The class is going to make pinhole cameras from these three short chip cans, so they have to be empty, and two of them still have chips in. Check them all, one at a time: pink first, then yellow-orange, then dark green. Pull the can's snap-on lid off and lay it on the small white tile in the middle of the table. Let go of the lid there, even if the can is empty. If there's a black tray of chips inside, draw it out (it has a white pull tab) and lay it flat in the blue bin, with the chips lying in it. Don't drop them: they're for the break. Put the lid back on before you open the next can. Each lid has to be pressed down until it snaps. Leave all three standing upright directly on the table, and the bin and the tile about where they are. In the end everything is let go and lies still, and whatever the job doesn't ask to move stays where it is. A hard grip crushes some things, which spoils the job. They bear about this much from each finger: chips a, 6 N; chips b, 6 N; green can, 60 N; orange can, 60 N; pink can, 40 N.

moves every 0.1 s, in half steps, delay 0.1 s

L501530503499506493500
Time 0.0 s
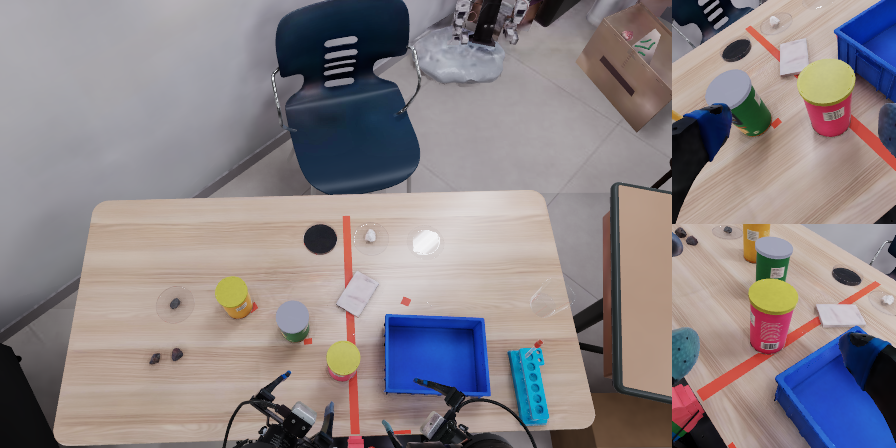C564 R535758282429527565564487576092e588712210 L493757288543536583581524447092e455715202

R500496504 L504560506501512485500
R500496504 L501598512499518478500
R501498503 L502618514498520472500
R501498503 L507628523497520474500
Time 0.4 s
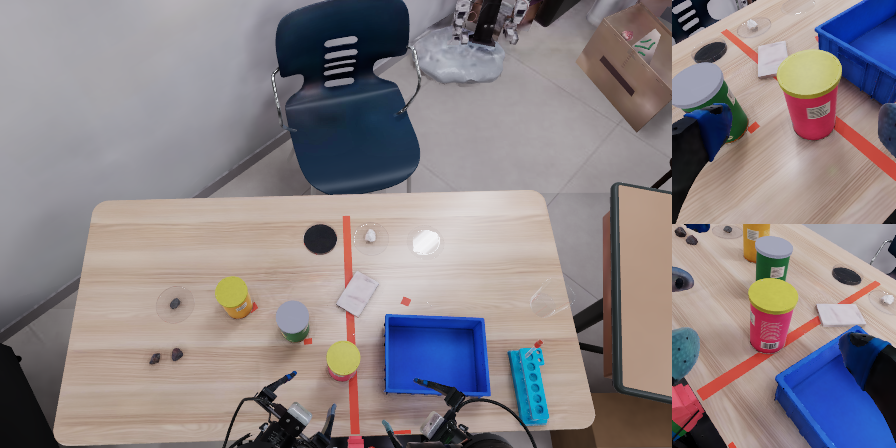C564 R535759282429527565564487576092e588712210 L495769289556528578578514439092e454723209

R500496504 L516622532499520475500
R501498503 L519592535498514481500
L520566534497508488500
L513532519499504493500
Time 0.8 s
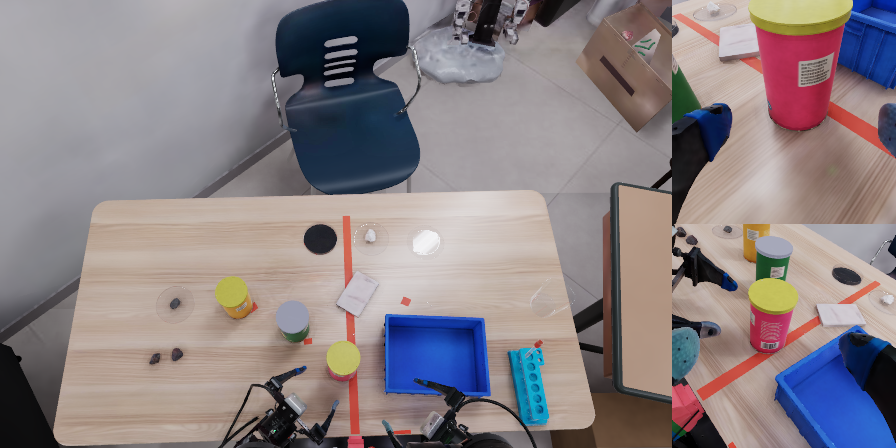C564 R535759282429527565564487576092e588712210 L498790295569519570571502429092e457738225

L503512508
hold
hold
hold
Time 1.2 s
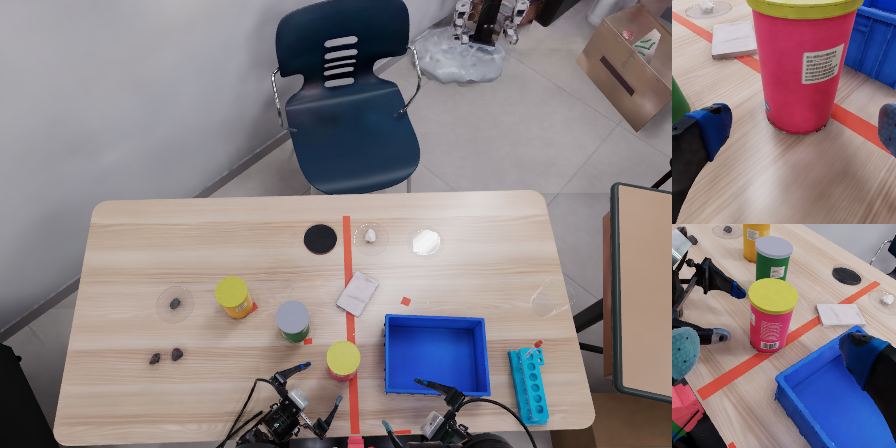C564 R535759282429527565564487576092e588712210 L500792297570517569570500428092e459740230

hold
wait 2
L521508521
L543518545
L555514557
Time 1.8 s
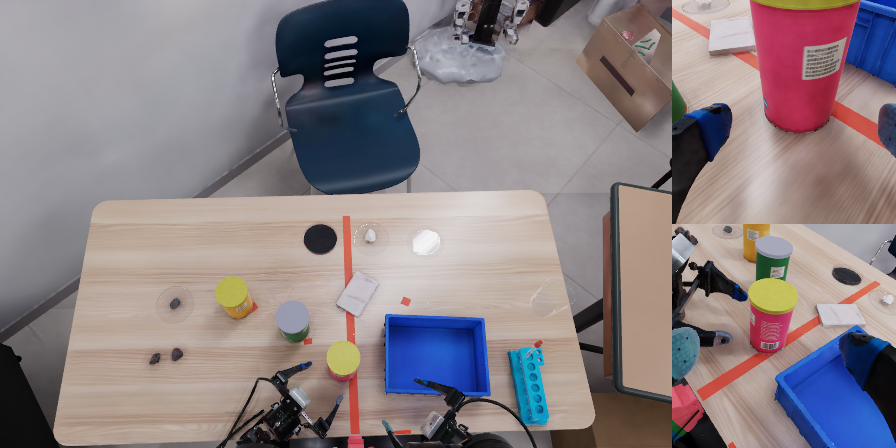C564 R535759282429527565564487576092e588712210 L502794298571518568570499428092e460741232

L549514552
L525510527
L506504510
L496502503
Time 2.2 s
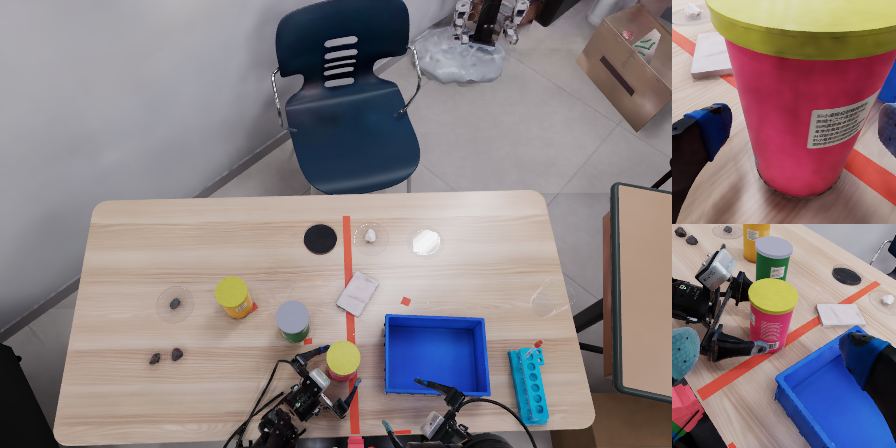C564 R535759282429527565564487576092e588712210 L510796307571516568570499428092e466745240

hold
hold
hold
L497500501500498500460
L497500501500498500460
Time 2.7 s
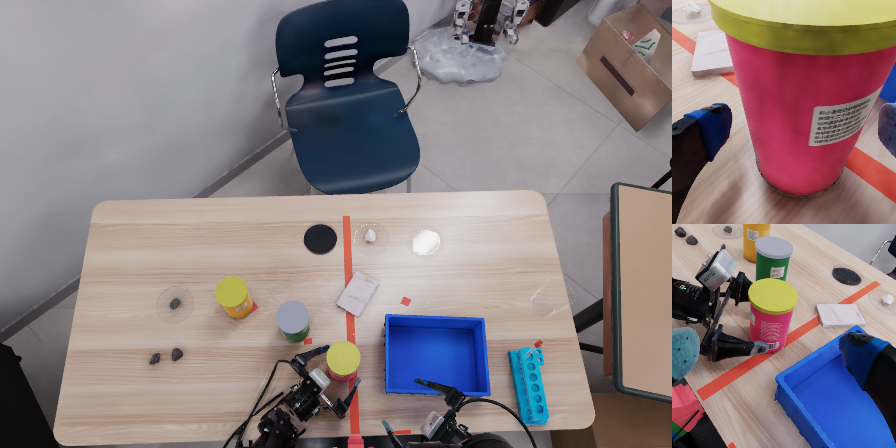C564 R535759282429527565564487576092e588712210 L510796307571517569570499428085e466745240

L500500500500500500460
L501502498500500500460
L500500500500500500460
L500500500500500500460
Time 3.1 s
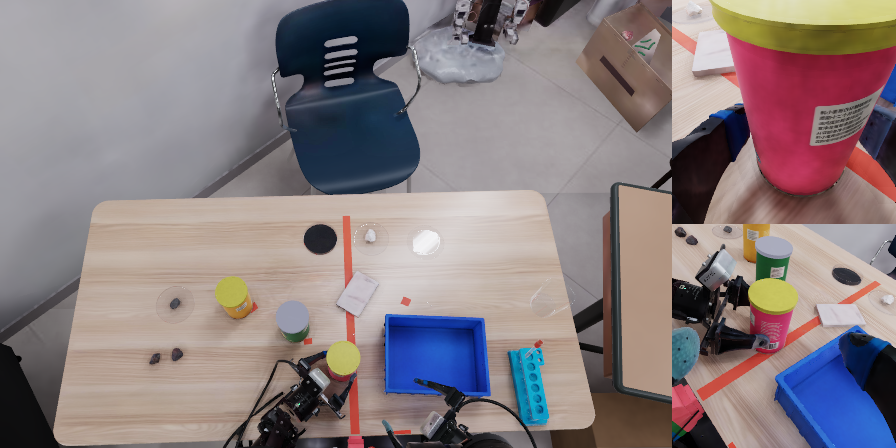C564 R535759282429527565564487576092e588713210 L510796307571517569570499428066e466745239

R476482522493492492500 L496466503
R454464542485486484500 L494432504501502503490
R426428569485478480500 L480392515506508507490
R410420577479472475500 L470368526509514509490
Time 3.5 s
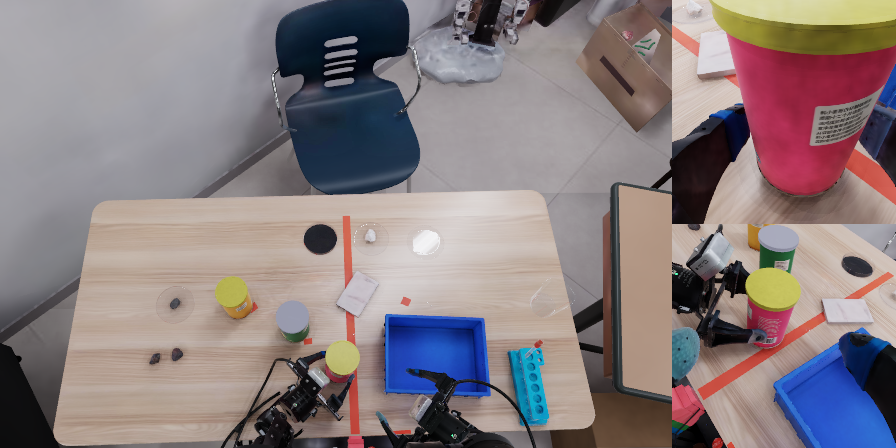C564 R530757288429541558559489580092e587718215 L508790306571523566568500427066e462743234

R403408583482470476500 L444370544514522518490
R398406585480466473500e438606776 L429390548514530527490
R389412589476462467500e413548815 L433418548514524527490e410456555
R376418594470458460500 L449436542513520519490e421454555
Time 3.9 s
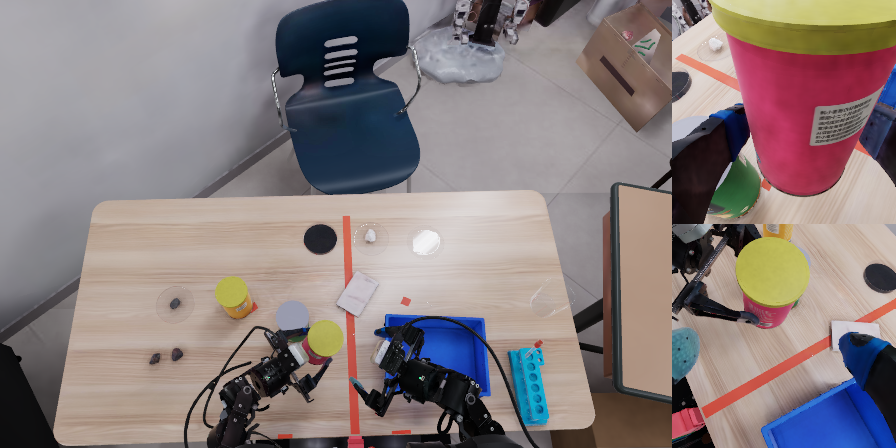C564 R516745302429557541548495588092e581737243 L496770313576532556555513418066e449737234

R385458574477462465500 L479472517504514511490
R397494553487470472500e436450669 L497486507
R442506525498486486500e482462580 L506494501
R493518506498498490500 L504494500e488490506
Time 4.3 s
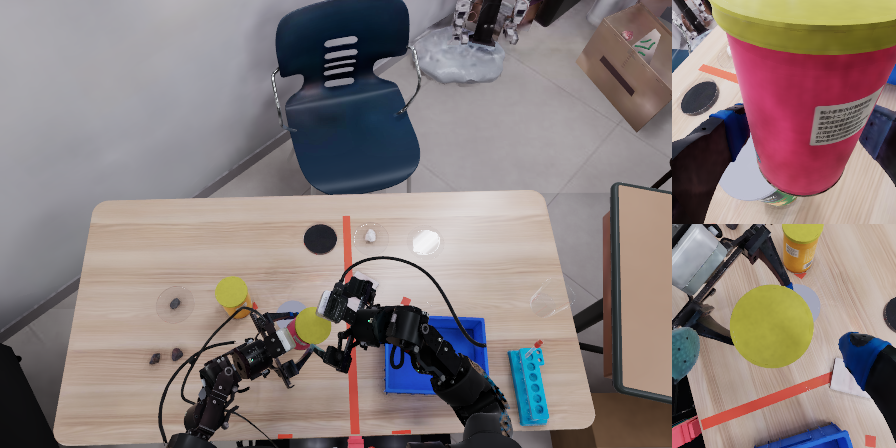C564 R497739314432570522531500595092e568736278 L490765317577537552548520415066e440731240

R503506499 L504492500e488490506
L501492503
L502490505
L503494504
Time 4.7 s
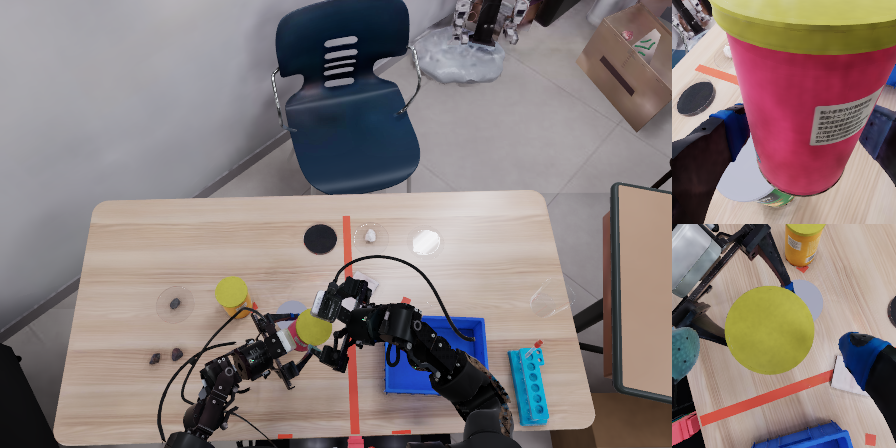C564 R497740314433572521531500595092e568735279 L491765317578536551548519414066e439731241

hold
hold
hold
hold
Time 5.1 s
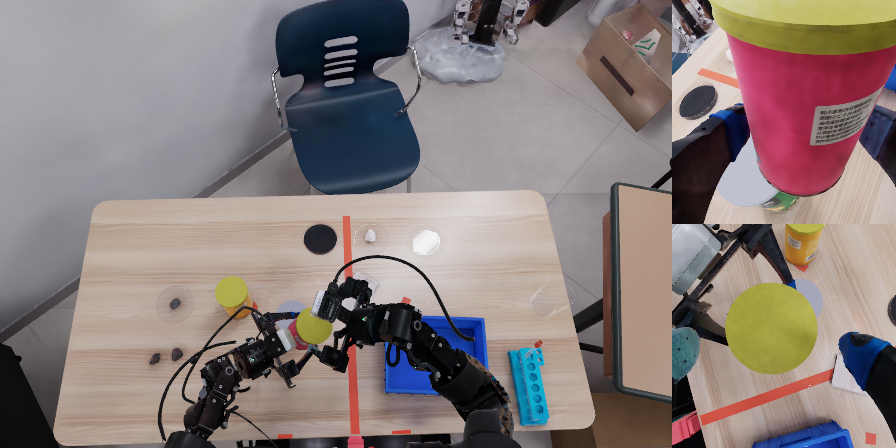C564 R497740314434572521531500595092e568735279 L491764317578535551548519414066e439731241

hold
hold
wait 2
R493518501
R488536503
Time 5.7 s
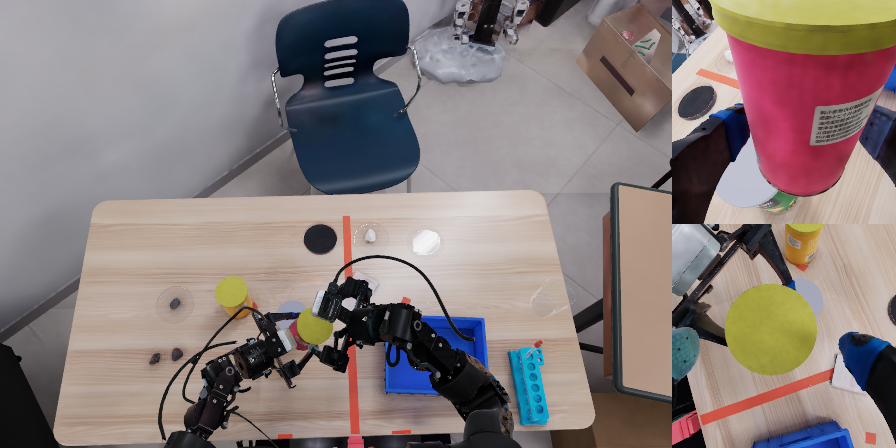C564 R497741315434572521531500595092e568735279 L491764317578535551548519414066e439731241

R487542500
R489536499e513496500
R494520499e515492505
R501508503
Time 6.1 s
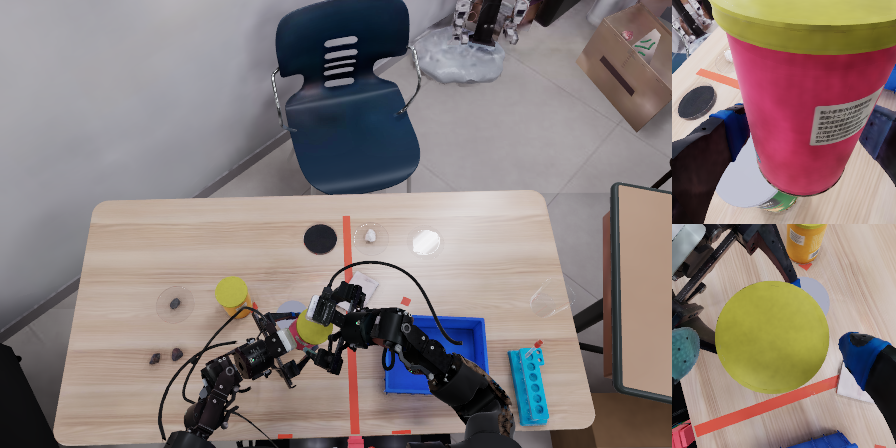C564 R494748314434572521531500595092e568736278 L491764317578535551548519414066e439731241

hold
hold
hold
hold
R500498500501500503460
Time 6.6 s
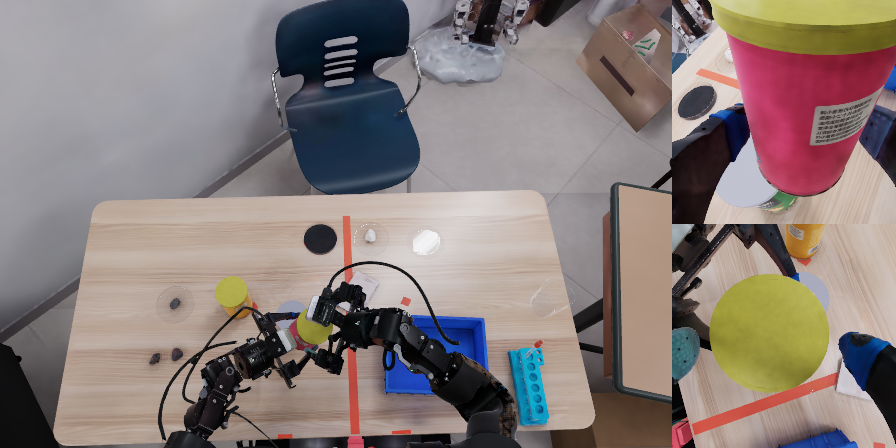C564 R495749315435573521531500595092e569735278 L491764317578535551548519414066e439731241

R500500500500500500460
R500500500500500500460
R500500500500500500460
R500500500500500500460
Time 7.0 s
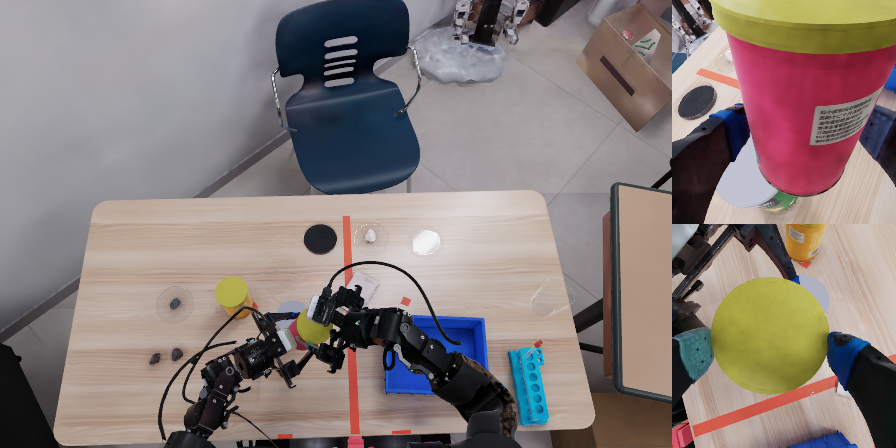C564 R494748315434572521531500595072e569735278 L491764317578535551548519414066e439731241

R500500500500500500460
R501496498492496503490
R502490496482494505490
R504484497477494507490
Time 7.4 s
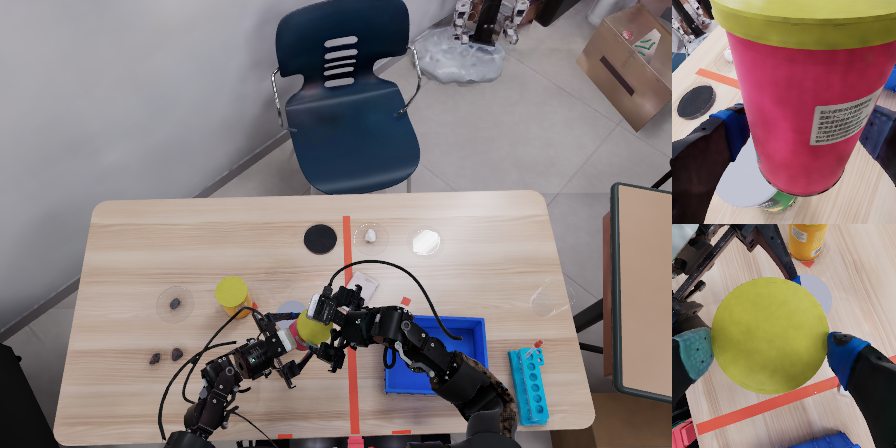C564 R495748315433572518530504595072e570735279 L491764317579535551548518414066e439731241

R505480498477494507490
R524466496487496505490e533472520 L496500503
R540454495e553464518
R556484535503514493490
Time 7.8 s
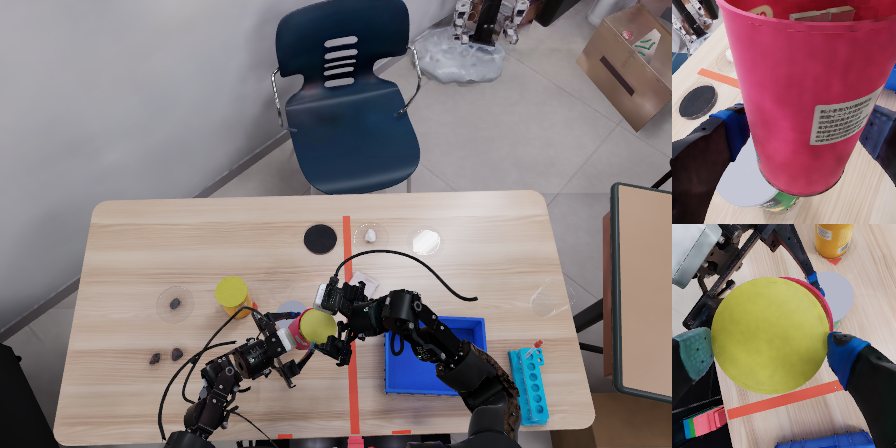C564 R498743313430571505526519595072e572732282 L491764317578535552548519414066e439731241

R554518568502522490490
R553548594500530487490
R547558602500530487490e504482515
R542566597498530486490e493486519
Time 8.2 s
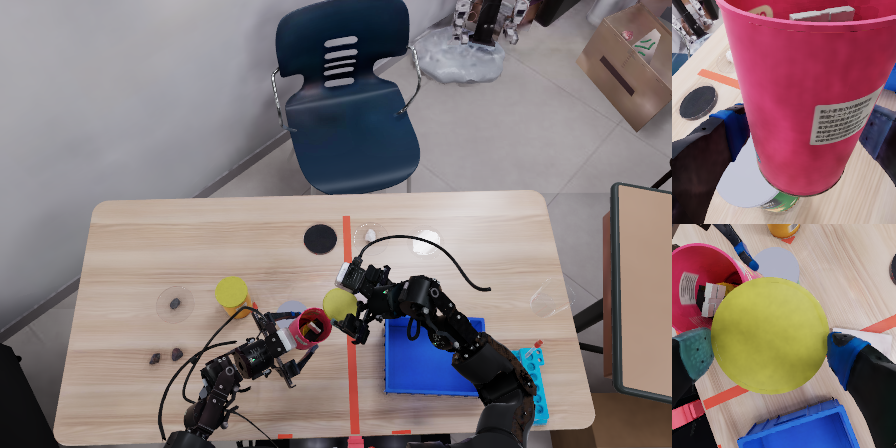C564 R508747327436575516542516590072e577728284 L491764317578535552548519414066e439731241

R542572593499530484490
R533588575497532483490
R523600559497532483490
R513616533496532485490
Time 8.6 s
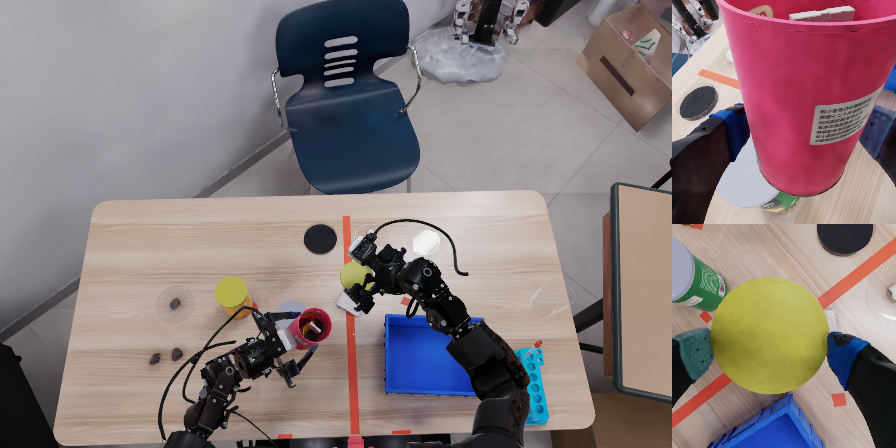C564 R516763345451582530562509578072e573727286 L491764317578535552548519414066e439730241

R508624515496532485490
R503630499496530485490
R502626496496530485490
R502602492495520491490
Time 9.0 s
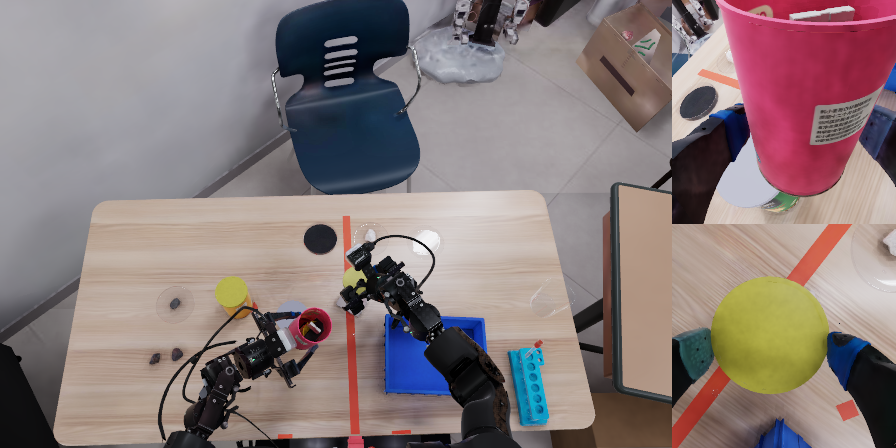C564 R518786350468586539579502561072e564731286 L491764317578535552548519414066e439730241

R503578493496510494490
R506554496
R503540499
R499518502
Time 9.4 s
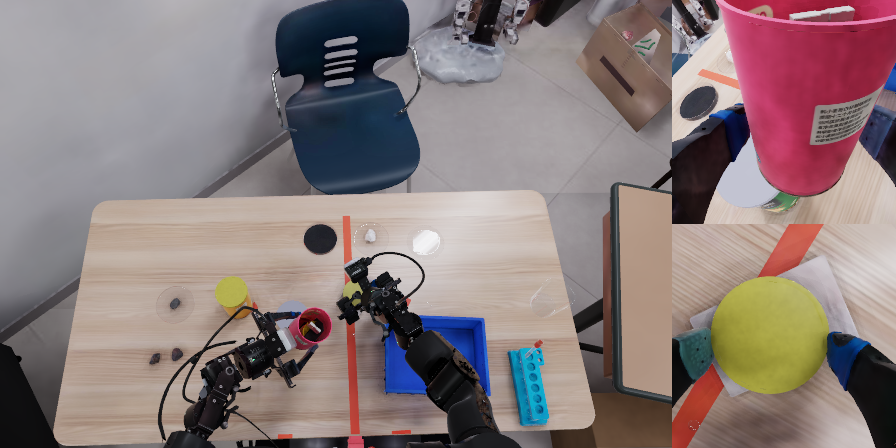C564 R518802348474588540584500555072e555731286 L491764317578535552548519414066e439730241

R501506498
hold
hold
R500498500500498500519
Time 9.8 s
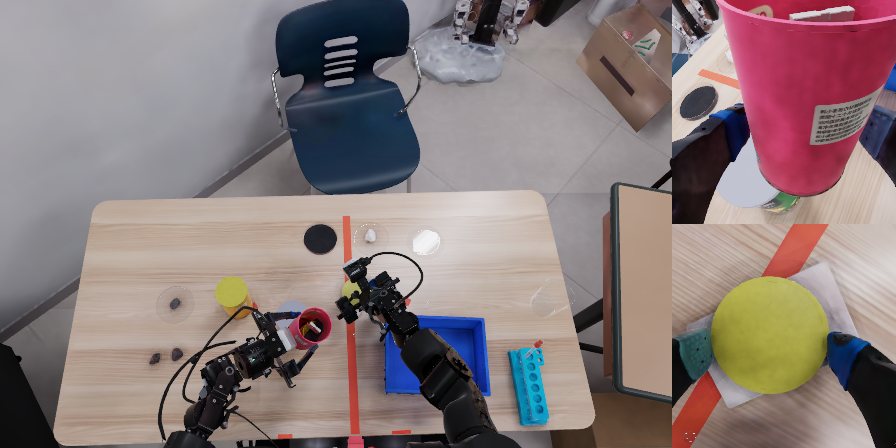C564 R518802349474587541584500555072e552731287 L491764317578535552548519414066e439730241

R501496498500498500519
R498484499500498500515
R500476500
R499468502
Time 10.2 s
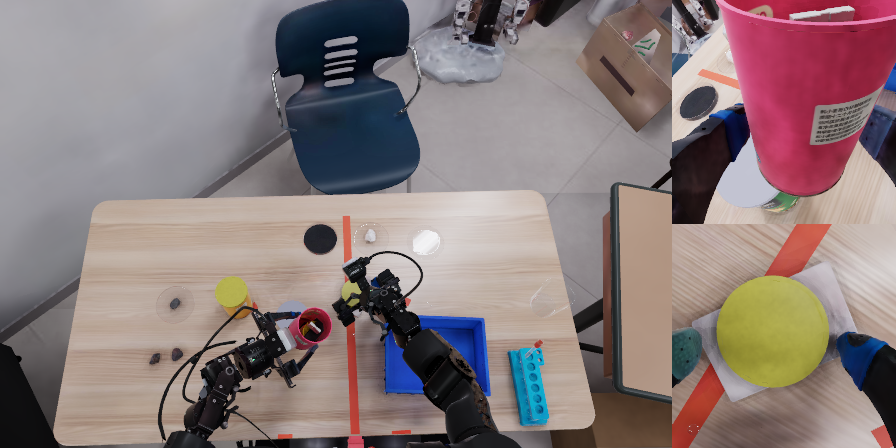C564 R517801348474588540583500556089e554731286 L491764317578535552548519414066e439730241

R497466501
R496478500
R497492501
R500500500
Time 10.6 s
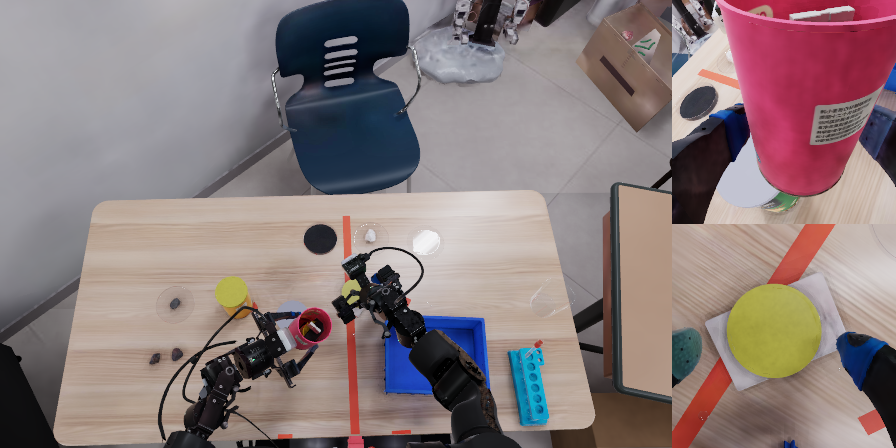C564 R517796348474588540582499557089e558732285 L491764317578535552548519414066e439730241

hold
hold
hold
R503464504499496502460
R506428507501492503460
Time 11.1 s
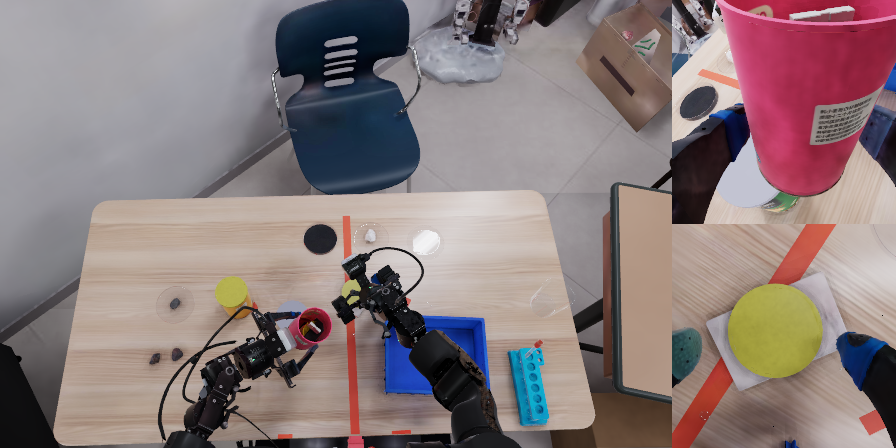C564 R517795348473588539582500557082e559731286 L491764317578535552548519414066e439730241

R505386518505486503460 L498492513508496506490
R500364518506480505463 L500482524515492509490e482482514
R496354514508478506476 L500472538522490515490e480482519
R497356505507480503491 L500468542526490519490
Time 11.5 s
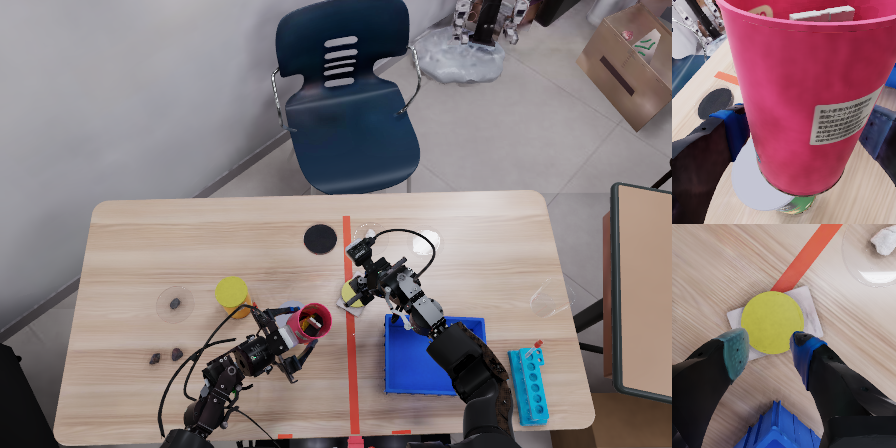C564 R519774349468588536576501564024e567728288 L491762320574535557551527418066e438729242

R480364477507476503500 L502468538524490514490
R469372454507476503500 L504474529517492510490
R454396425505476503500 L502484519510496507490
R446416408505476503500 L502490510
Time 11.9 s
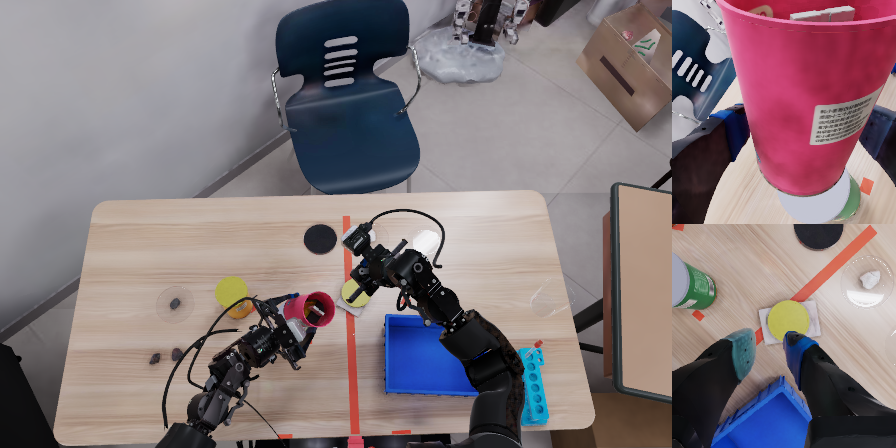C564 R515748343461586533566501575019e571723291 L490757327567534566551543425066e437729244

R438430398506476505500 L500496504
R437434395506478505500e495474520
R441476428504482502500e495474520
R456516471505488498500 Le493492506
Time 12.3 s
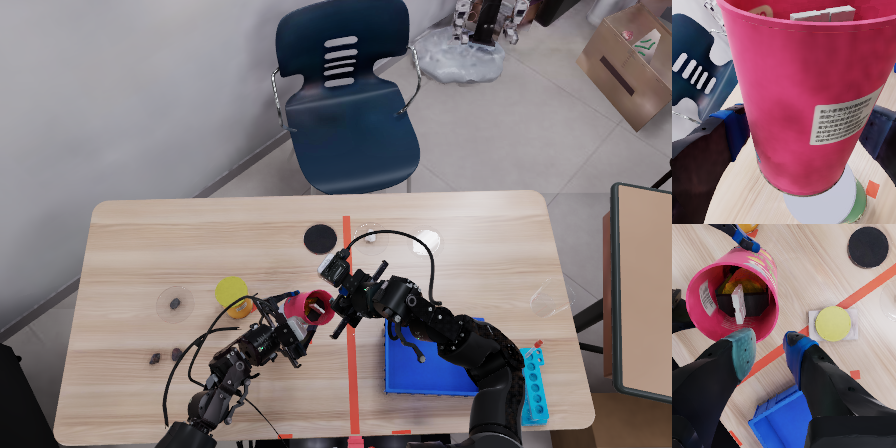C564 R503735324454584529555501584019e571721293 L491757327567534566551544426066e437729244

R479526492 Le493492506
R493510497
R497502501
hold
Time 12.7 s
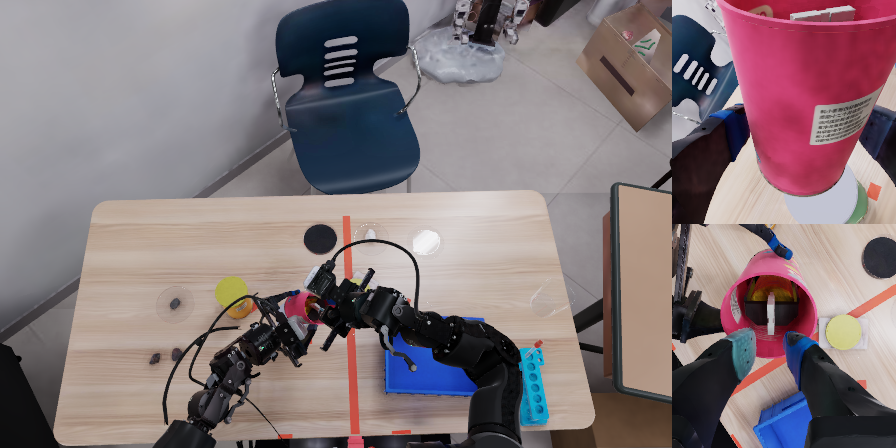C564 R500737321454584528552500586019e569720294 L491756328567533566551544426066e437729245

R494510504
R488520506
R487530505
R487532505e506488505
R487530505e507484508
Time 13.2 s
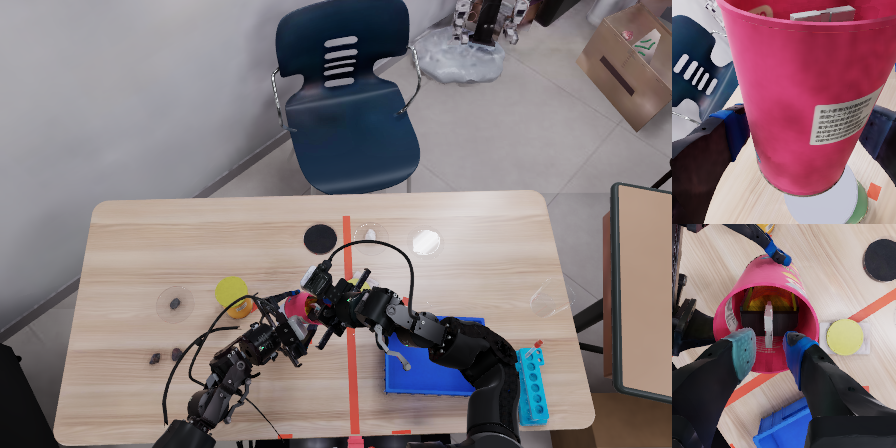C564 R497741322453584528552500585019e568721293 L491756328567533566551544426066e437728245

R493528510
R497518507
R499508502
hold
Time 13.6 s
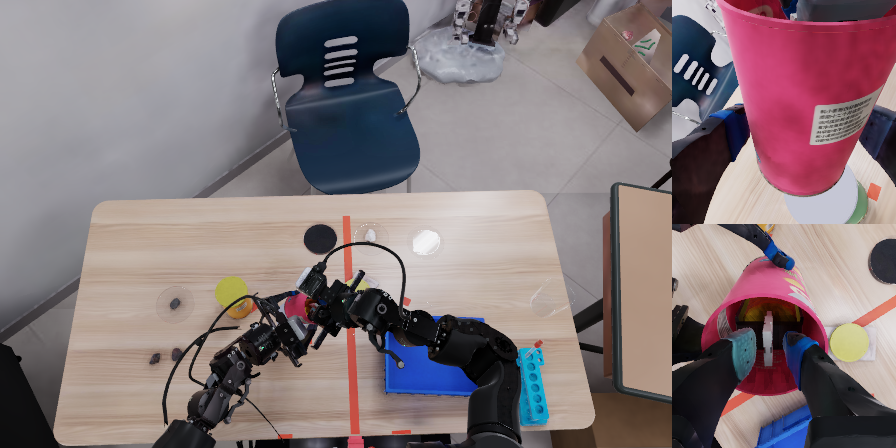C564 R496745324454584528552500585019e569719294 L491756328567533566551544426066e437728245

hold
R500502500500500500495
R500502500500498500495
R500502500500500500492
R500500500500500500493
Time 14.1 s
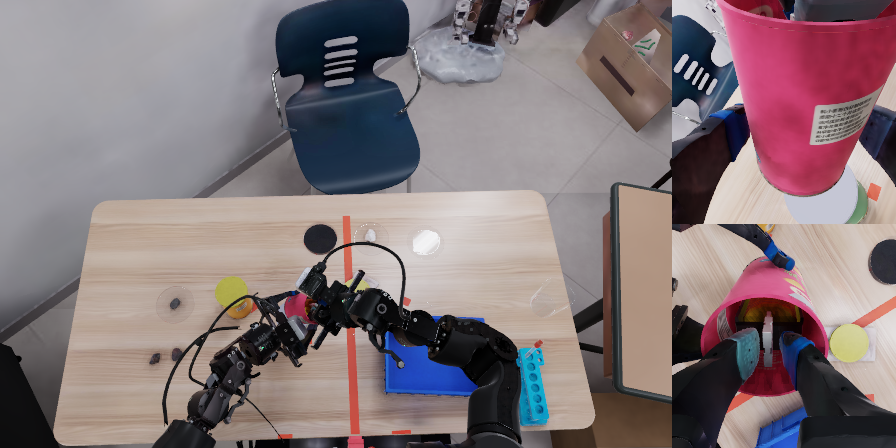C564 R496745324454584528552500585014e569719294 L491756328567533567551544426066e437728245

R500500500500500500495
R500500500500500500495
R500500500500500500495
R500500500500500500495
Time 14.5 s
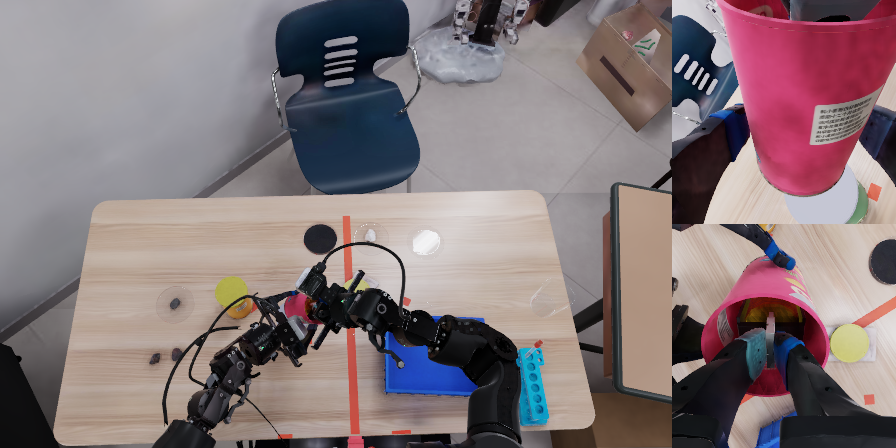C564 R495745324454584528552500585005e569719294 L491756328567533567551544426066e437728245

R500500500500500500495
R500500500500500500495
R506480496500500500506 L498504499
R513458491 L497508501
R524436487 L492516503
R532422484e534448516 L488520506
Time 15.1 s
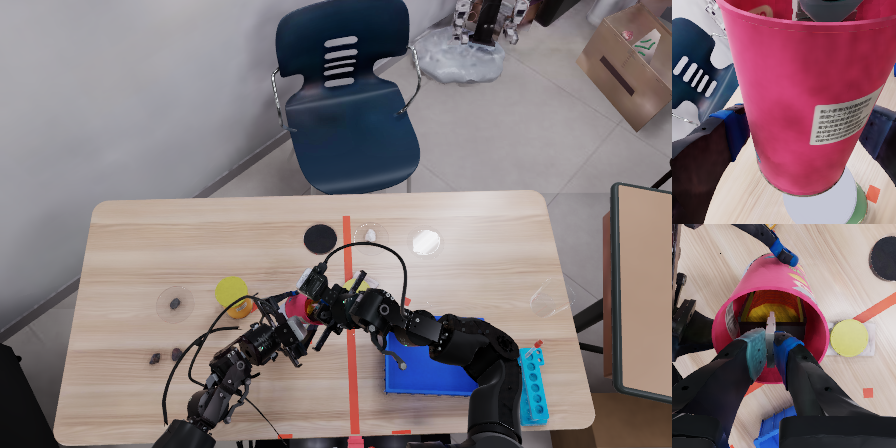C564 R497741322454585527552500586005e570717295 L491757328568532566552544426066e437728245

R535418481e540440514 L490520506
R537418482 L493520506
R565458480507512503500 L496514503
R592490484510524507500 L497508501
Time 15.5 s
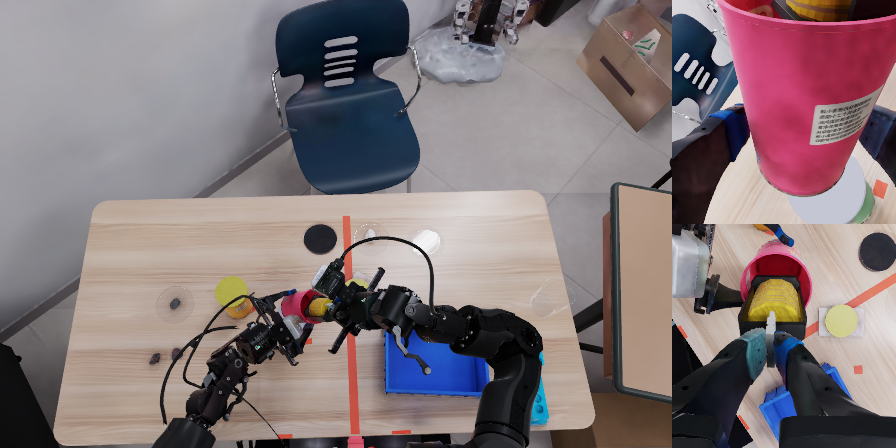C564 R505727318454584529553500585005e578709296 L489760329567532567552544427066e437729246

R610532479509530504500e612500422
R610544479510532507500e612498398
R616556475509534504500
R565536480504520502500e555492422 L501504498e499498502
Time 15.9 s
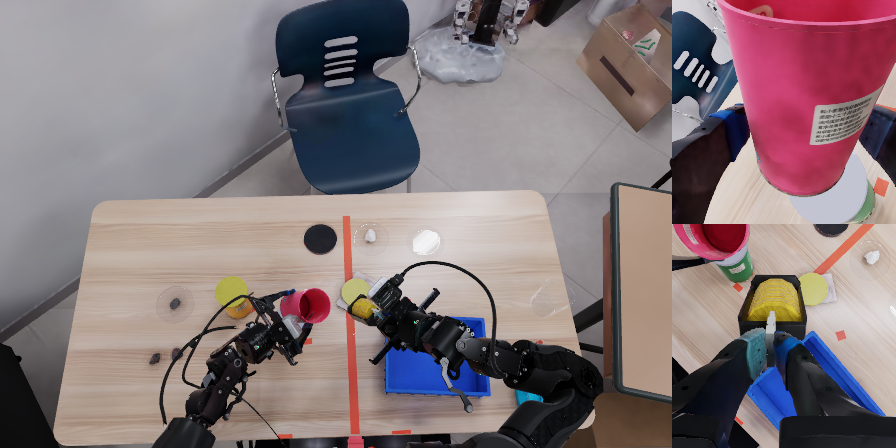C564 R527733315459579544571498570005e597708282 L488760329567533567552544427066e437729246

R518508491e517486477 Le499498502
R494492499e504488502 Le499498502
R499496502e504486502 Le500500500
R547520494505514503500
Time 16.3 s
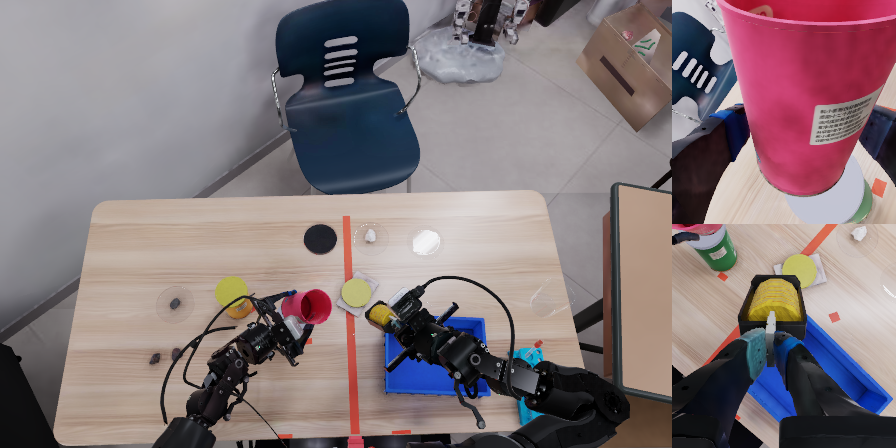C564 R532736314461579547575497566005e603706272 L489760329567533567552544426066e437729246

R547520494505514503500e533476440 Le499498502
R525514490496506498500e514482476 Le499498502
R494496499
R497496501
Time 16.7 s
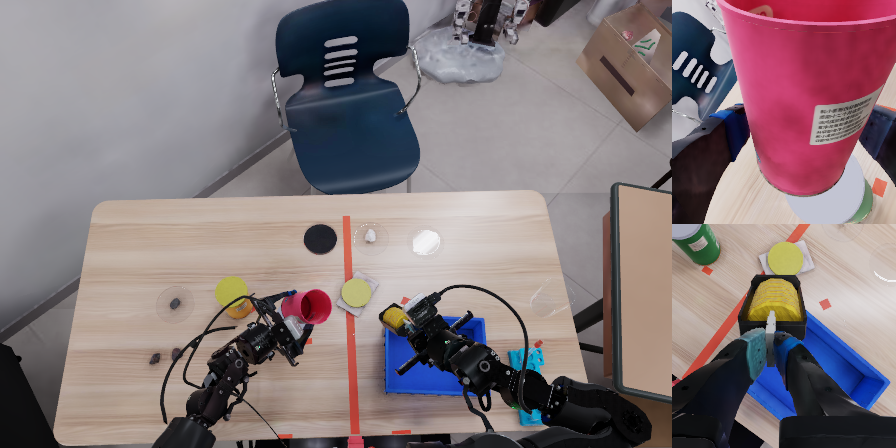C564 R539739313464578551579497561005e607703266 L489760329567533567552544426066e437729246

hold
hold
hold
hold
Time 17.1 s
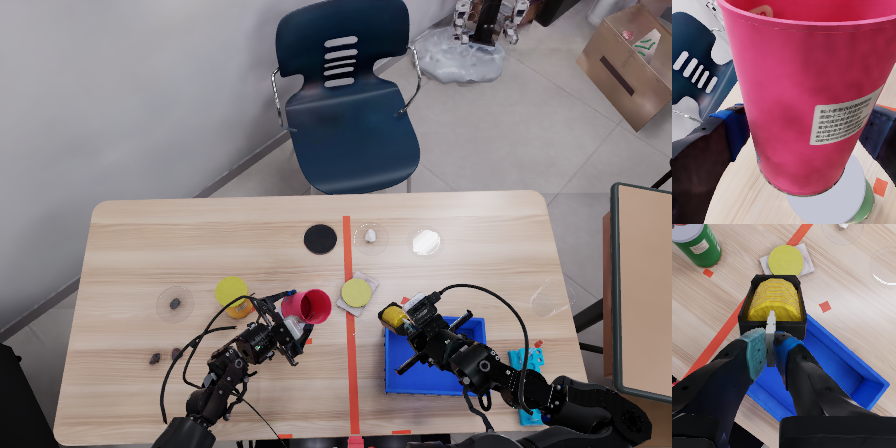C564 R539738313464578551579497561005e607703266 L489760329567533567552544427066e437729246

hold
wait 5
R515526509502506501500 L504504486492504494490
R529552518504510502500 L507508472485506489490
R559584506502524501500 L509512458478510485490
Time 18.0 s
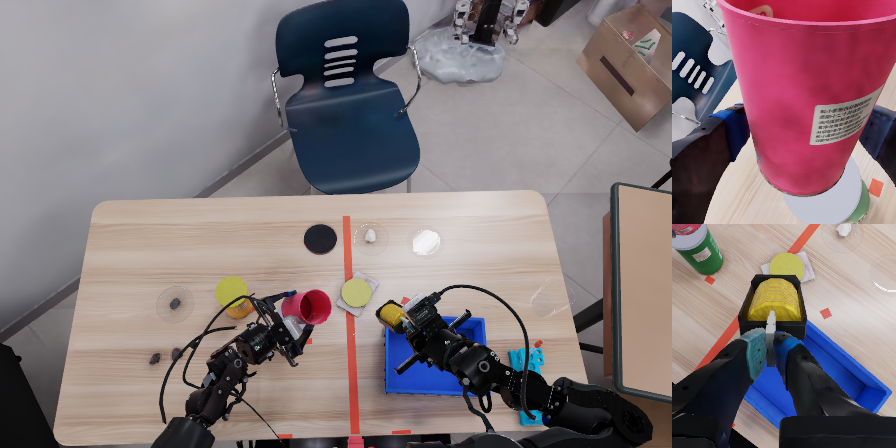C564 R539740314462575554580497560005e608702264 L489760328568533565552541425066e437728246

R576596494504532502500 L512518446471514482490
R588602473502538501500 L512512455477512483490
R590598465505540503500 L507510466484508488490
R589600462505540503500 L505508480490504493490e486482507
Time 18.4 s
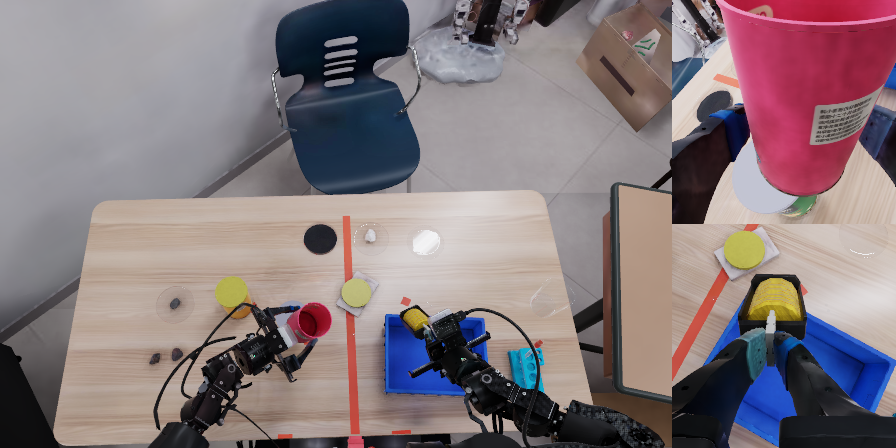C564 R552757313472570566591498541005e610701256 L491762319577534554549523416066e435726244

R587602461504540502500 L502506490e486482511
R571602476504538500500e487556476
R552602489505534503500e479580470
R533578496502522501500
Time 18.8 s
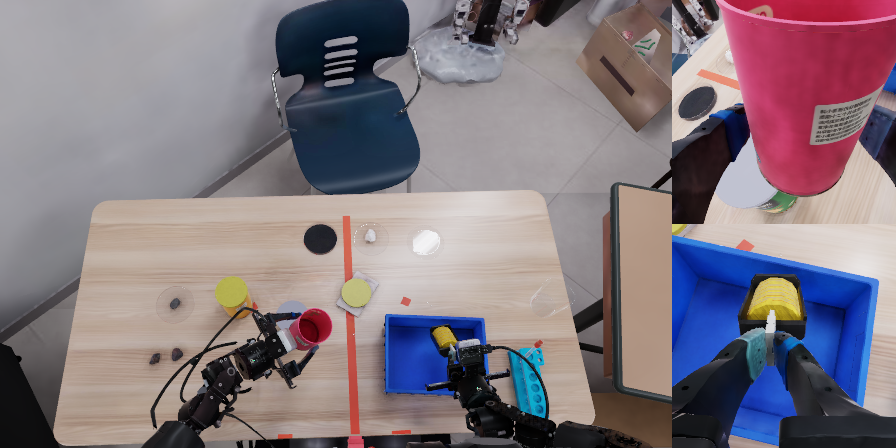C564 R567777308490566574599499514005e609706252 L492764317578534552548519415066e433724245

R519562492492510498500
R507542486475502497500 Le492490507
R505536476458500496500 Le491488509
R505534476444500496500
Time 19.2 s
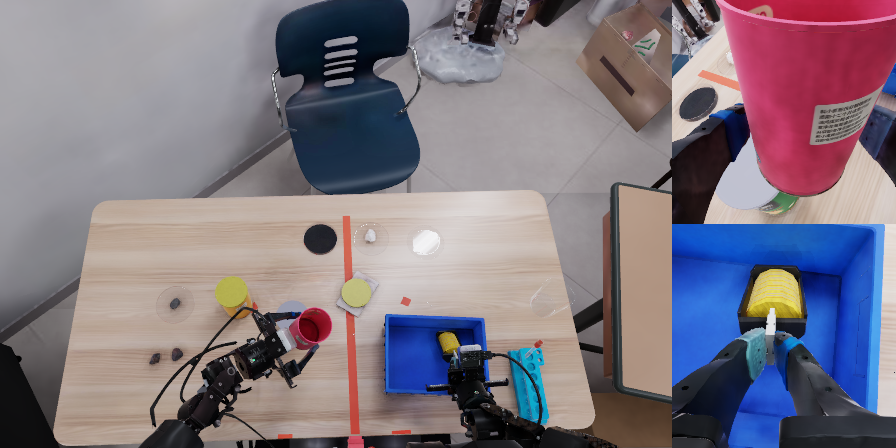C564 R570788306495573568600499508005e606714251 L492764317578534552549518415066e433723246

R504536478438502495500e493514514
R504534491438502495500e483530523
R503536499440502496500
R505530503453502496500
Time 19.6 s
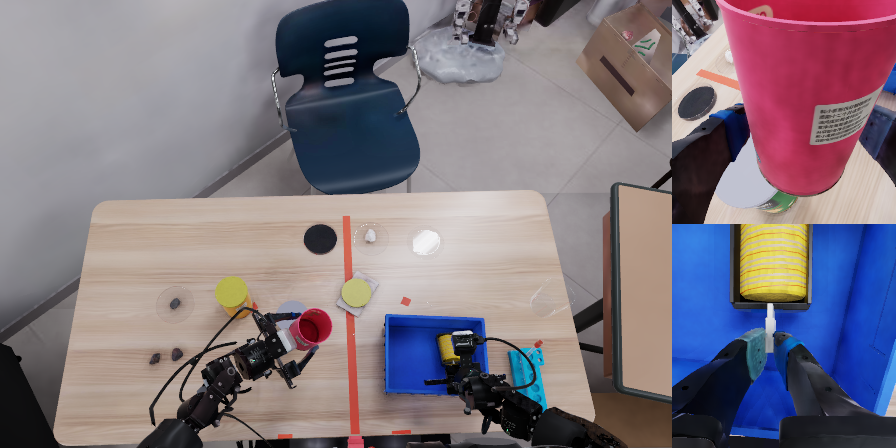C564 R571795301498596528600500507005e604716255 L492764317578534552548518415066e432723246

R505524504467502495500
R505516498479500497500 Le494490508
R505508498492500498500 Le494492508
R504502495
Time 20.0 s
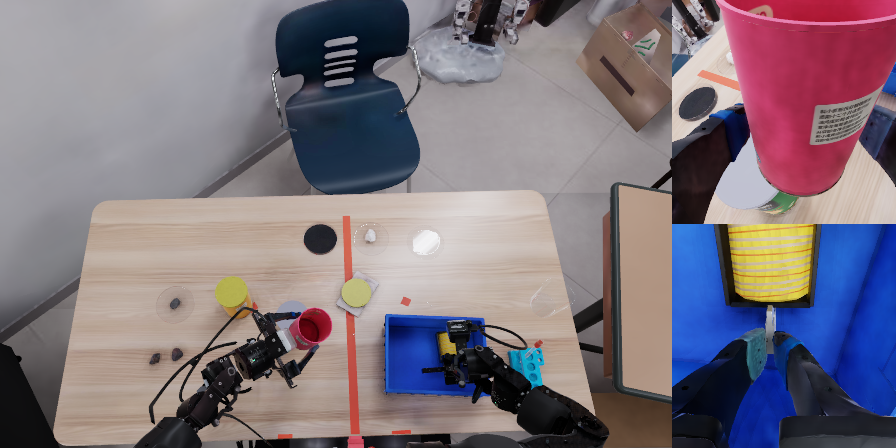C564 R571799302500600509600500507005e601720262 L492764317578534552549518415066e432722247

R503502495
R503502495
R503504495
R502502496
hold
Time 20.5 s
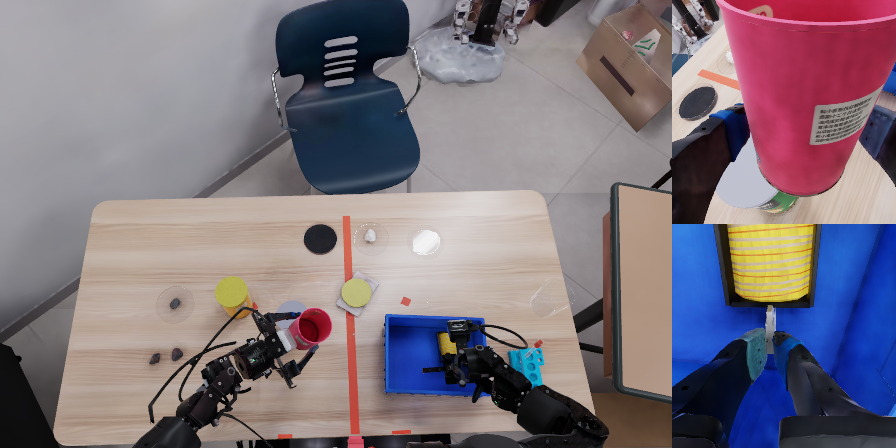C564 R571799302500600508600500507005e601720262 L491764317578534552549518415066e432722247

hold
hold
hold
R500498500500500500540
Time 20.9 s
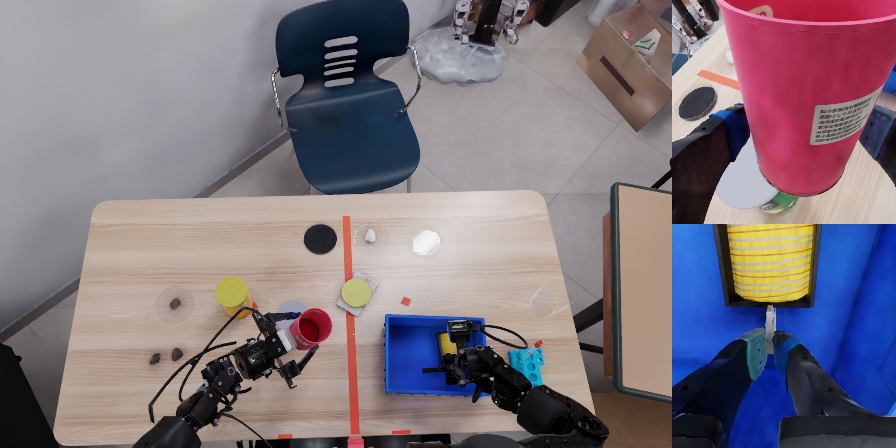C564 R571799302500600508600500506005e601720262 L491764317578534552549518415066e432722247

R501494498500500500540
R499468502506494501540
R496442503512488503540
R496414509517482506539
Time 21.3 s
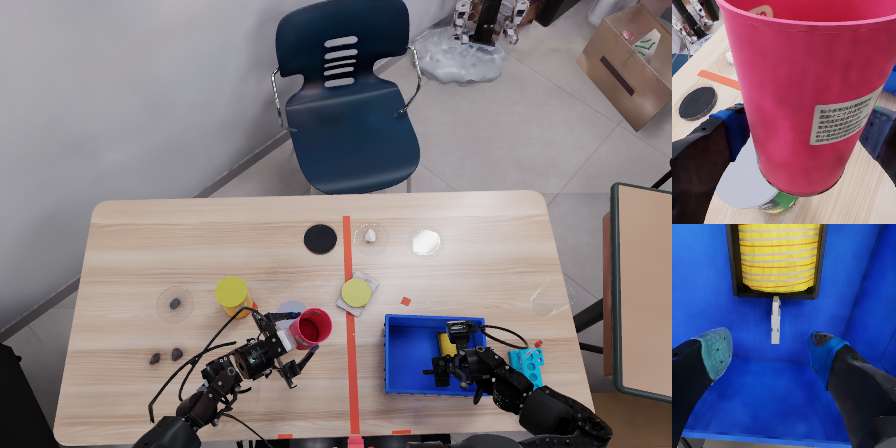C564 R571796301499600509600500510058e602718261 L491764317578534552549518415066e432722247

R489398515519478507523
R455418543521476508508e504492497
R424446568521476508500e478536523
R401476584519478511500
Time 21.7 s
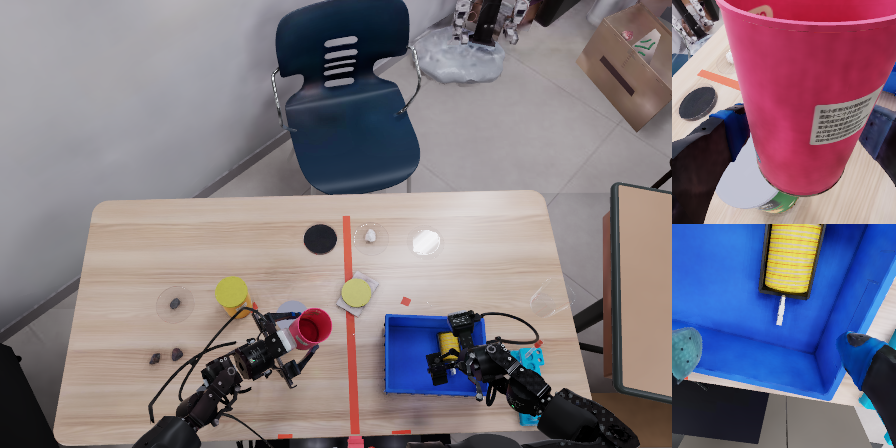C564 R567780306495598520597500524089e605712260 L491764317578534552549518415066e432722247

R400494585518480509500
R405500588517482506500
R404502585514482507500
R407500589515484505500
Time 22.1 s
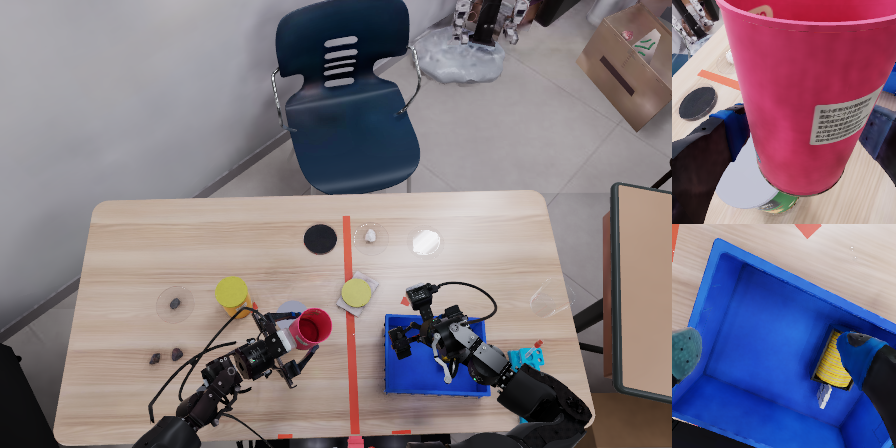C564 R547779323485594530592502539089e594723272 L491764317578534552549518415066e432722247

R408502587515484505500
R405504588515482505500
R408508587514484504500
R429542570512488503500e406512531
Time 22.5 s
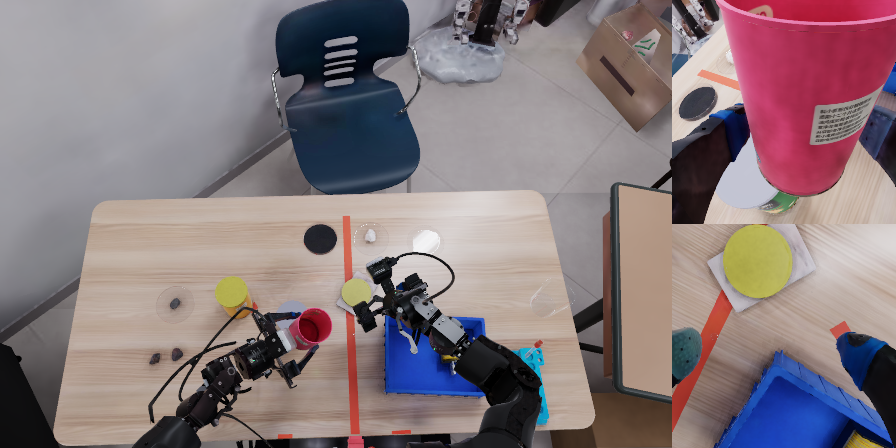C564 R527780340477590537586501551089e577727283 L491764317578534552549518415066e432722247

R450576554510492502500e406514516
R483590518
R503576504
R505540498
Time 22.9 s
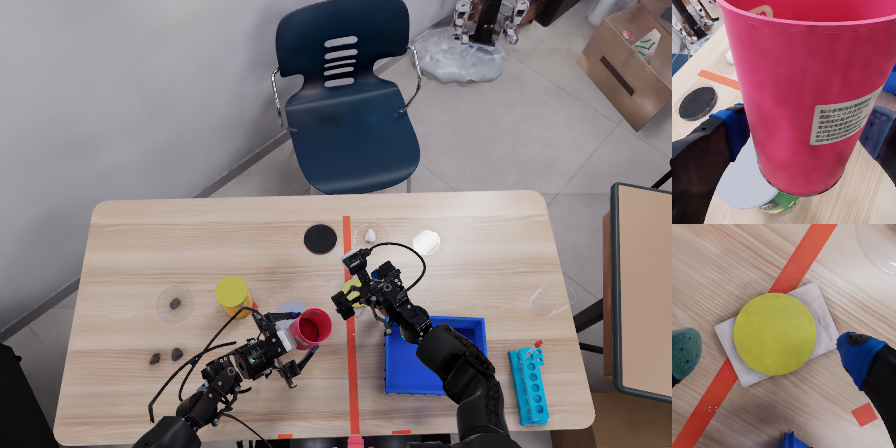C564 R517792350473587541583500556089e561729288 L491764317578534552549518415066e432722247

R507514499
hold
R495498502
R496498503
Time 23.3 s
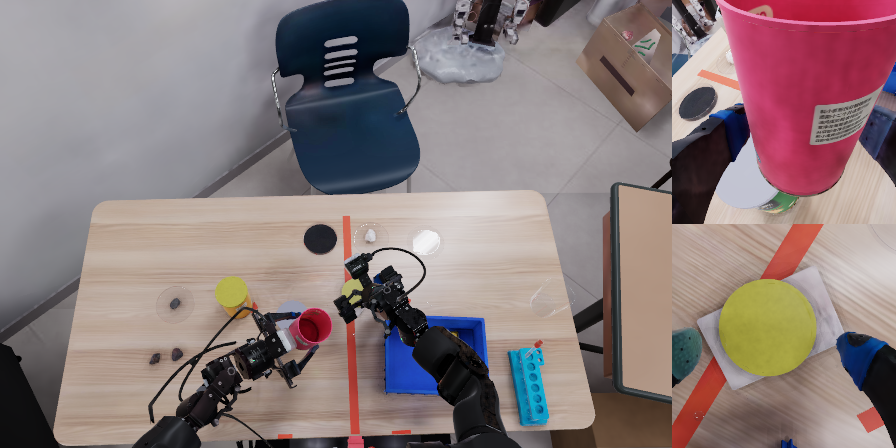C564 R518797349474588540584500555089e559730287 L491764317578534552549518415066e432722247

R496496503
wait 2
R496514503
R496530505502504501500
R498534499
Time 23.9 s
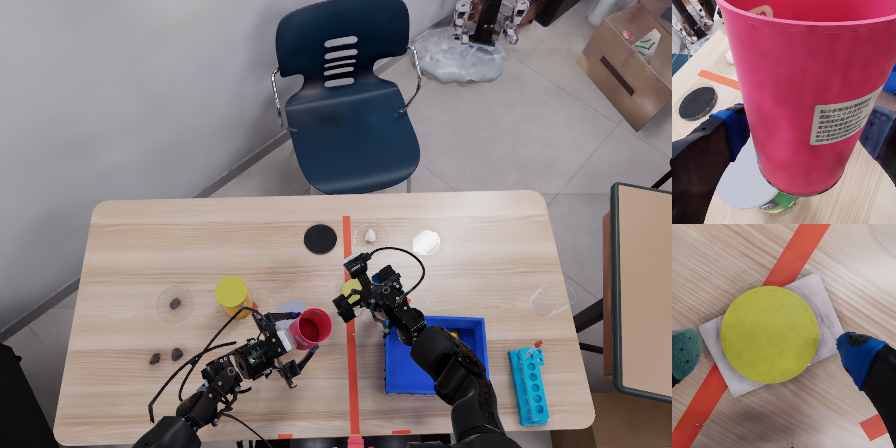C564 R517798350473587541584500555089e557730288 L491764317578534552549518415066e432722247

R504532497
R505518498
R505506498
R503502499
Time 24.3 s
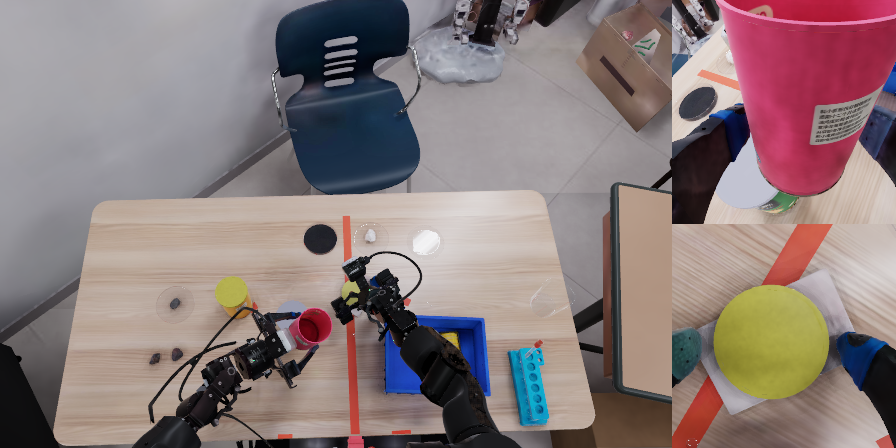C564 R517802350473587542584500554089e551729288 L491764317578534552549518415066e432722247

hold
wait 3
R501502498500500500460
R501502498500500500460
R500500500500500500460
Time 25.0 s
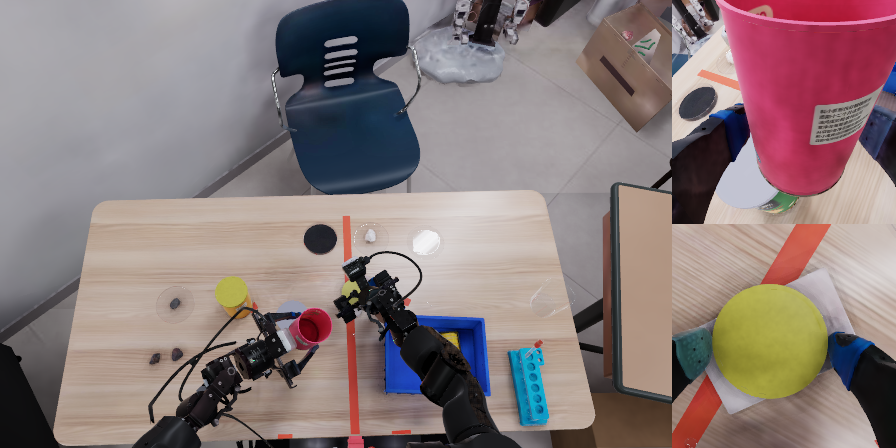C564 R517802350474587542584500554073e551729288 L491764317578534552549518415066e432722247

R500500500500500500460
R500500500500500500460
R500500500500500500460
R500468500
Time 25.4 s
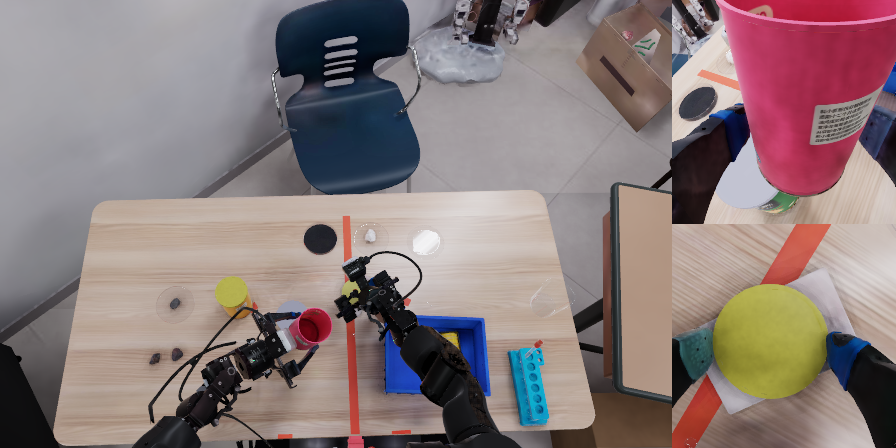C564 R517802350474587542584500554072e553729288 L491764317578534552549518415066e432722247

R500436500
R492398503505486509490
R486376502509472513490
R488362501513466515490
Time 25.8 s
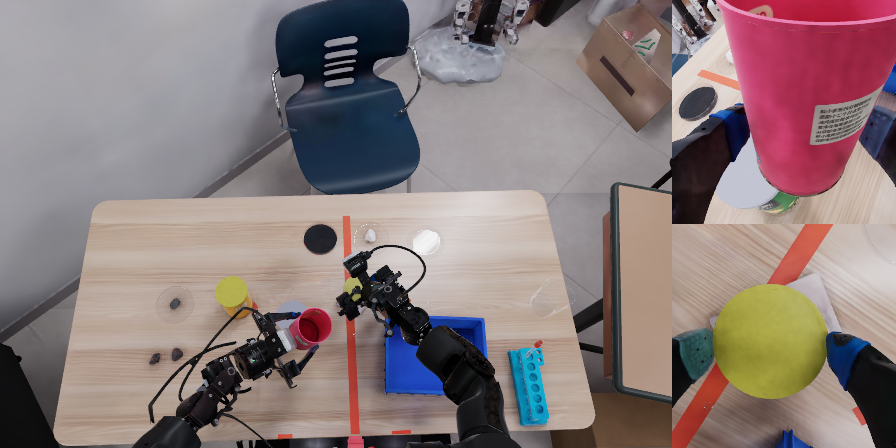C564 R518790348471587539581500559072e563729288 L491764317578534552549518415066e432722247

R486358496512462517490
R479364475513460515490
R472372456513462515490
R457392427511464514490e528498487
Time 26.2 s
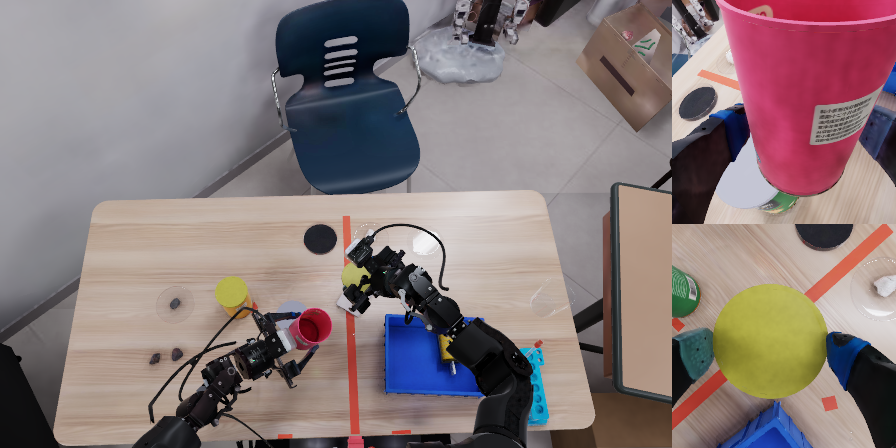C564 R515763345453581535563502578072e576724288 L491764317578534552549518415066e432722247

R453408412510466511490e518506484
R448420398507468512490
R450428395508470511490
R448444405508474511490
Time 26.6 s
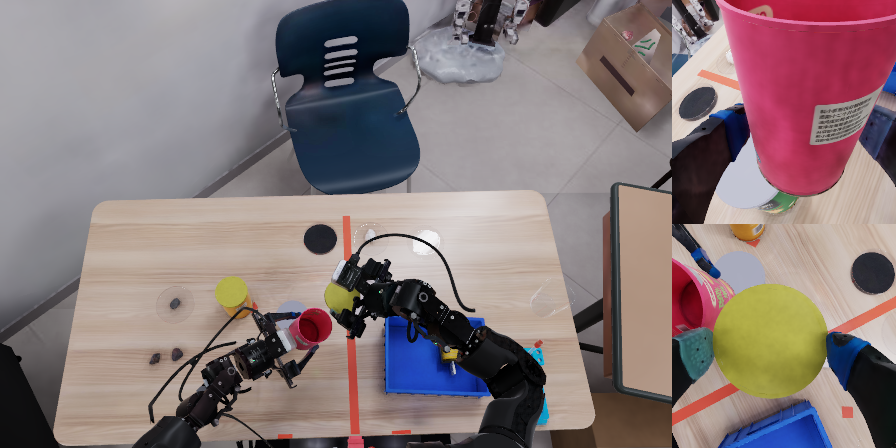C564 R506746327440575528543501590072e580724286 L491764317578534552549518415066e432722247

R445462414506476510490
R460500454502486505490
R467528485501494503490
R486528502
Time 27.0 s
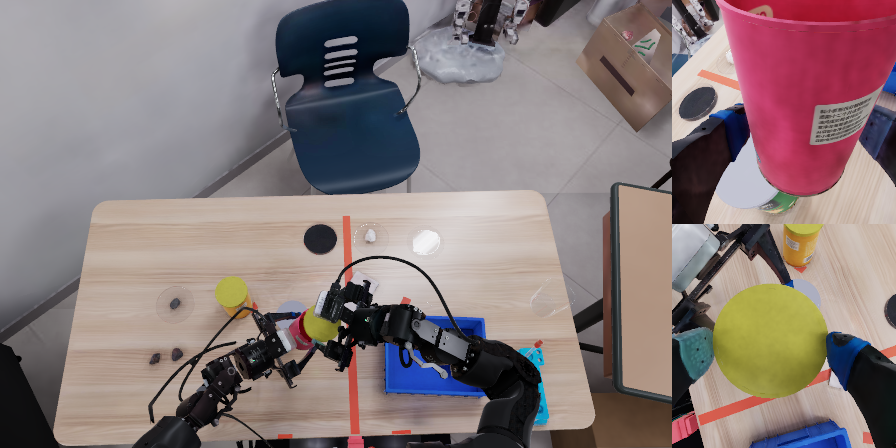C564 R497741315433571523531499595072e578725286 L491764317578534552549518415066e432722247

R495510497
hold
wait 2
R493504501
R487510500
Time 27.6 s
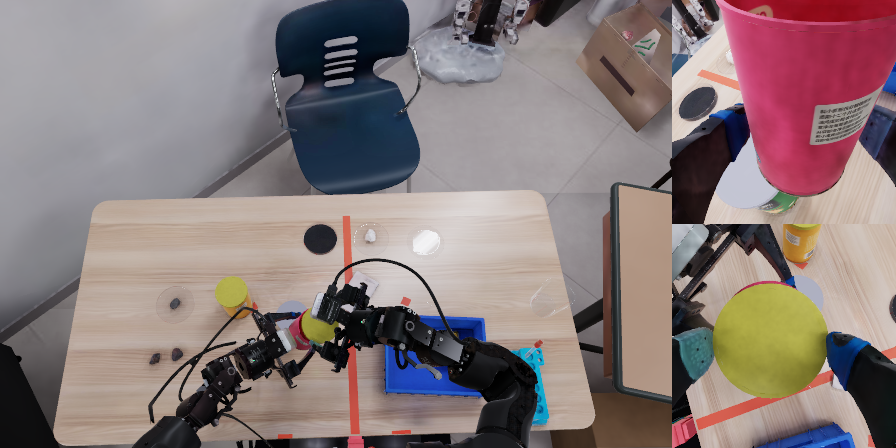C564 R496744315434571522532500595072e577726285 L491764317578534552549518415066e432722247

R489516499 L500498500
R492520498 L500496500
R496530498 L502482501502502496490
R497540496 L504466502505504489490
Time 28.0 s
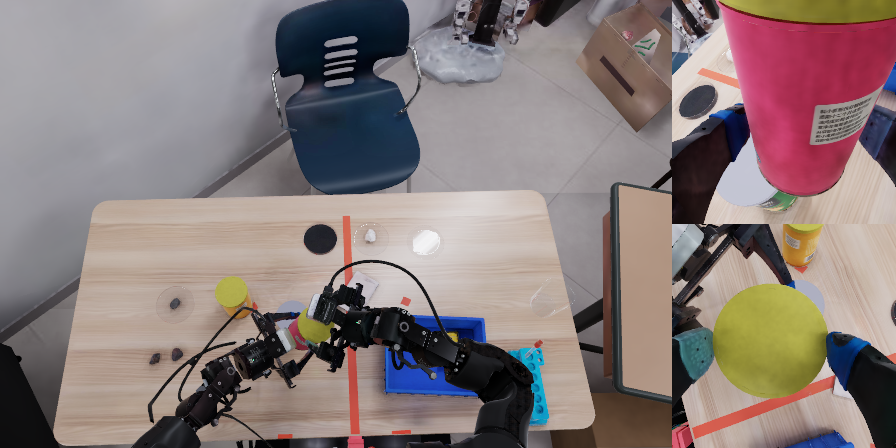C564 R494746315433570523531499595072e576727285 L491764317578535552549518415066e431721247

R503548495 L509450504510504483490
R508556493494500493490 L517434506514506476490
R515552492493502488490 L524434505512506475490
R520548494494504484490 L525438507511506476490
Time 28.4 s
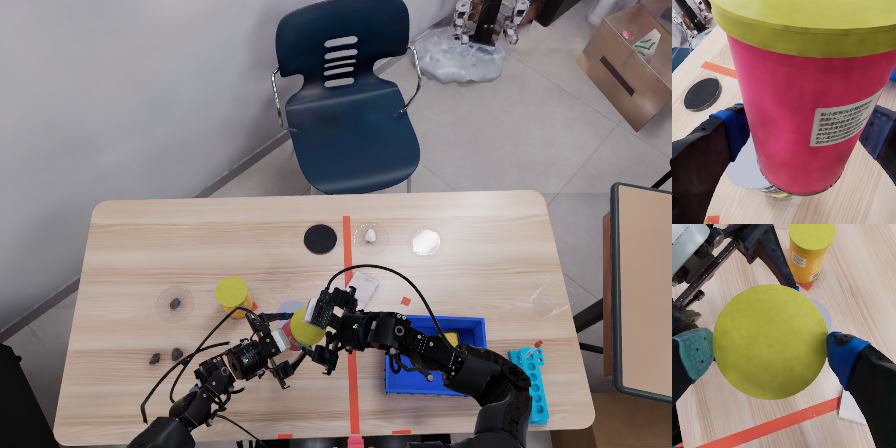C564 R490747315427565523529499596072e576729283 L488764317577537552548519414066e430719247

R523534498494502484490 L528456507509504482490e498496510
R522522499492502483490 L526474506506502487490e501502512
R522510501494504484490 L524486505506502492490
R518498504497504488490 L520498505504500497490
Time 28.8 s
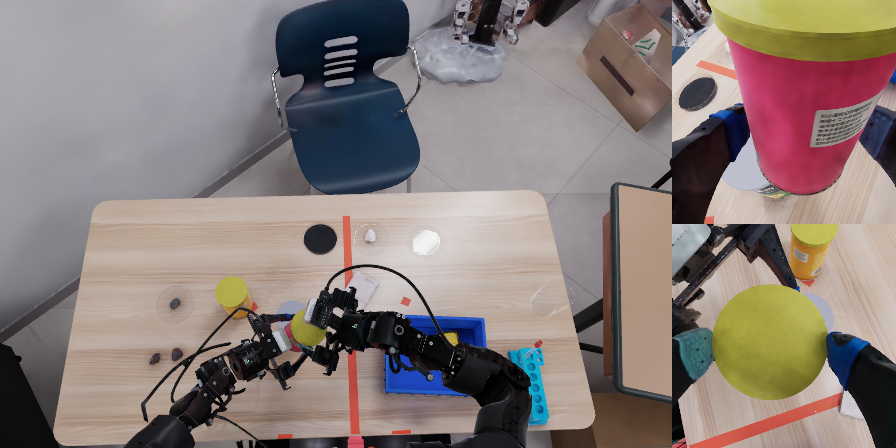C564 R491748314429567522529499596072e576729284 L489764316578537551548518414066e430719248

R512500503496502494490 L514498504
R505500504 L505496503
R504502502 L504496502
R504504502 L504494502
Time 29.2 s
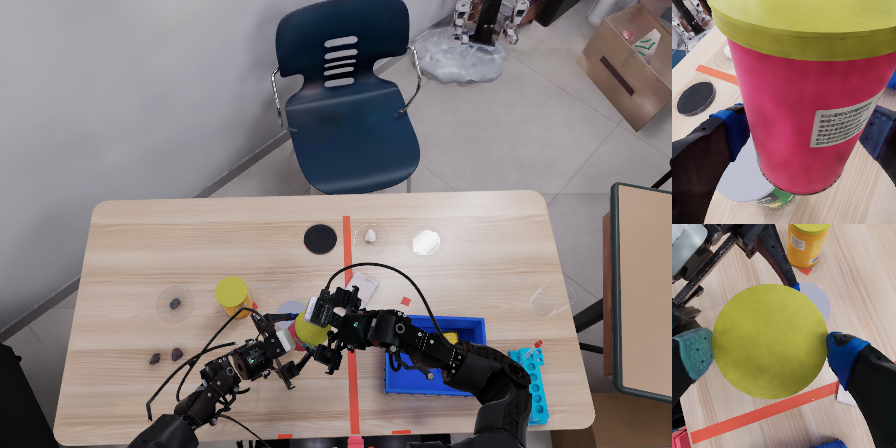C564 R493748315432570522530499595072e576728284 L491765317578536551548518414066e431720248

R504504502 L504494502
R504504502 L504494502
R504504502 L504494502
R504502502 L504496502
R502502501 L504496502
L502496501
L502496501
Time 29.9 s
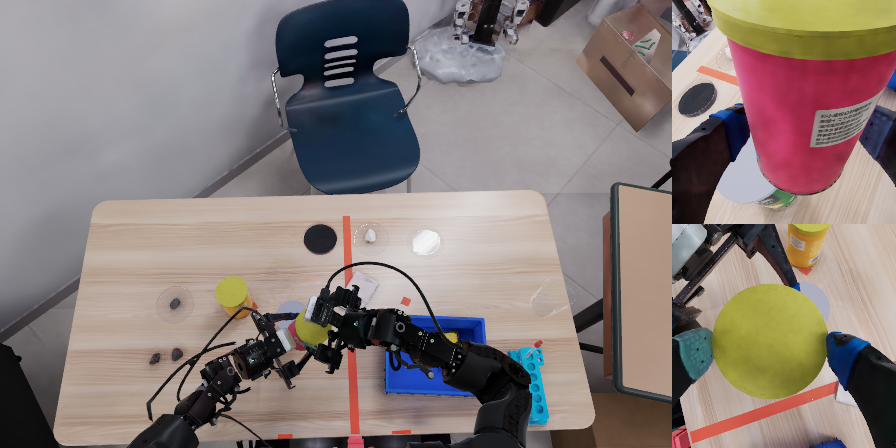C564 R493748315432570521530499596072e576728285 L491764317578536552549518415066e431720248

hold
R502498501501502498518
R503496499499502497518
R511480496500500500515
R515462492 L495510497
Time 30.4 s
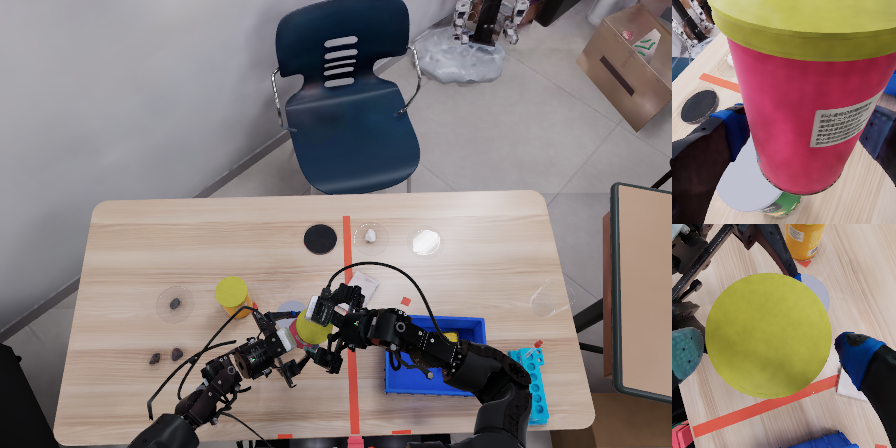C564 R494749315435573521531500595088e577727284 L492763317579533552548519414066e431721248

R545462484505498504500 L516526485494492495490
R569470475505498504500 L537540473493484486490
R565484475 L566562454491478476490
R544488477 L578574448489474471490
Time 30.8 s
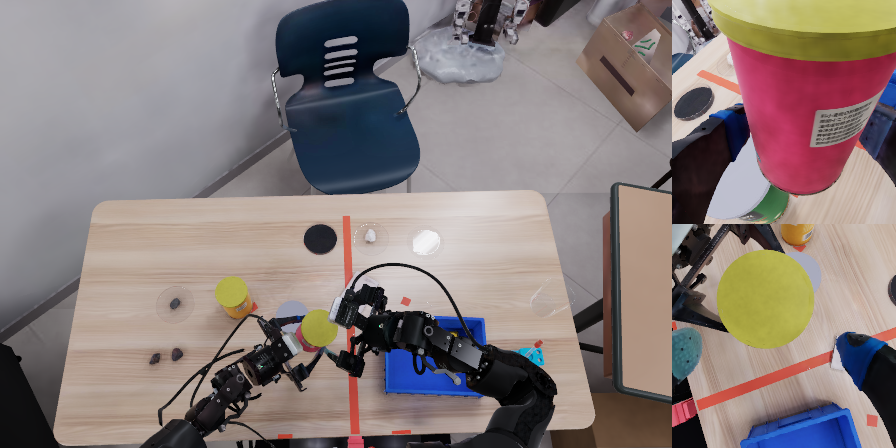C564 R506744312435573523533500595089e585725281 L497767315576528559557515419066e435725246

R518490484502496505500 L567596452489478477490
R501492494 L548608463491484482490
R491492496 L522606477493490492490
R492492494 L508596488496494500490
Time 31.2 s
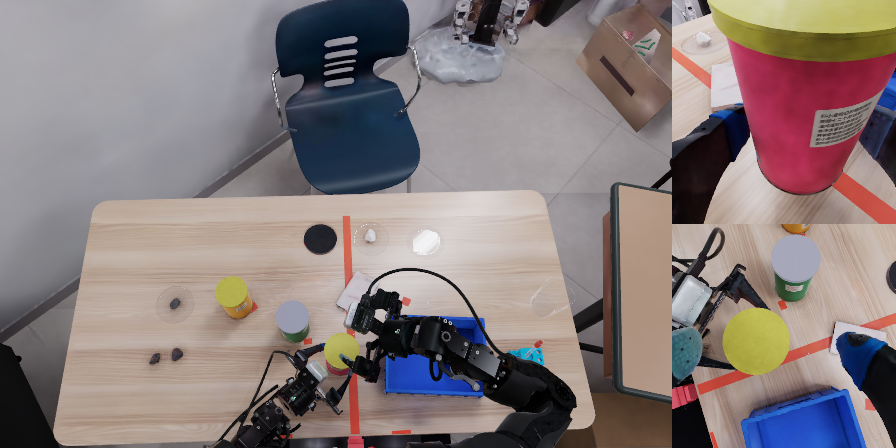C564 R511744311435573522532500595089e591723277 L510784307572518567569499427066e448737243

R492492494 L500566496
R491492496 L497544496
R495494497 L499520497
R496496498 L501510498
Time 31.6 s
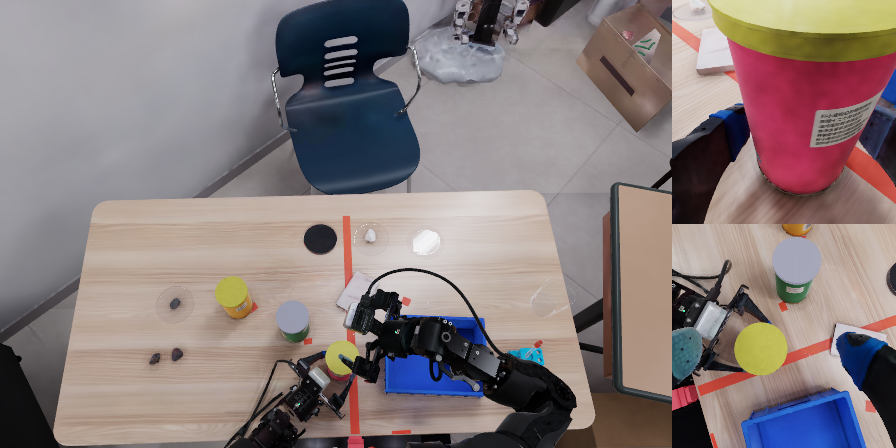C564 R511744310434572522532500595089e591723277 L509795307569519570571499430066e456742245

R498496499 L502504496
L503502495
L503504495
L501504494
L502502496
L499504497
L499504497
hold
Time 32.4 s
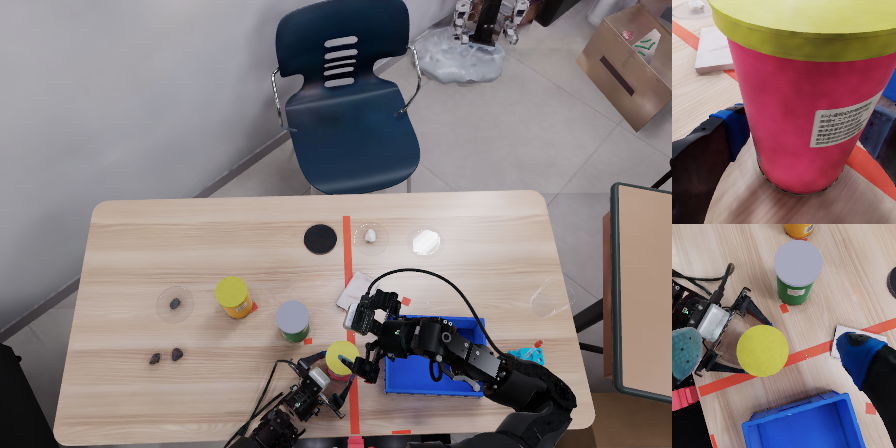C564 R510743310434572522531500595089e591723277 L509796307570519569571499429066e457742246

hold
hold
L499500497500500500526
L496500494500502500526
L477494478500500500521
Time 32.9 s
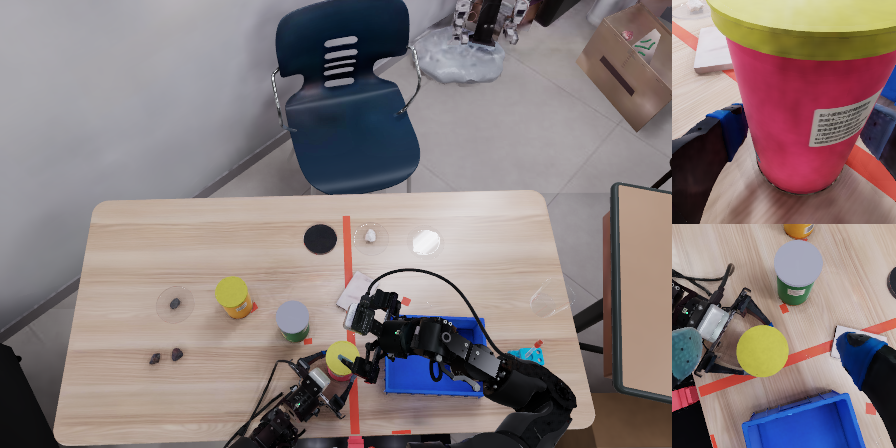C564 R510743310434572522531500595089e591723277 L510796306570519569570499429078e456742245

L457488464
L435486450500496500500
L424480451500492500500
L402486491499474502500
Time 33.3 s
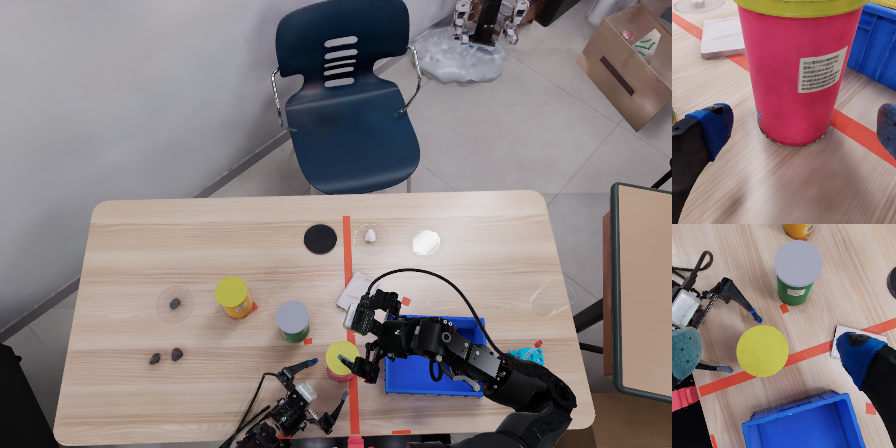C564 R510743310434572522531500595089e591723277 L501794298570520568570499428090e450739240

L389490529499460502500
L383490555501452503500
L382494562499450502500
L383498564496448503500
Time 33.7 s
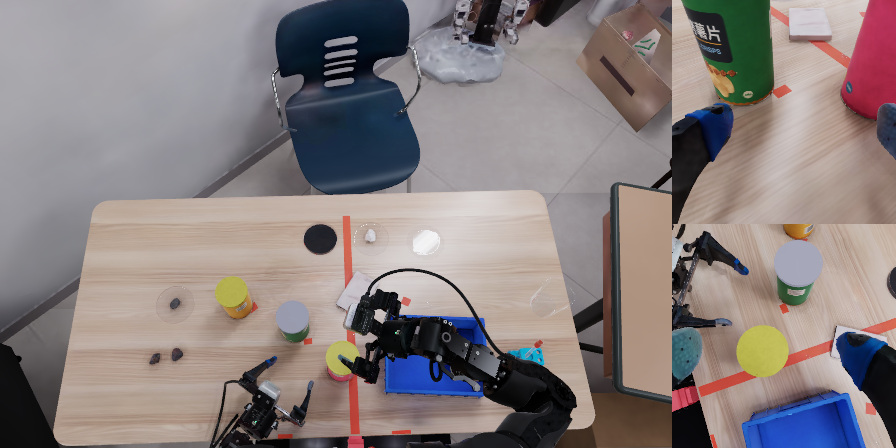C564 R510743310434572522531500595089e591723277 L479792304549521585587498450090e445735237

L383498566498448504500
L391494577500452504500
L397494586499456502500
L422492576502466501500
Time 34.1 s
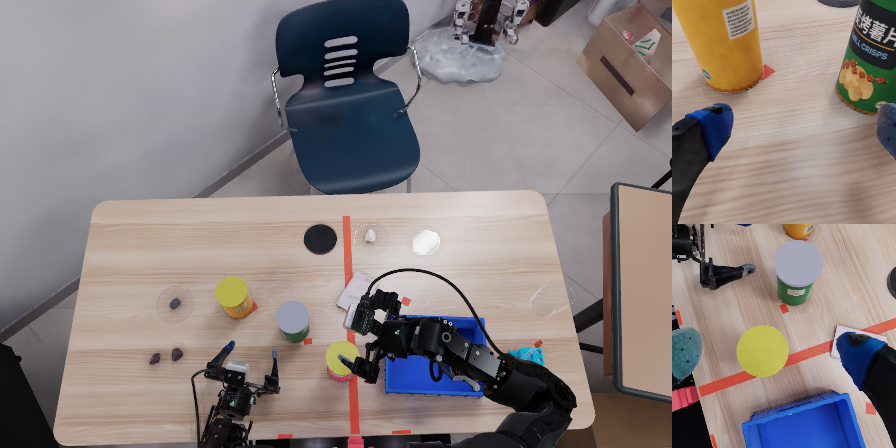C564 R510743310434572522531500595089e591723277 L457793317517525595598499483090e446736239

L441494560501474503500e520516532
L469498532500486500500e516510514
L488496512503494499500
L495498502
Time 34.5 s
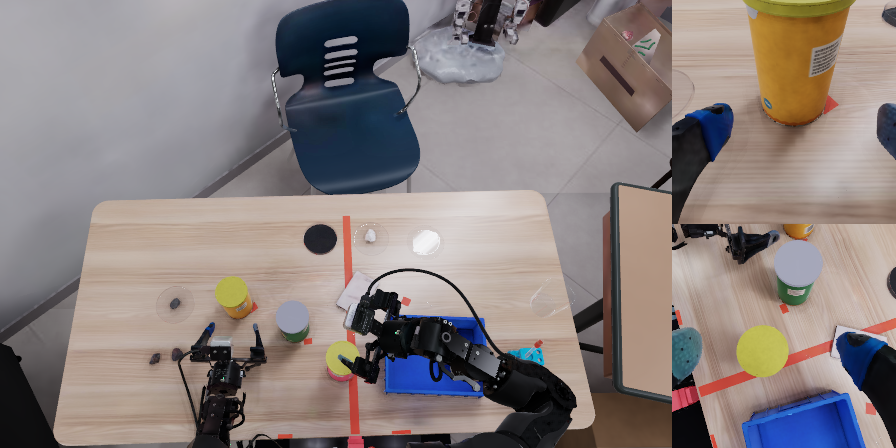C564 R510743310434572522531500595089e591723277 L447792328503525597600499498090e449738244

hold
L497496501
hold
L497498501
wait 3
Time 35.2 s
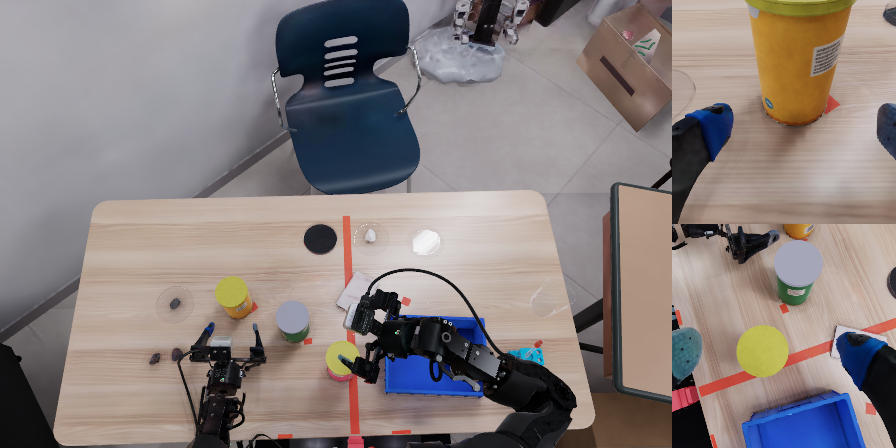C564 R510743310434572522531500595089e591723277 L447792328502525597600499498090e449738245

L499504522
L496510542
L497510558
L498512561
L499512555
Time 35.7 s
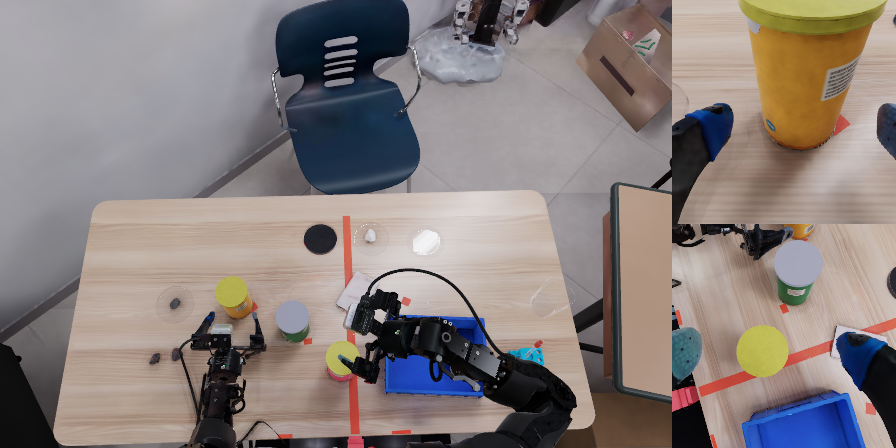C564 R510743310434572522531500595089e591723277 L446794336502524597600499498090e453740253

L496510547
L496508522
L495504506
L496504498
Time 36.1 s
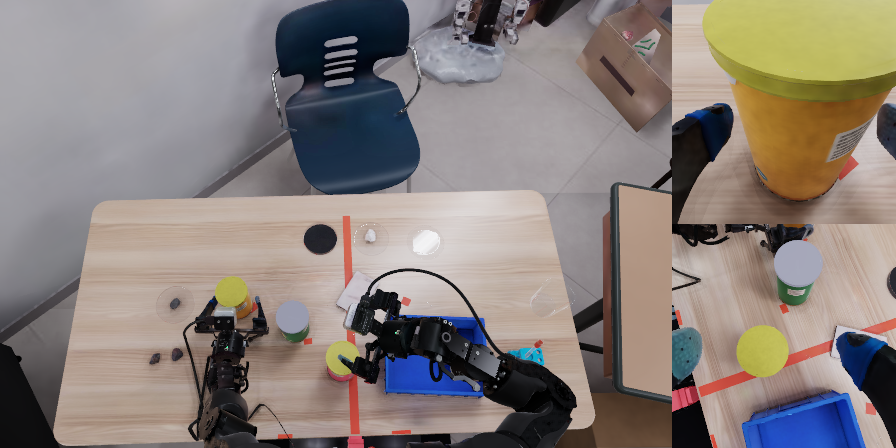C564 R510743310434572522531500595089e591723277 L447795344502523597600499498090e459739266

L497504496
Le496502494
hold
hold
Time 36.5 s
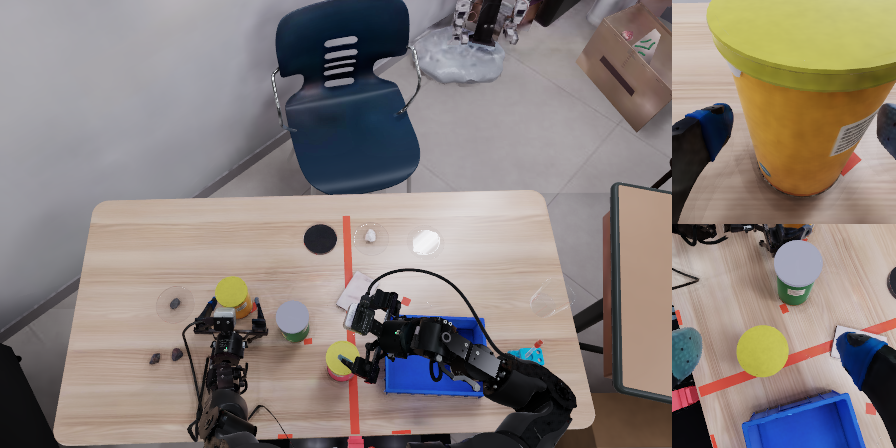C564 R510743310434572522531500595089e591723277 L446795344502524597600499498090e459739266

hold
L498500499497500501460
L500500500498500499460
L500498500502500501460
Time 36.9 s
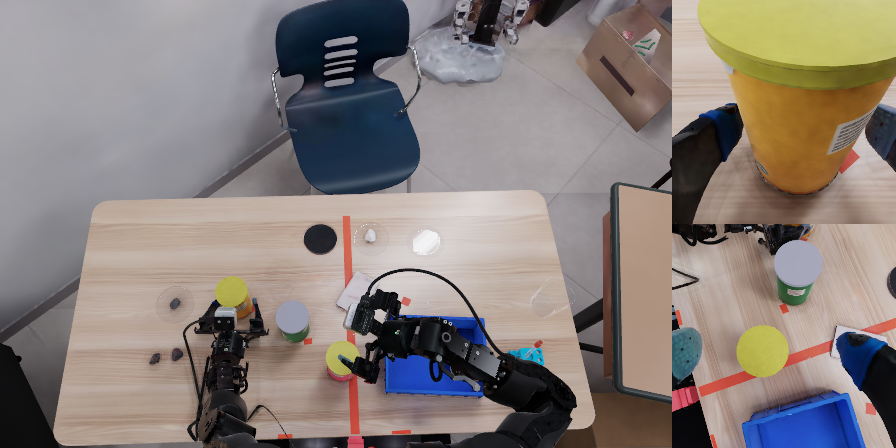C564 R510743310434572522531500595089e591723277 L447795344503525597600499498071e458739266

L497500501502498501460
L499500502498500499460
L502500501498500499460
L505464498502502501490
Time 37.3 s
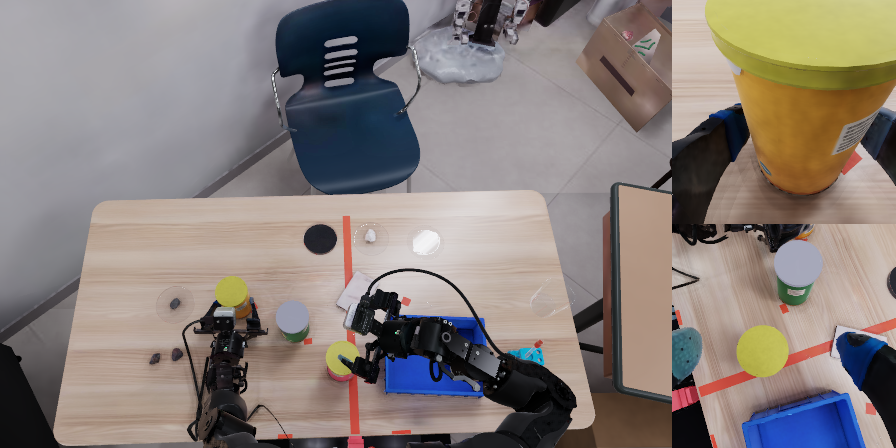C564 R510743310434572522531500595089e591723277 L447795344502525597600499498066e457739264

L504432497
L508384497504506500490
L520354500505510498490
L544348487505526504490
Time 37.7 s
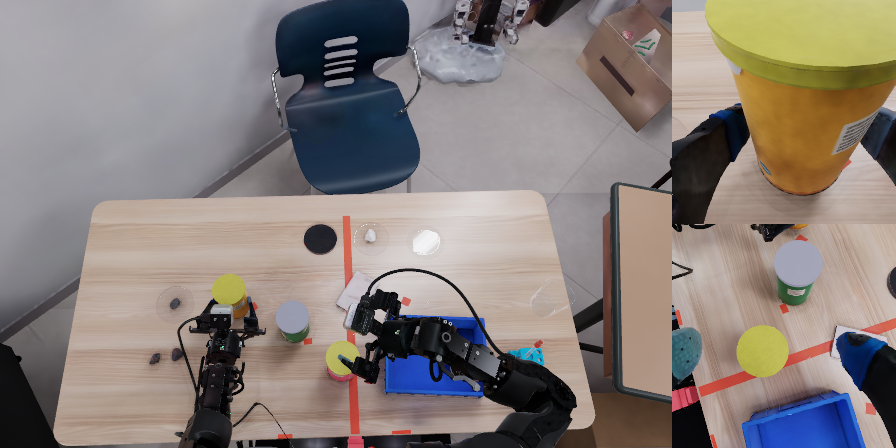C564 R510743310434572522531500595089e591723277 L446785342502528596600501497066e448737252

L568358473503540508490
L596414455501554512490
L609468443498564514490
L611498438495568515490
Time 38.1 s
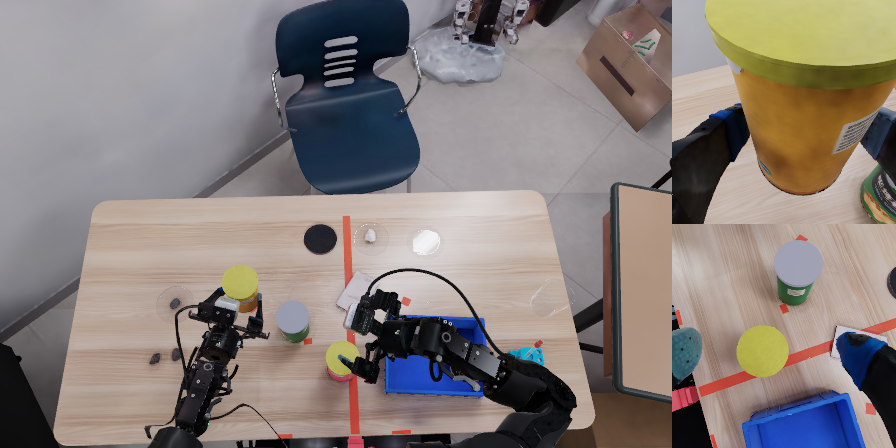C564 R510743310434572522531500595089e590723277 L459762336528528592595508469066e435726242

L606498439497566516490e487482500
R473472510 L602496442498564514490e493492506
R446442521499500497500 L601494441498564514490
R433474526 L579494455498550513490
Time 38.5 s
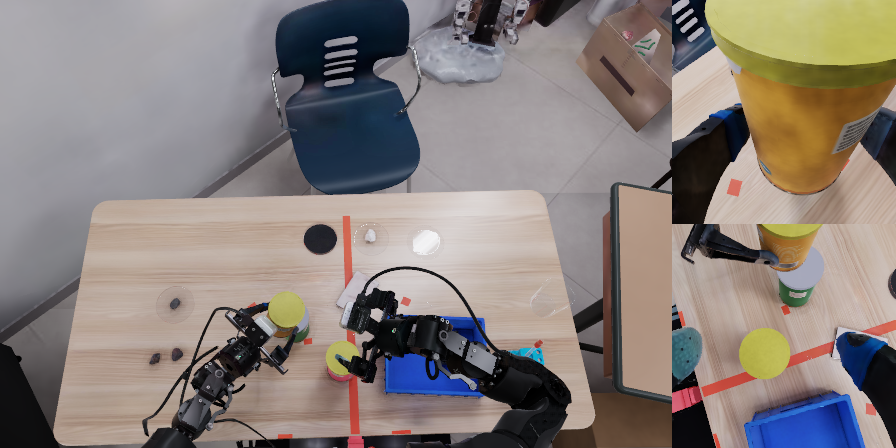C564 R507740311434572521531500595089e588724280 L481764323564537568568515428066e432722243

R439526526 L562492467500538509490
R469542510495500496500 L534494485500520504490
R492518503 L512492497502506501490
L504496500
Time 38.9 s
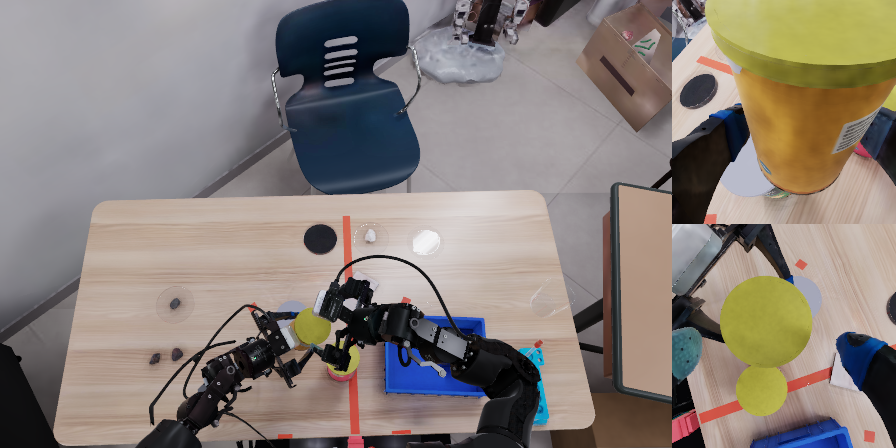C564 R497741315434572521531500595089e578724286 L491764317575542552549519415066e432722245

L504496500
L503496499
L503496499
hold
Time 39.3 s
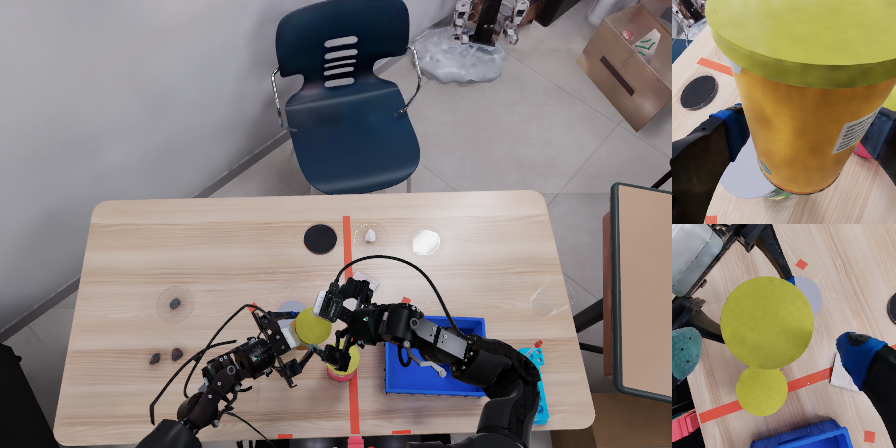C564 R497741315434572521531500595089e578724286 L491763317575542552548519415066e432722245

hold
hold
R488514501
R478530499
R480538495
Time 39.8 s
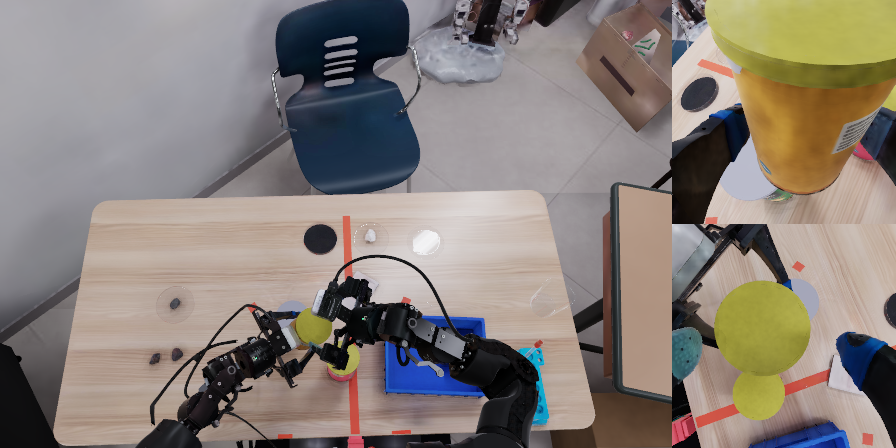C564 R496742315434572522531499595089e577725286 L491763317575541552548519415066e432722245

R488534497
R496520500
R497508496
hold
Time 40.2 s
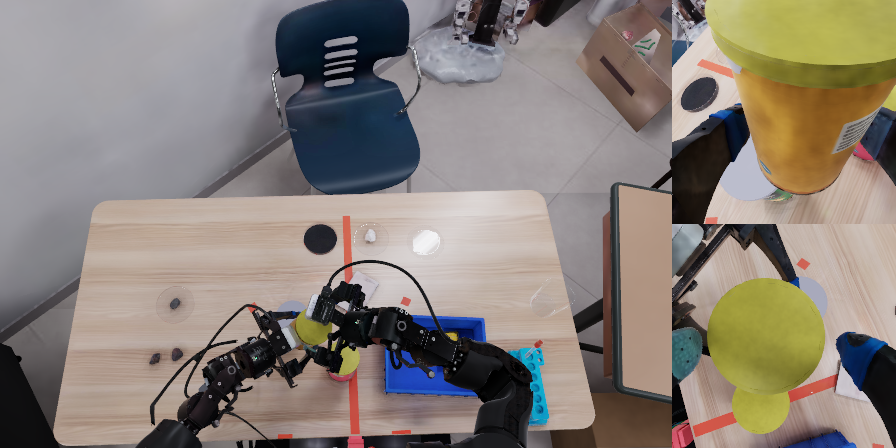C564 R494747315434572522531500595089e576727285 L491763317575541552548519415066e432722245

hold
hold
R498500499500500500460
R498500499500500500460
R500500500500500500460
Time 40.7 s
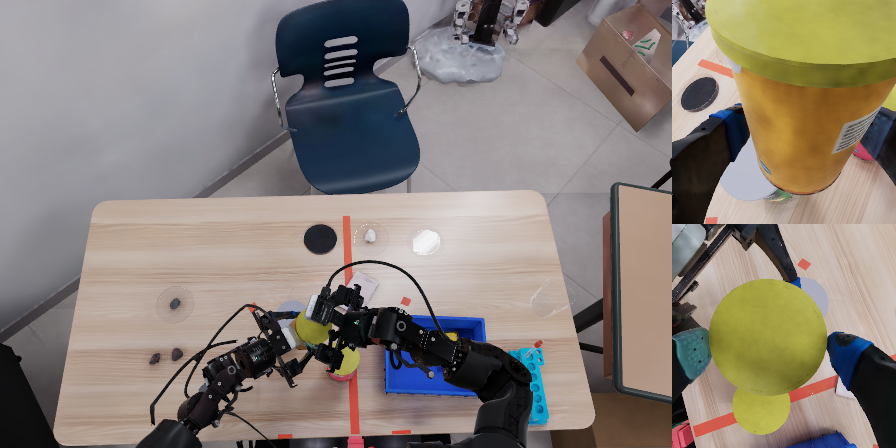C564 R494747315434572521531500595073e576727285 L491763317575541552549519415066e432722245

R502500501500502500460
R502500501500502500460
R502500501500500500460
R502496501492498503490
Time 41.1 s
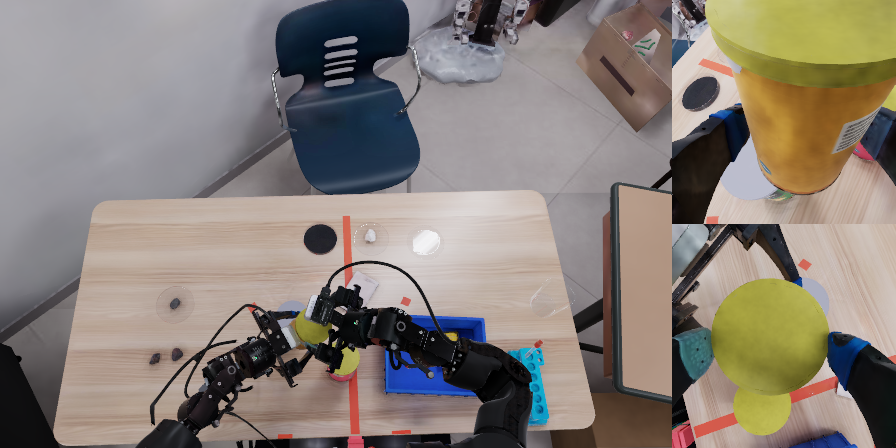C564 R494747315434572521531500595072e576727285 L491763317575542552549519415066e432722245

R503490499482496505490
R504484497477494507490
R504476497478492509490
R522462495486496507490
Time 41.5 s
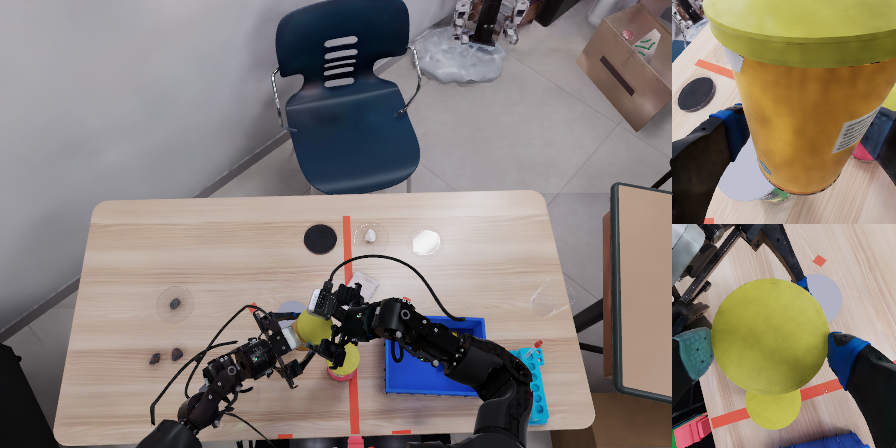C564 R494746314431572510528513595072e576726286 L492763316575541551548518414066e432722245

R543454494
R555482533503512495490
R557516571502522490490
R555548594500530487490
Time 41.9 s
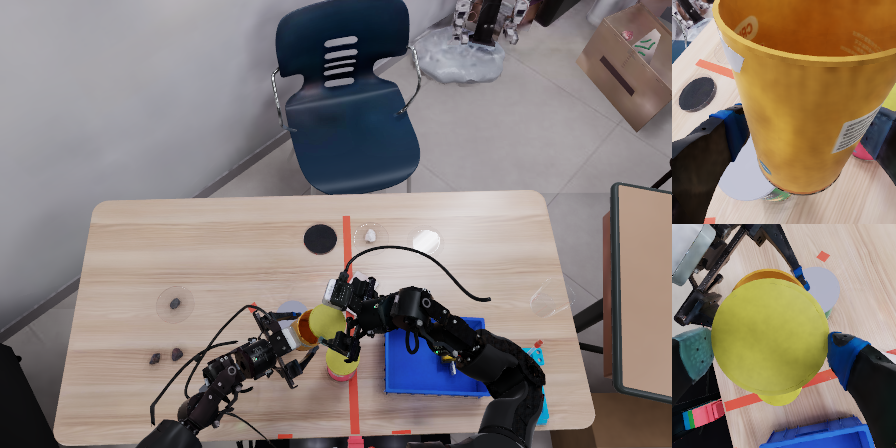C564 R502741317432573509531517594072e580724286 L492763316575542551548519414066e432722245

R550558601500532487490
R543566596498530486490
R541570592497528488490
R532586577498530486490
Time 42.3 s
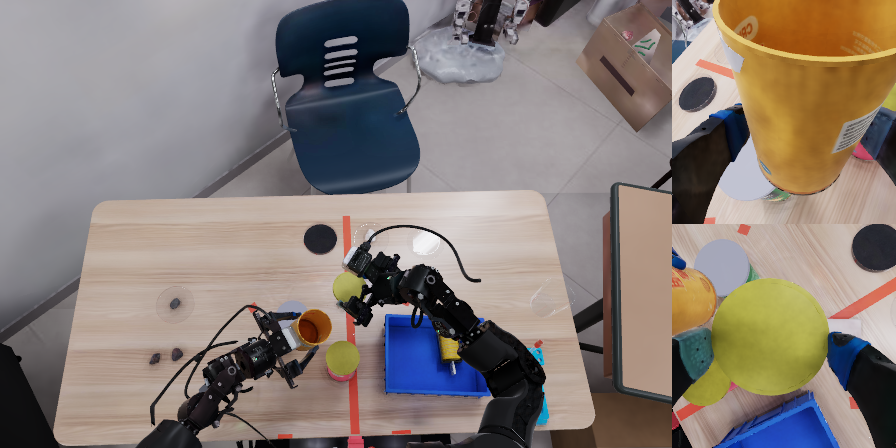C564 R512754337443579524552512584072e579723287 L492763316575542551548519414066e432722245

R531600566499534484490
R517614535496532485490
R511626514494532484490
R503630499495530487490
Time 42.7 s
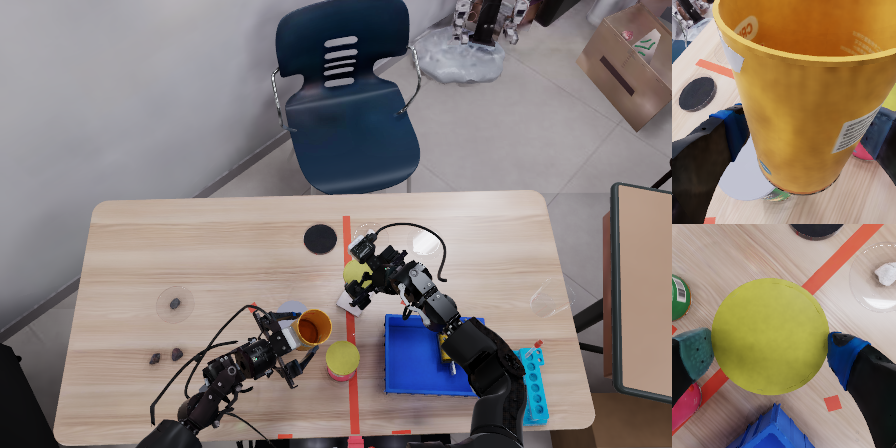C564 R518774349460584536571505570072e571726288 L492763316575542551548519414066e432722245

R502626496497530488490
R504602495496522489490
R505578494496512494490
R505554498
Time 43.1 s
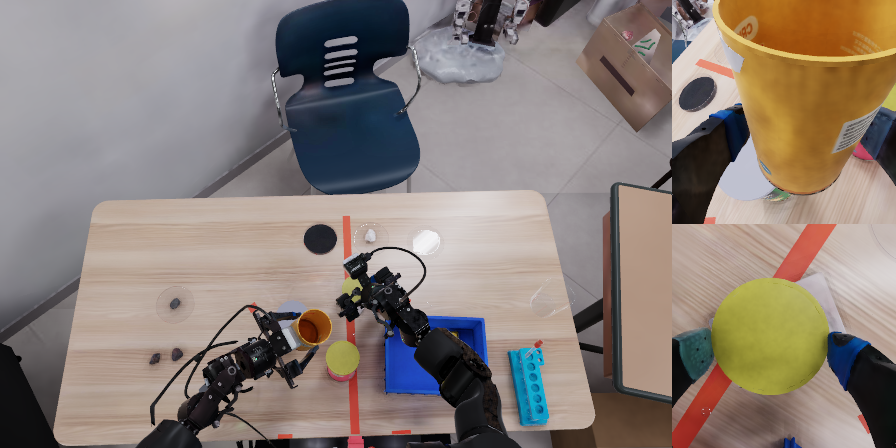C564 R517796348472587540583500556072e559730287 L491763317575542551548519414066e432722245

R504542497
R502520501
R502506501
hold
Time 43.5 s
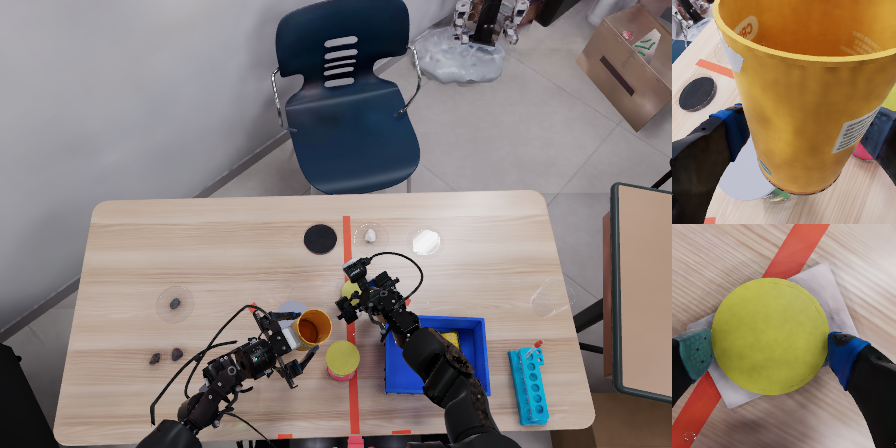C564 R517802349473587541584500555072e553730287 L491763317575542551548519414066e432722245

hold
hold
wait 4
R503498499498500499519
R501496498498500499519
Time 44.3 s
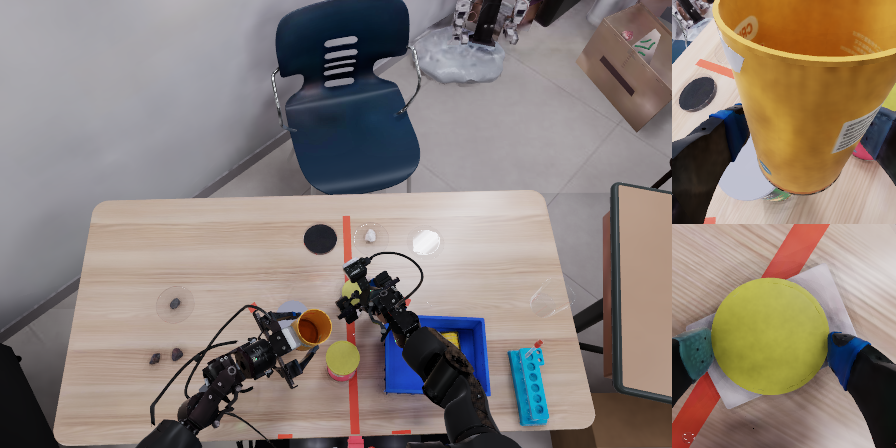C564 R518802349473587541583500555073e553730287 L491763317575542551548519414066e432722245

R496484498500498500515
R496472500
R496464503
R492462503
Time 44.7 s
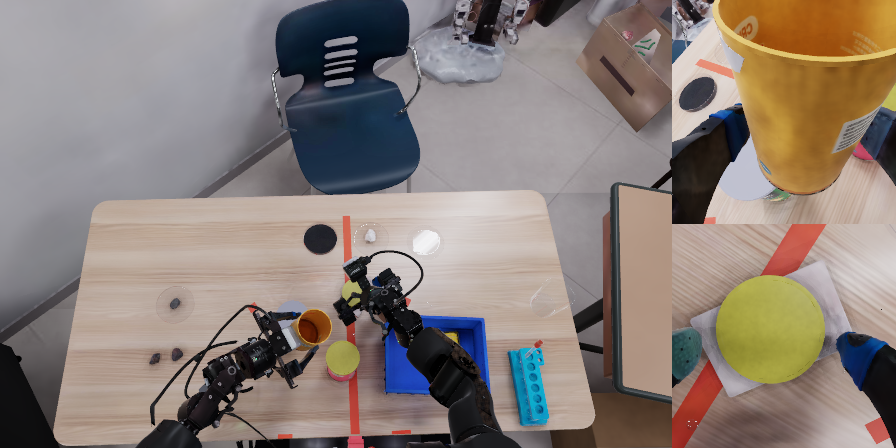C564 R518799348475588540583499556089e556730287 L491763317575542551548519414066e432722245

R492476503
R494490504
R496496503
R497496501
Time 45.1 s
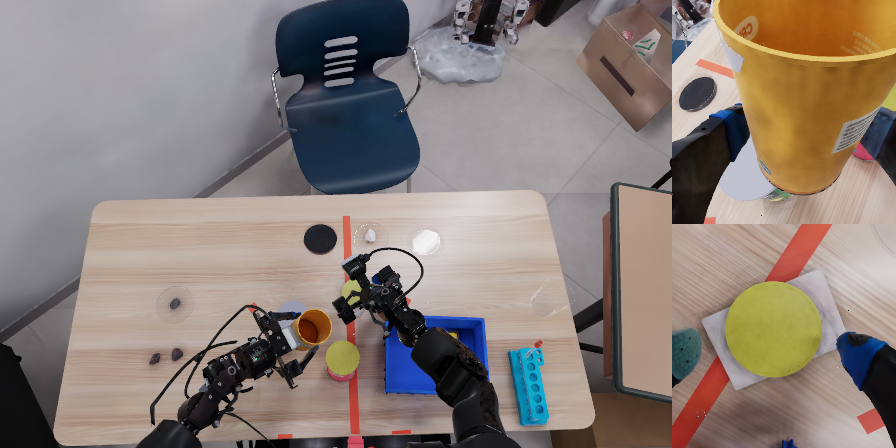C564 R518796348474588540582498557089e559730287 L491763317575542551548519414066e432722245

R495494502
R498496504
R499496502
hold
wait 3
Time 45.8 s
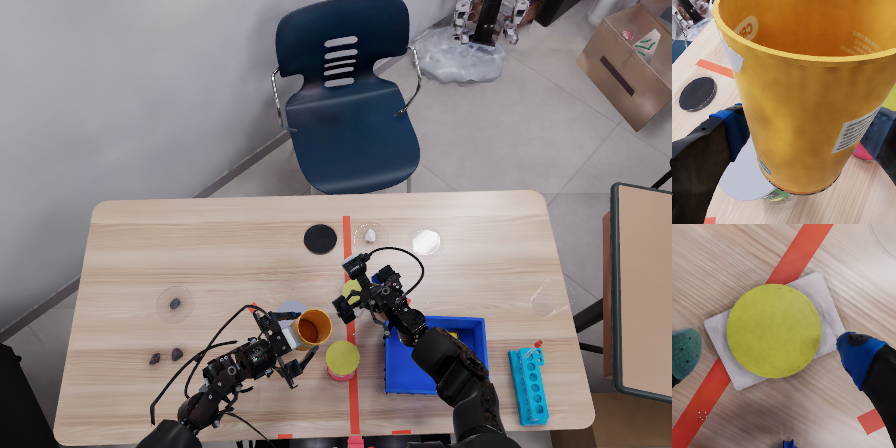C564 R517796349474588540582499557089e559730287 L491763317575542551548519414066e432722245

R501516503
R502534505
R506540501
R501532498
R502516501
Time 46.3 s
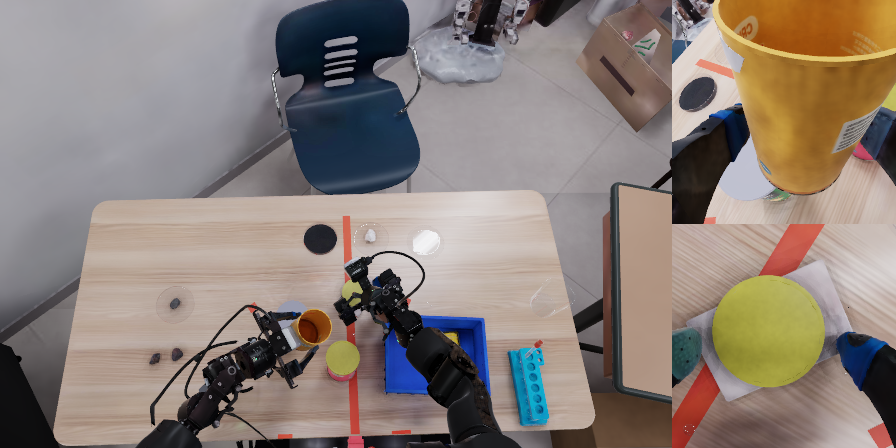C564 R518802349473587540583500555089e555730287 L491763317575542551548519414066e432722245

R501506498
hold
hold
R501502498498500499460
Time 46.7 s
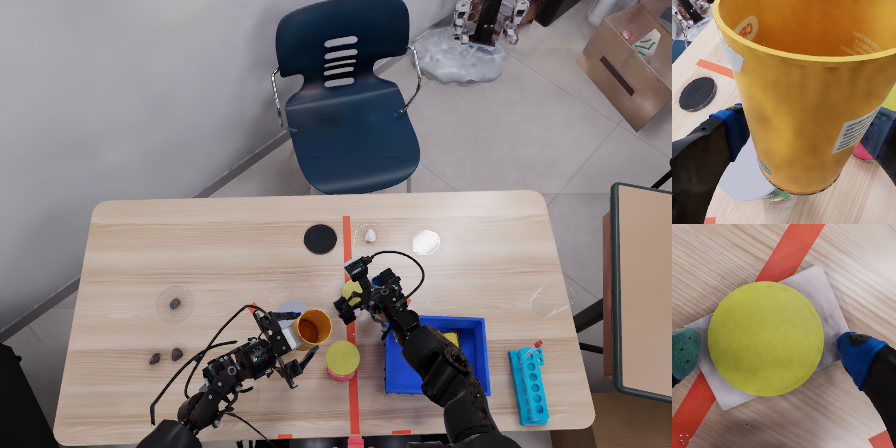C564 R518802350473587541583500555089e552729288 L491763317575542551548519414066e432722245

R501502498498500499460
R501502498501500498460
R501502498500500500460
R500504496498500499460
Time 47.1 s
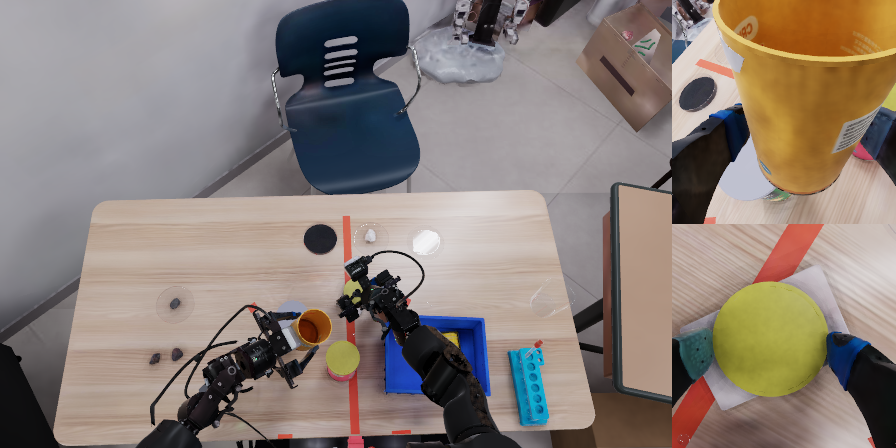C564 R518802350473587541584500555072e552729288 L491763317575542551548519414066e432722245

R499502497498500499460
R503470499
R503438499500498500490
R494394508509484509490
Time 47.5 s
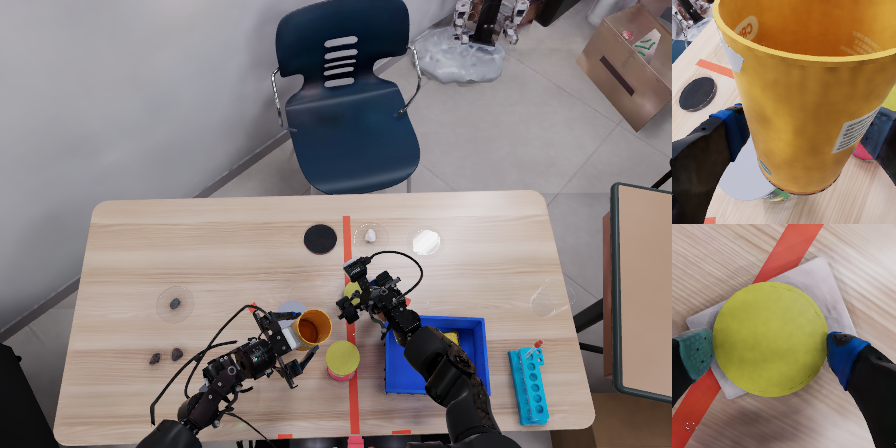C564 R519800348476589538583499556072e556729287 L491763317575542551548519414066e432722245

R485368508511474514490
R484354506515466516490
R484350501516460518490
R475358477515462516490
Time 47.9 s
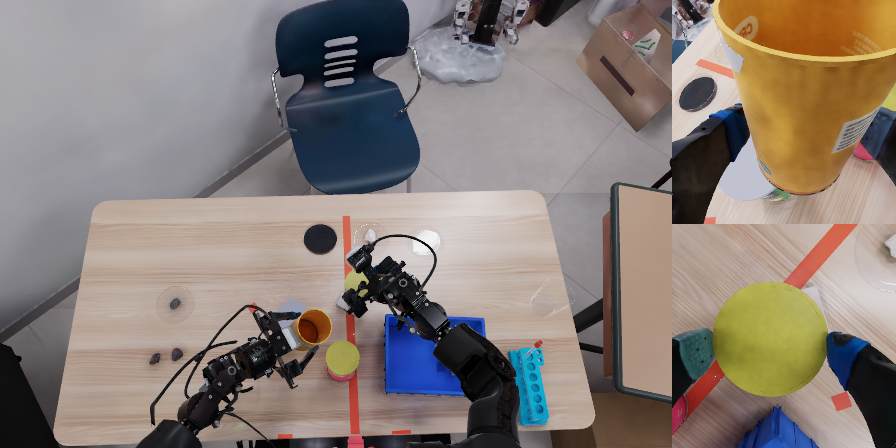C564 R518777347462585536571502570072e571727287 L491763317575542551548519414066e432722245

R469366459515464516490
R451386430513464515490
R447402415512468512490e512506488
R441412404510470511490e503510488
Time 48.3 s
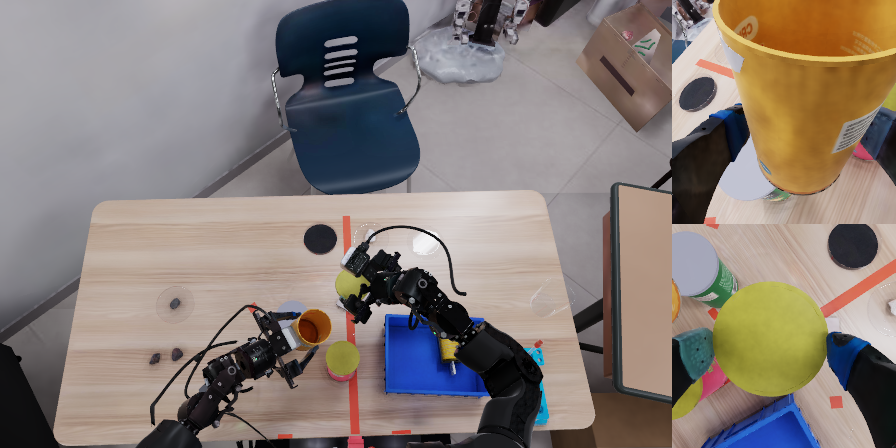C564 R512754336447579530551502586072e579724287 L491763317575542551548519414066e432722245

R441418399509472513490
R440436407509474513490
R439452418507476512490
R452492453504486506490
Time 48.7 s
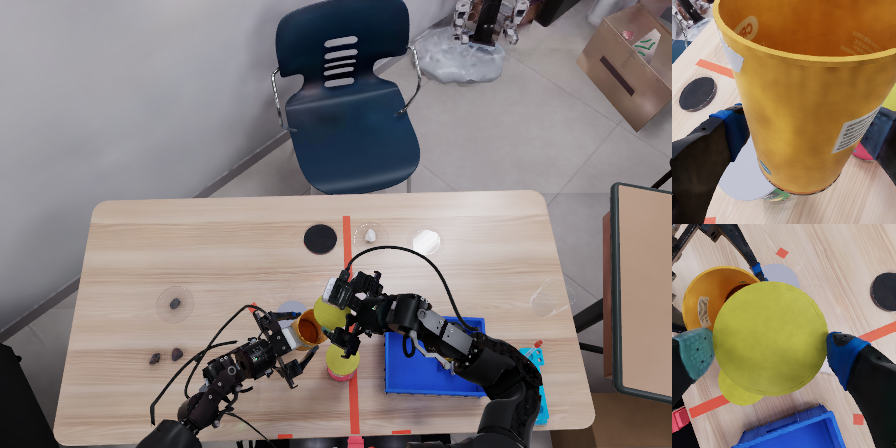C564 R501740318437574524535500594072e578725286 L491763317575542551548519414066e432722245

R466524488503494504490
R485524504
R493506501
R496494500
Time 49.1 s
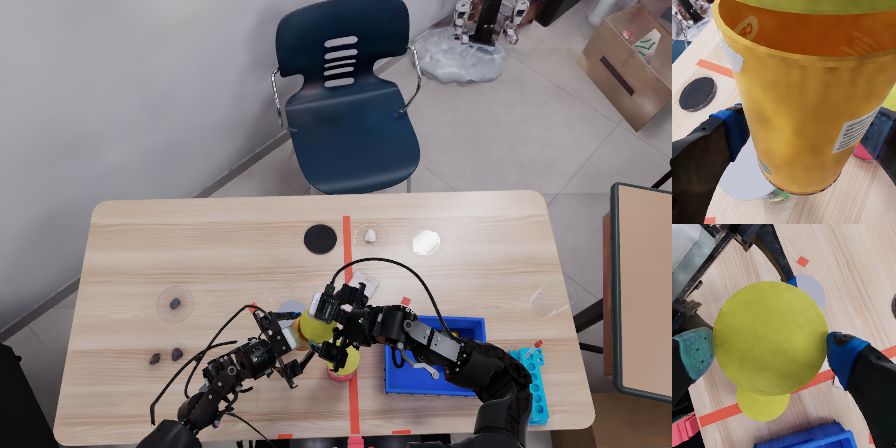C564 R496744314435573521532500595072e576727285 L491763317575542551548519414066e432722245

R496492500
R496494503
R496494503
R497496501
R498496499
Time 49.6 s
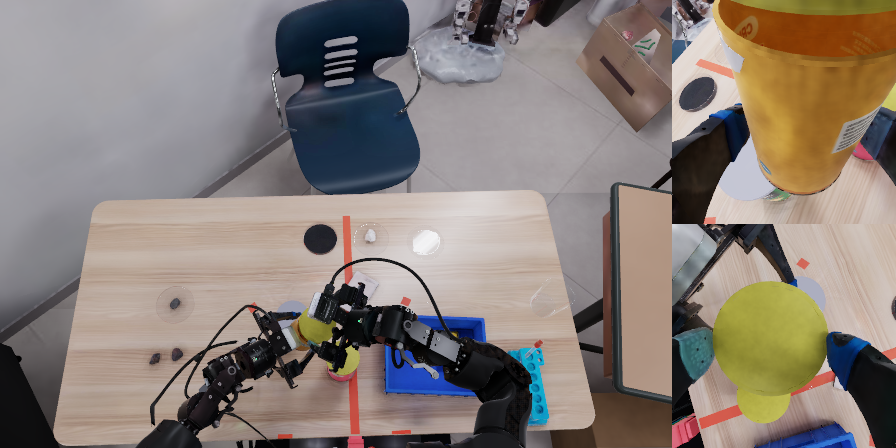C564 R495743314435573521532500595072e575727285 L491763317575542551548519414066e432722245

hold
R494504499
R490510498
R492516498 L500498500
R496522500 L502496501
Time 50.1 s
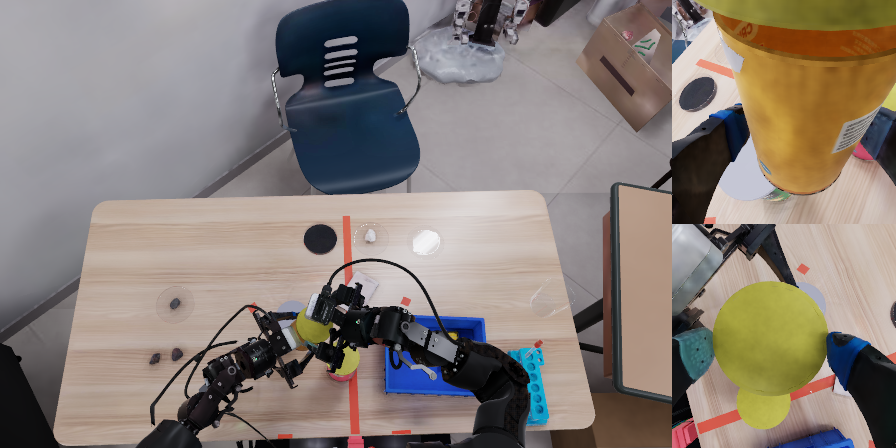C564 R494743314434572522531499595072e575728285 L491763317575542551548519414066e432722245

R498532499 L504482502503502495490
R499540497 L503466504506504487490
R502548492 L510450502509506482490e488482507
R507556490494500493490 L519438502511506476490e488482507
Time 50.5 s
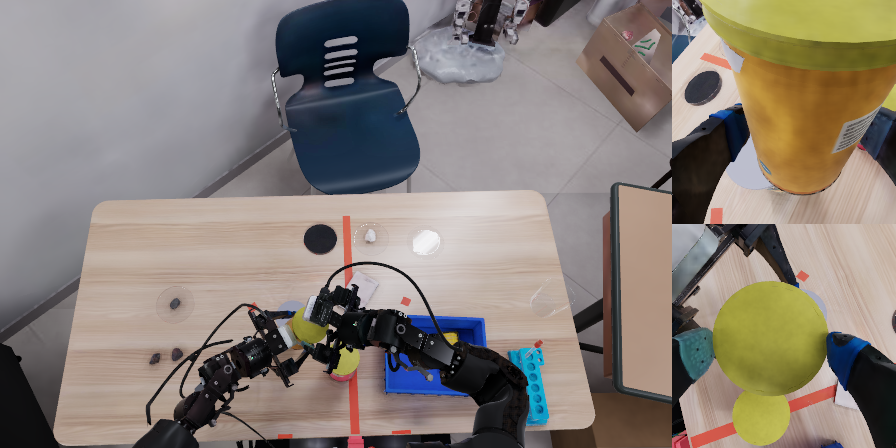C564 R492746315431568523530498595072e574729284 L488763317574544552549519415066e431721245

R511552490494502490490 L527436504513506477490
R519546493492502485490 L530440507513506477490
R520532494492502483490 L531458506509504482490
R521520497492502483490 L529476505506502487490
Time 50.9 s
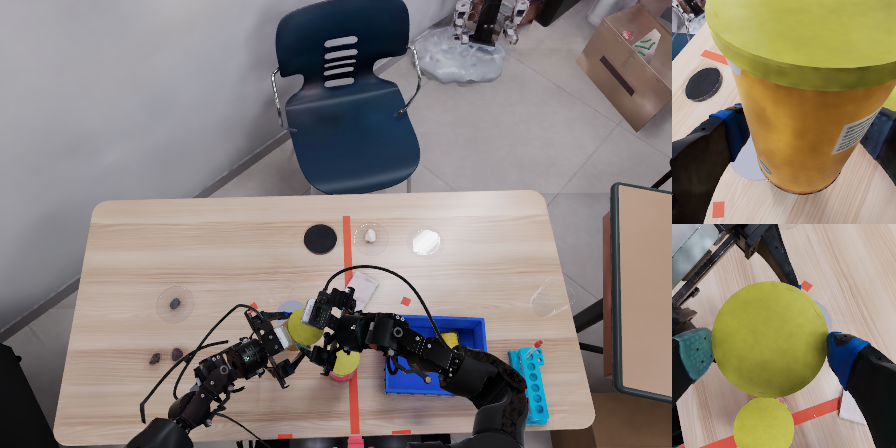C564 R490747314428565523530499596072e574730283 L487763316574544551548519415066e430718246

R519508498493502486490 L527490504504502491490
R513496502494502490490 L521502503503502499490
R508498502496502494490 L514500502
R505500503 L506498501
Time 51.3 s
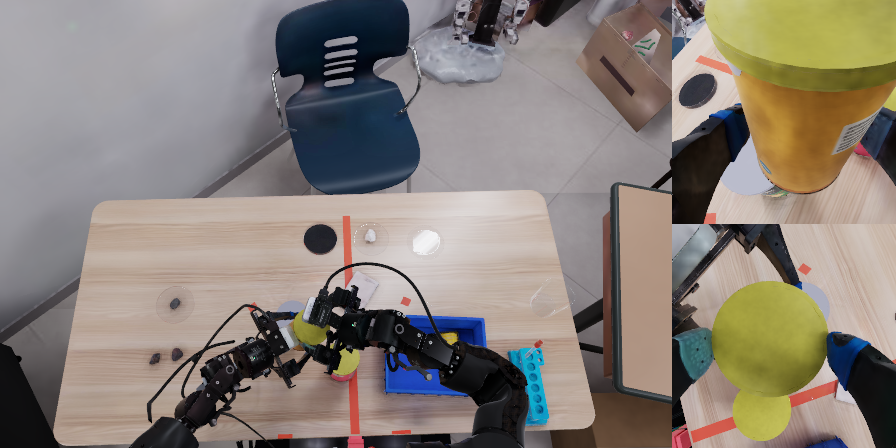C564 R493747315433571522530498595072e574729284 L491763317575542551548518414066e431720247

L504498500
L504498500
L504498500
L504498500
L504498500
L503496499
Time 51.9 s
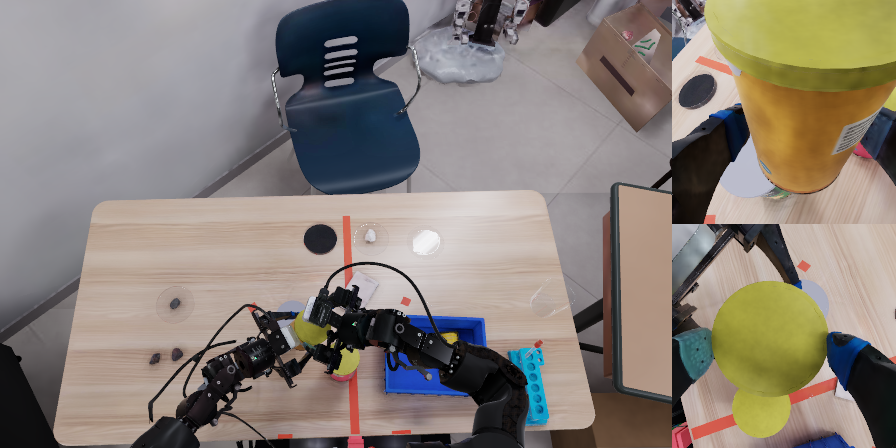C564 R493747315434572522530499595072e574729284 L491764317575542551549518414066e431721247

L503496499
hold
hold
hold
R500498500500500500518
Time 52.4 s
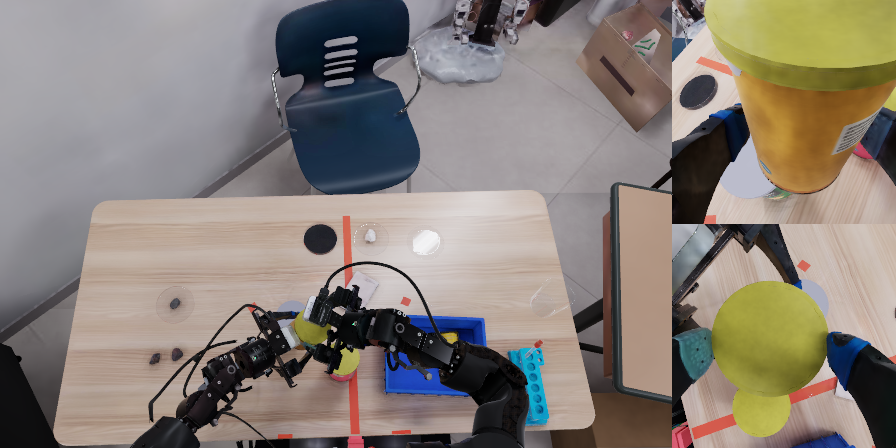C564 R493747315434572522531499595072e574729284 L491763317575542552549518415066e431721247

R502494501500500500518
R512482497500500500515
R523470493 L495508502
R552470489 L471506515499482497490
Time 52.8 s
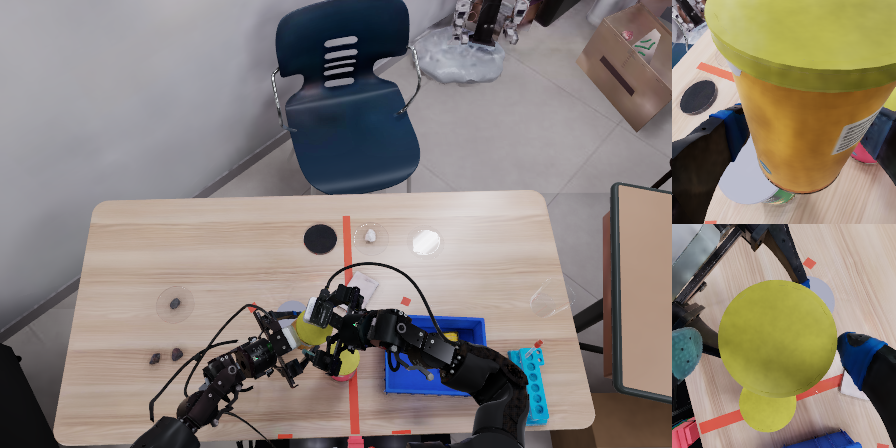C564 R494746313434573520530501595088e576728284 L492762317576541551548519414066e431721246

R576478480 L449504529500468491490
R573490481 L422504543502452487490
R552496483 L405504550500442487490
R527498490 L400504552500438487490
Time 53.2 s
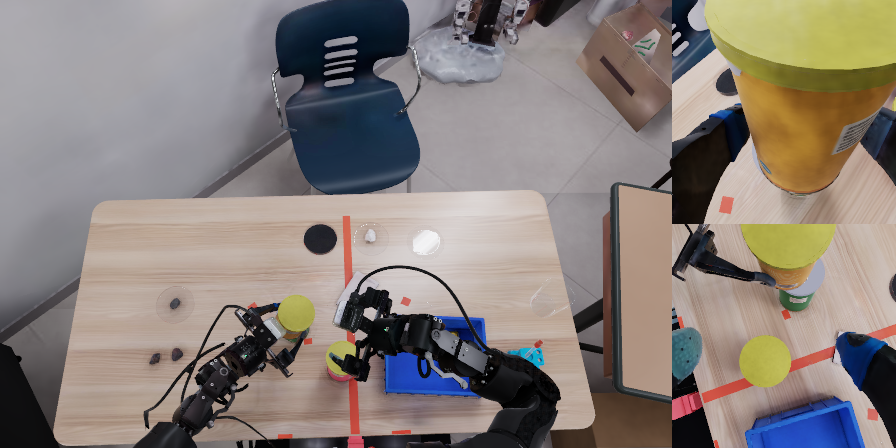C564 R507742310435573521531500595089e586725279 L481762324563534570570515430066e431721244

R508500497 L400504552502438487490
L403506551501438485490
L401510551501438485490
L412542547502446487490
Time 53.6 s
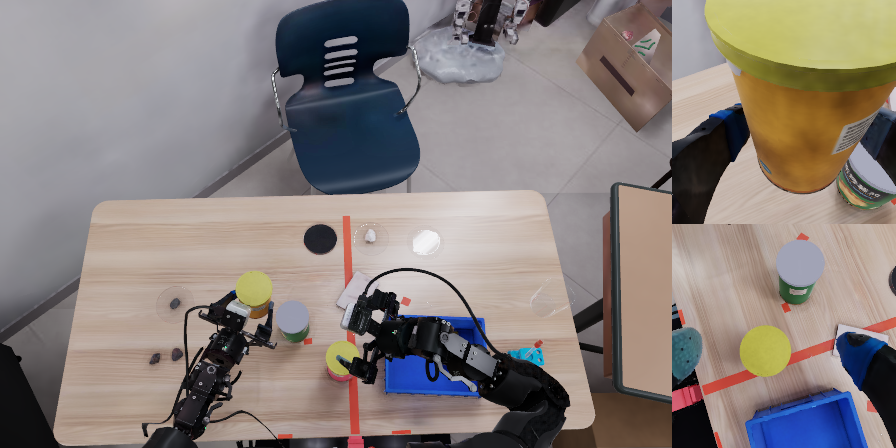C564 R510742310435573522532500595089e589725277 L461762336529528591594507468066e434725243

L420572542502452487490
L449606524500468491490
L473624510497484496490
L488622501494494499490
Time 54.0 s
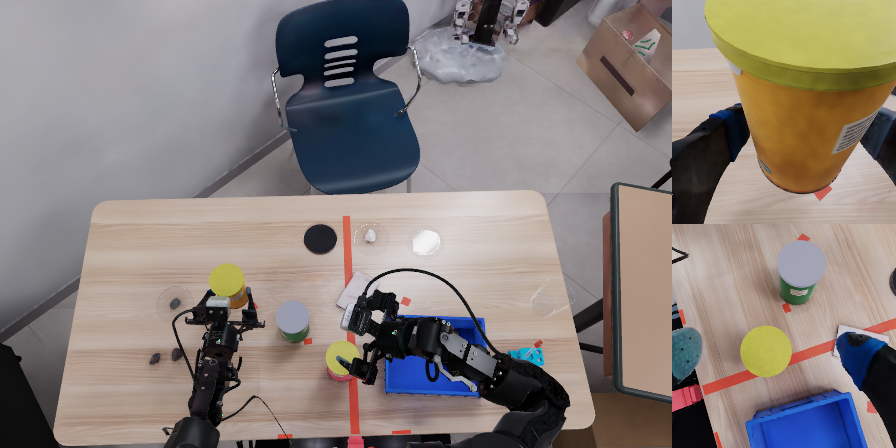C564 R509742309435573521531500595089e589725277 L448776343504524597600499496066e444734249

L484604501495494502490
L487568500
L488544497
L495520497
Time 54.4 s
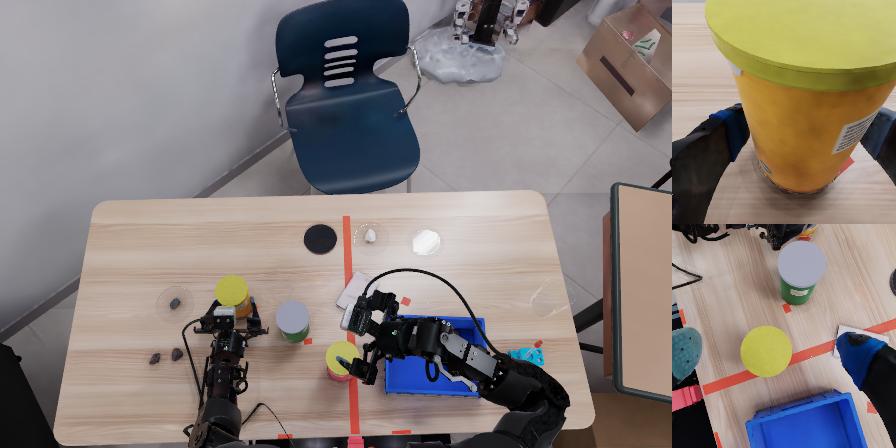C564 R509742309435573521531500595089e589725277 L447794344502525597600499498066e455739261

L492510498
hold
hold
hold
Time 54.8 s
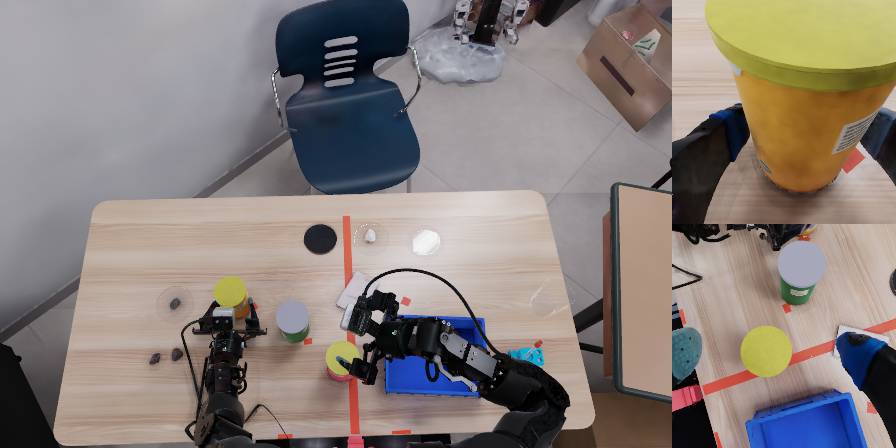C564 R509742309435573521531500595089e589725277 L446795343501526597600500499066e457739264

hold
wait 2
L502498496500500500526
L501498494500500500526
L499492469500500500521
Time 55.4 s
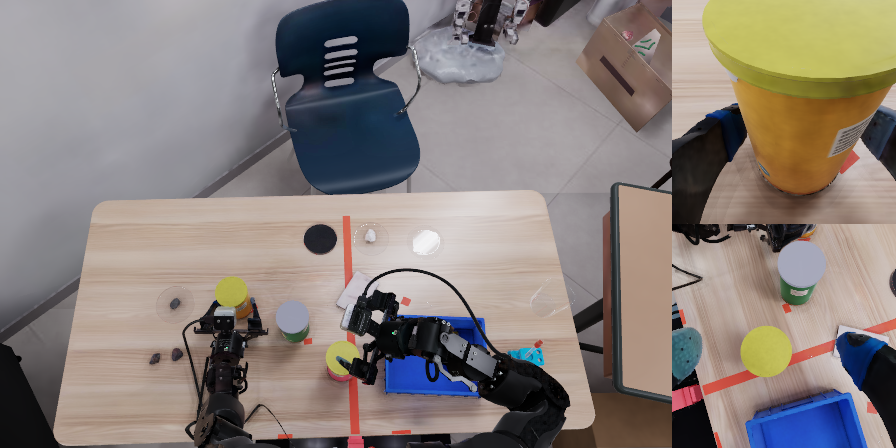C564 R509742309435573521531500595089e589725277 L447794344503525597600499497079e456739262

L492492441
L501488414498502499500
L513482407501506498500
L551494407503518499500
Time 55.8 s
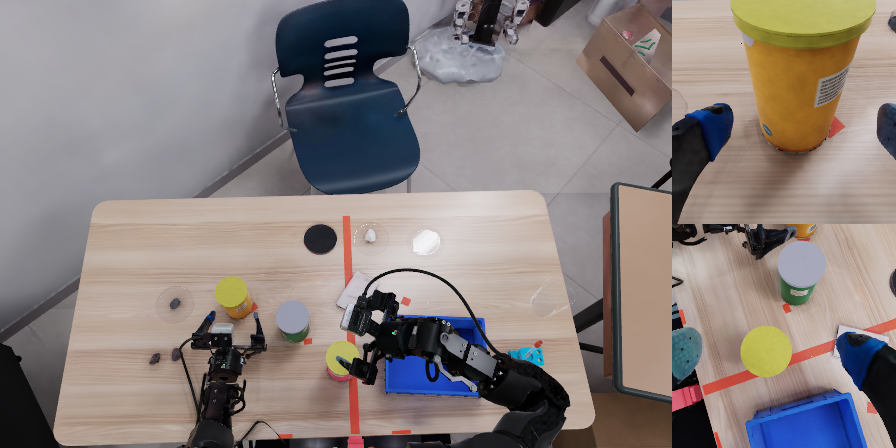C564 R509742309435573521531500595089e589725277 L447792332503525597600499497091e450739248

L582502415504530500500
L609510432505538498500
L616514442505540498500
L595514472504530497500
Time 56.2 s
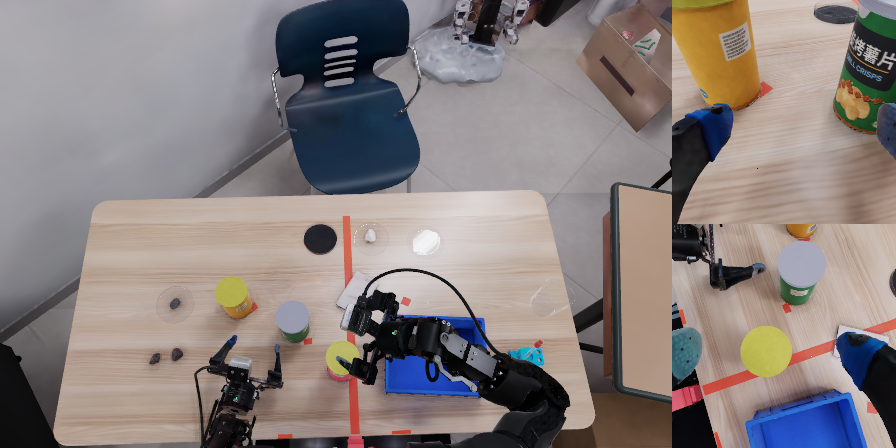C564 R509742309435573521531500595089e589725277 L464791317524519595597500476091e448737238

L572512497501520498500
L534504507502508501500
L507502503
L497506496
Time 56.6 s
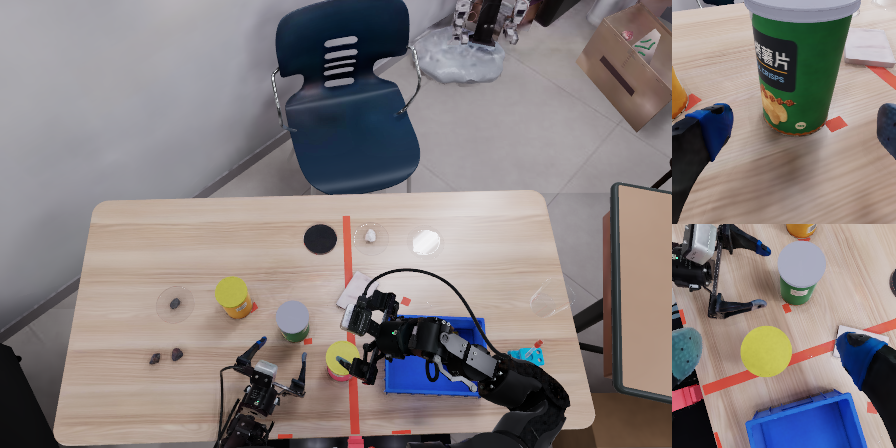C564 R509742309435573521531500595089e589725277 L477792315536516592593499464091e451739239

L497506496
L499504497
L499504497
L499504497
hold
L511510529
L520518560
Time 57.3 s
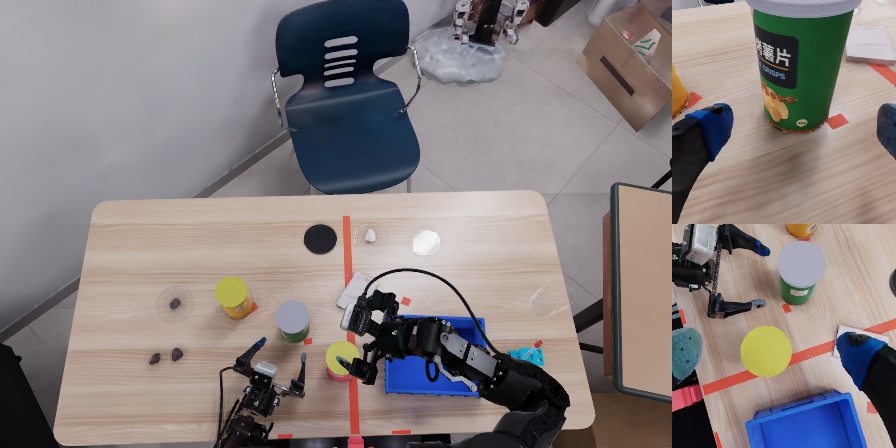C564 R509742309435573521531500595089e589725277 L477793316536518592593499464091e452739241

L527514575
L523514568
L511510538
L502502514
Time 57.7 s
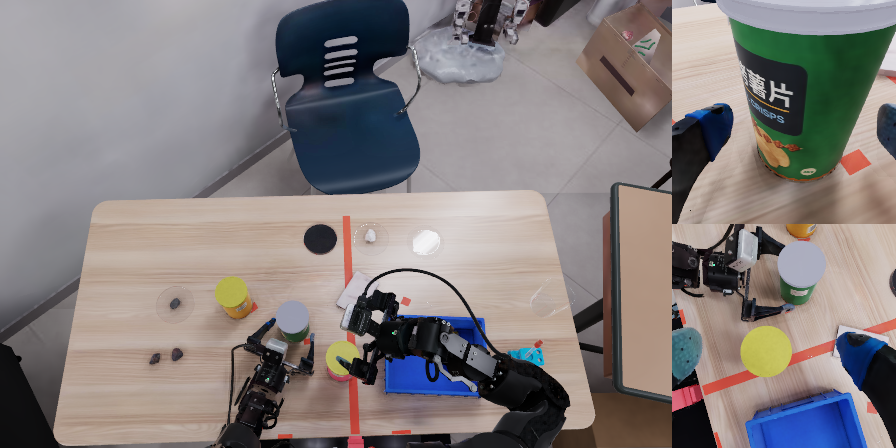C564 R509742309435573521531500595089e589725277 L481796328535517592593499464091e458743251

hold
hold
hold
hold
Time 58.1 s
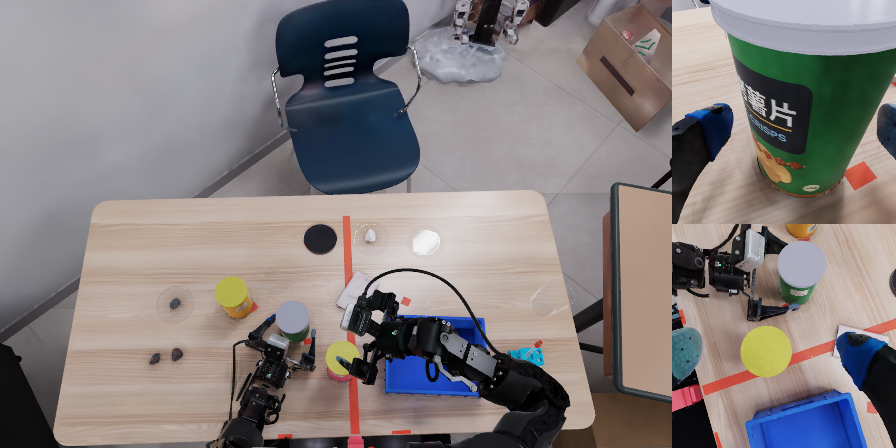C564 R509742309435573521531500595089e589725277 L481796330535517592593500464091e459743253

L503500499500502500460
L501500498500502500460
L500500500500500500460
L499500502500500500460
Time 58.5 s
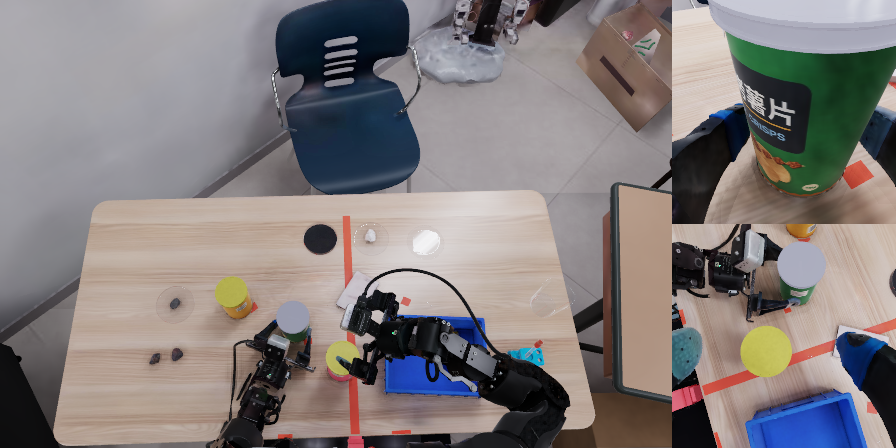C564 R509742309435573521531500595089e589725277 L482796329536517592593499463066e459743253

L499500502500500500460
L498500499498500499460
L505468494498510504490
L510434487500522509490
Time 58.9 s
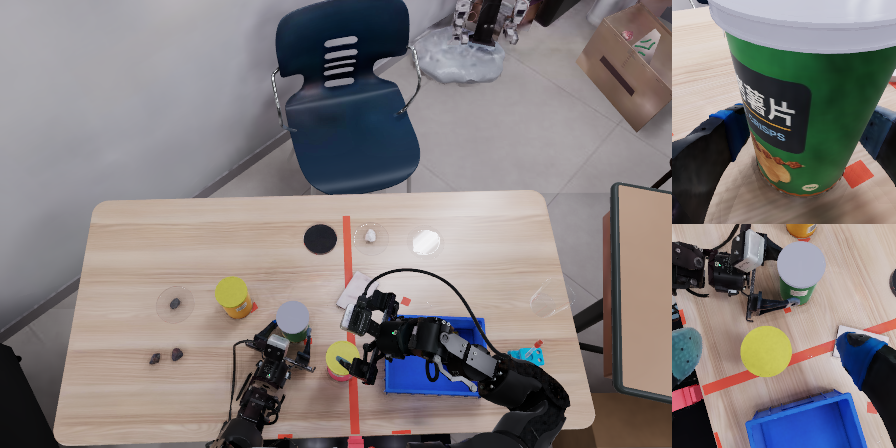C564 R509742309435573521531500595089e589725277 L482796329537519591592500462066e457742252

L523400475505542513490
L536384471505556518490
R471490515 L540394468506562520490
R439482531 L544414463504564520490
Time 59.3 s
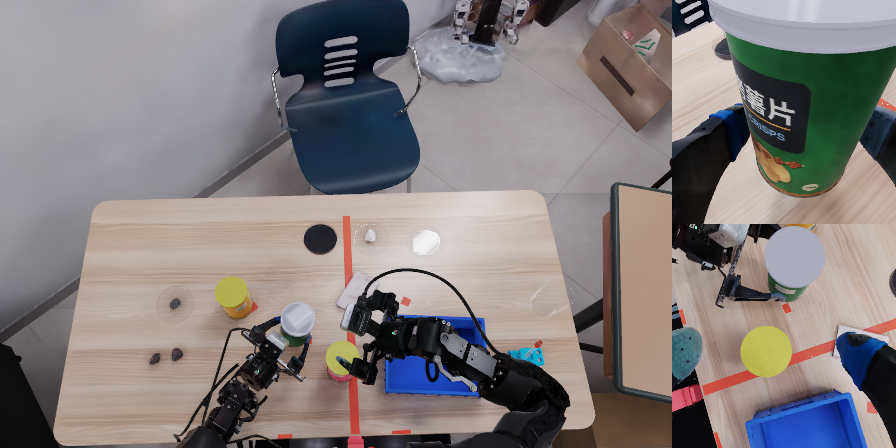C564 R508742309435573521531500595089e587725278 L485780323560527575576510436066e441733246

R434508531 L533438472502550514490
R448544522 L526448483504538511490
R474542508 L514470493504520506490
R493518501 L508482502504506500490
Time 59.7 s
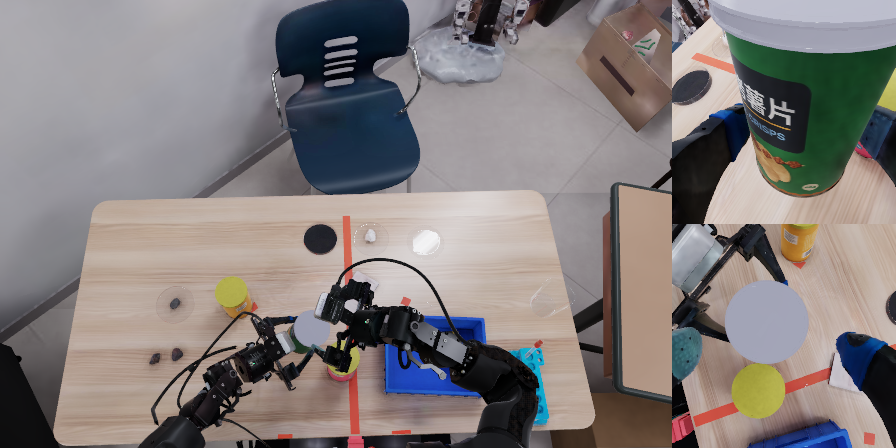C564 R498744315434572522531499595089e578727284 L490770317577536552549517415066e433724248

L504492502
L504492502
L505490503
L505490503
L503494504
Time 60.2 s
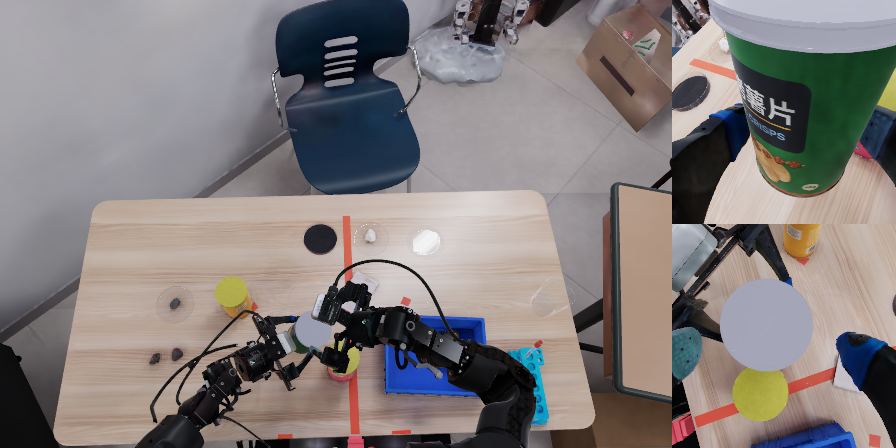C564 R497746315434572521531500595089e577728284 L491769316578536551548518414066e433723248

L501496503
L499496502
hold
hold
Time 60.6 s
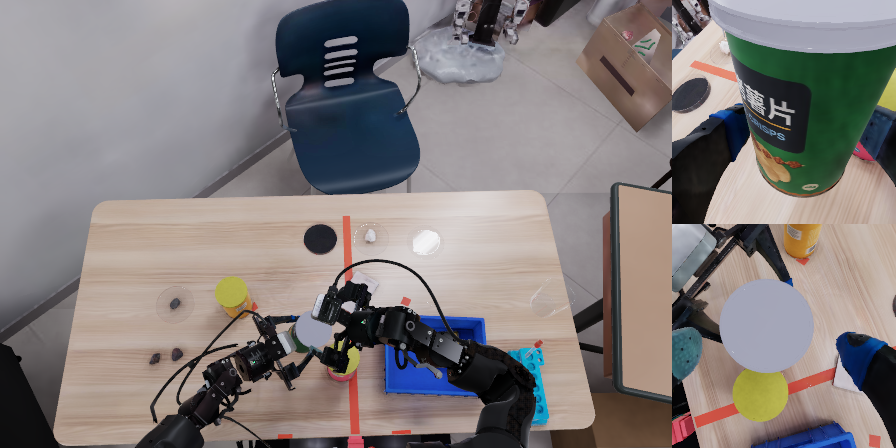C564 R497746315434572521531500595089e577728284 L491769317578535551548518414066e433723248

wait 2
R489516499
R480530500
R485538495
R490536498
R496522500
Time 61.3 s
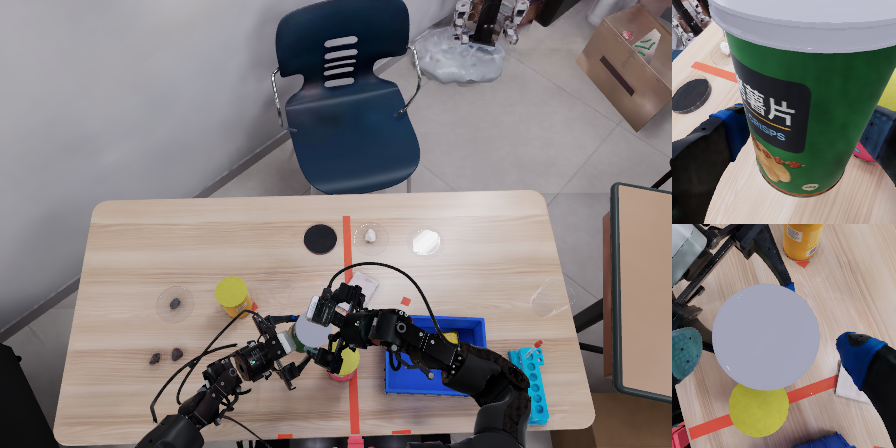C564 R494750315434572522531499595089e575729283 L491769317578535551548518414066e433723248

R499508497
hold
hold
R501502498500498500460
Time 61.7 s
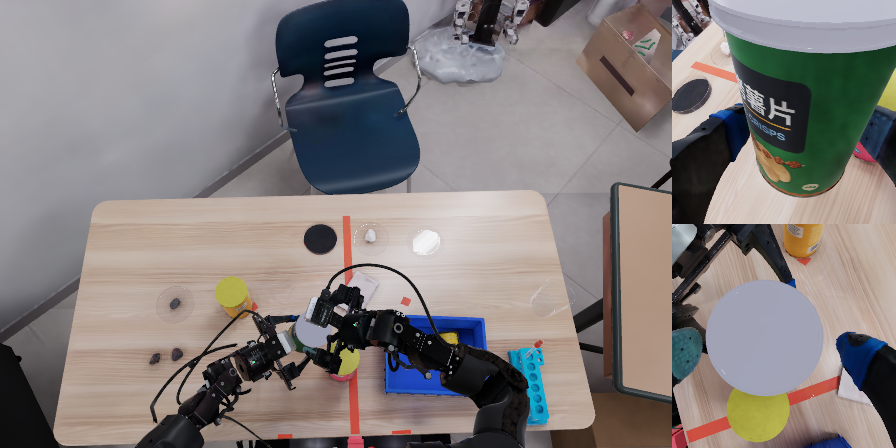C564 R494752315434572522531500595089e575730283 L491769317578535551548518414066e433723248

R501502498500498500460
R500502500500500500460
R502502501498502499460
R502502501498502499460
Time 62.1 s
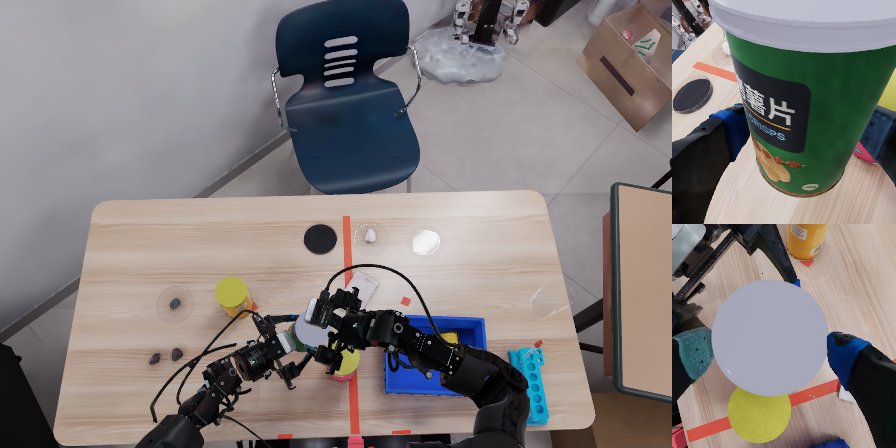C564 R493752315434572521530500596072e575730283 L491769317578535552549518415066e433723248

R501500503500500500460
R502496501490498502490
R503490499482496505490
R505486498478494505490
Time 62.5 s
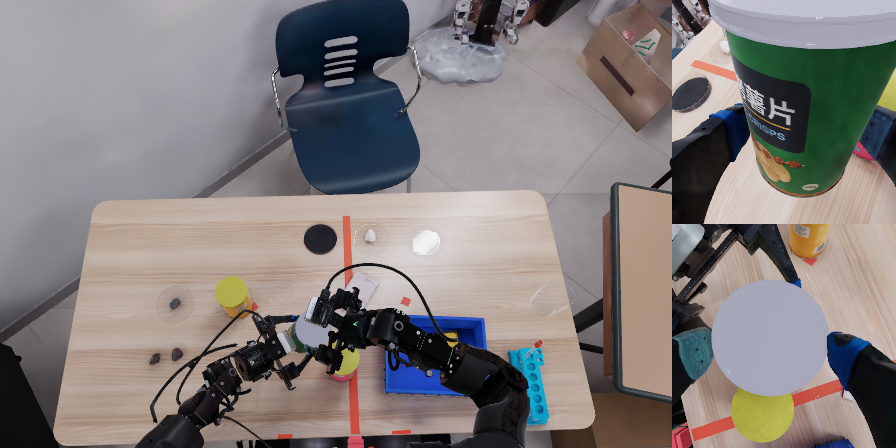C564 R494752315433572517529504595072e575729283 L491769317578535551548518414066e433723248

R504480495477492507490
R525462494487496505490
R547448494
R559478543503514495490
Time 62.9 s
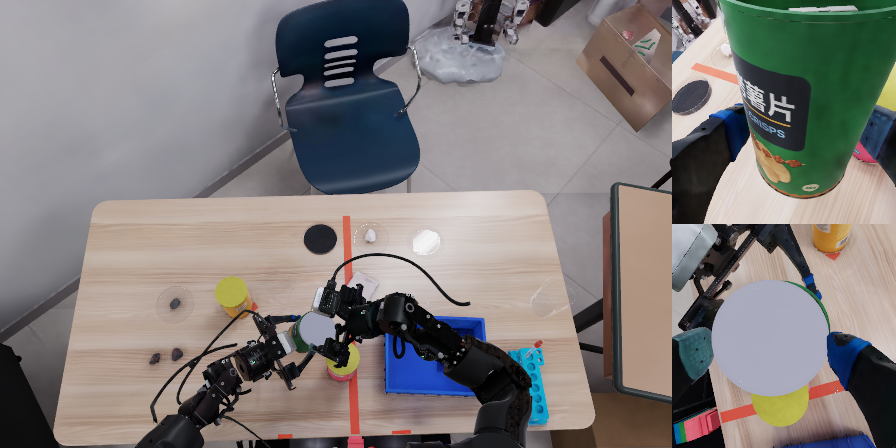C564 R497747313431572506526518595072e576728284 L491769317579535551548518414066e433723248

R558518587502528490490
R559548610499534484490
R556554615499534484490
R548570604499536484490
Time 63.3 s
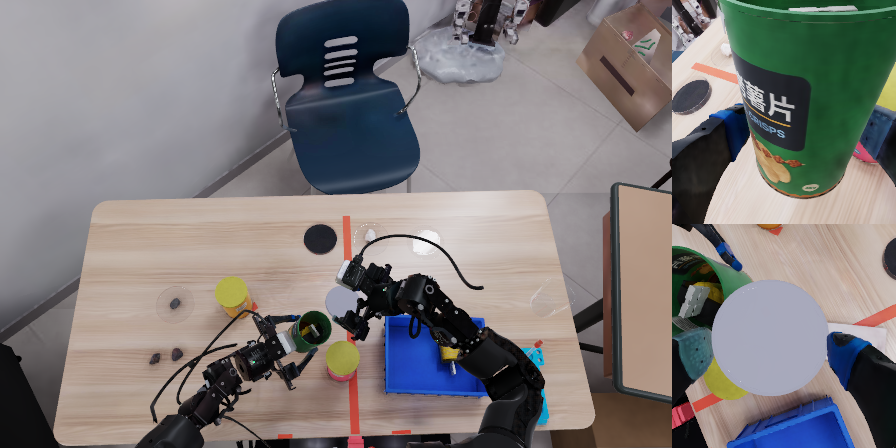C564 R510752330440578519545514588072e579725285 L491769317579535551548518414066e433723248

R539584591499536484490
R526608561497536483490
R519624540497538483490
R506634512496534485490
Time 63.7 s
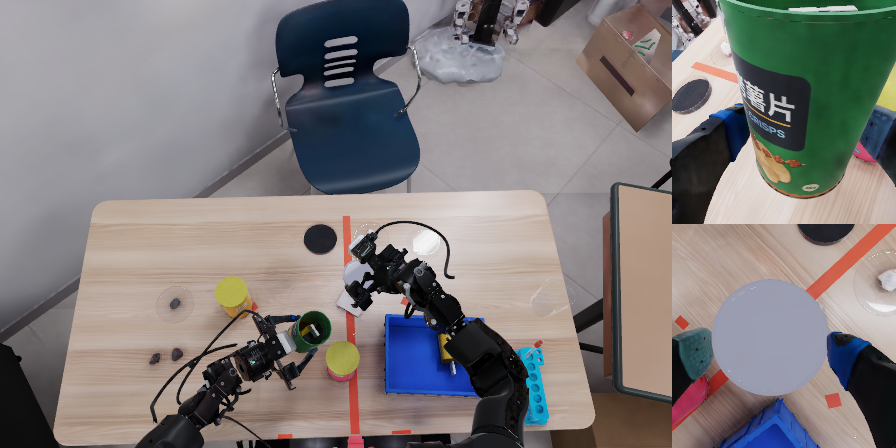C564 R517770348457583534569506572072e572726288 L491769317578535551548518414066e433723248

R502640496494532484490
R499618493496522489490
R499596493496514494490
R504568495497508496490
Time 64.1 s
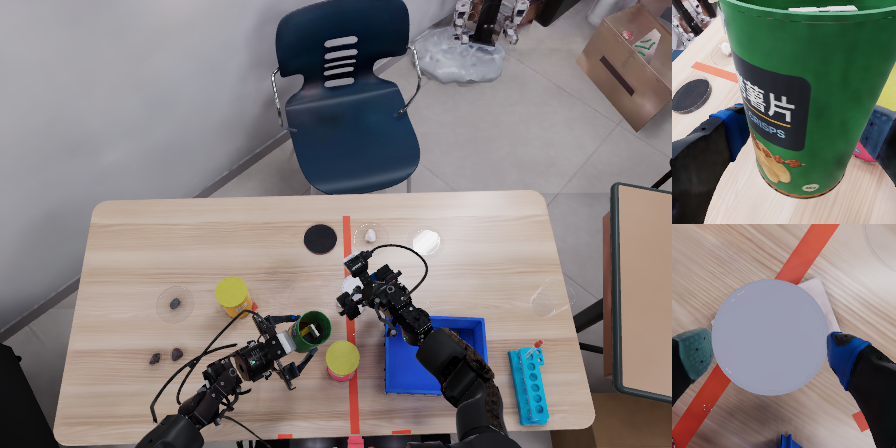C564 R518795349472587540582500557072e560731286 L491769317578535551548518414066e433723248

R502546496
R499520502
R498506499
hold
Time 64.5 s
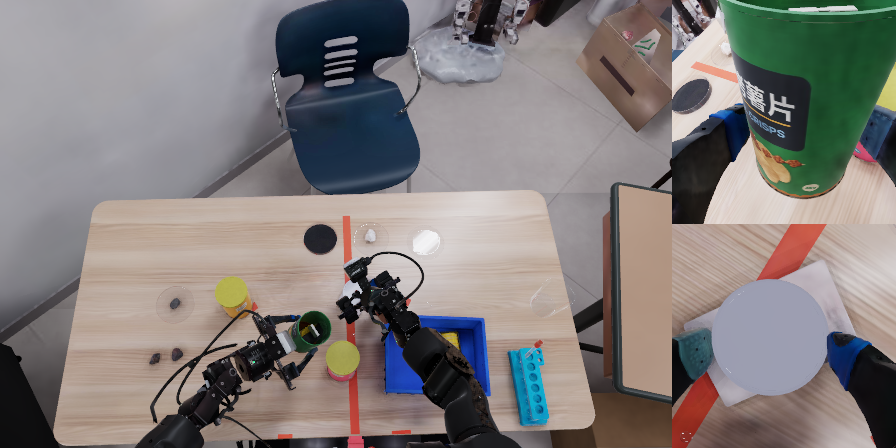C564 R518802349473587541583500555072e553730287 L491769317578535551548518414066e433723248

hold
hold
R499500497498500499518
R501496498498500499518
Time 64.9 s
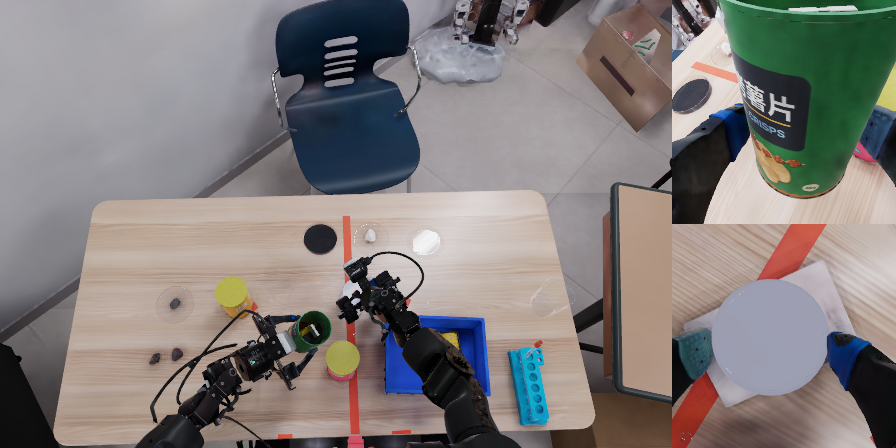C564 R518802349473587541583500555073e553730287 L491769317578535551548518414066e433723248

R499484497498500499515
R496472500
R497464505
R496464505
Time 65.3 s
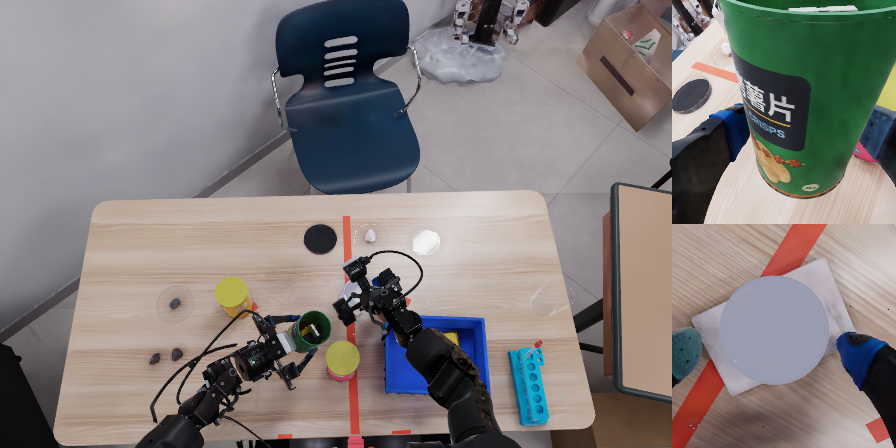C564 R518799348475588539583499556089e556731287 L491769317578535551548518414066e433723248

R495476502
R496488503
R497496501
R498496504
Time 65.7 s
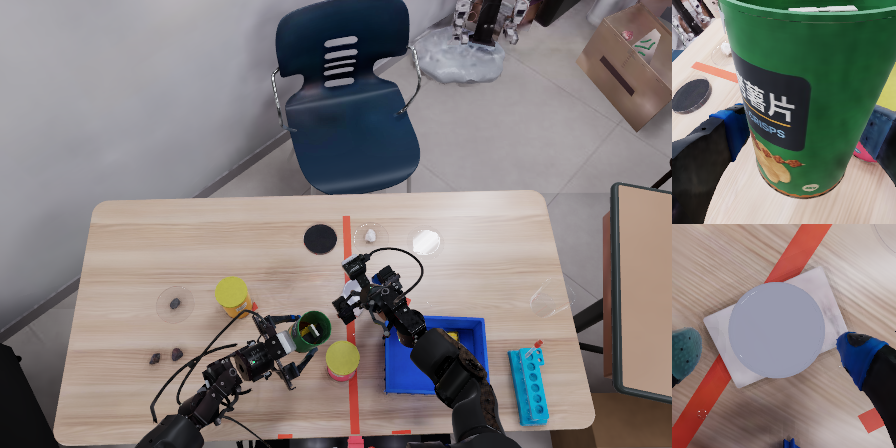C564 R518796348474588540582498557089e558731286 L491769317578535551548518414066e433723248

R498496504
R498496504
hold
hold
R501466503501496503460
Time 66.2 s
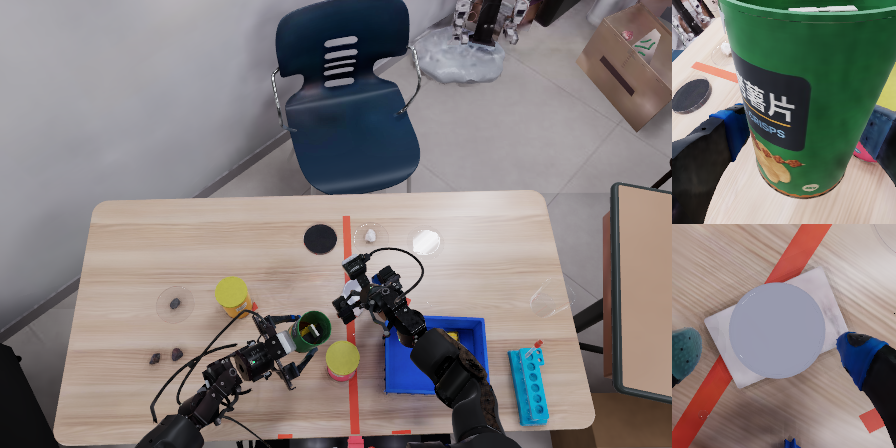C564 R517796348474588540583499556089e559731286 L491769317578535551548518414066e433723248

R504432506501494503460
R506394516505490503460 L500496509506496501490
R501370516505486504463 L500494518514490504490
R498360513506486505475 L502490528521486508490
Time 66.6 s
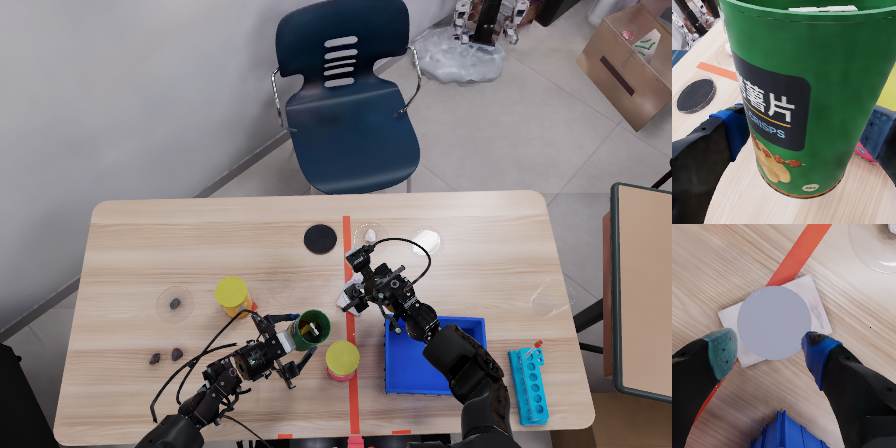C564 R519782349472588537580501560036e566729287 L490768318577534554550522416066e433724248

R497360507506486505490 L506488529523484507490
R480374477506484505500 L505486531525484507490
R468382452507482503500 L504486533525484507490
R448414418505482504500 L503488526521486508490
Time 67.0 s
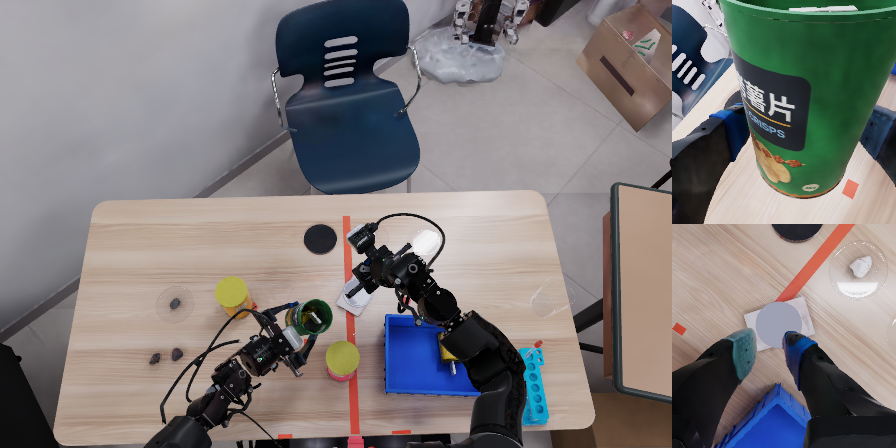C564 R517755347466586537574501567019e572723291 L490766325567528568558538428066e435726248

R440438403505482504500 L502492519515490505490
R433456393505482504500 L502496510508496502490
R431468388503482504500
R440500425504486502500
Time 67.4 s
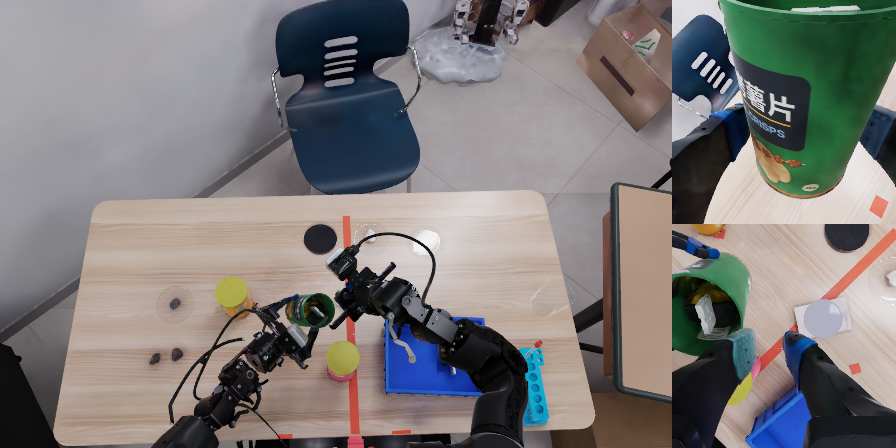C564 R506743328459584535568502573019e572723291 L491765329563524574561545435066e437728248

R455530470504492502500e489496508
R479530492e501490507
R501514503
R504500506
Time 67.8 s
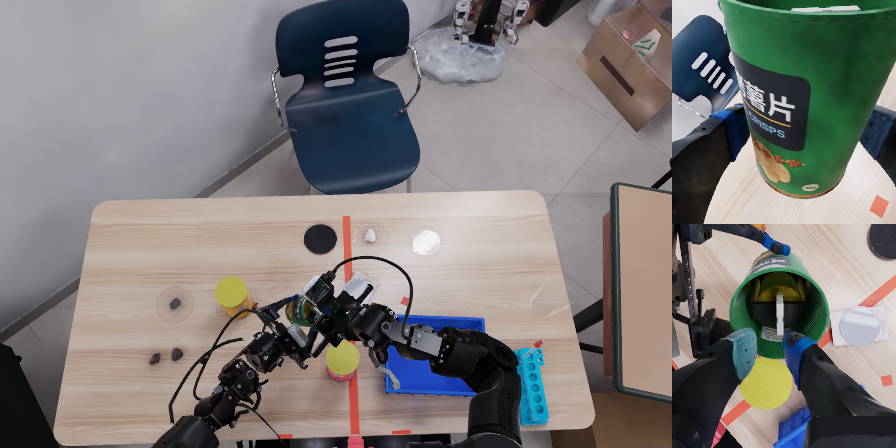C564 R498746320456584533563502578019e570723291 L491765329563523574561546435066e437728248

hold
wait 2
R498510508
R496518514499500497500
R490524513
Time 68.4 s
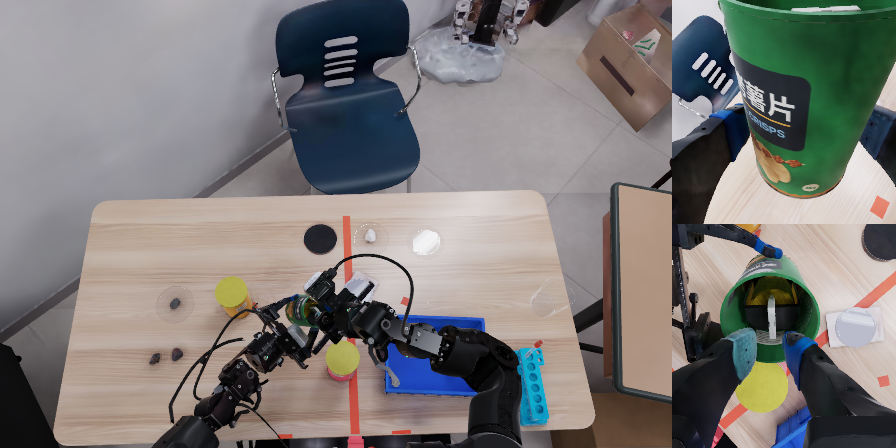C564 R498747322457584534564502577019e570723291 L491765329563523574561546435066e437728248

R487528509
R485528504e494498504
R488530503e494498504
R493520501 L503494499
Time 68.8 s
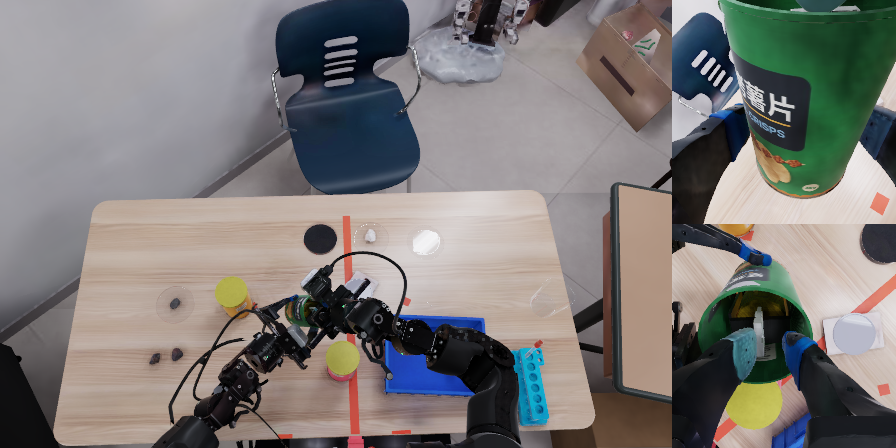C564 R497752325457584535564501577019e569723291 L490766329562525575560546435066e437728248

R496510498 L507488499
R499508497 L510486498
R499508497 L510486498
R499508497 L509488500
R499508497 L509488500
R499508497 L509488500
R499508497 L509488500
R503496493 L509488500
R510482489 L509488500
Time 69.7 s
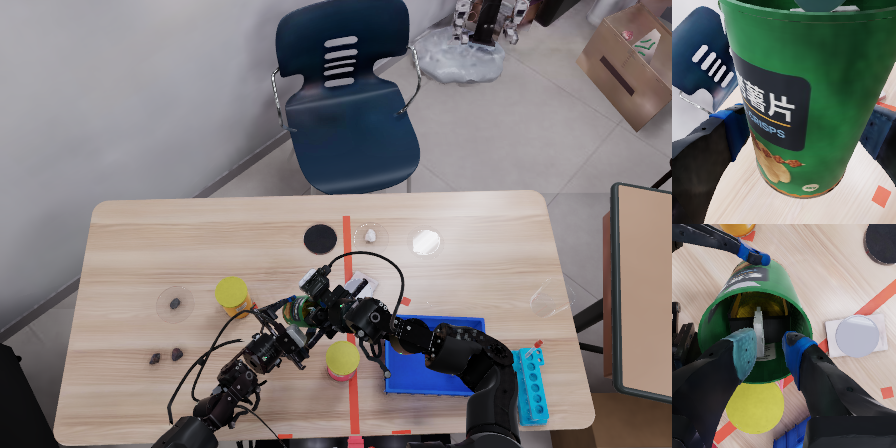C564 R496752325457584534564502577018e568723292 L489766329561526575560546435066e437728248

R504480486 L509490500
R500486487 L501500503
R498494490 L495506502
R497498492 L492508503
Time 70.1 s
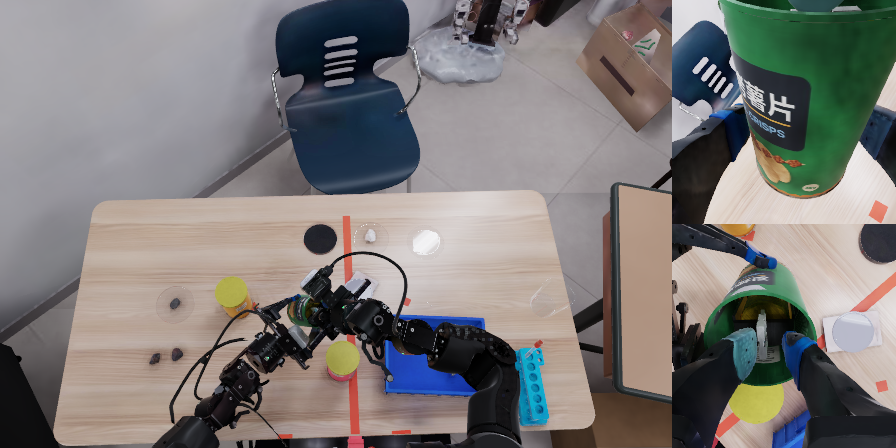C564 R497749324458584535564501577018e569722292 L492763328564521574560546435066e437728248

R500500496 L488514503497496505490
L488514501497496505490
L491508500
L496504500
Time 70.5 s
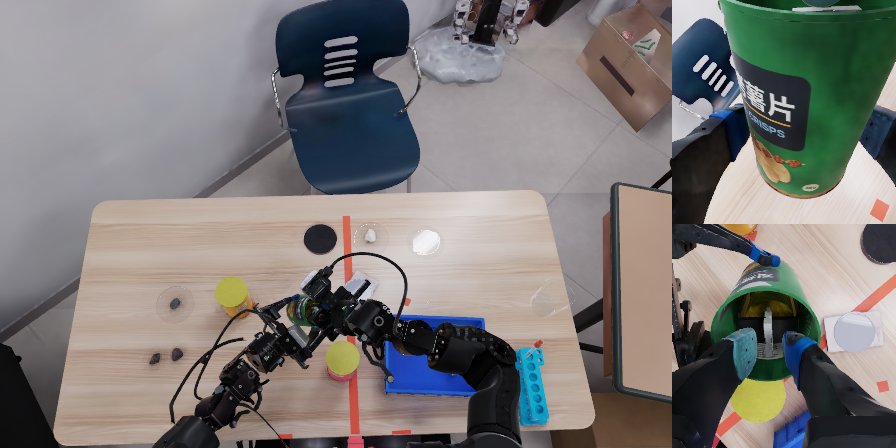C564 R497749323457584535564501577018e569722292 L491764329563522574560546435066e437729248

hold
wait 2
R495510502
R490520506
R490524506
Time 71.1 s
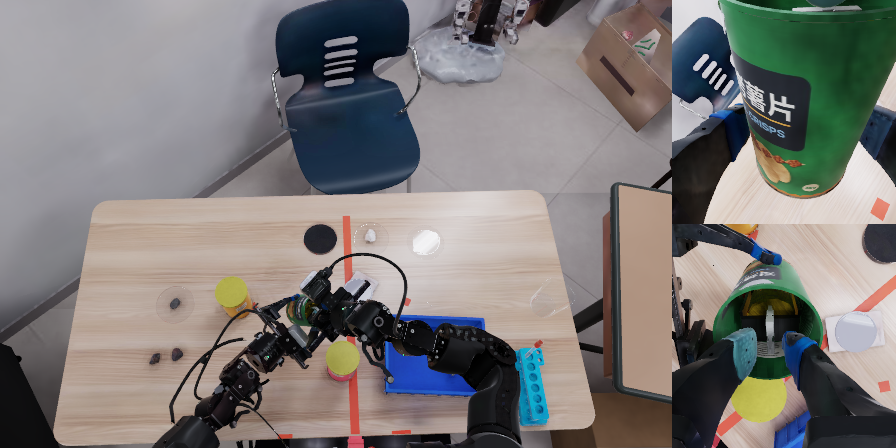C564 R497750323458584534564501577018e569722292 L491764329563523575561546435066e437729248

R491520505
R494510504
R496504503
R496500500
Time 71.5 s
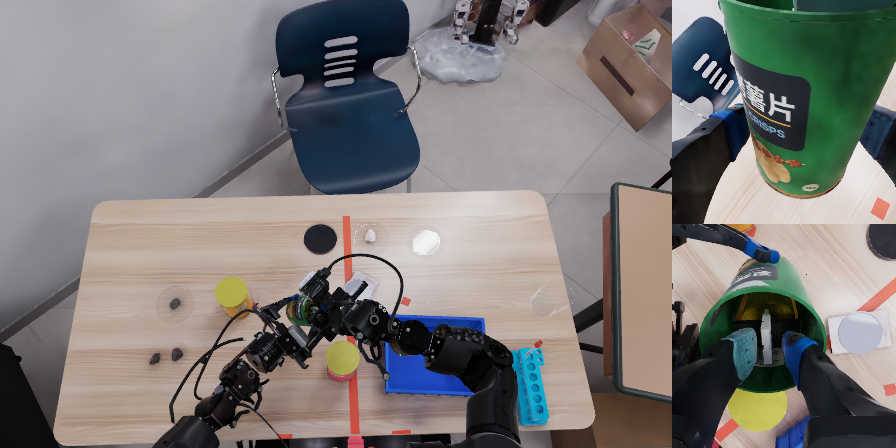C564 R496753324458584533565502576018e568723292 L491764329563523575561546435066e437729248

hold
hold
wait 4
R500500500500500500495
R499500502500500500495
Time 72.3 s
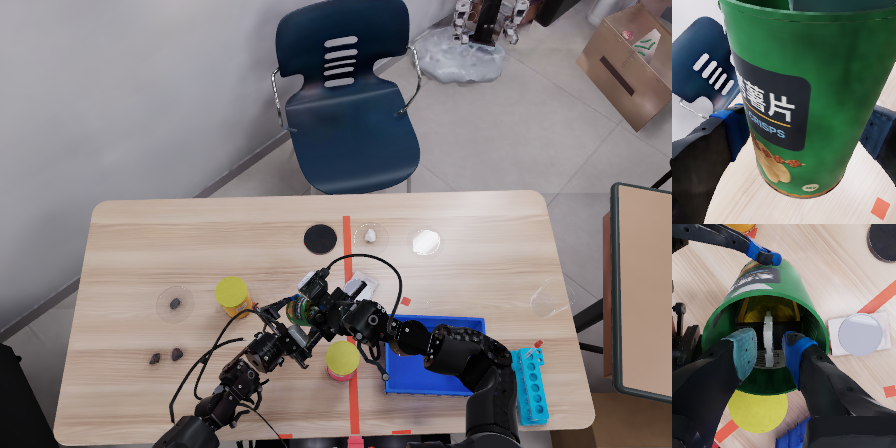C564 R495753324458584534564502577017e568723292 L491764329563523575561546435066e437729248

R500500500500500500493
R500500500500500500494
R500500500500500500495
R502500501500500500495
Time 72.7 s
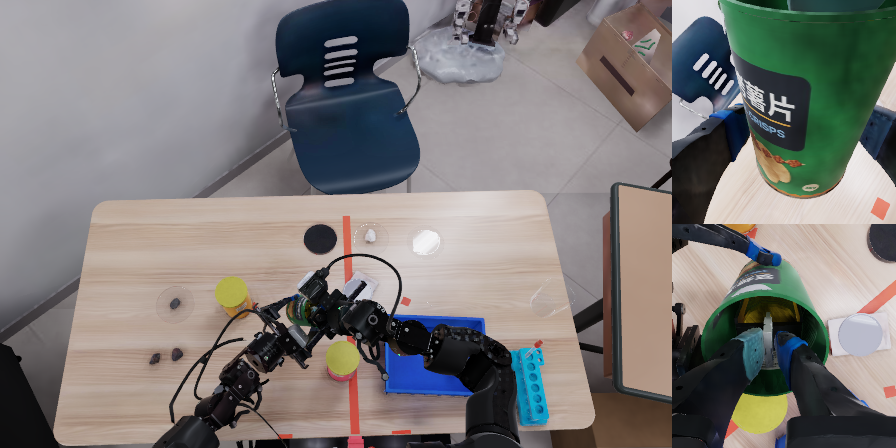C564 R495753324458584534564502577007e568723292 L491764329563523575561546435066e437729248

R502500501500500500495
R500500500500500500495
R500500500500500500495
R502500501500500500495
R506478496500500500506 L500504500
R511458492 L497508501
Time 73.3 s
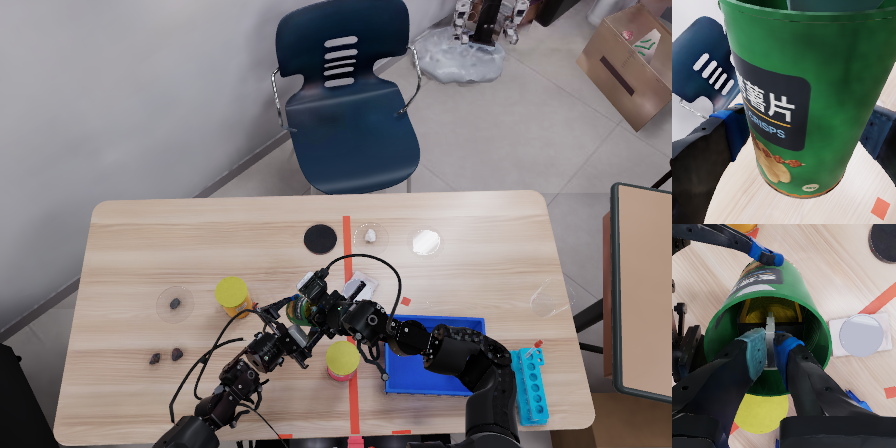C564 R495753324458584533564502577005e568723292 L491764329563523574560546435066e437729248

R521436483 L494516504
R528422482 L493518506
R534418480 L493520506
R533418478e533442520 L493520506
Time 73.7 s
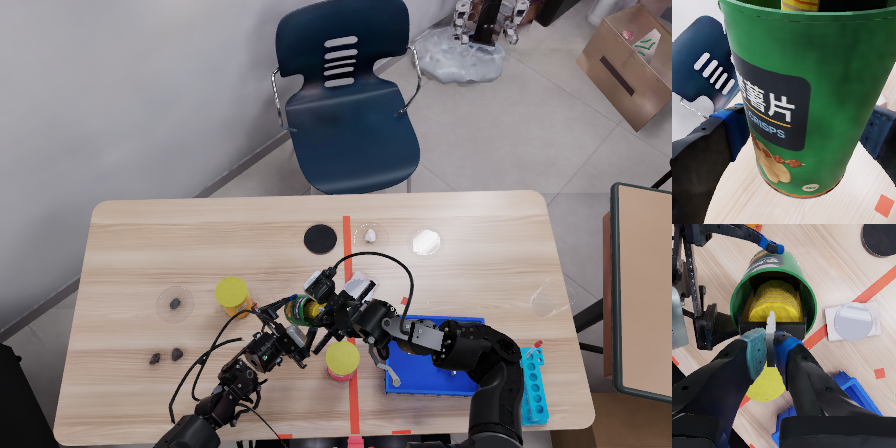C564 R500741320458585533564502577005e572719293 L489767329562522575561547436066e438729249

R560466491507516503500e563464492 L498512504
R590514507514530502500 L502506501
R604562500510536502500 L504502497
R598574498513536506500 L504502497
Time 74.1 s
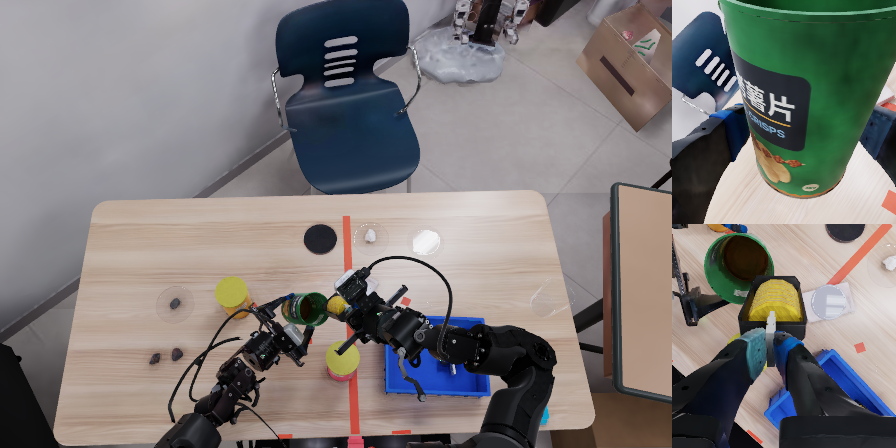C564 R514737320461581544574499567005e584714289 L488768330562522576561547436066e438730249

R602582482511536505500 L504502497
R600582470509536504500 L504502497
R597580458509536504500e553512373 L505502489493506497490
R596578450509536504500e536510362 L505500480485510495490
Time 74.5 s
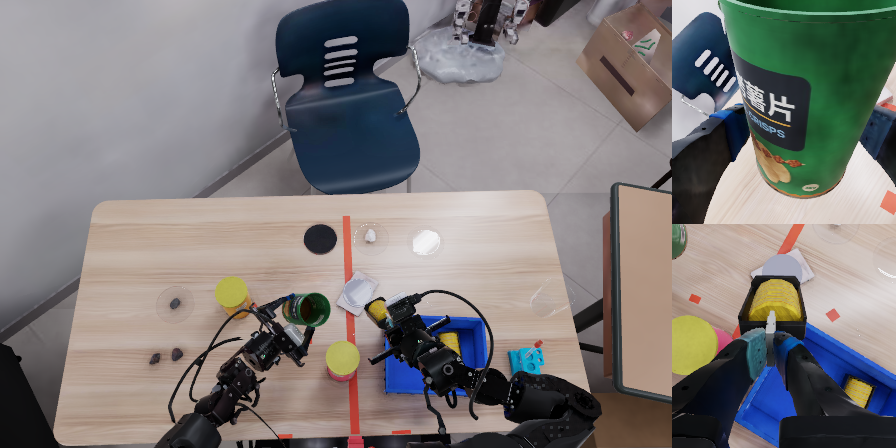C564 R534753317472574561589497545005e599718268 L489769330563523574561546435066e438730249

R585584452508538506500 L504498469479514492490
R577594459509538504500 L505498462477516492490
R550606473505536503500 L505498461475518493490
R525610485505534503500 L506498459473518492490
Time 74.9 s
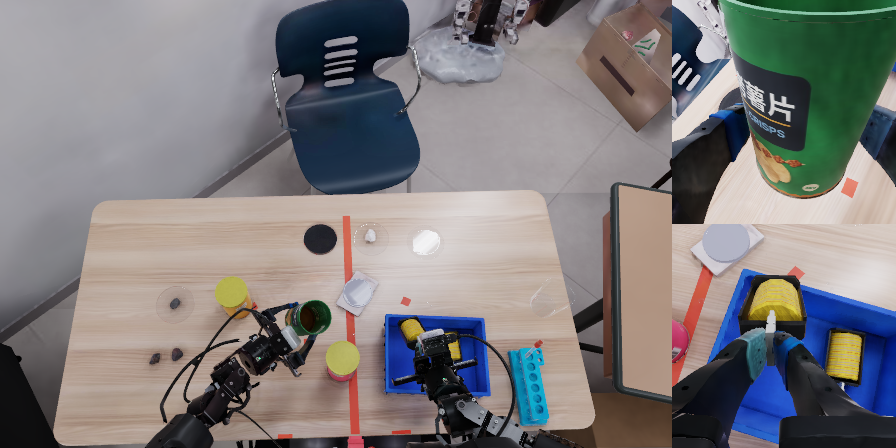C564 R549770309486568572598498521005e601722245 L490768324571529563555532423066e435727249

R508588493503522504500 L504498469481514493490
R508570493496510498500e453536464 L503500475485510495490
R508546488478504496500e469522481 L502500486490506498490
R505538476457504497500 L500500496
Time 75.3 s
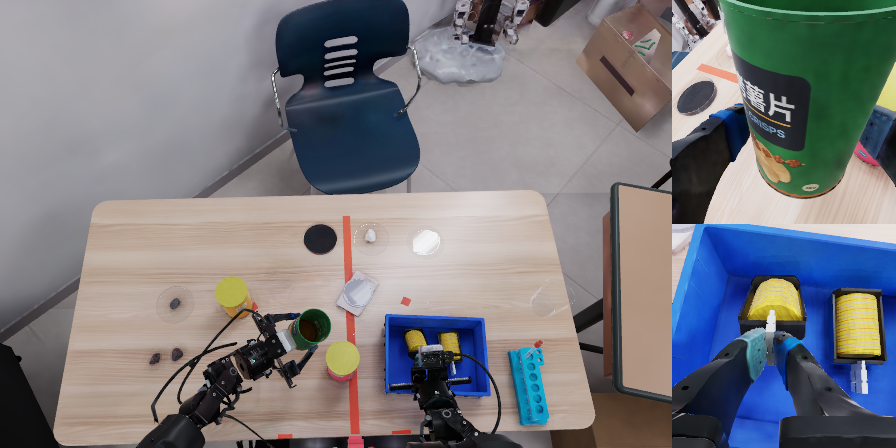C564 R551786307495568573600499508005e592731238 L491768318578534553549519415066e433724248

R502534477445502499500
R503532484442500497500
R503534493438500495500e473528553
R505536498436500494500e457534559
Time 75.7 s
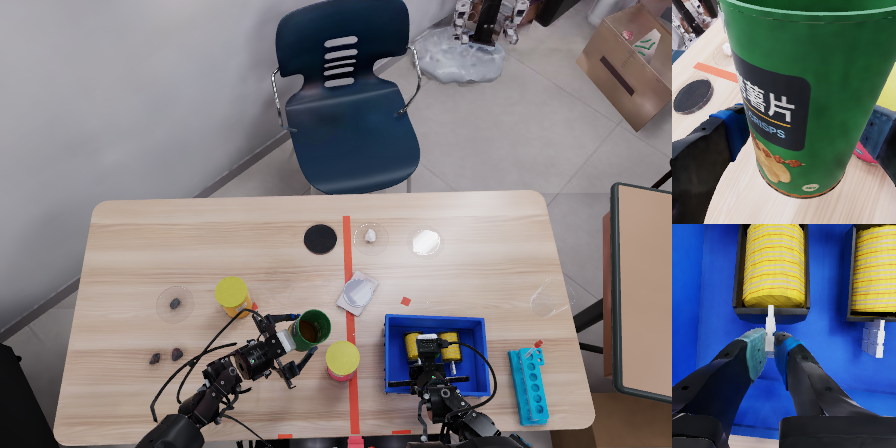C564 R551793302497591540600500508005e590733244 L491769317578535552548518414066e433724248

R503530504451504497500
R504522506467502495500
R504514502481502498500
R500506500494500499500
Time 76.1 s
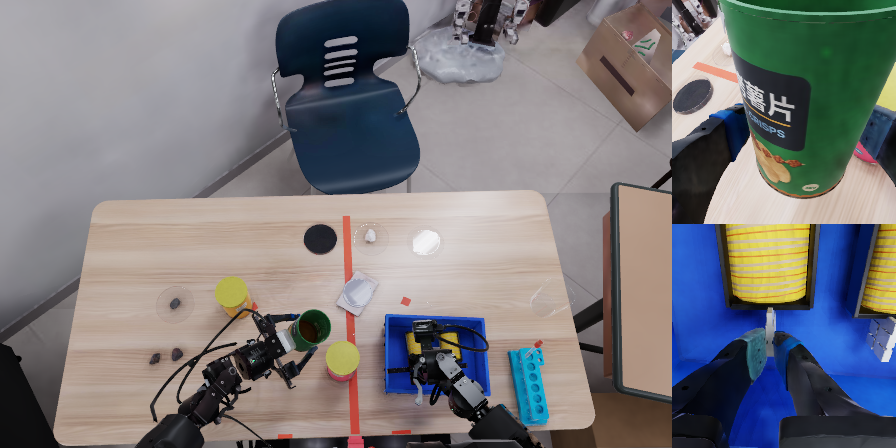C564 R553799303501599510600498507005e584738254 L491768317578535552548518414066e433723248

hold
R499502497
R497502496
R497502496
R499502497
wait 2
R499498497497500501540
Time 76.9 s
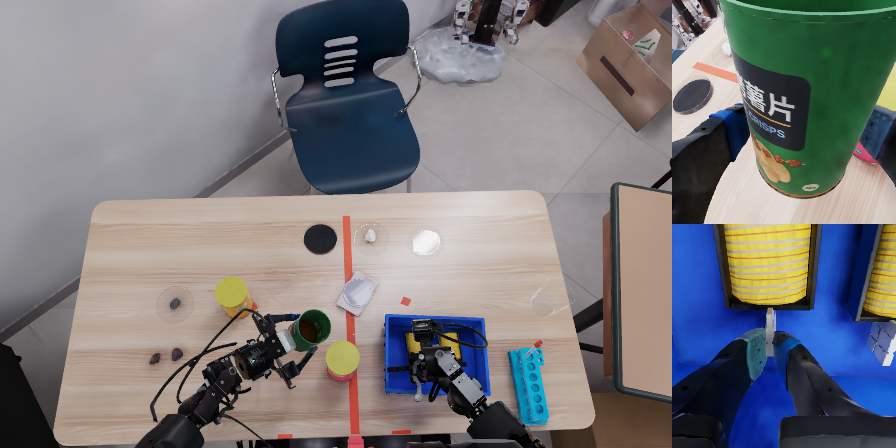C564 R553799303501600509600498507005e584738255 L491768317578535552548518414066e433723248

R499494497499500502540
R500466504508494502540
R499440506512488503540
R499416511515482505539
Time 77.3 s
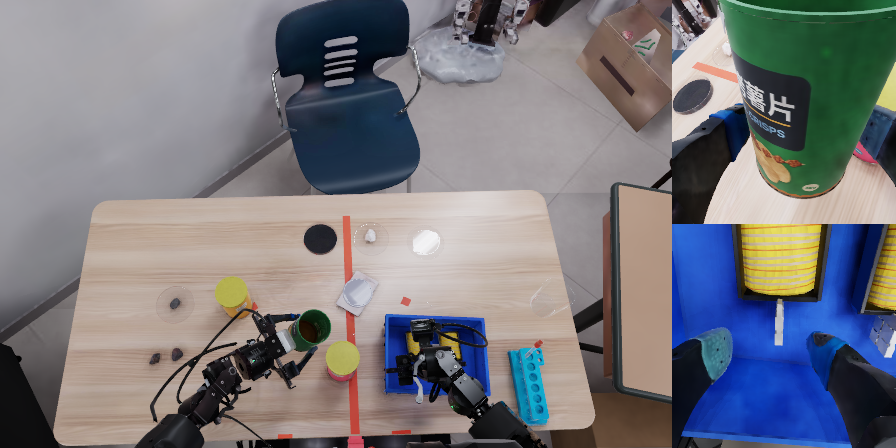C564 R552795302499600509599500511058e585737255 L491768317578535552548518414066e433723248

R495400515520480505523
R469420552525476507508e502494523
R443446584527474508500
R430476602524476509500
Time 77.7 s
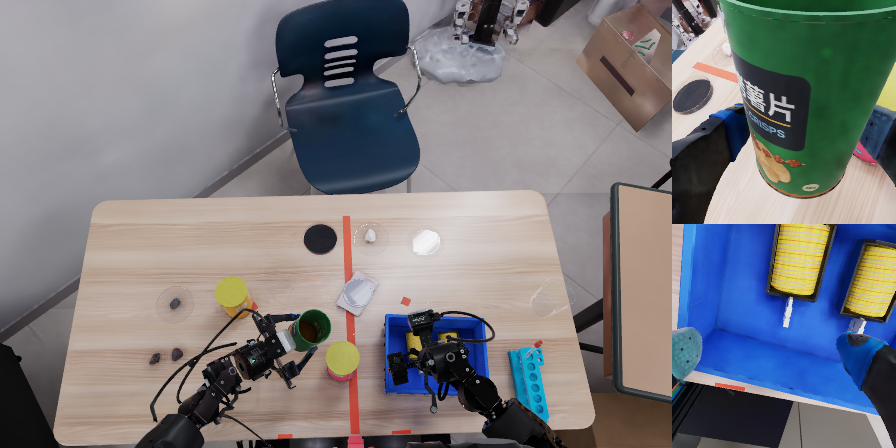C564 R548780307493598520597502526089e588734258 L491768317578535552548518414066e433723248

R428494605521478508500
R428504605517480506500
R429502608520480505500
R432506607520480505500
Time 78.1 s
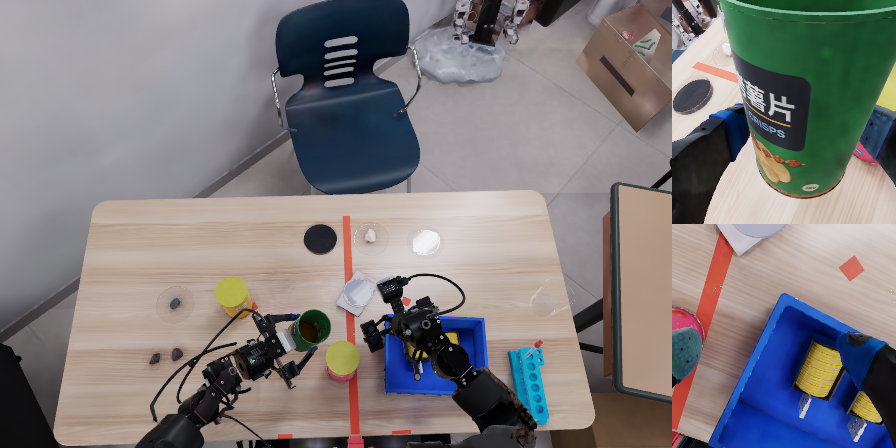C564 R532779328483593531591503542089e576736271 L491768317578535552548518414066e433723248

R431510604518480504500
R448546582514486502500
R465580561510490502500
R491592524
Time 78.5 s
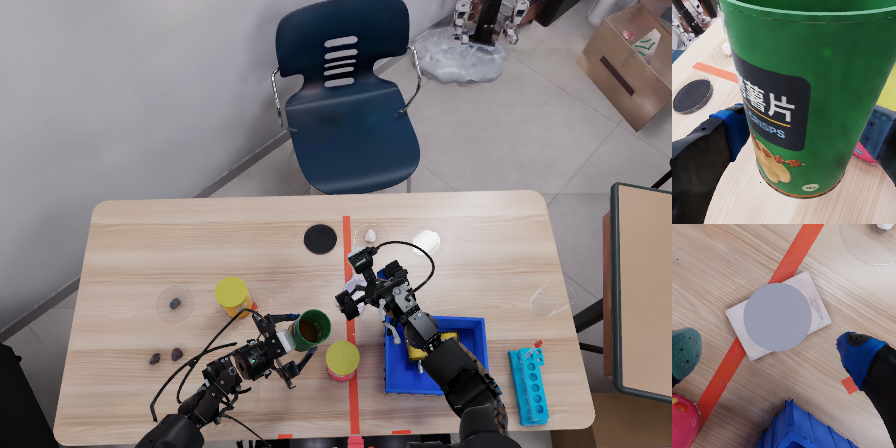C564 R518784347473587541584500555089e563734282 L491768317578535552548518414066e433723248

R506578505
R505536503
R502510501
R500498504
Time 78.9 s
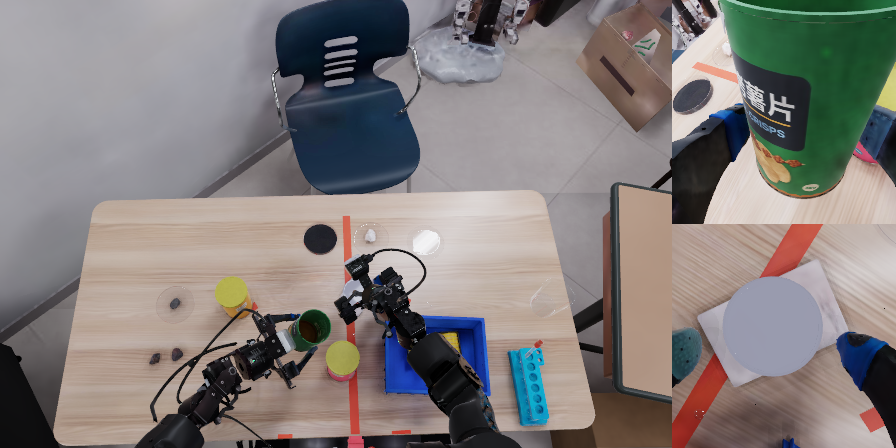C564 R519797348474588539584500555089e556733284 L491768317578535552548518414066e433723248

R498496504
R500496504
R500496504
R500498504
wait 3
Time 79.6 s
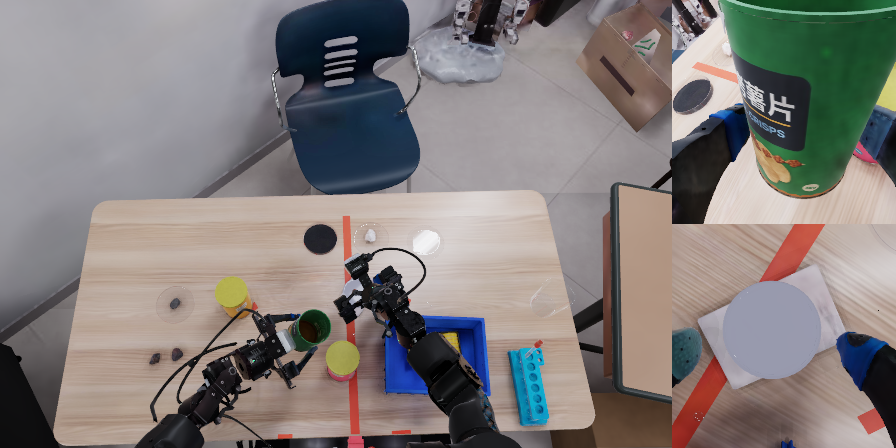C564 R518797349474588540583500555089e556733284 L491768317578535552548518414066e433723248

hold
R499512502
R499526506500502500500
R499530502
R503528499
R503518499
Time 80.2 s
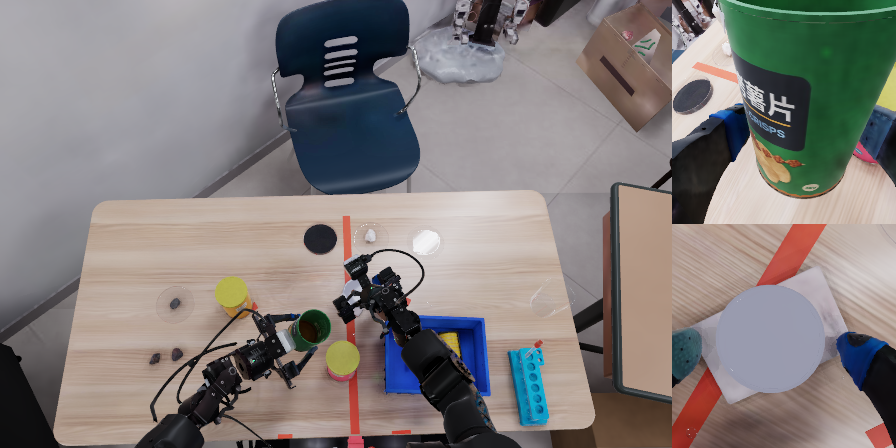C564 R518801350473587541584500554089e552731286 L491768317578535552548518414066e433723248

R503506499
hold
hold
hold
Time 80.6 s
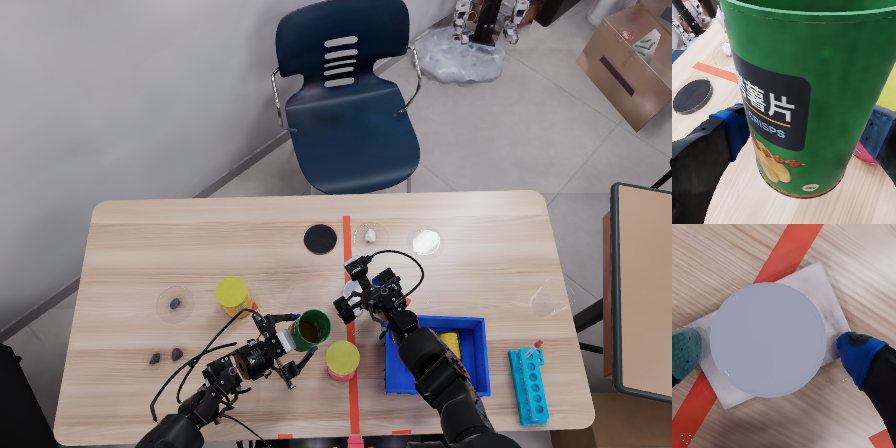C564 R518802350474588540584500554089e550730287 L491768317578535552548518414066e433723248

R501502498500500500460
R501500498500500500460
R500500500500500500460
R500500500500500500460
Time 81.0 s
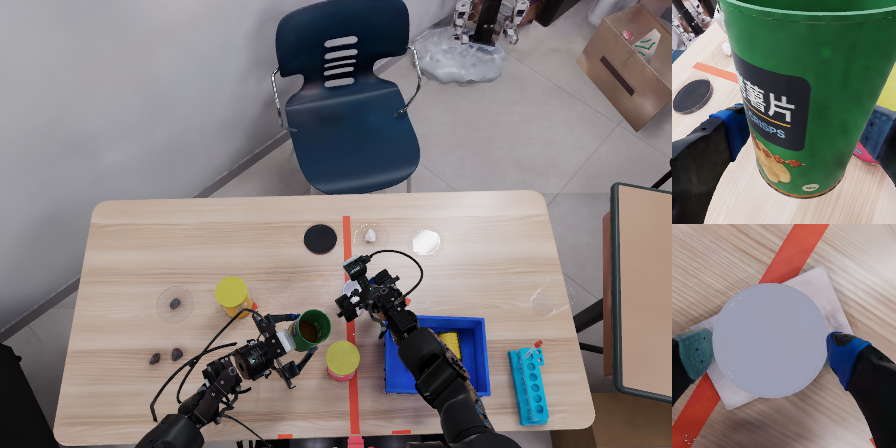C564 R517802350473587540584500555072e550730287 L491768317578535552548518414066e433723248

R502502501500500500460
R500500500500500500460
R501470498
R500438500
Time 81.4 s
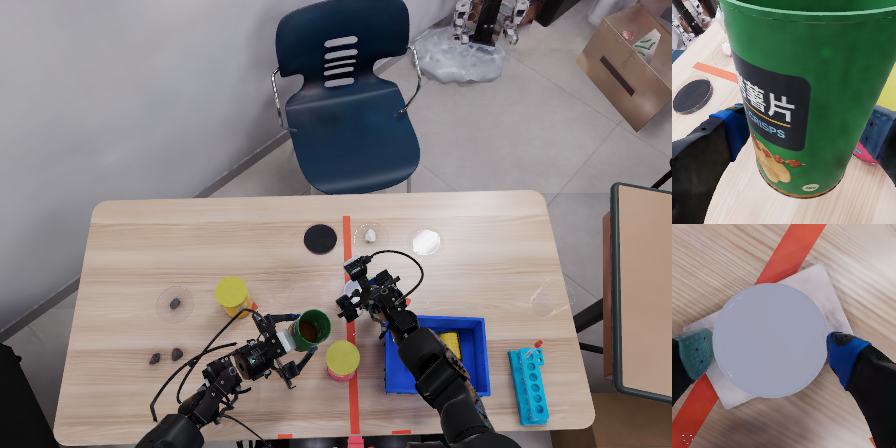C564 R518801349474588540584500555072e552730286 L491768317578535552548518414066e433723248

R495398506507486508490
R490376506509474513490
R492366503513466515490
R489362499514464513490
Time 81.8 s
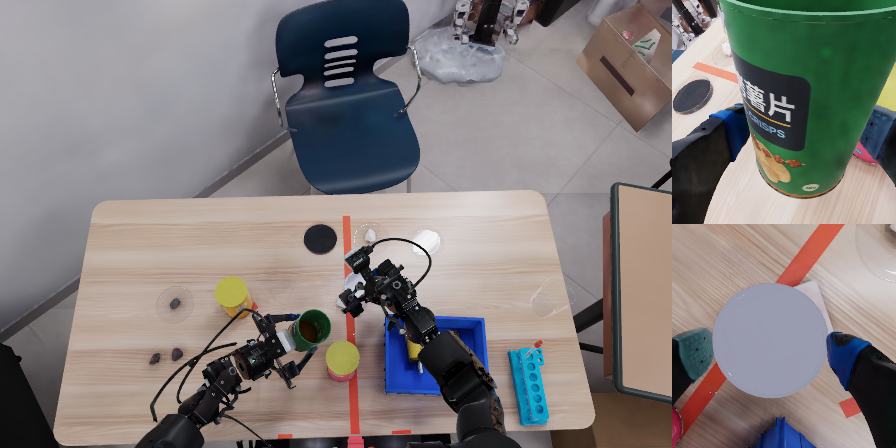C564 R518783348466587537576502565072e563732284 L491768317578535552548518414066e433723248

R480368477514462513490
R470374457515462516490
R459398428513464515490
R451418411510468511490
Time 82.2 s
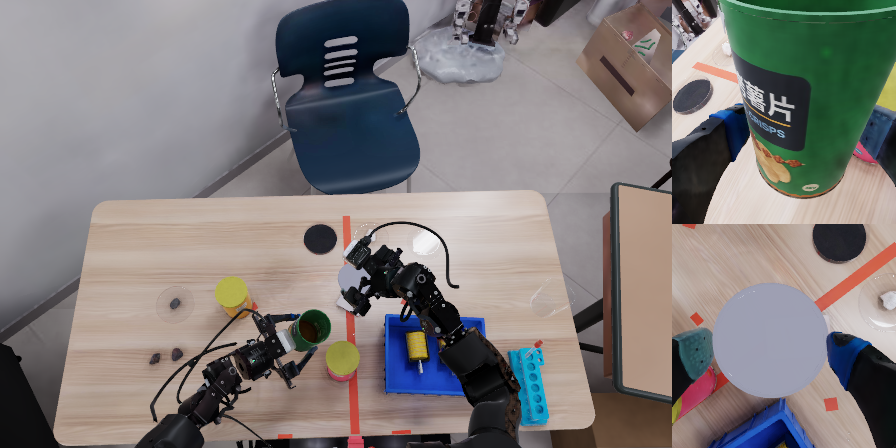C564 R513758342449580533556502583072e571730284 L491768317578535552548518414066e433723248

R445434397508470511490
R443438396508470511490
R443458405507474508490
R442476417507476508490
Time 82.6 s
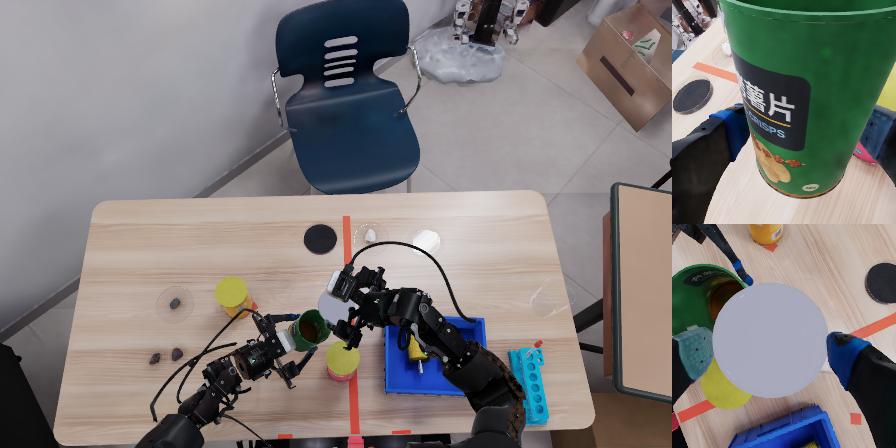C564 R503745322438574525538501592072e573732281 L491768317578535552548518414066e433723248

R453508454504486506490e497500501
R469530490e501498503
R490528506
R497510505
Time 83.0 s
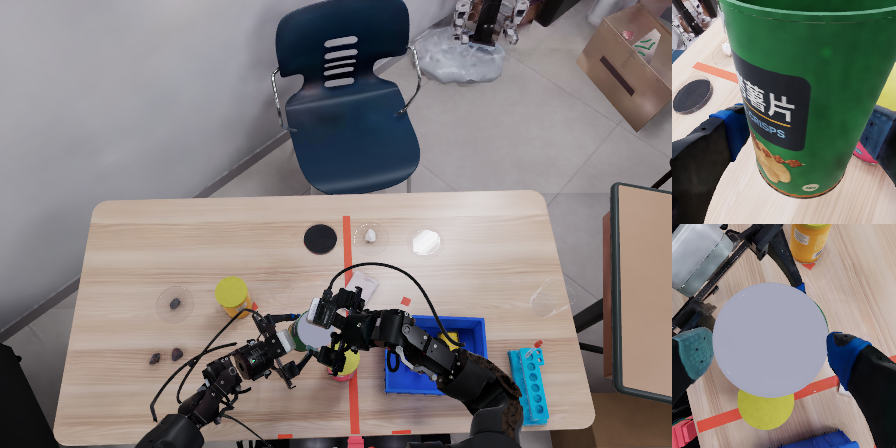C564 R495747314434572520530500596072e572733280 L491768317578535552548518414066e433723248

hold
hold
R496504503
R492508503
R492514503 L500498500
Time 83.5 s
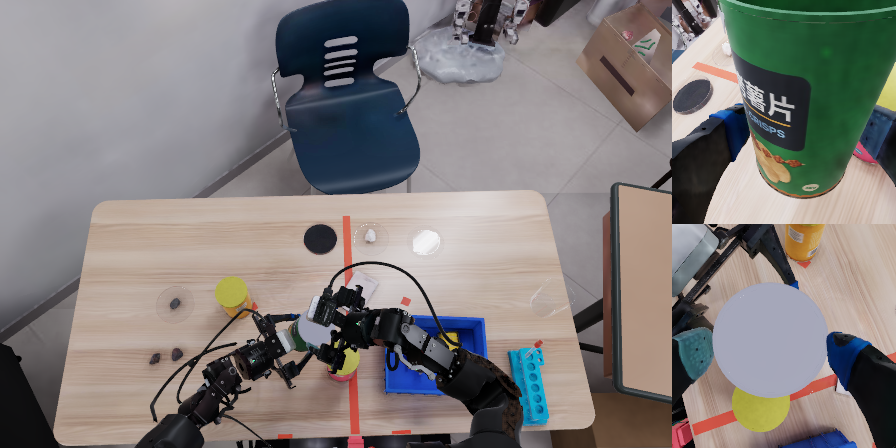C564 R495748315434572522531499595072e572733280 L491768317578535552548518414066e433723248

R493518501 L501496498
R496530500 L502482501504500495490
R495538496 L502468501508502488490
R501546494 L510452502509504482490
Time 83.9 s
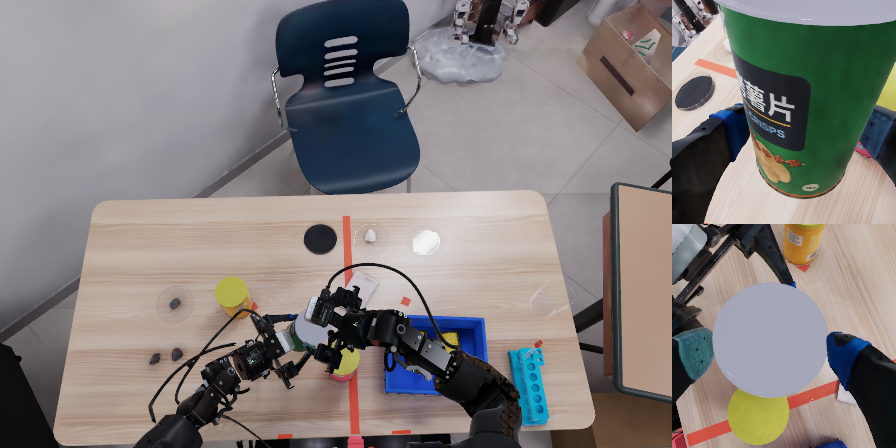C564 R493751315432570522531499595072e572734279 L489769317577536552549519415066e432723248

R507554494496500494490 L517436506511506476490
R511550492494500490490 L526434506512506475490
R518546495494502484490 L528440507513506477490
R521532499495502482490 L530458507511504481490
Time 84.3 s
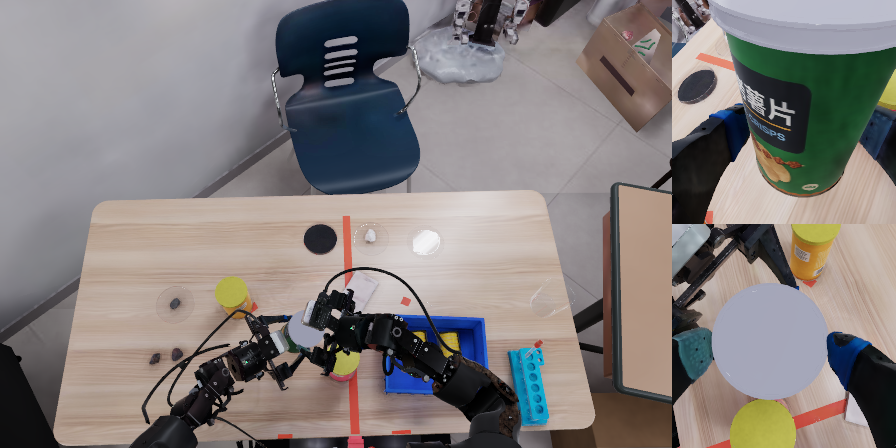C564 R490752315427565522529500596073e571735278 L487769316577538552548519414066e431721248

R522518499495502482490 L528476507507502486490e504504511
R520508500496502485490 L527488504504502491490e504504511
R514494504498502490490 L518500504503500499490
R509494504498502495490 L514498504
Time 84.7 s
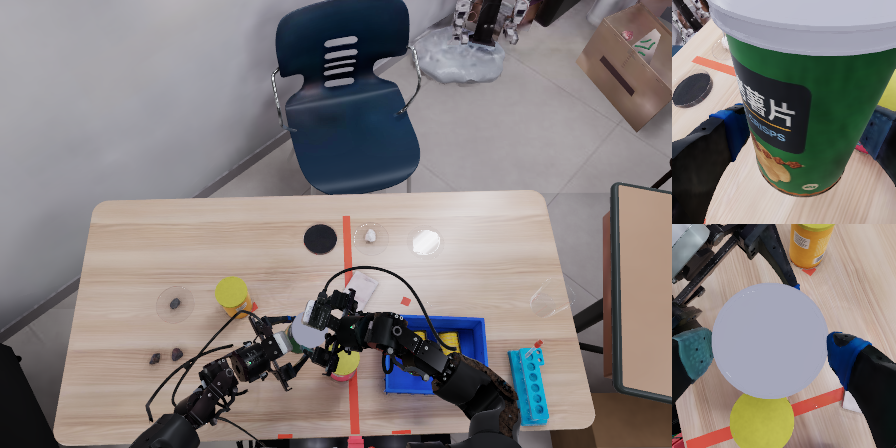C564 R492752314432570521529500596073e571734279 L489769316578536551548518414066e432722249

R503498504 L507498503
L504496502
L504496502
L504496502
L504496502
L504496502
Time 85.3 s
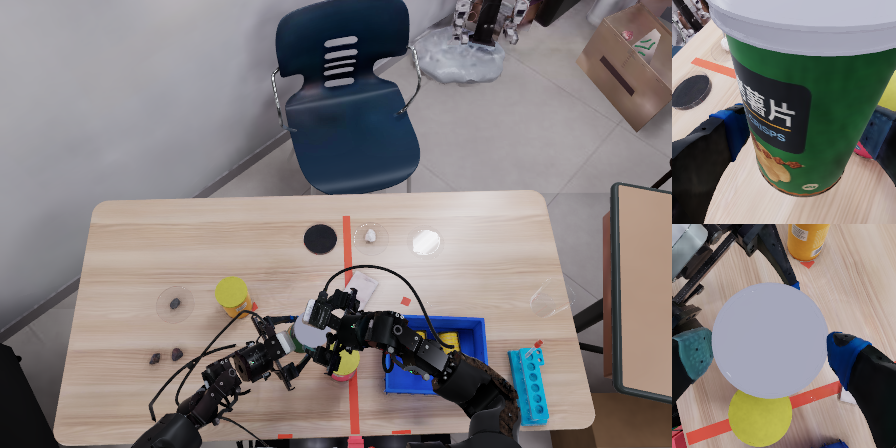C564 R493752315434572521529499596072e571734279 L490769317578536552549518414066e432722249

L504496502
L504496502
L502496501
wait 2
R502498501500500500518
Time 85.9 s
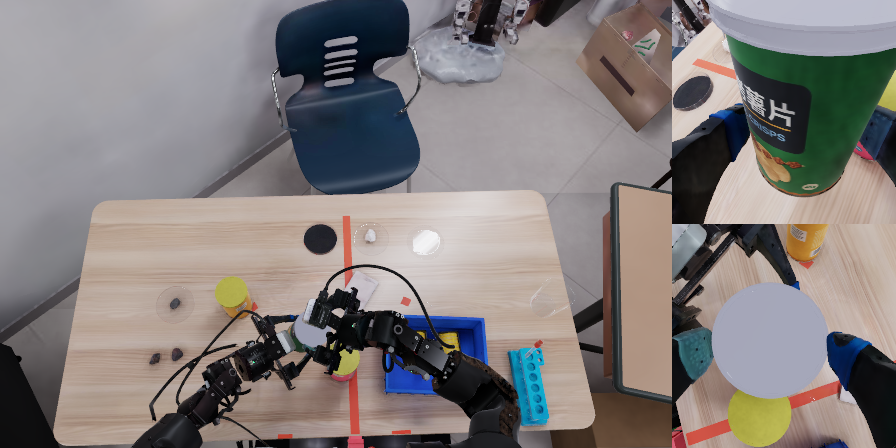C564 R493752315433572521530499595072e571734279 L490769317578536552549518415066e432722249

R502494501500500500518
R512480494500500500515
R519464492 L494508499
R549464485 L487522509498484495490
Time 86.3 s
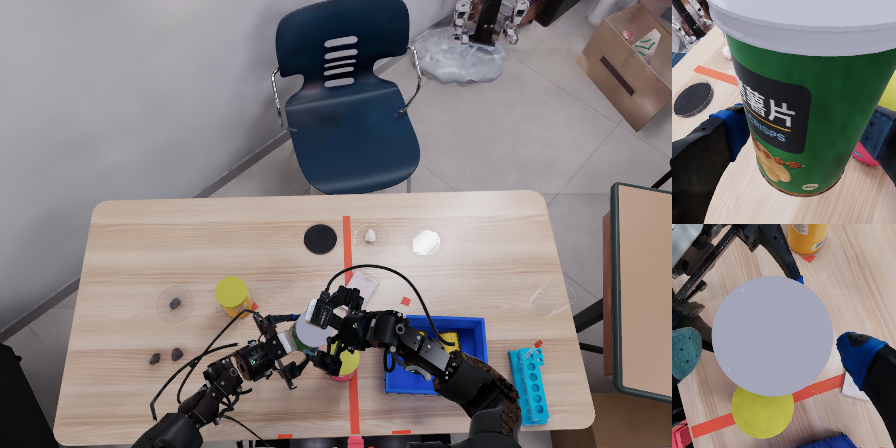C564 R494751314435573520530501595089e573734279 L491768317579534552548519414066e433723249

R573474477 L483534518499470488490
R569488480 L477550525497456483490
R549492481 L471560528497446479490
R523494489 L468572529498442477490
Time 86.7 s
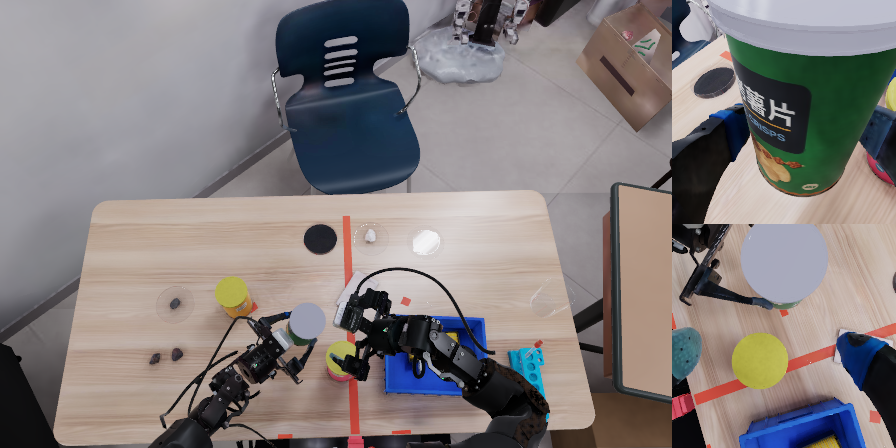C564 R507747311435573521531500595089e583731275 L488773322567526570569513429066e437729248

R505496494 L469582528498442477490
R496494494 L475588521497454483490
R495494496 L478592514496466489490
R495494497 L484566510497482496490
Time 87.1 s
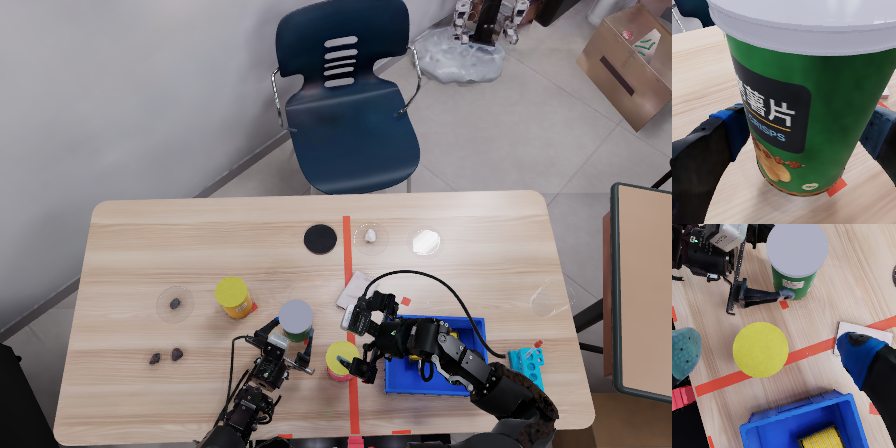C564 R510747310435573522531500595089e586731273 L483789328541517589591501458066e451739248

R496496498 L492546503497494501490
R499496497 L494520499
Re506492505 L496510498
L502504496
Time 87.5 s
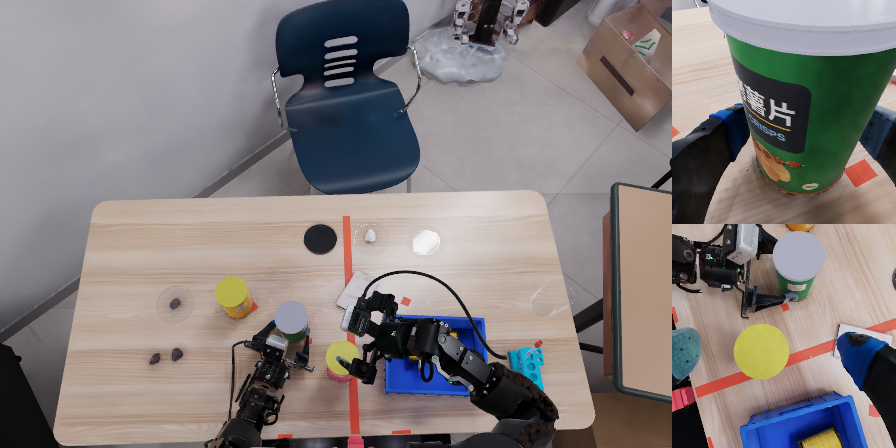C564 R509747310434572521531500595089e586730273 L481796329535517592594499465066e459743253

L502504496
L504502497
hold
hold
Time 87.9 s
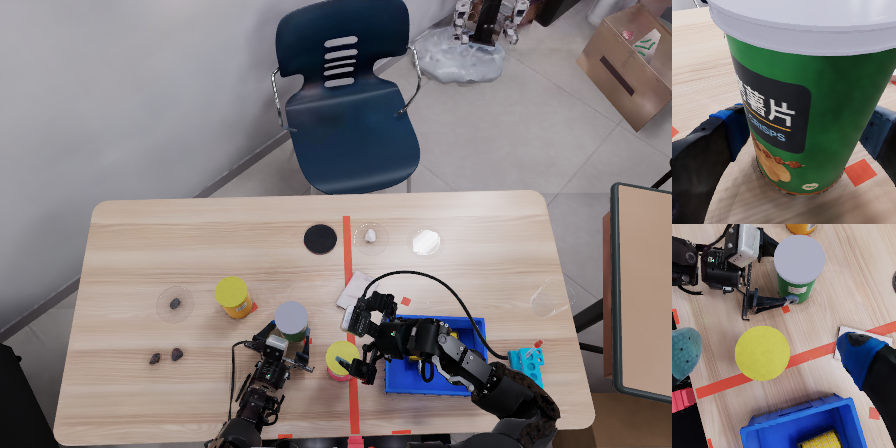C564 R509747310434572521530500595089e586730273 L481796329535517592593499465066e459743253

hold
hold
hold
L497502496497500501526
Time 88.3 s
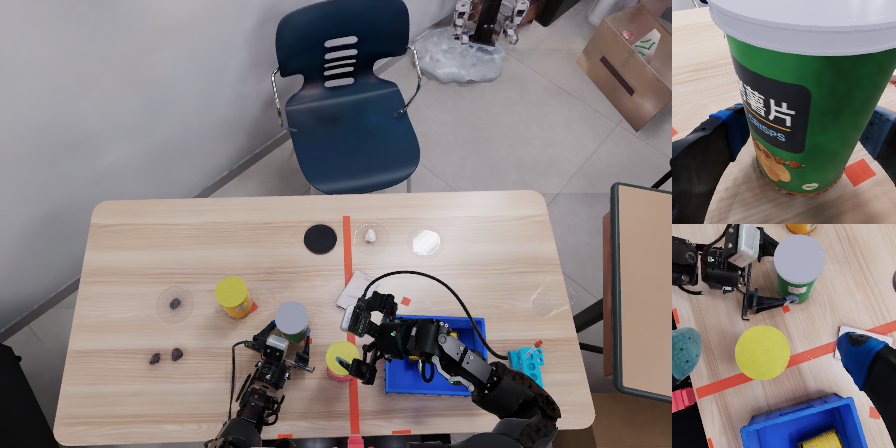C564 R509747310434572521530500595089e586730273 L481796329535517592593499464066e458743253

L498500495498500499526
L489490473500500500521
L476488449
L468482427
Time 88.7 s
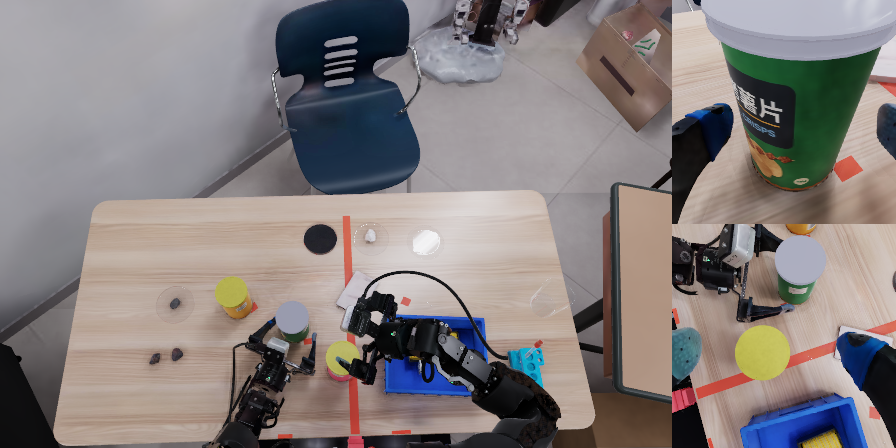C564 R509747310434572521530500595089e586730273 L481795326538517591593499462090e456742249

L466474422
L470478428
L475480440
L486488469
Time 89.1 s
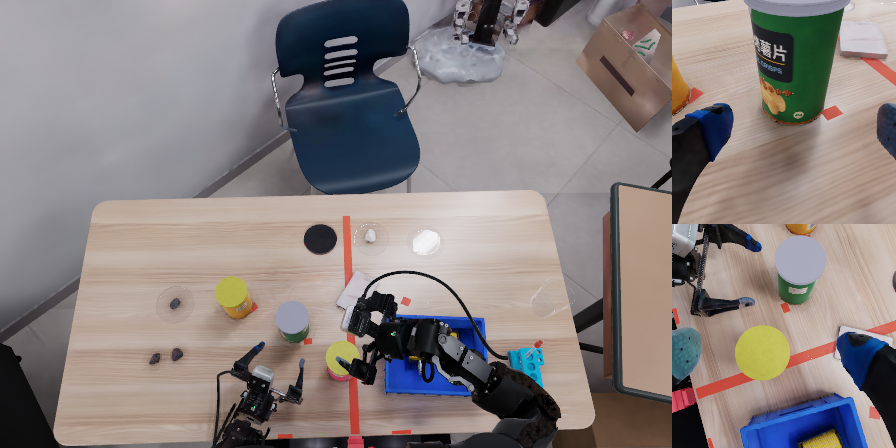C564 R509747310434572521530500595089e586730273 L475791311538518591592499462090e447737238

L494496490
L495496502
L495496502
L494498504
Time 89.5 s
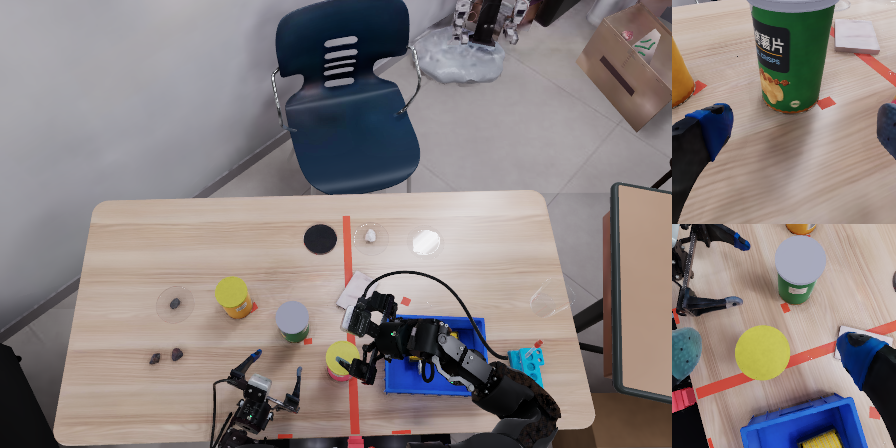C564 R509747310434572521530500595089e586730273 L475790308538519591592499462090e446735235

L496498505
hold
hold
hold
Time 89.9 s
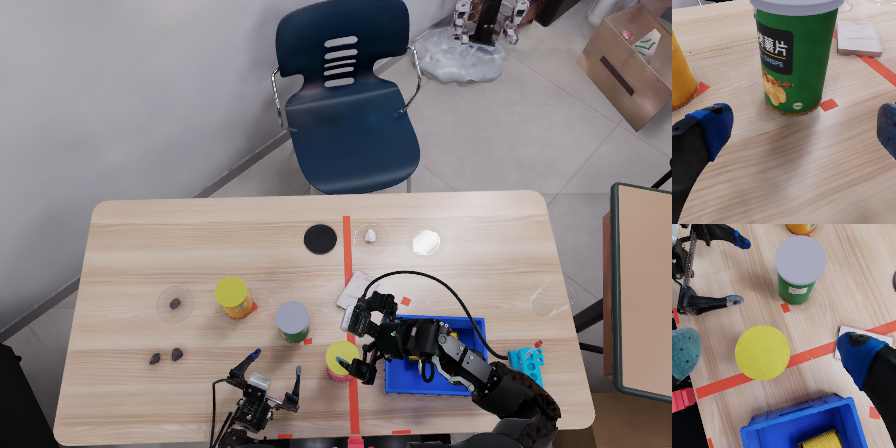C564 R509747310434572521530500595089e586730273 L474790308537518591593499462090e446735235

hold
hold
hold
hold
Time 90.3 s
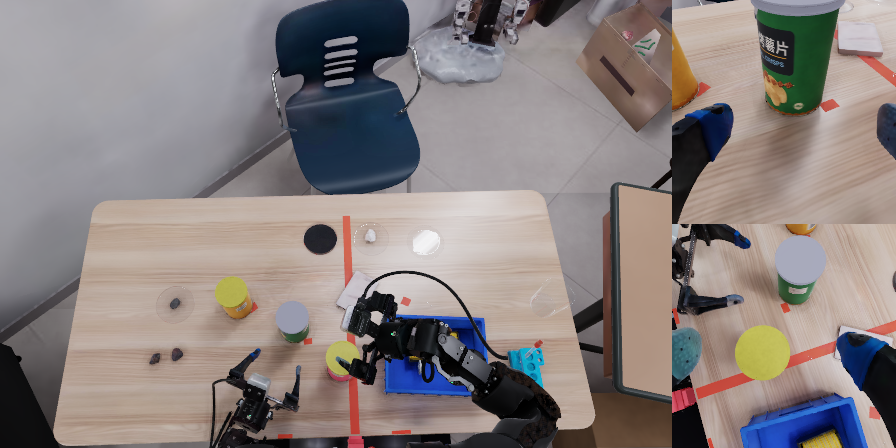C564 R509747310434572521530500595089e586730273 L474790308537518591593499463091e446735235

hold
hold
hold
hold
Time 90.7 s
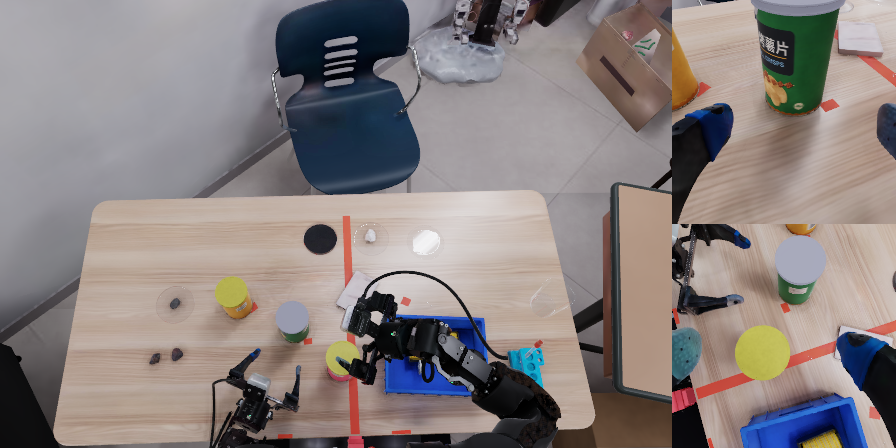C564 R509747310434572521530500595089e586730273 L474790308537518591593499463091e446735235

hold
hold
hold
hold
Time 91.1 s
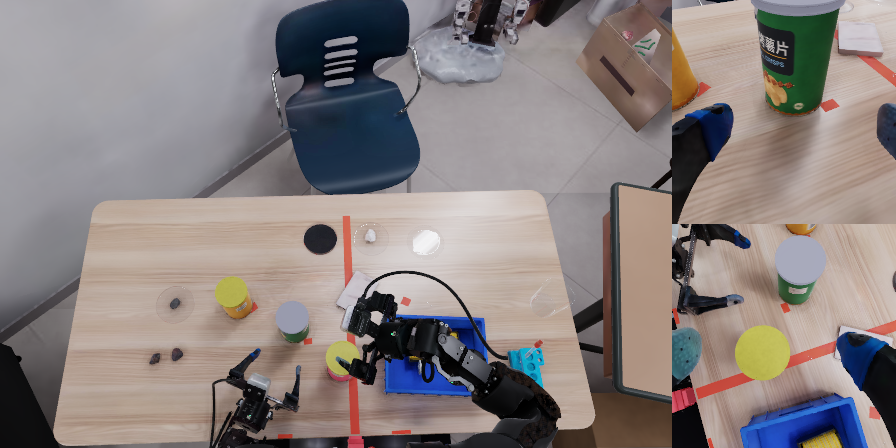C564 R509747310434572521530500595089e586730273 L474790308537518591593499463091e446735235

done
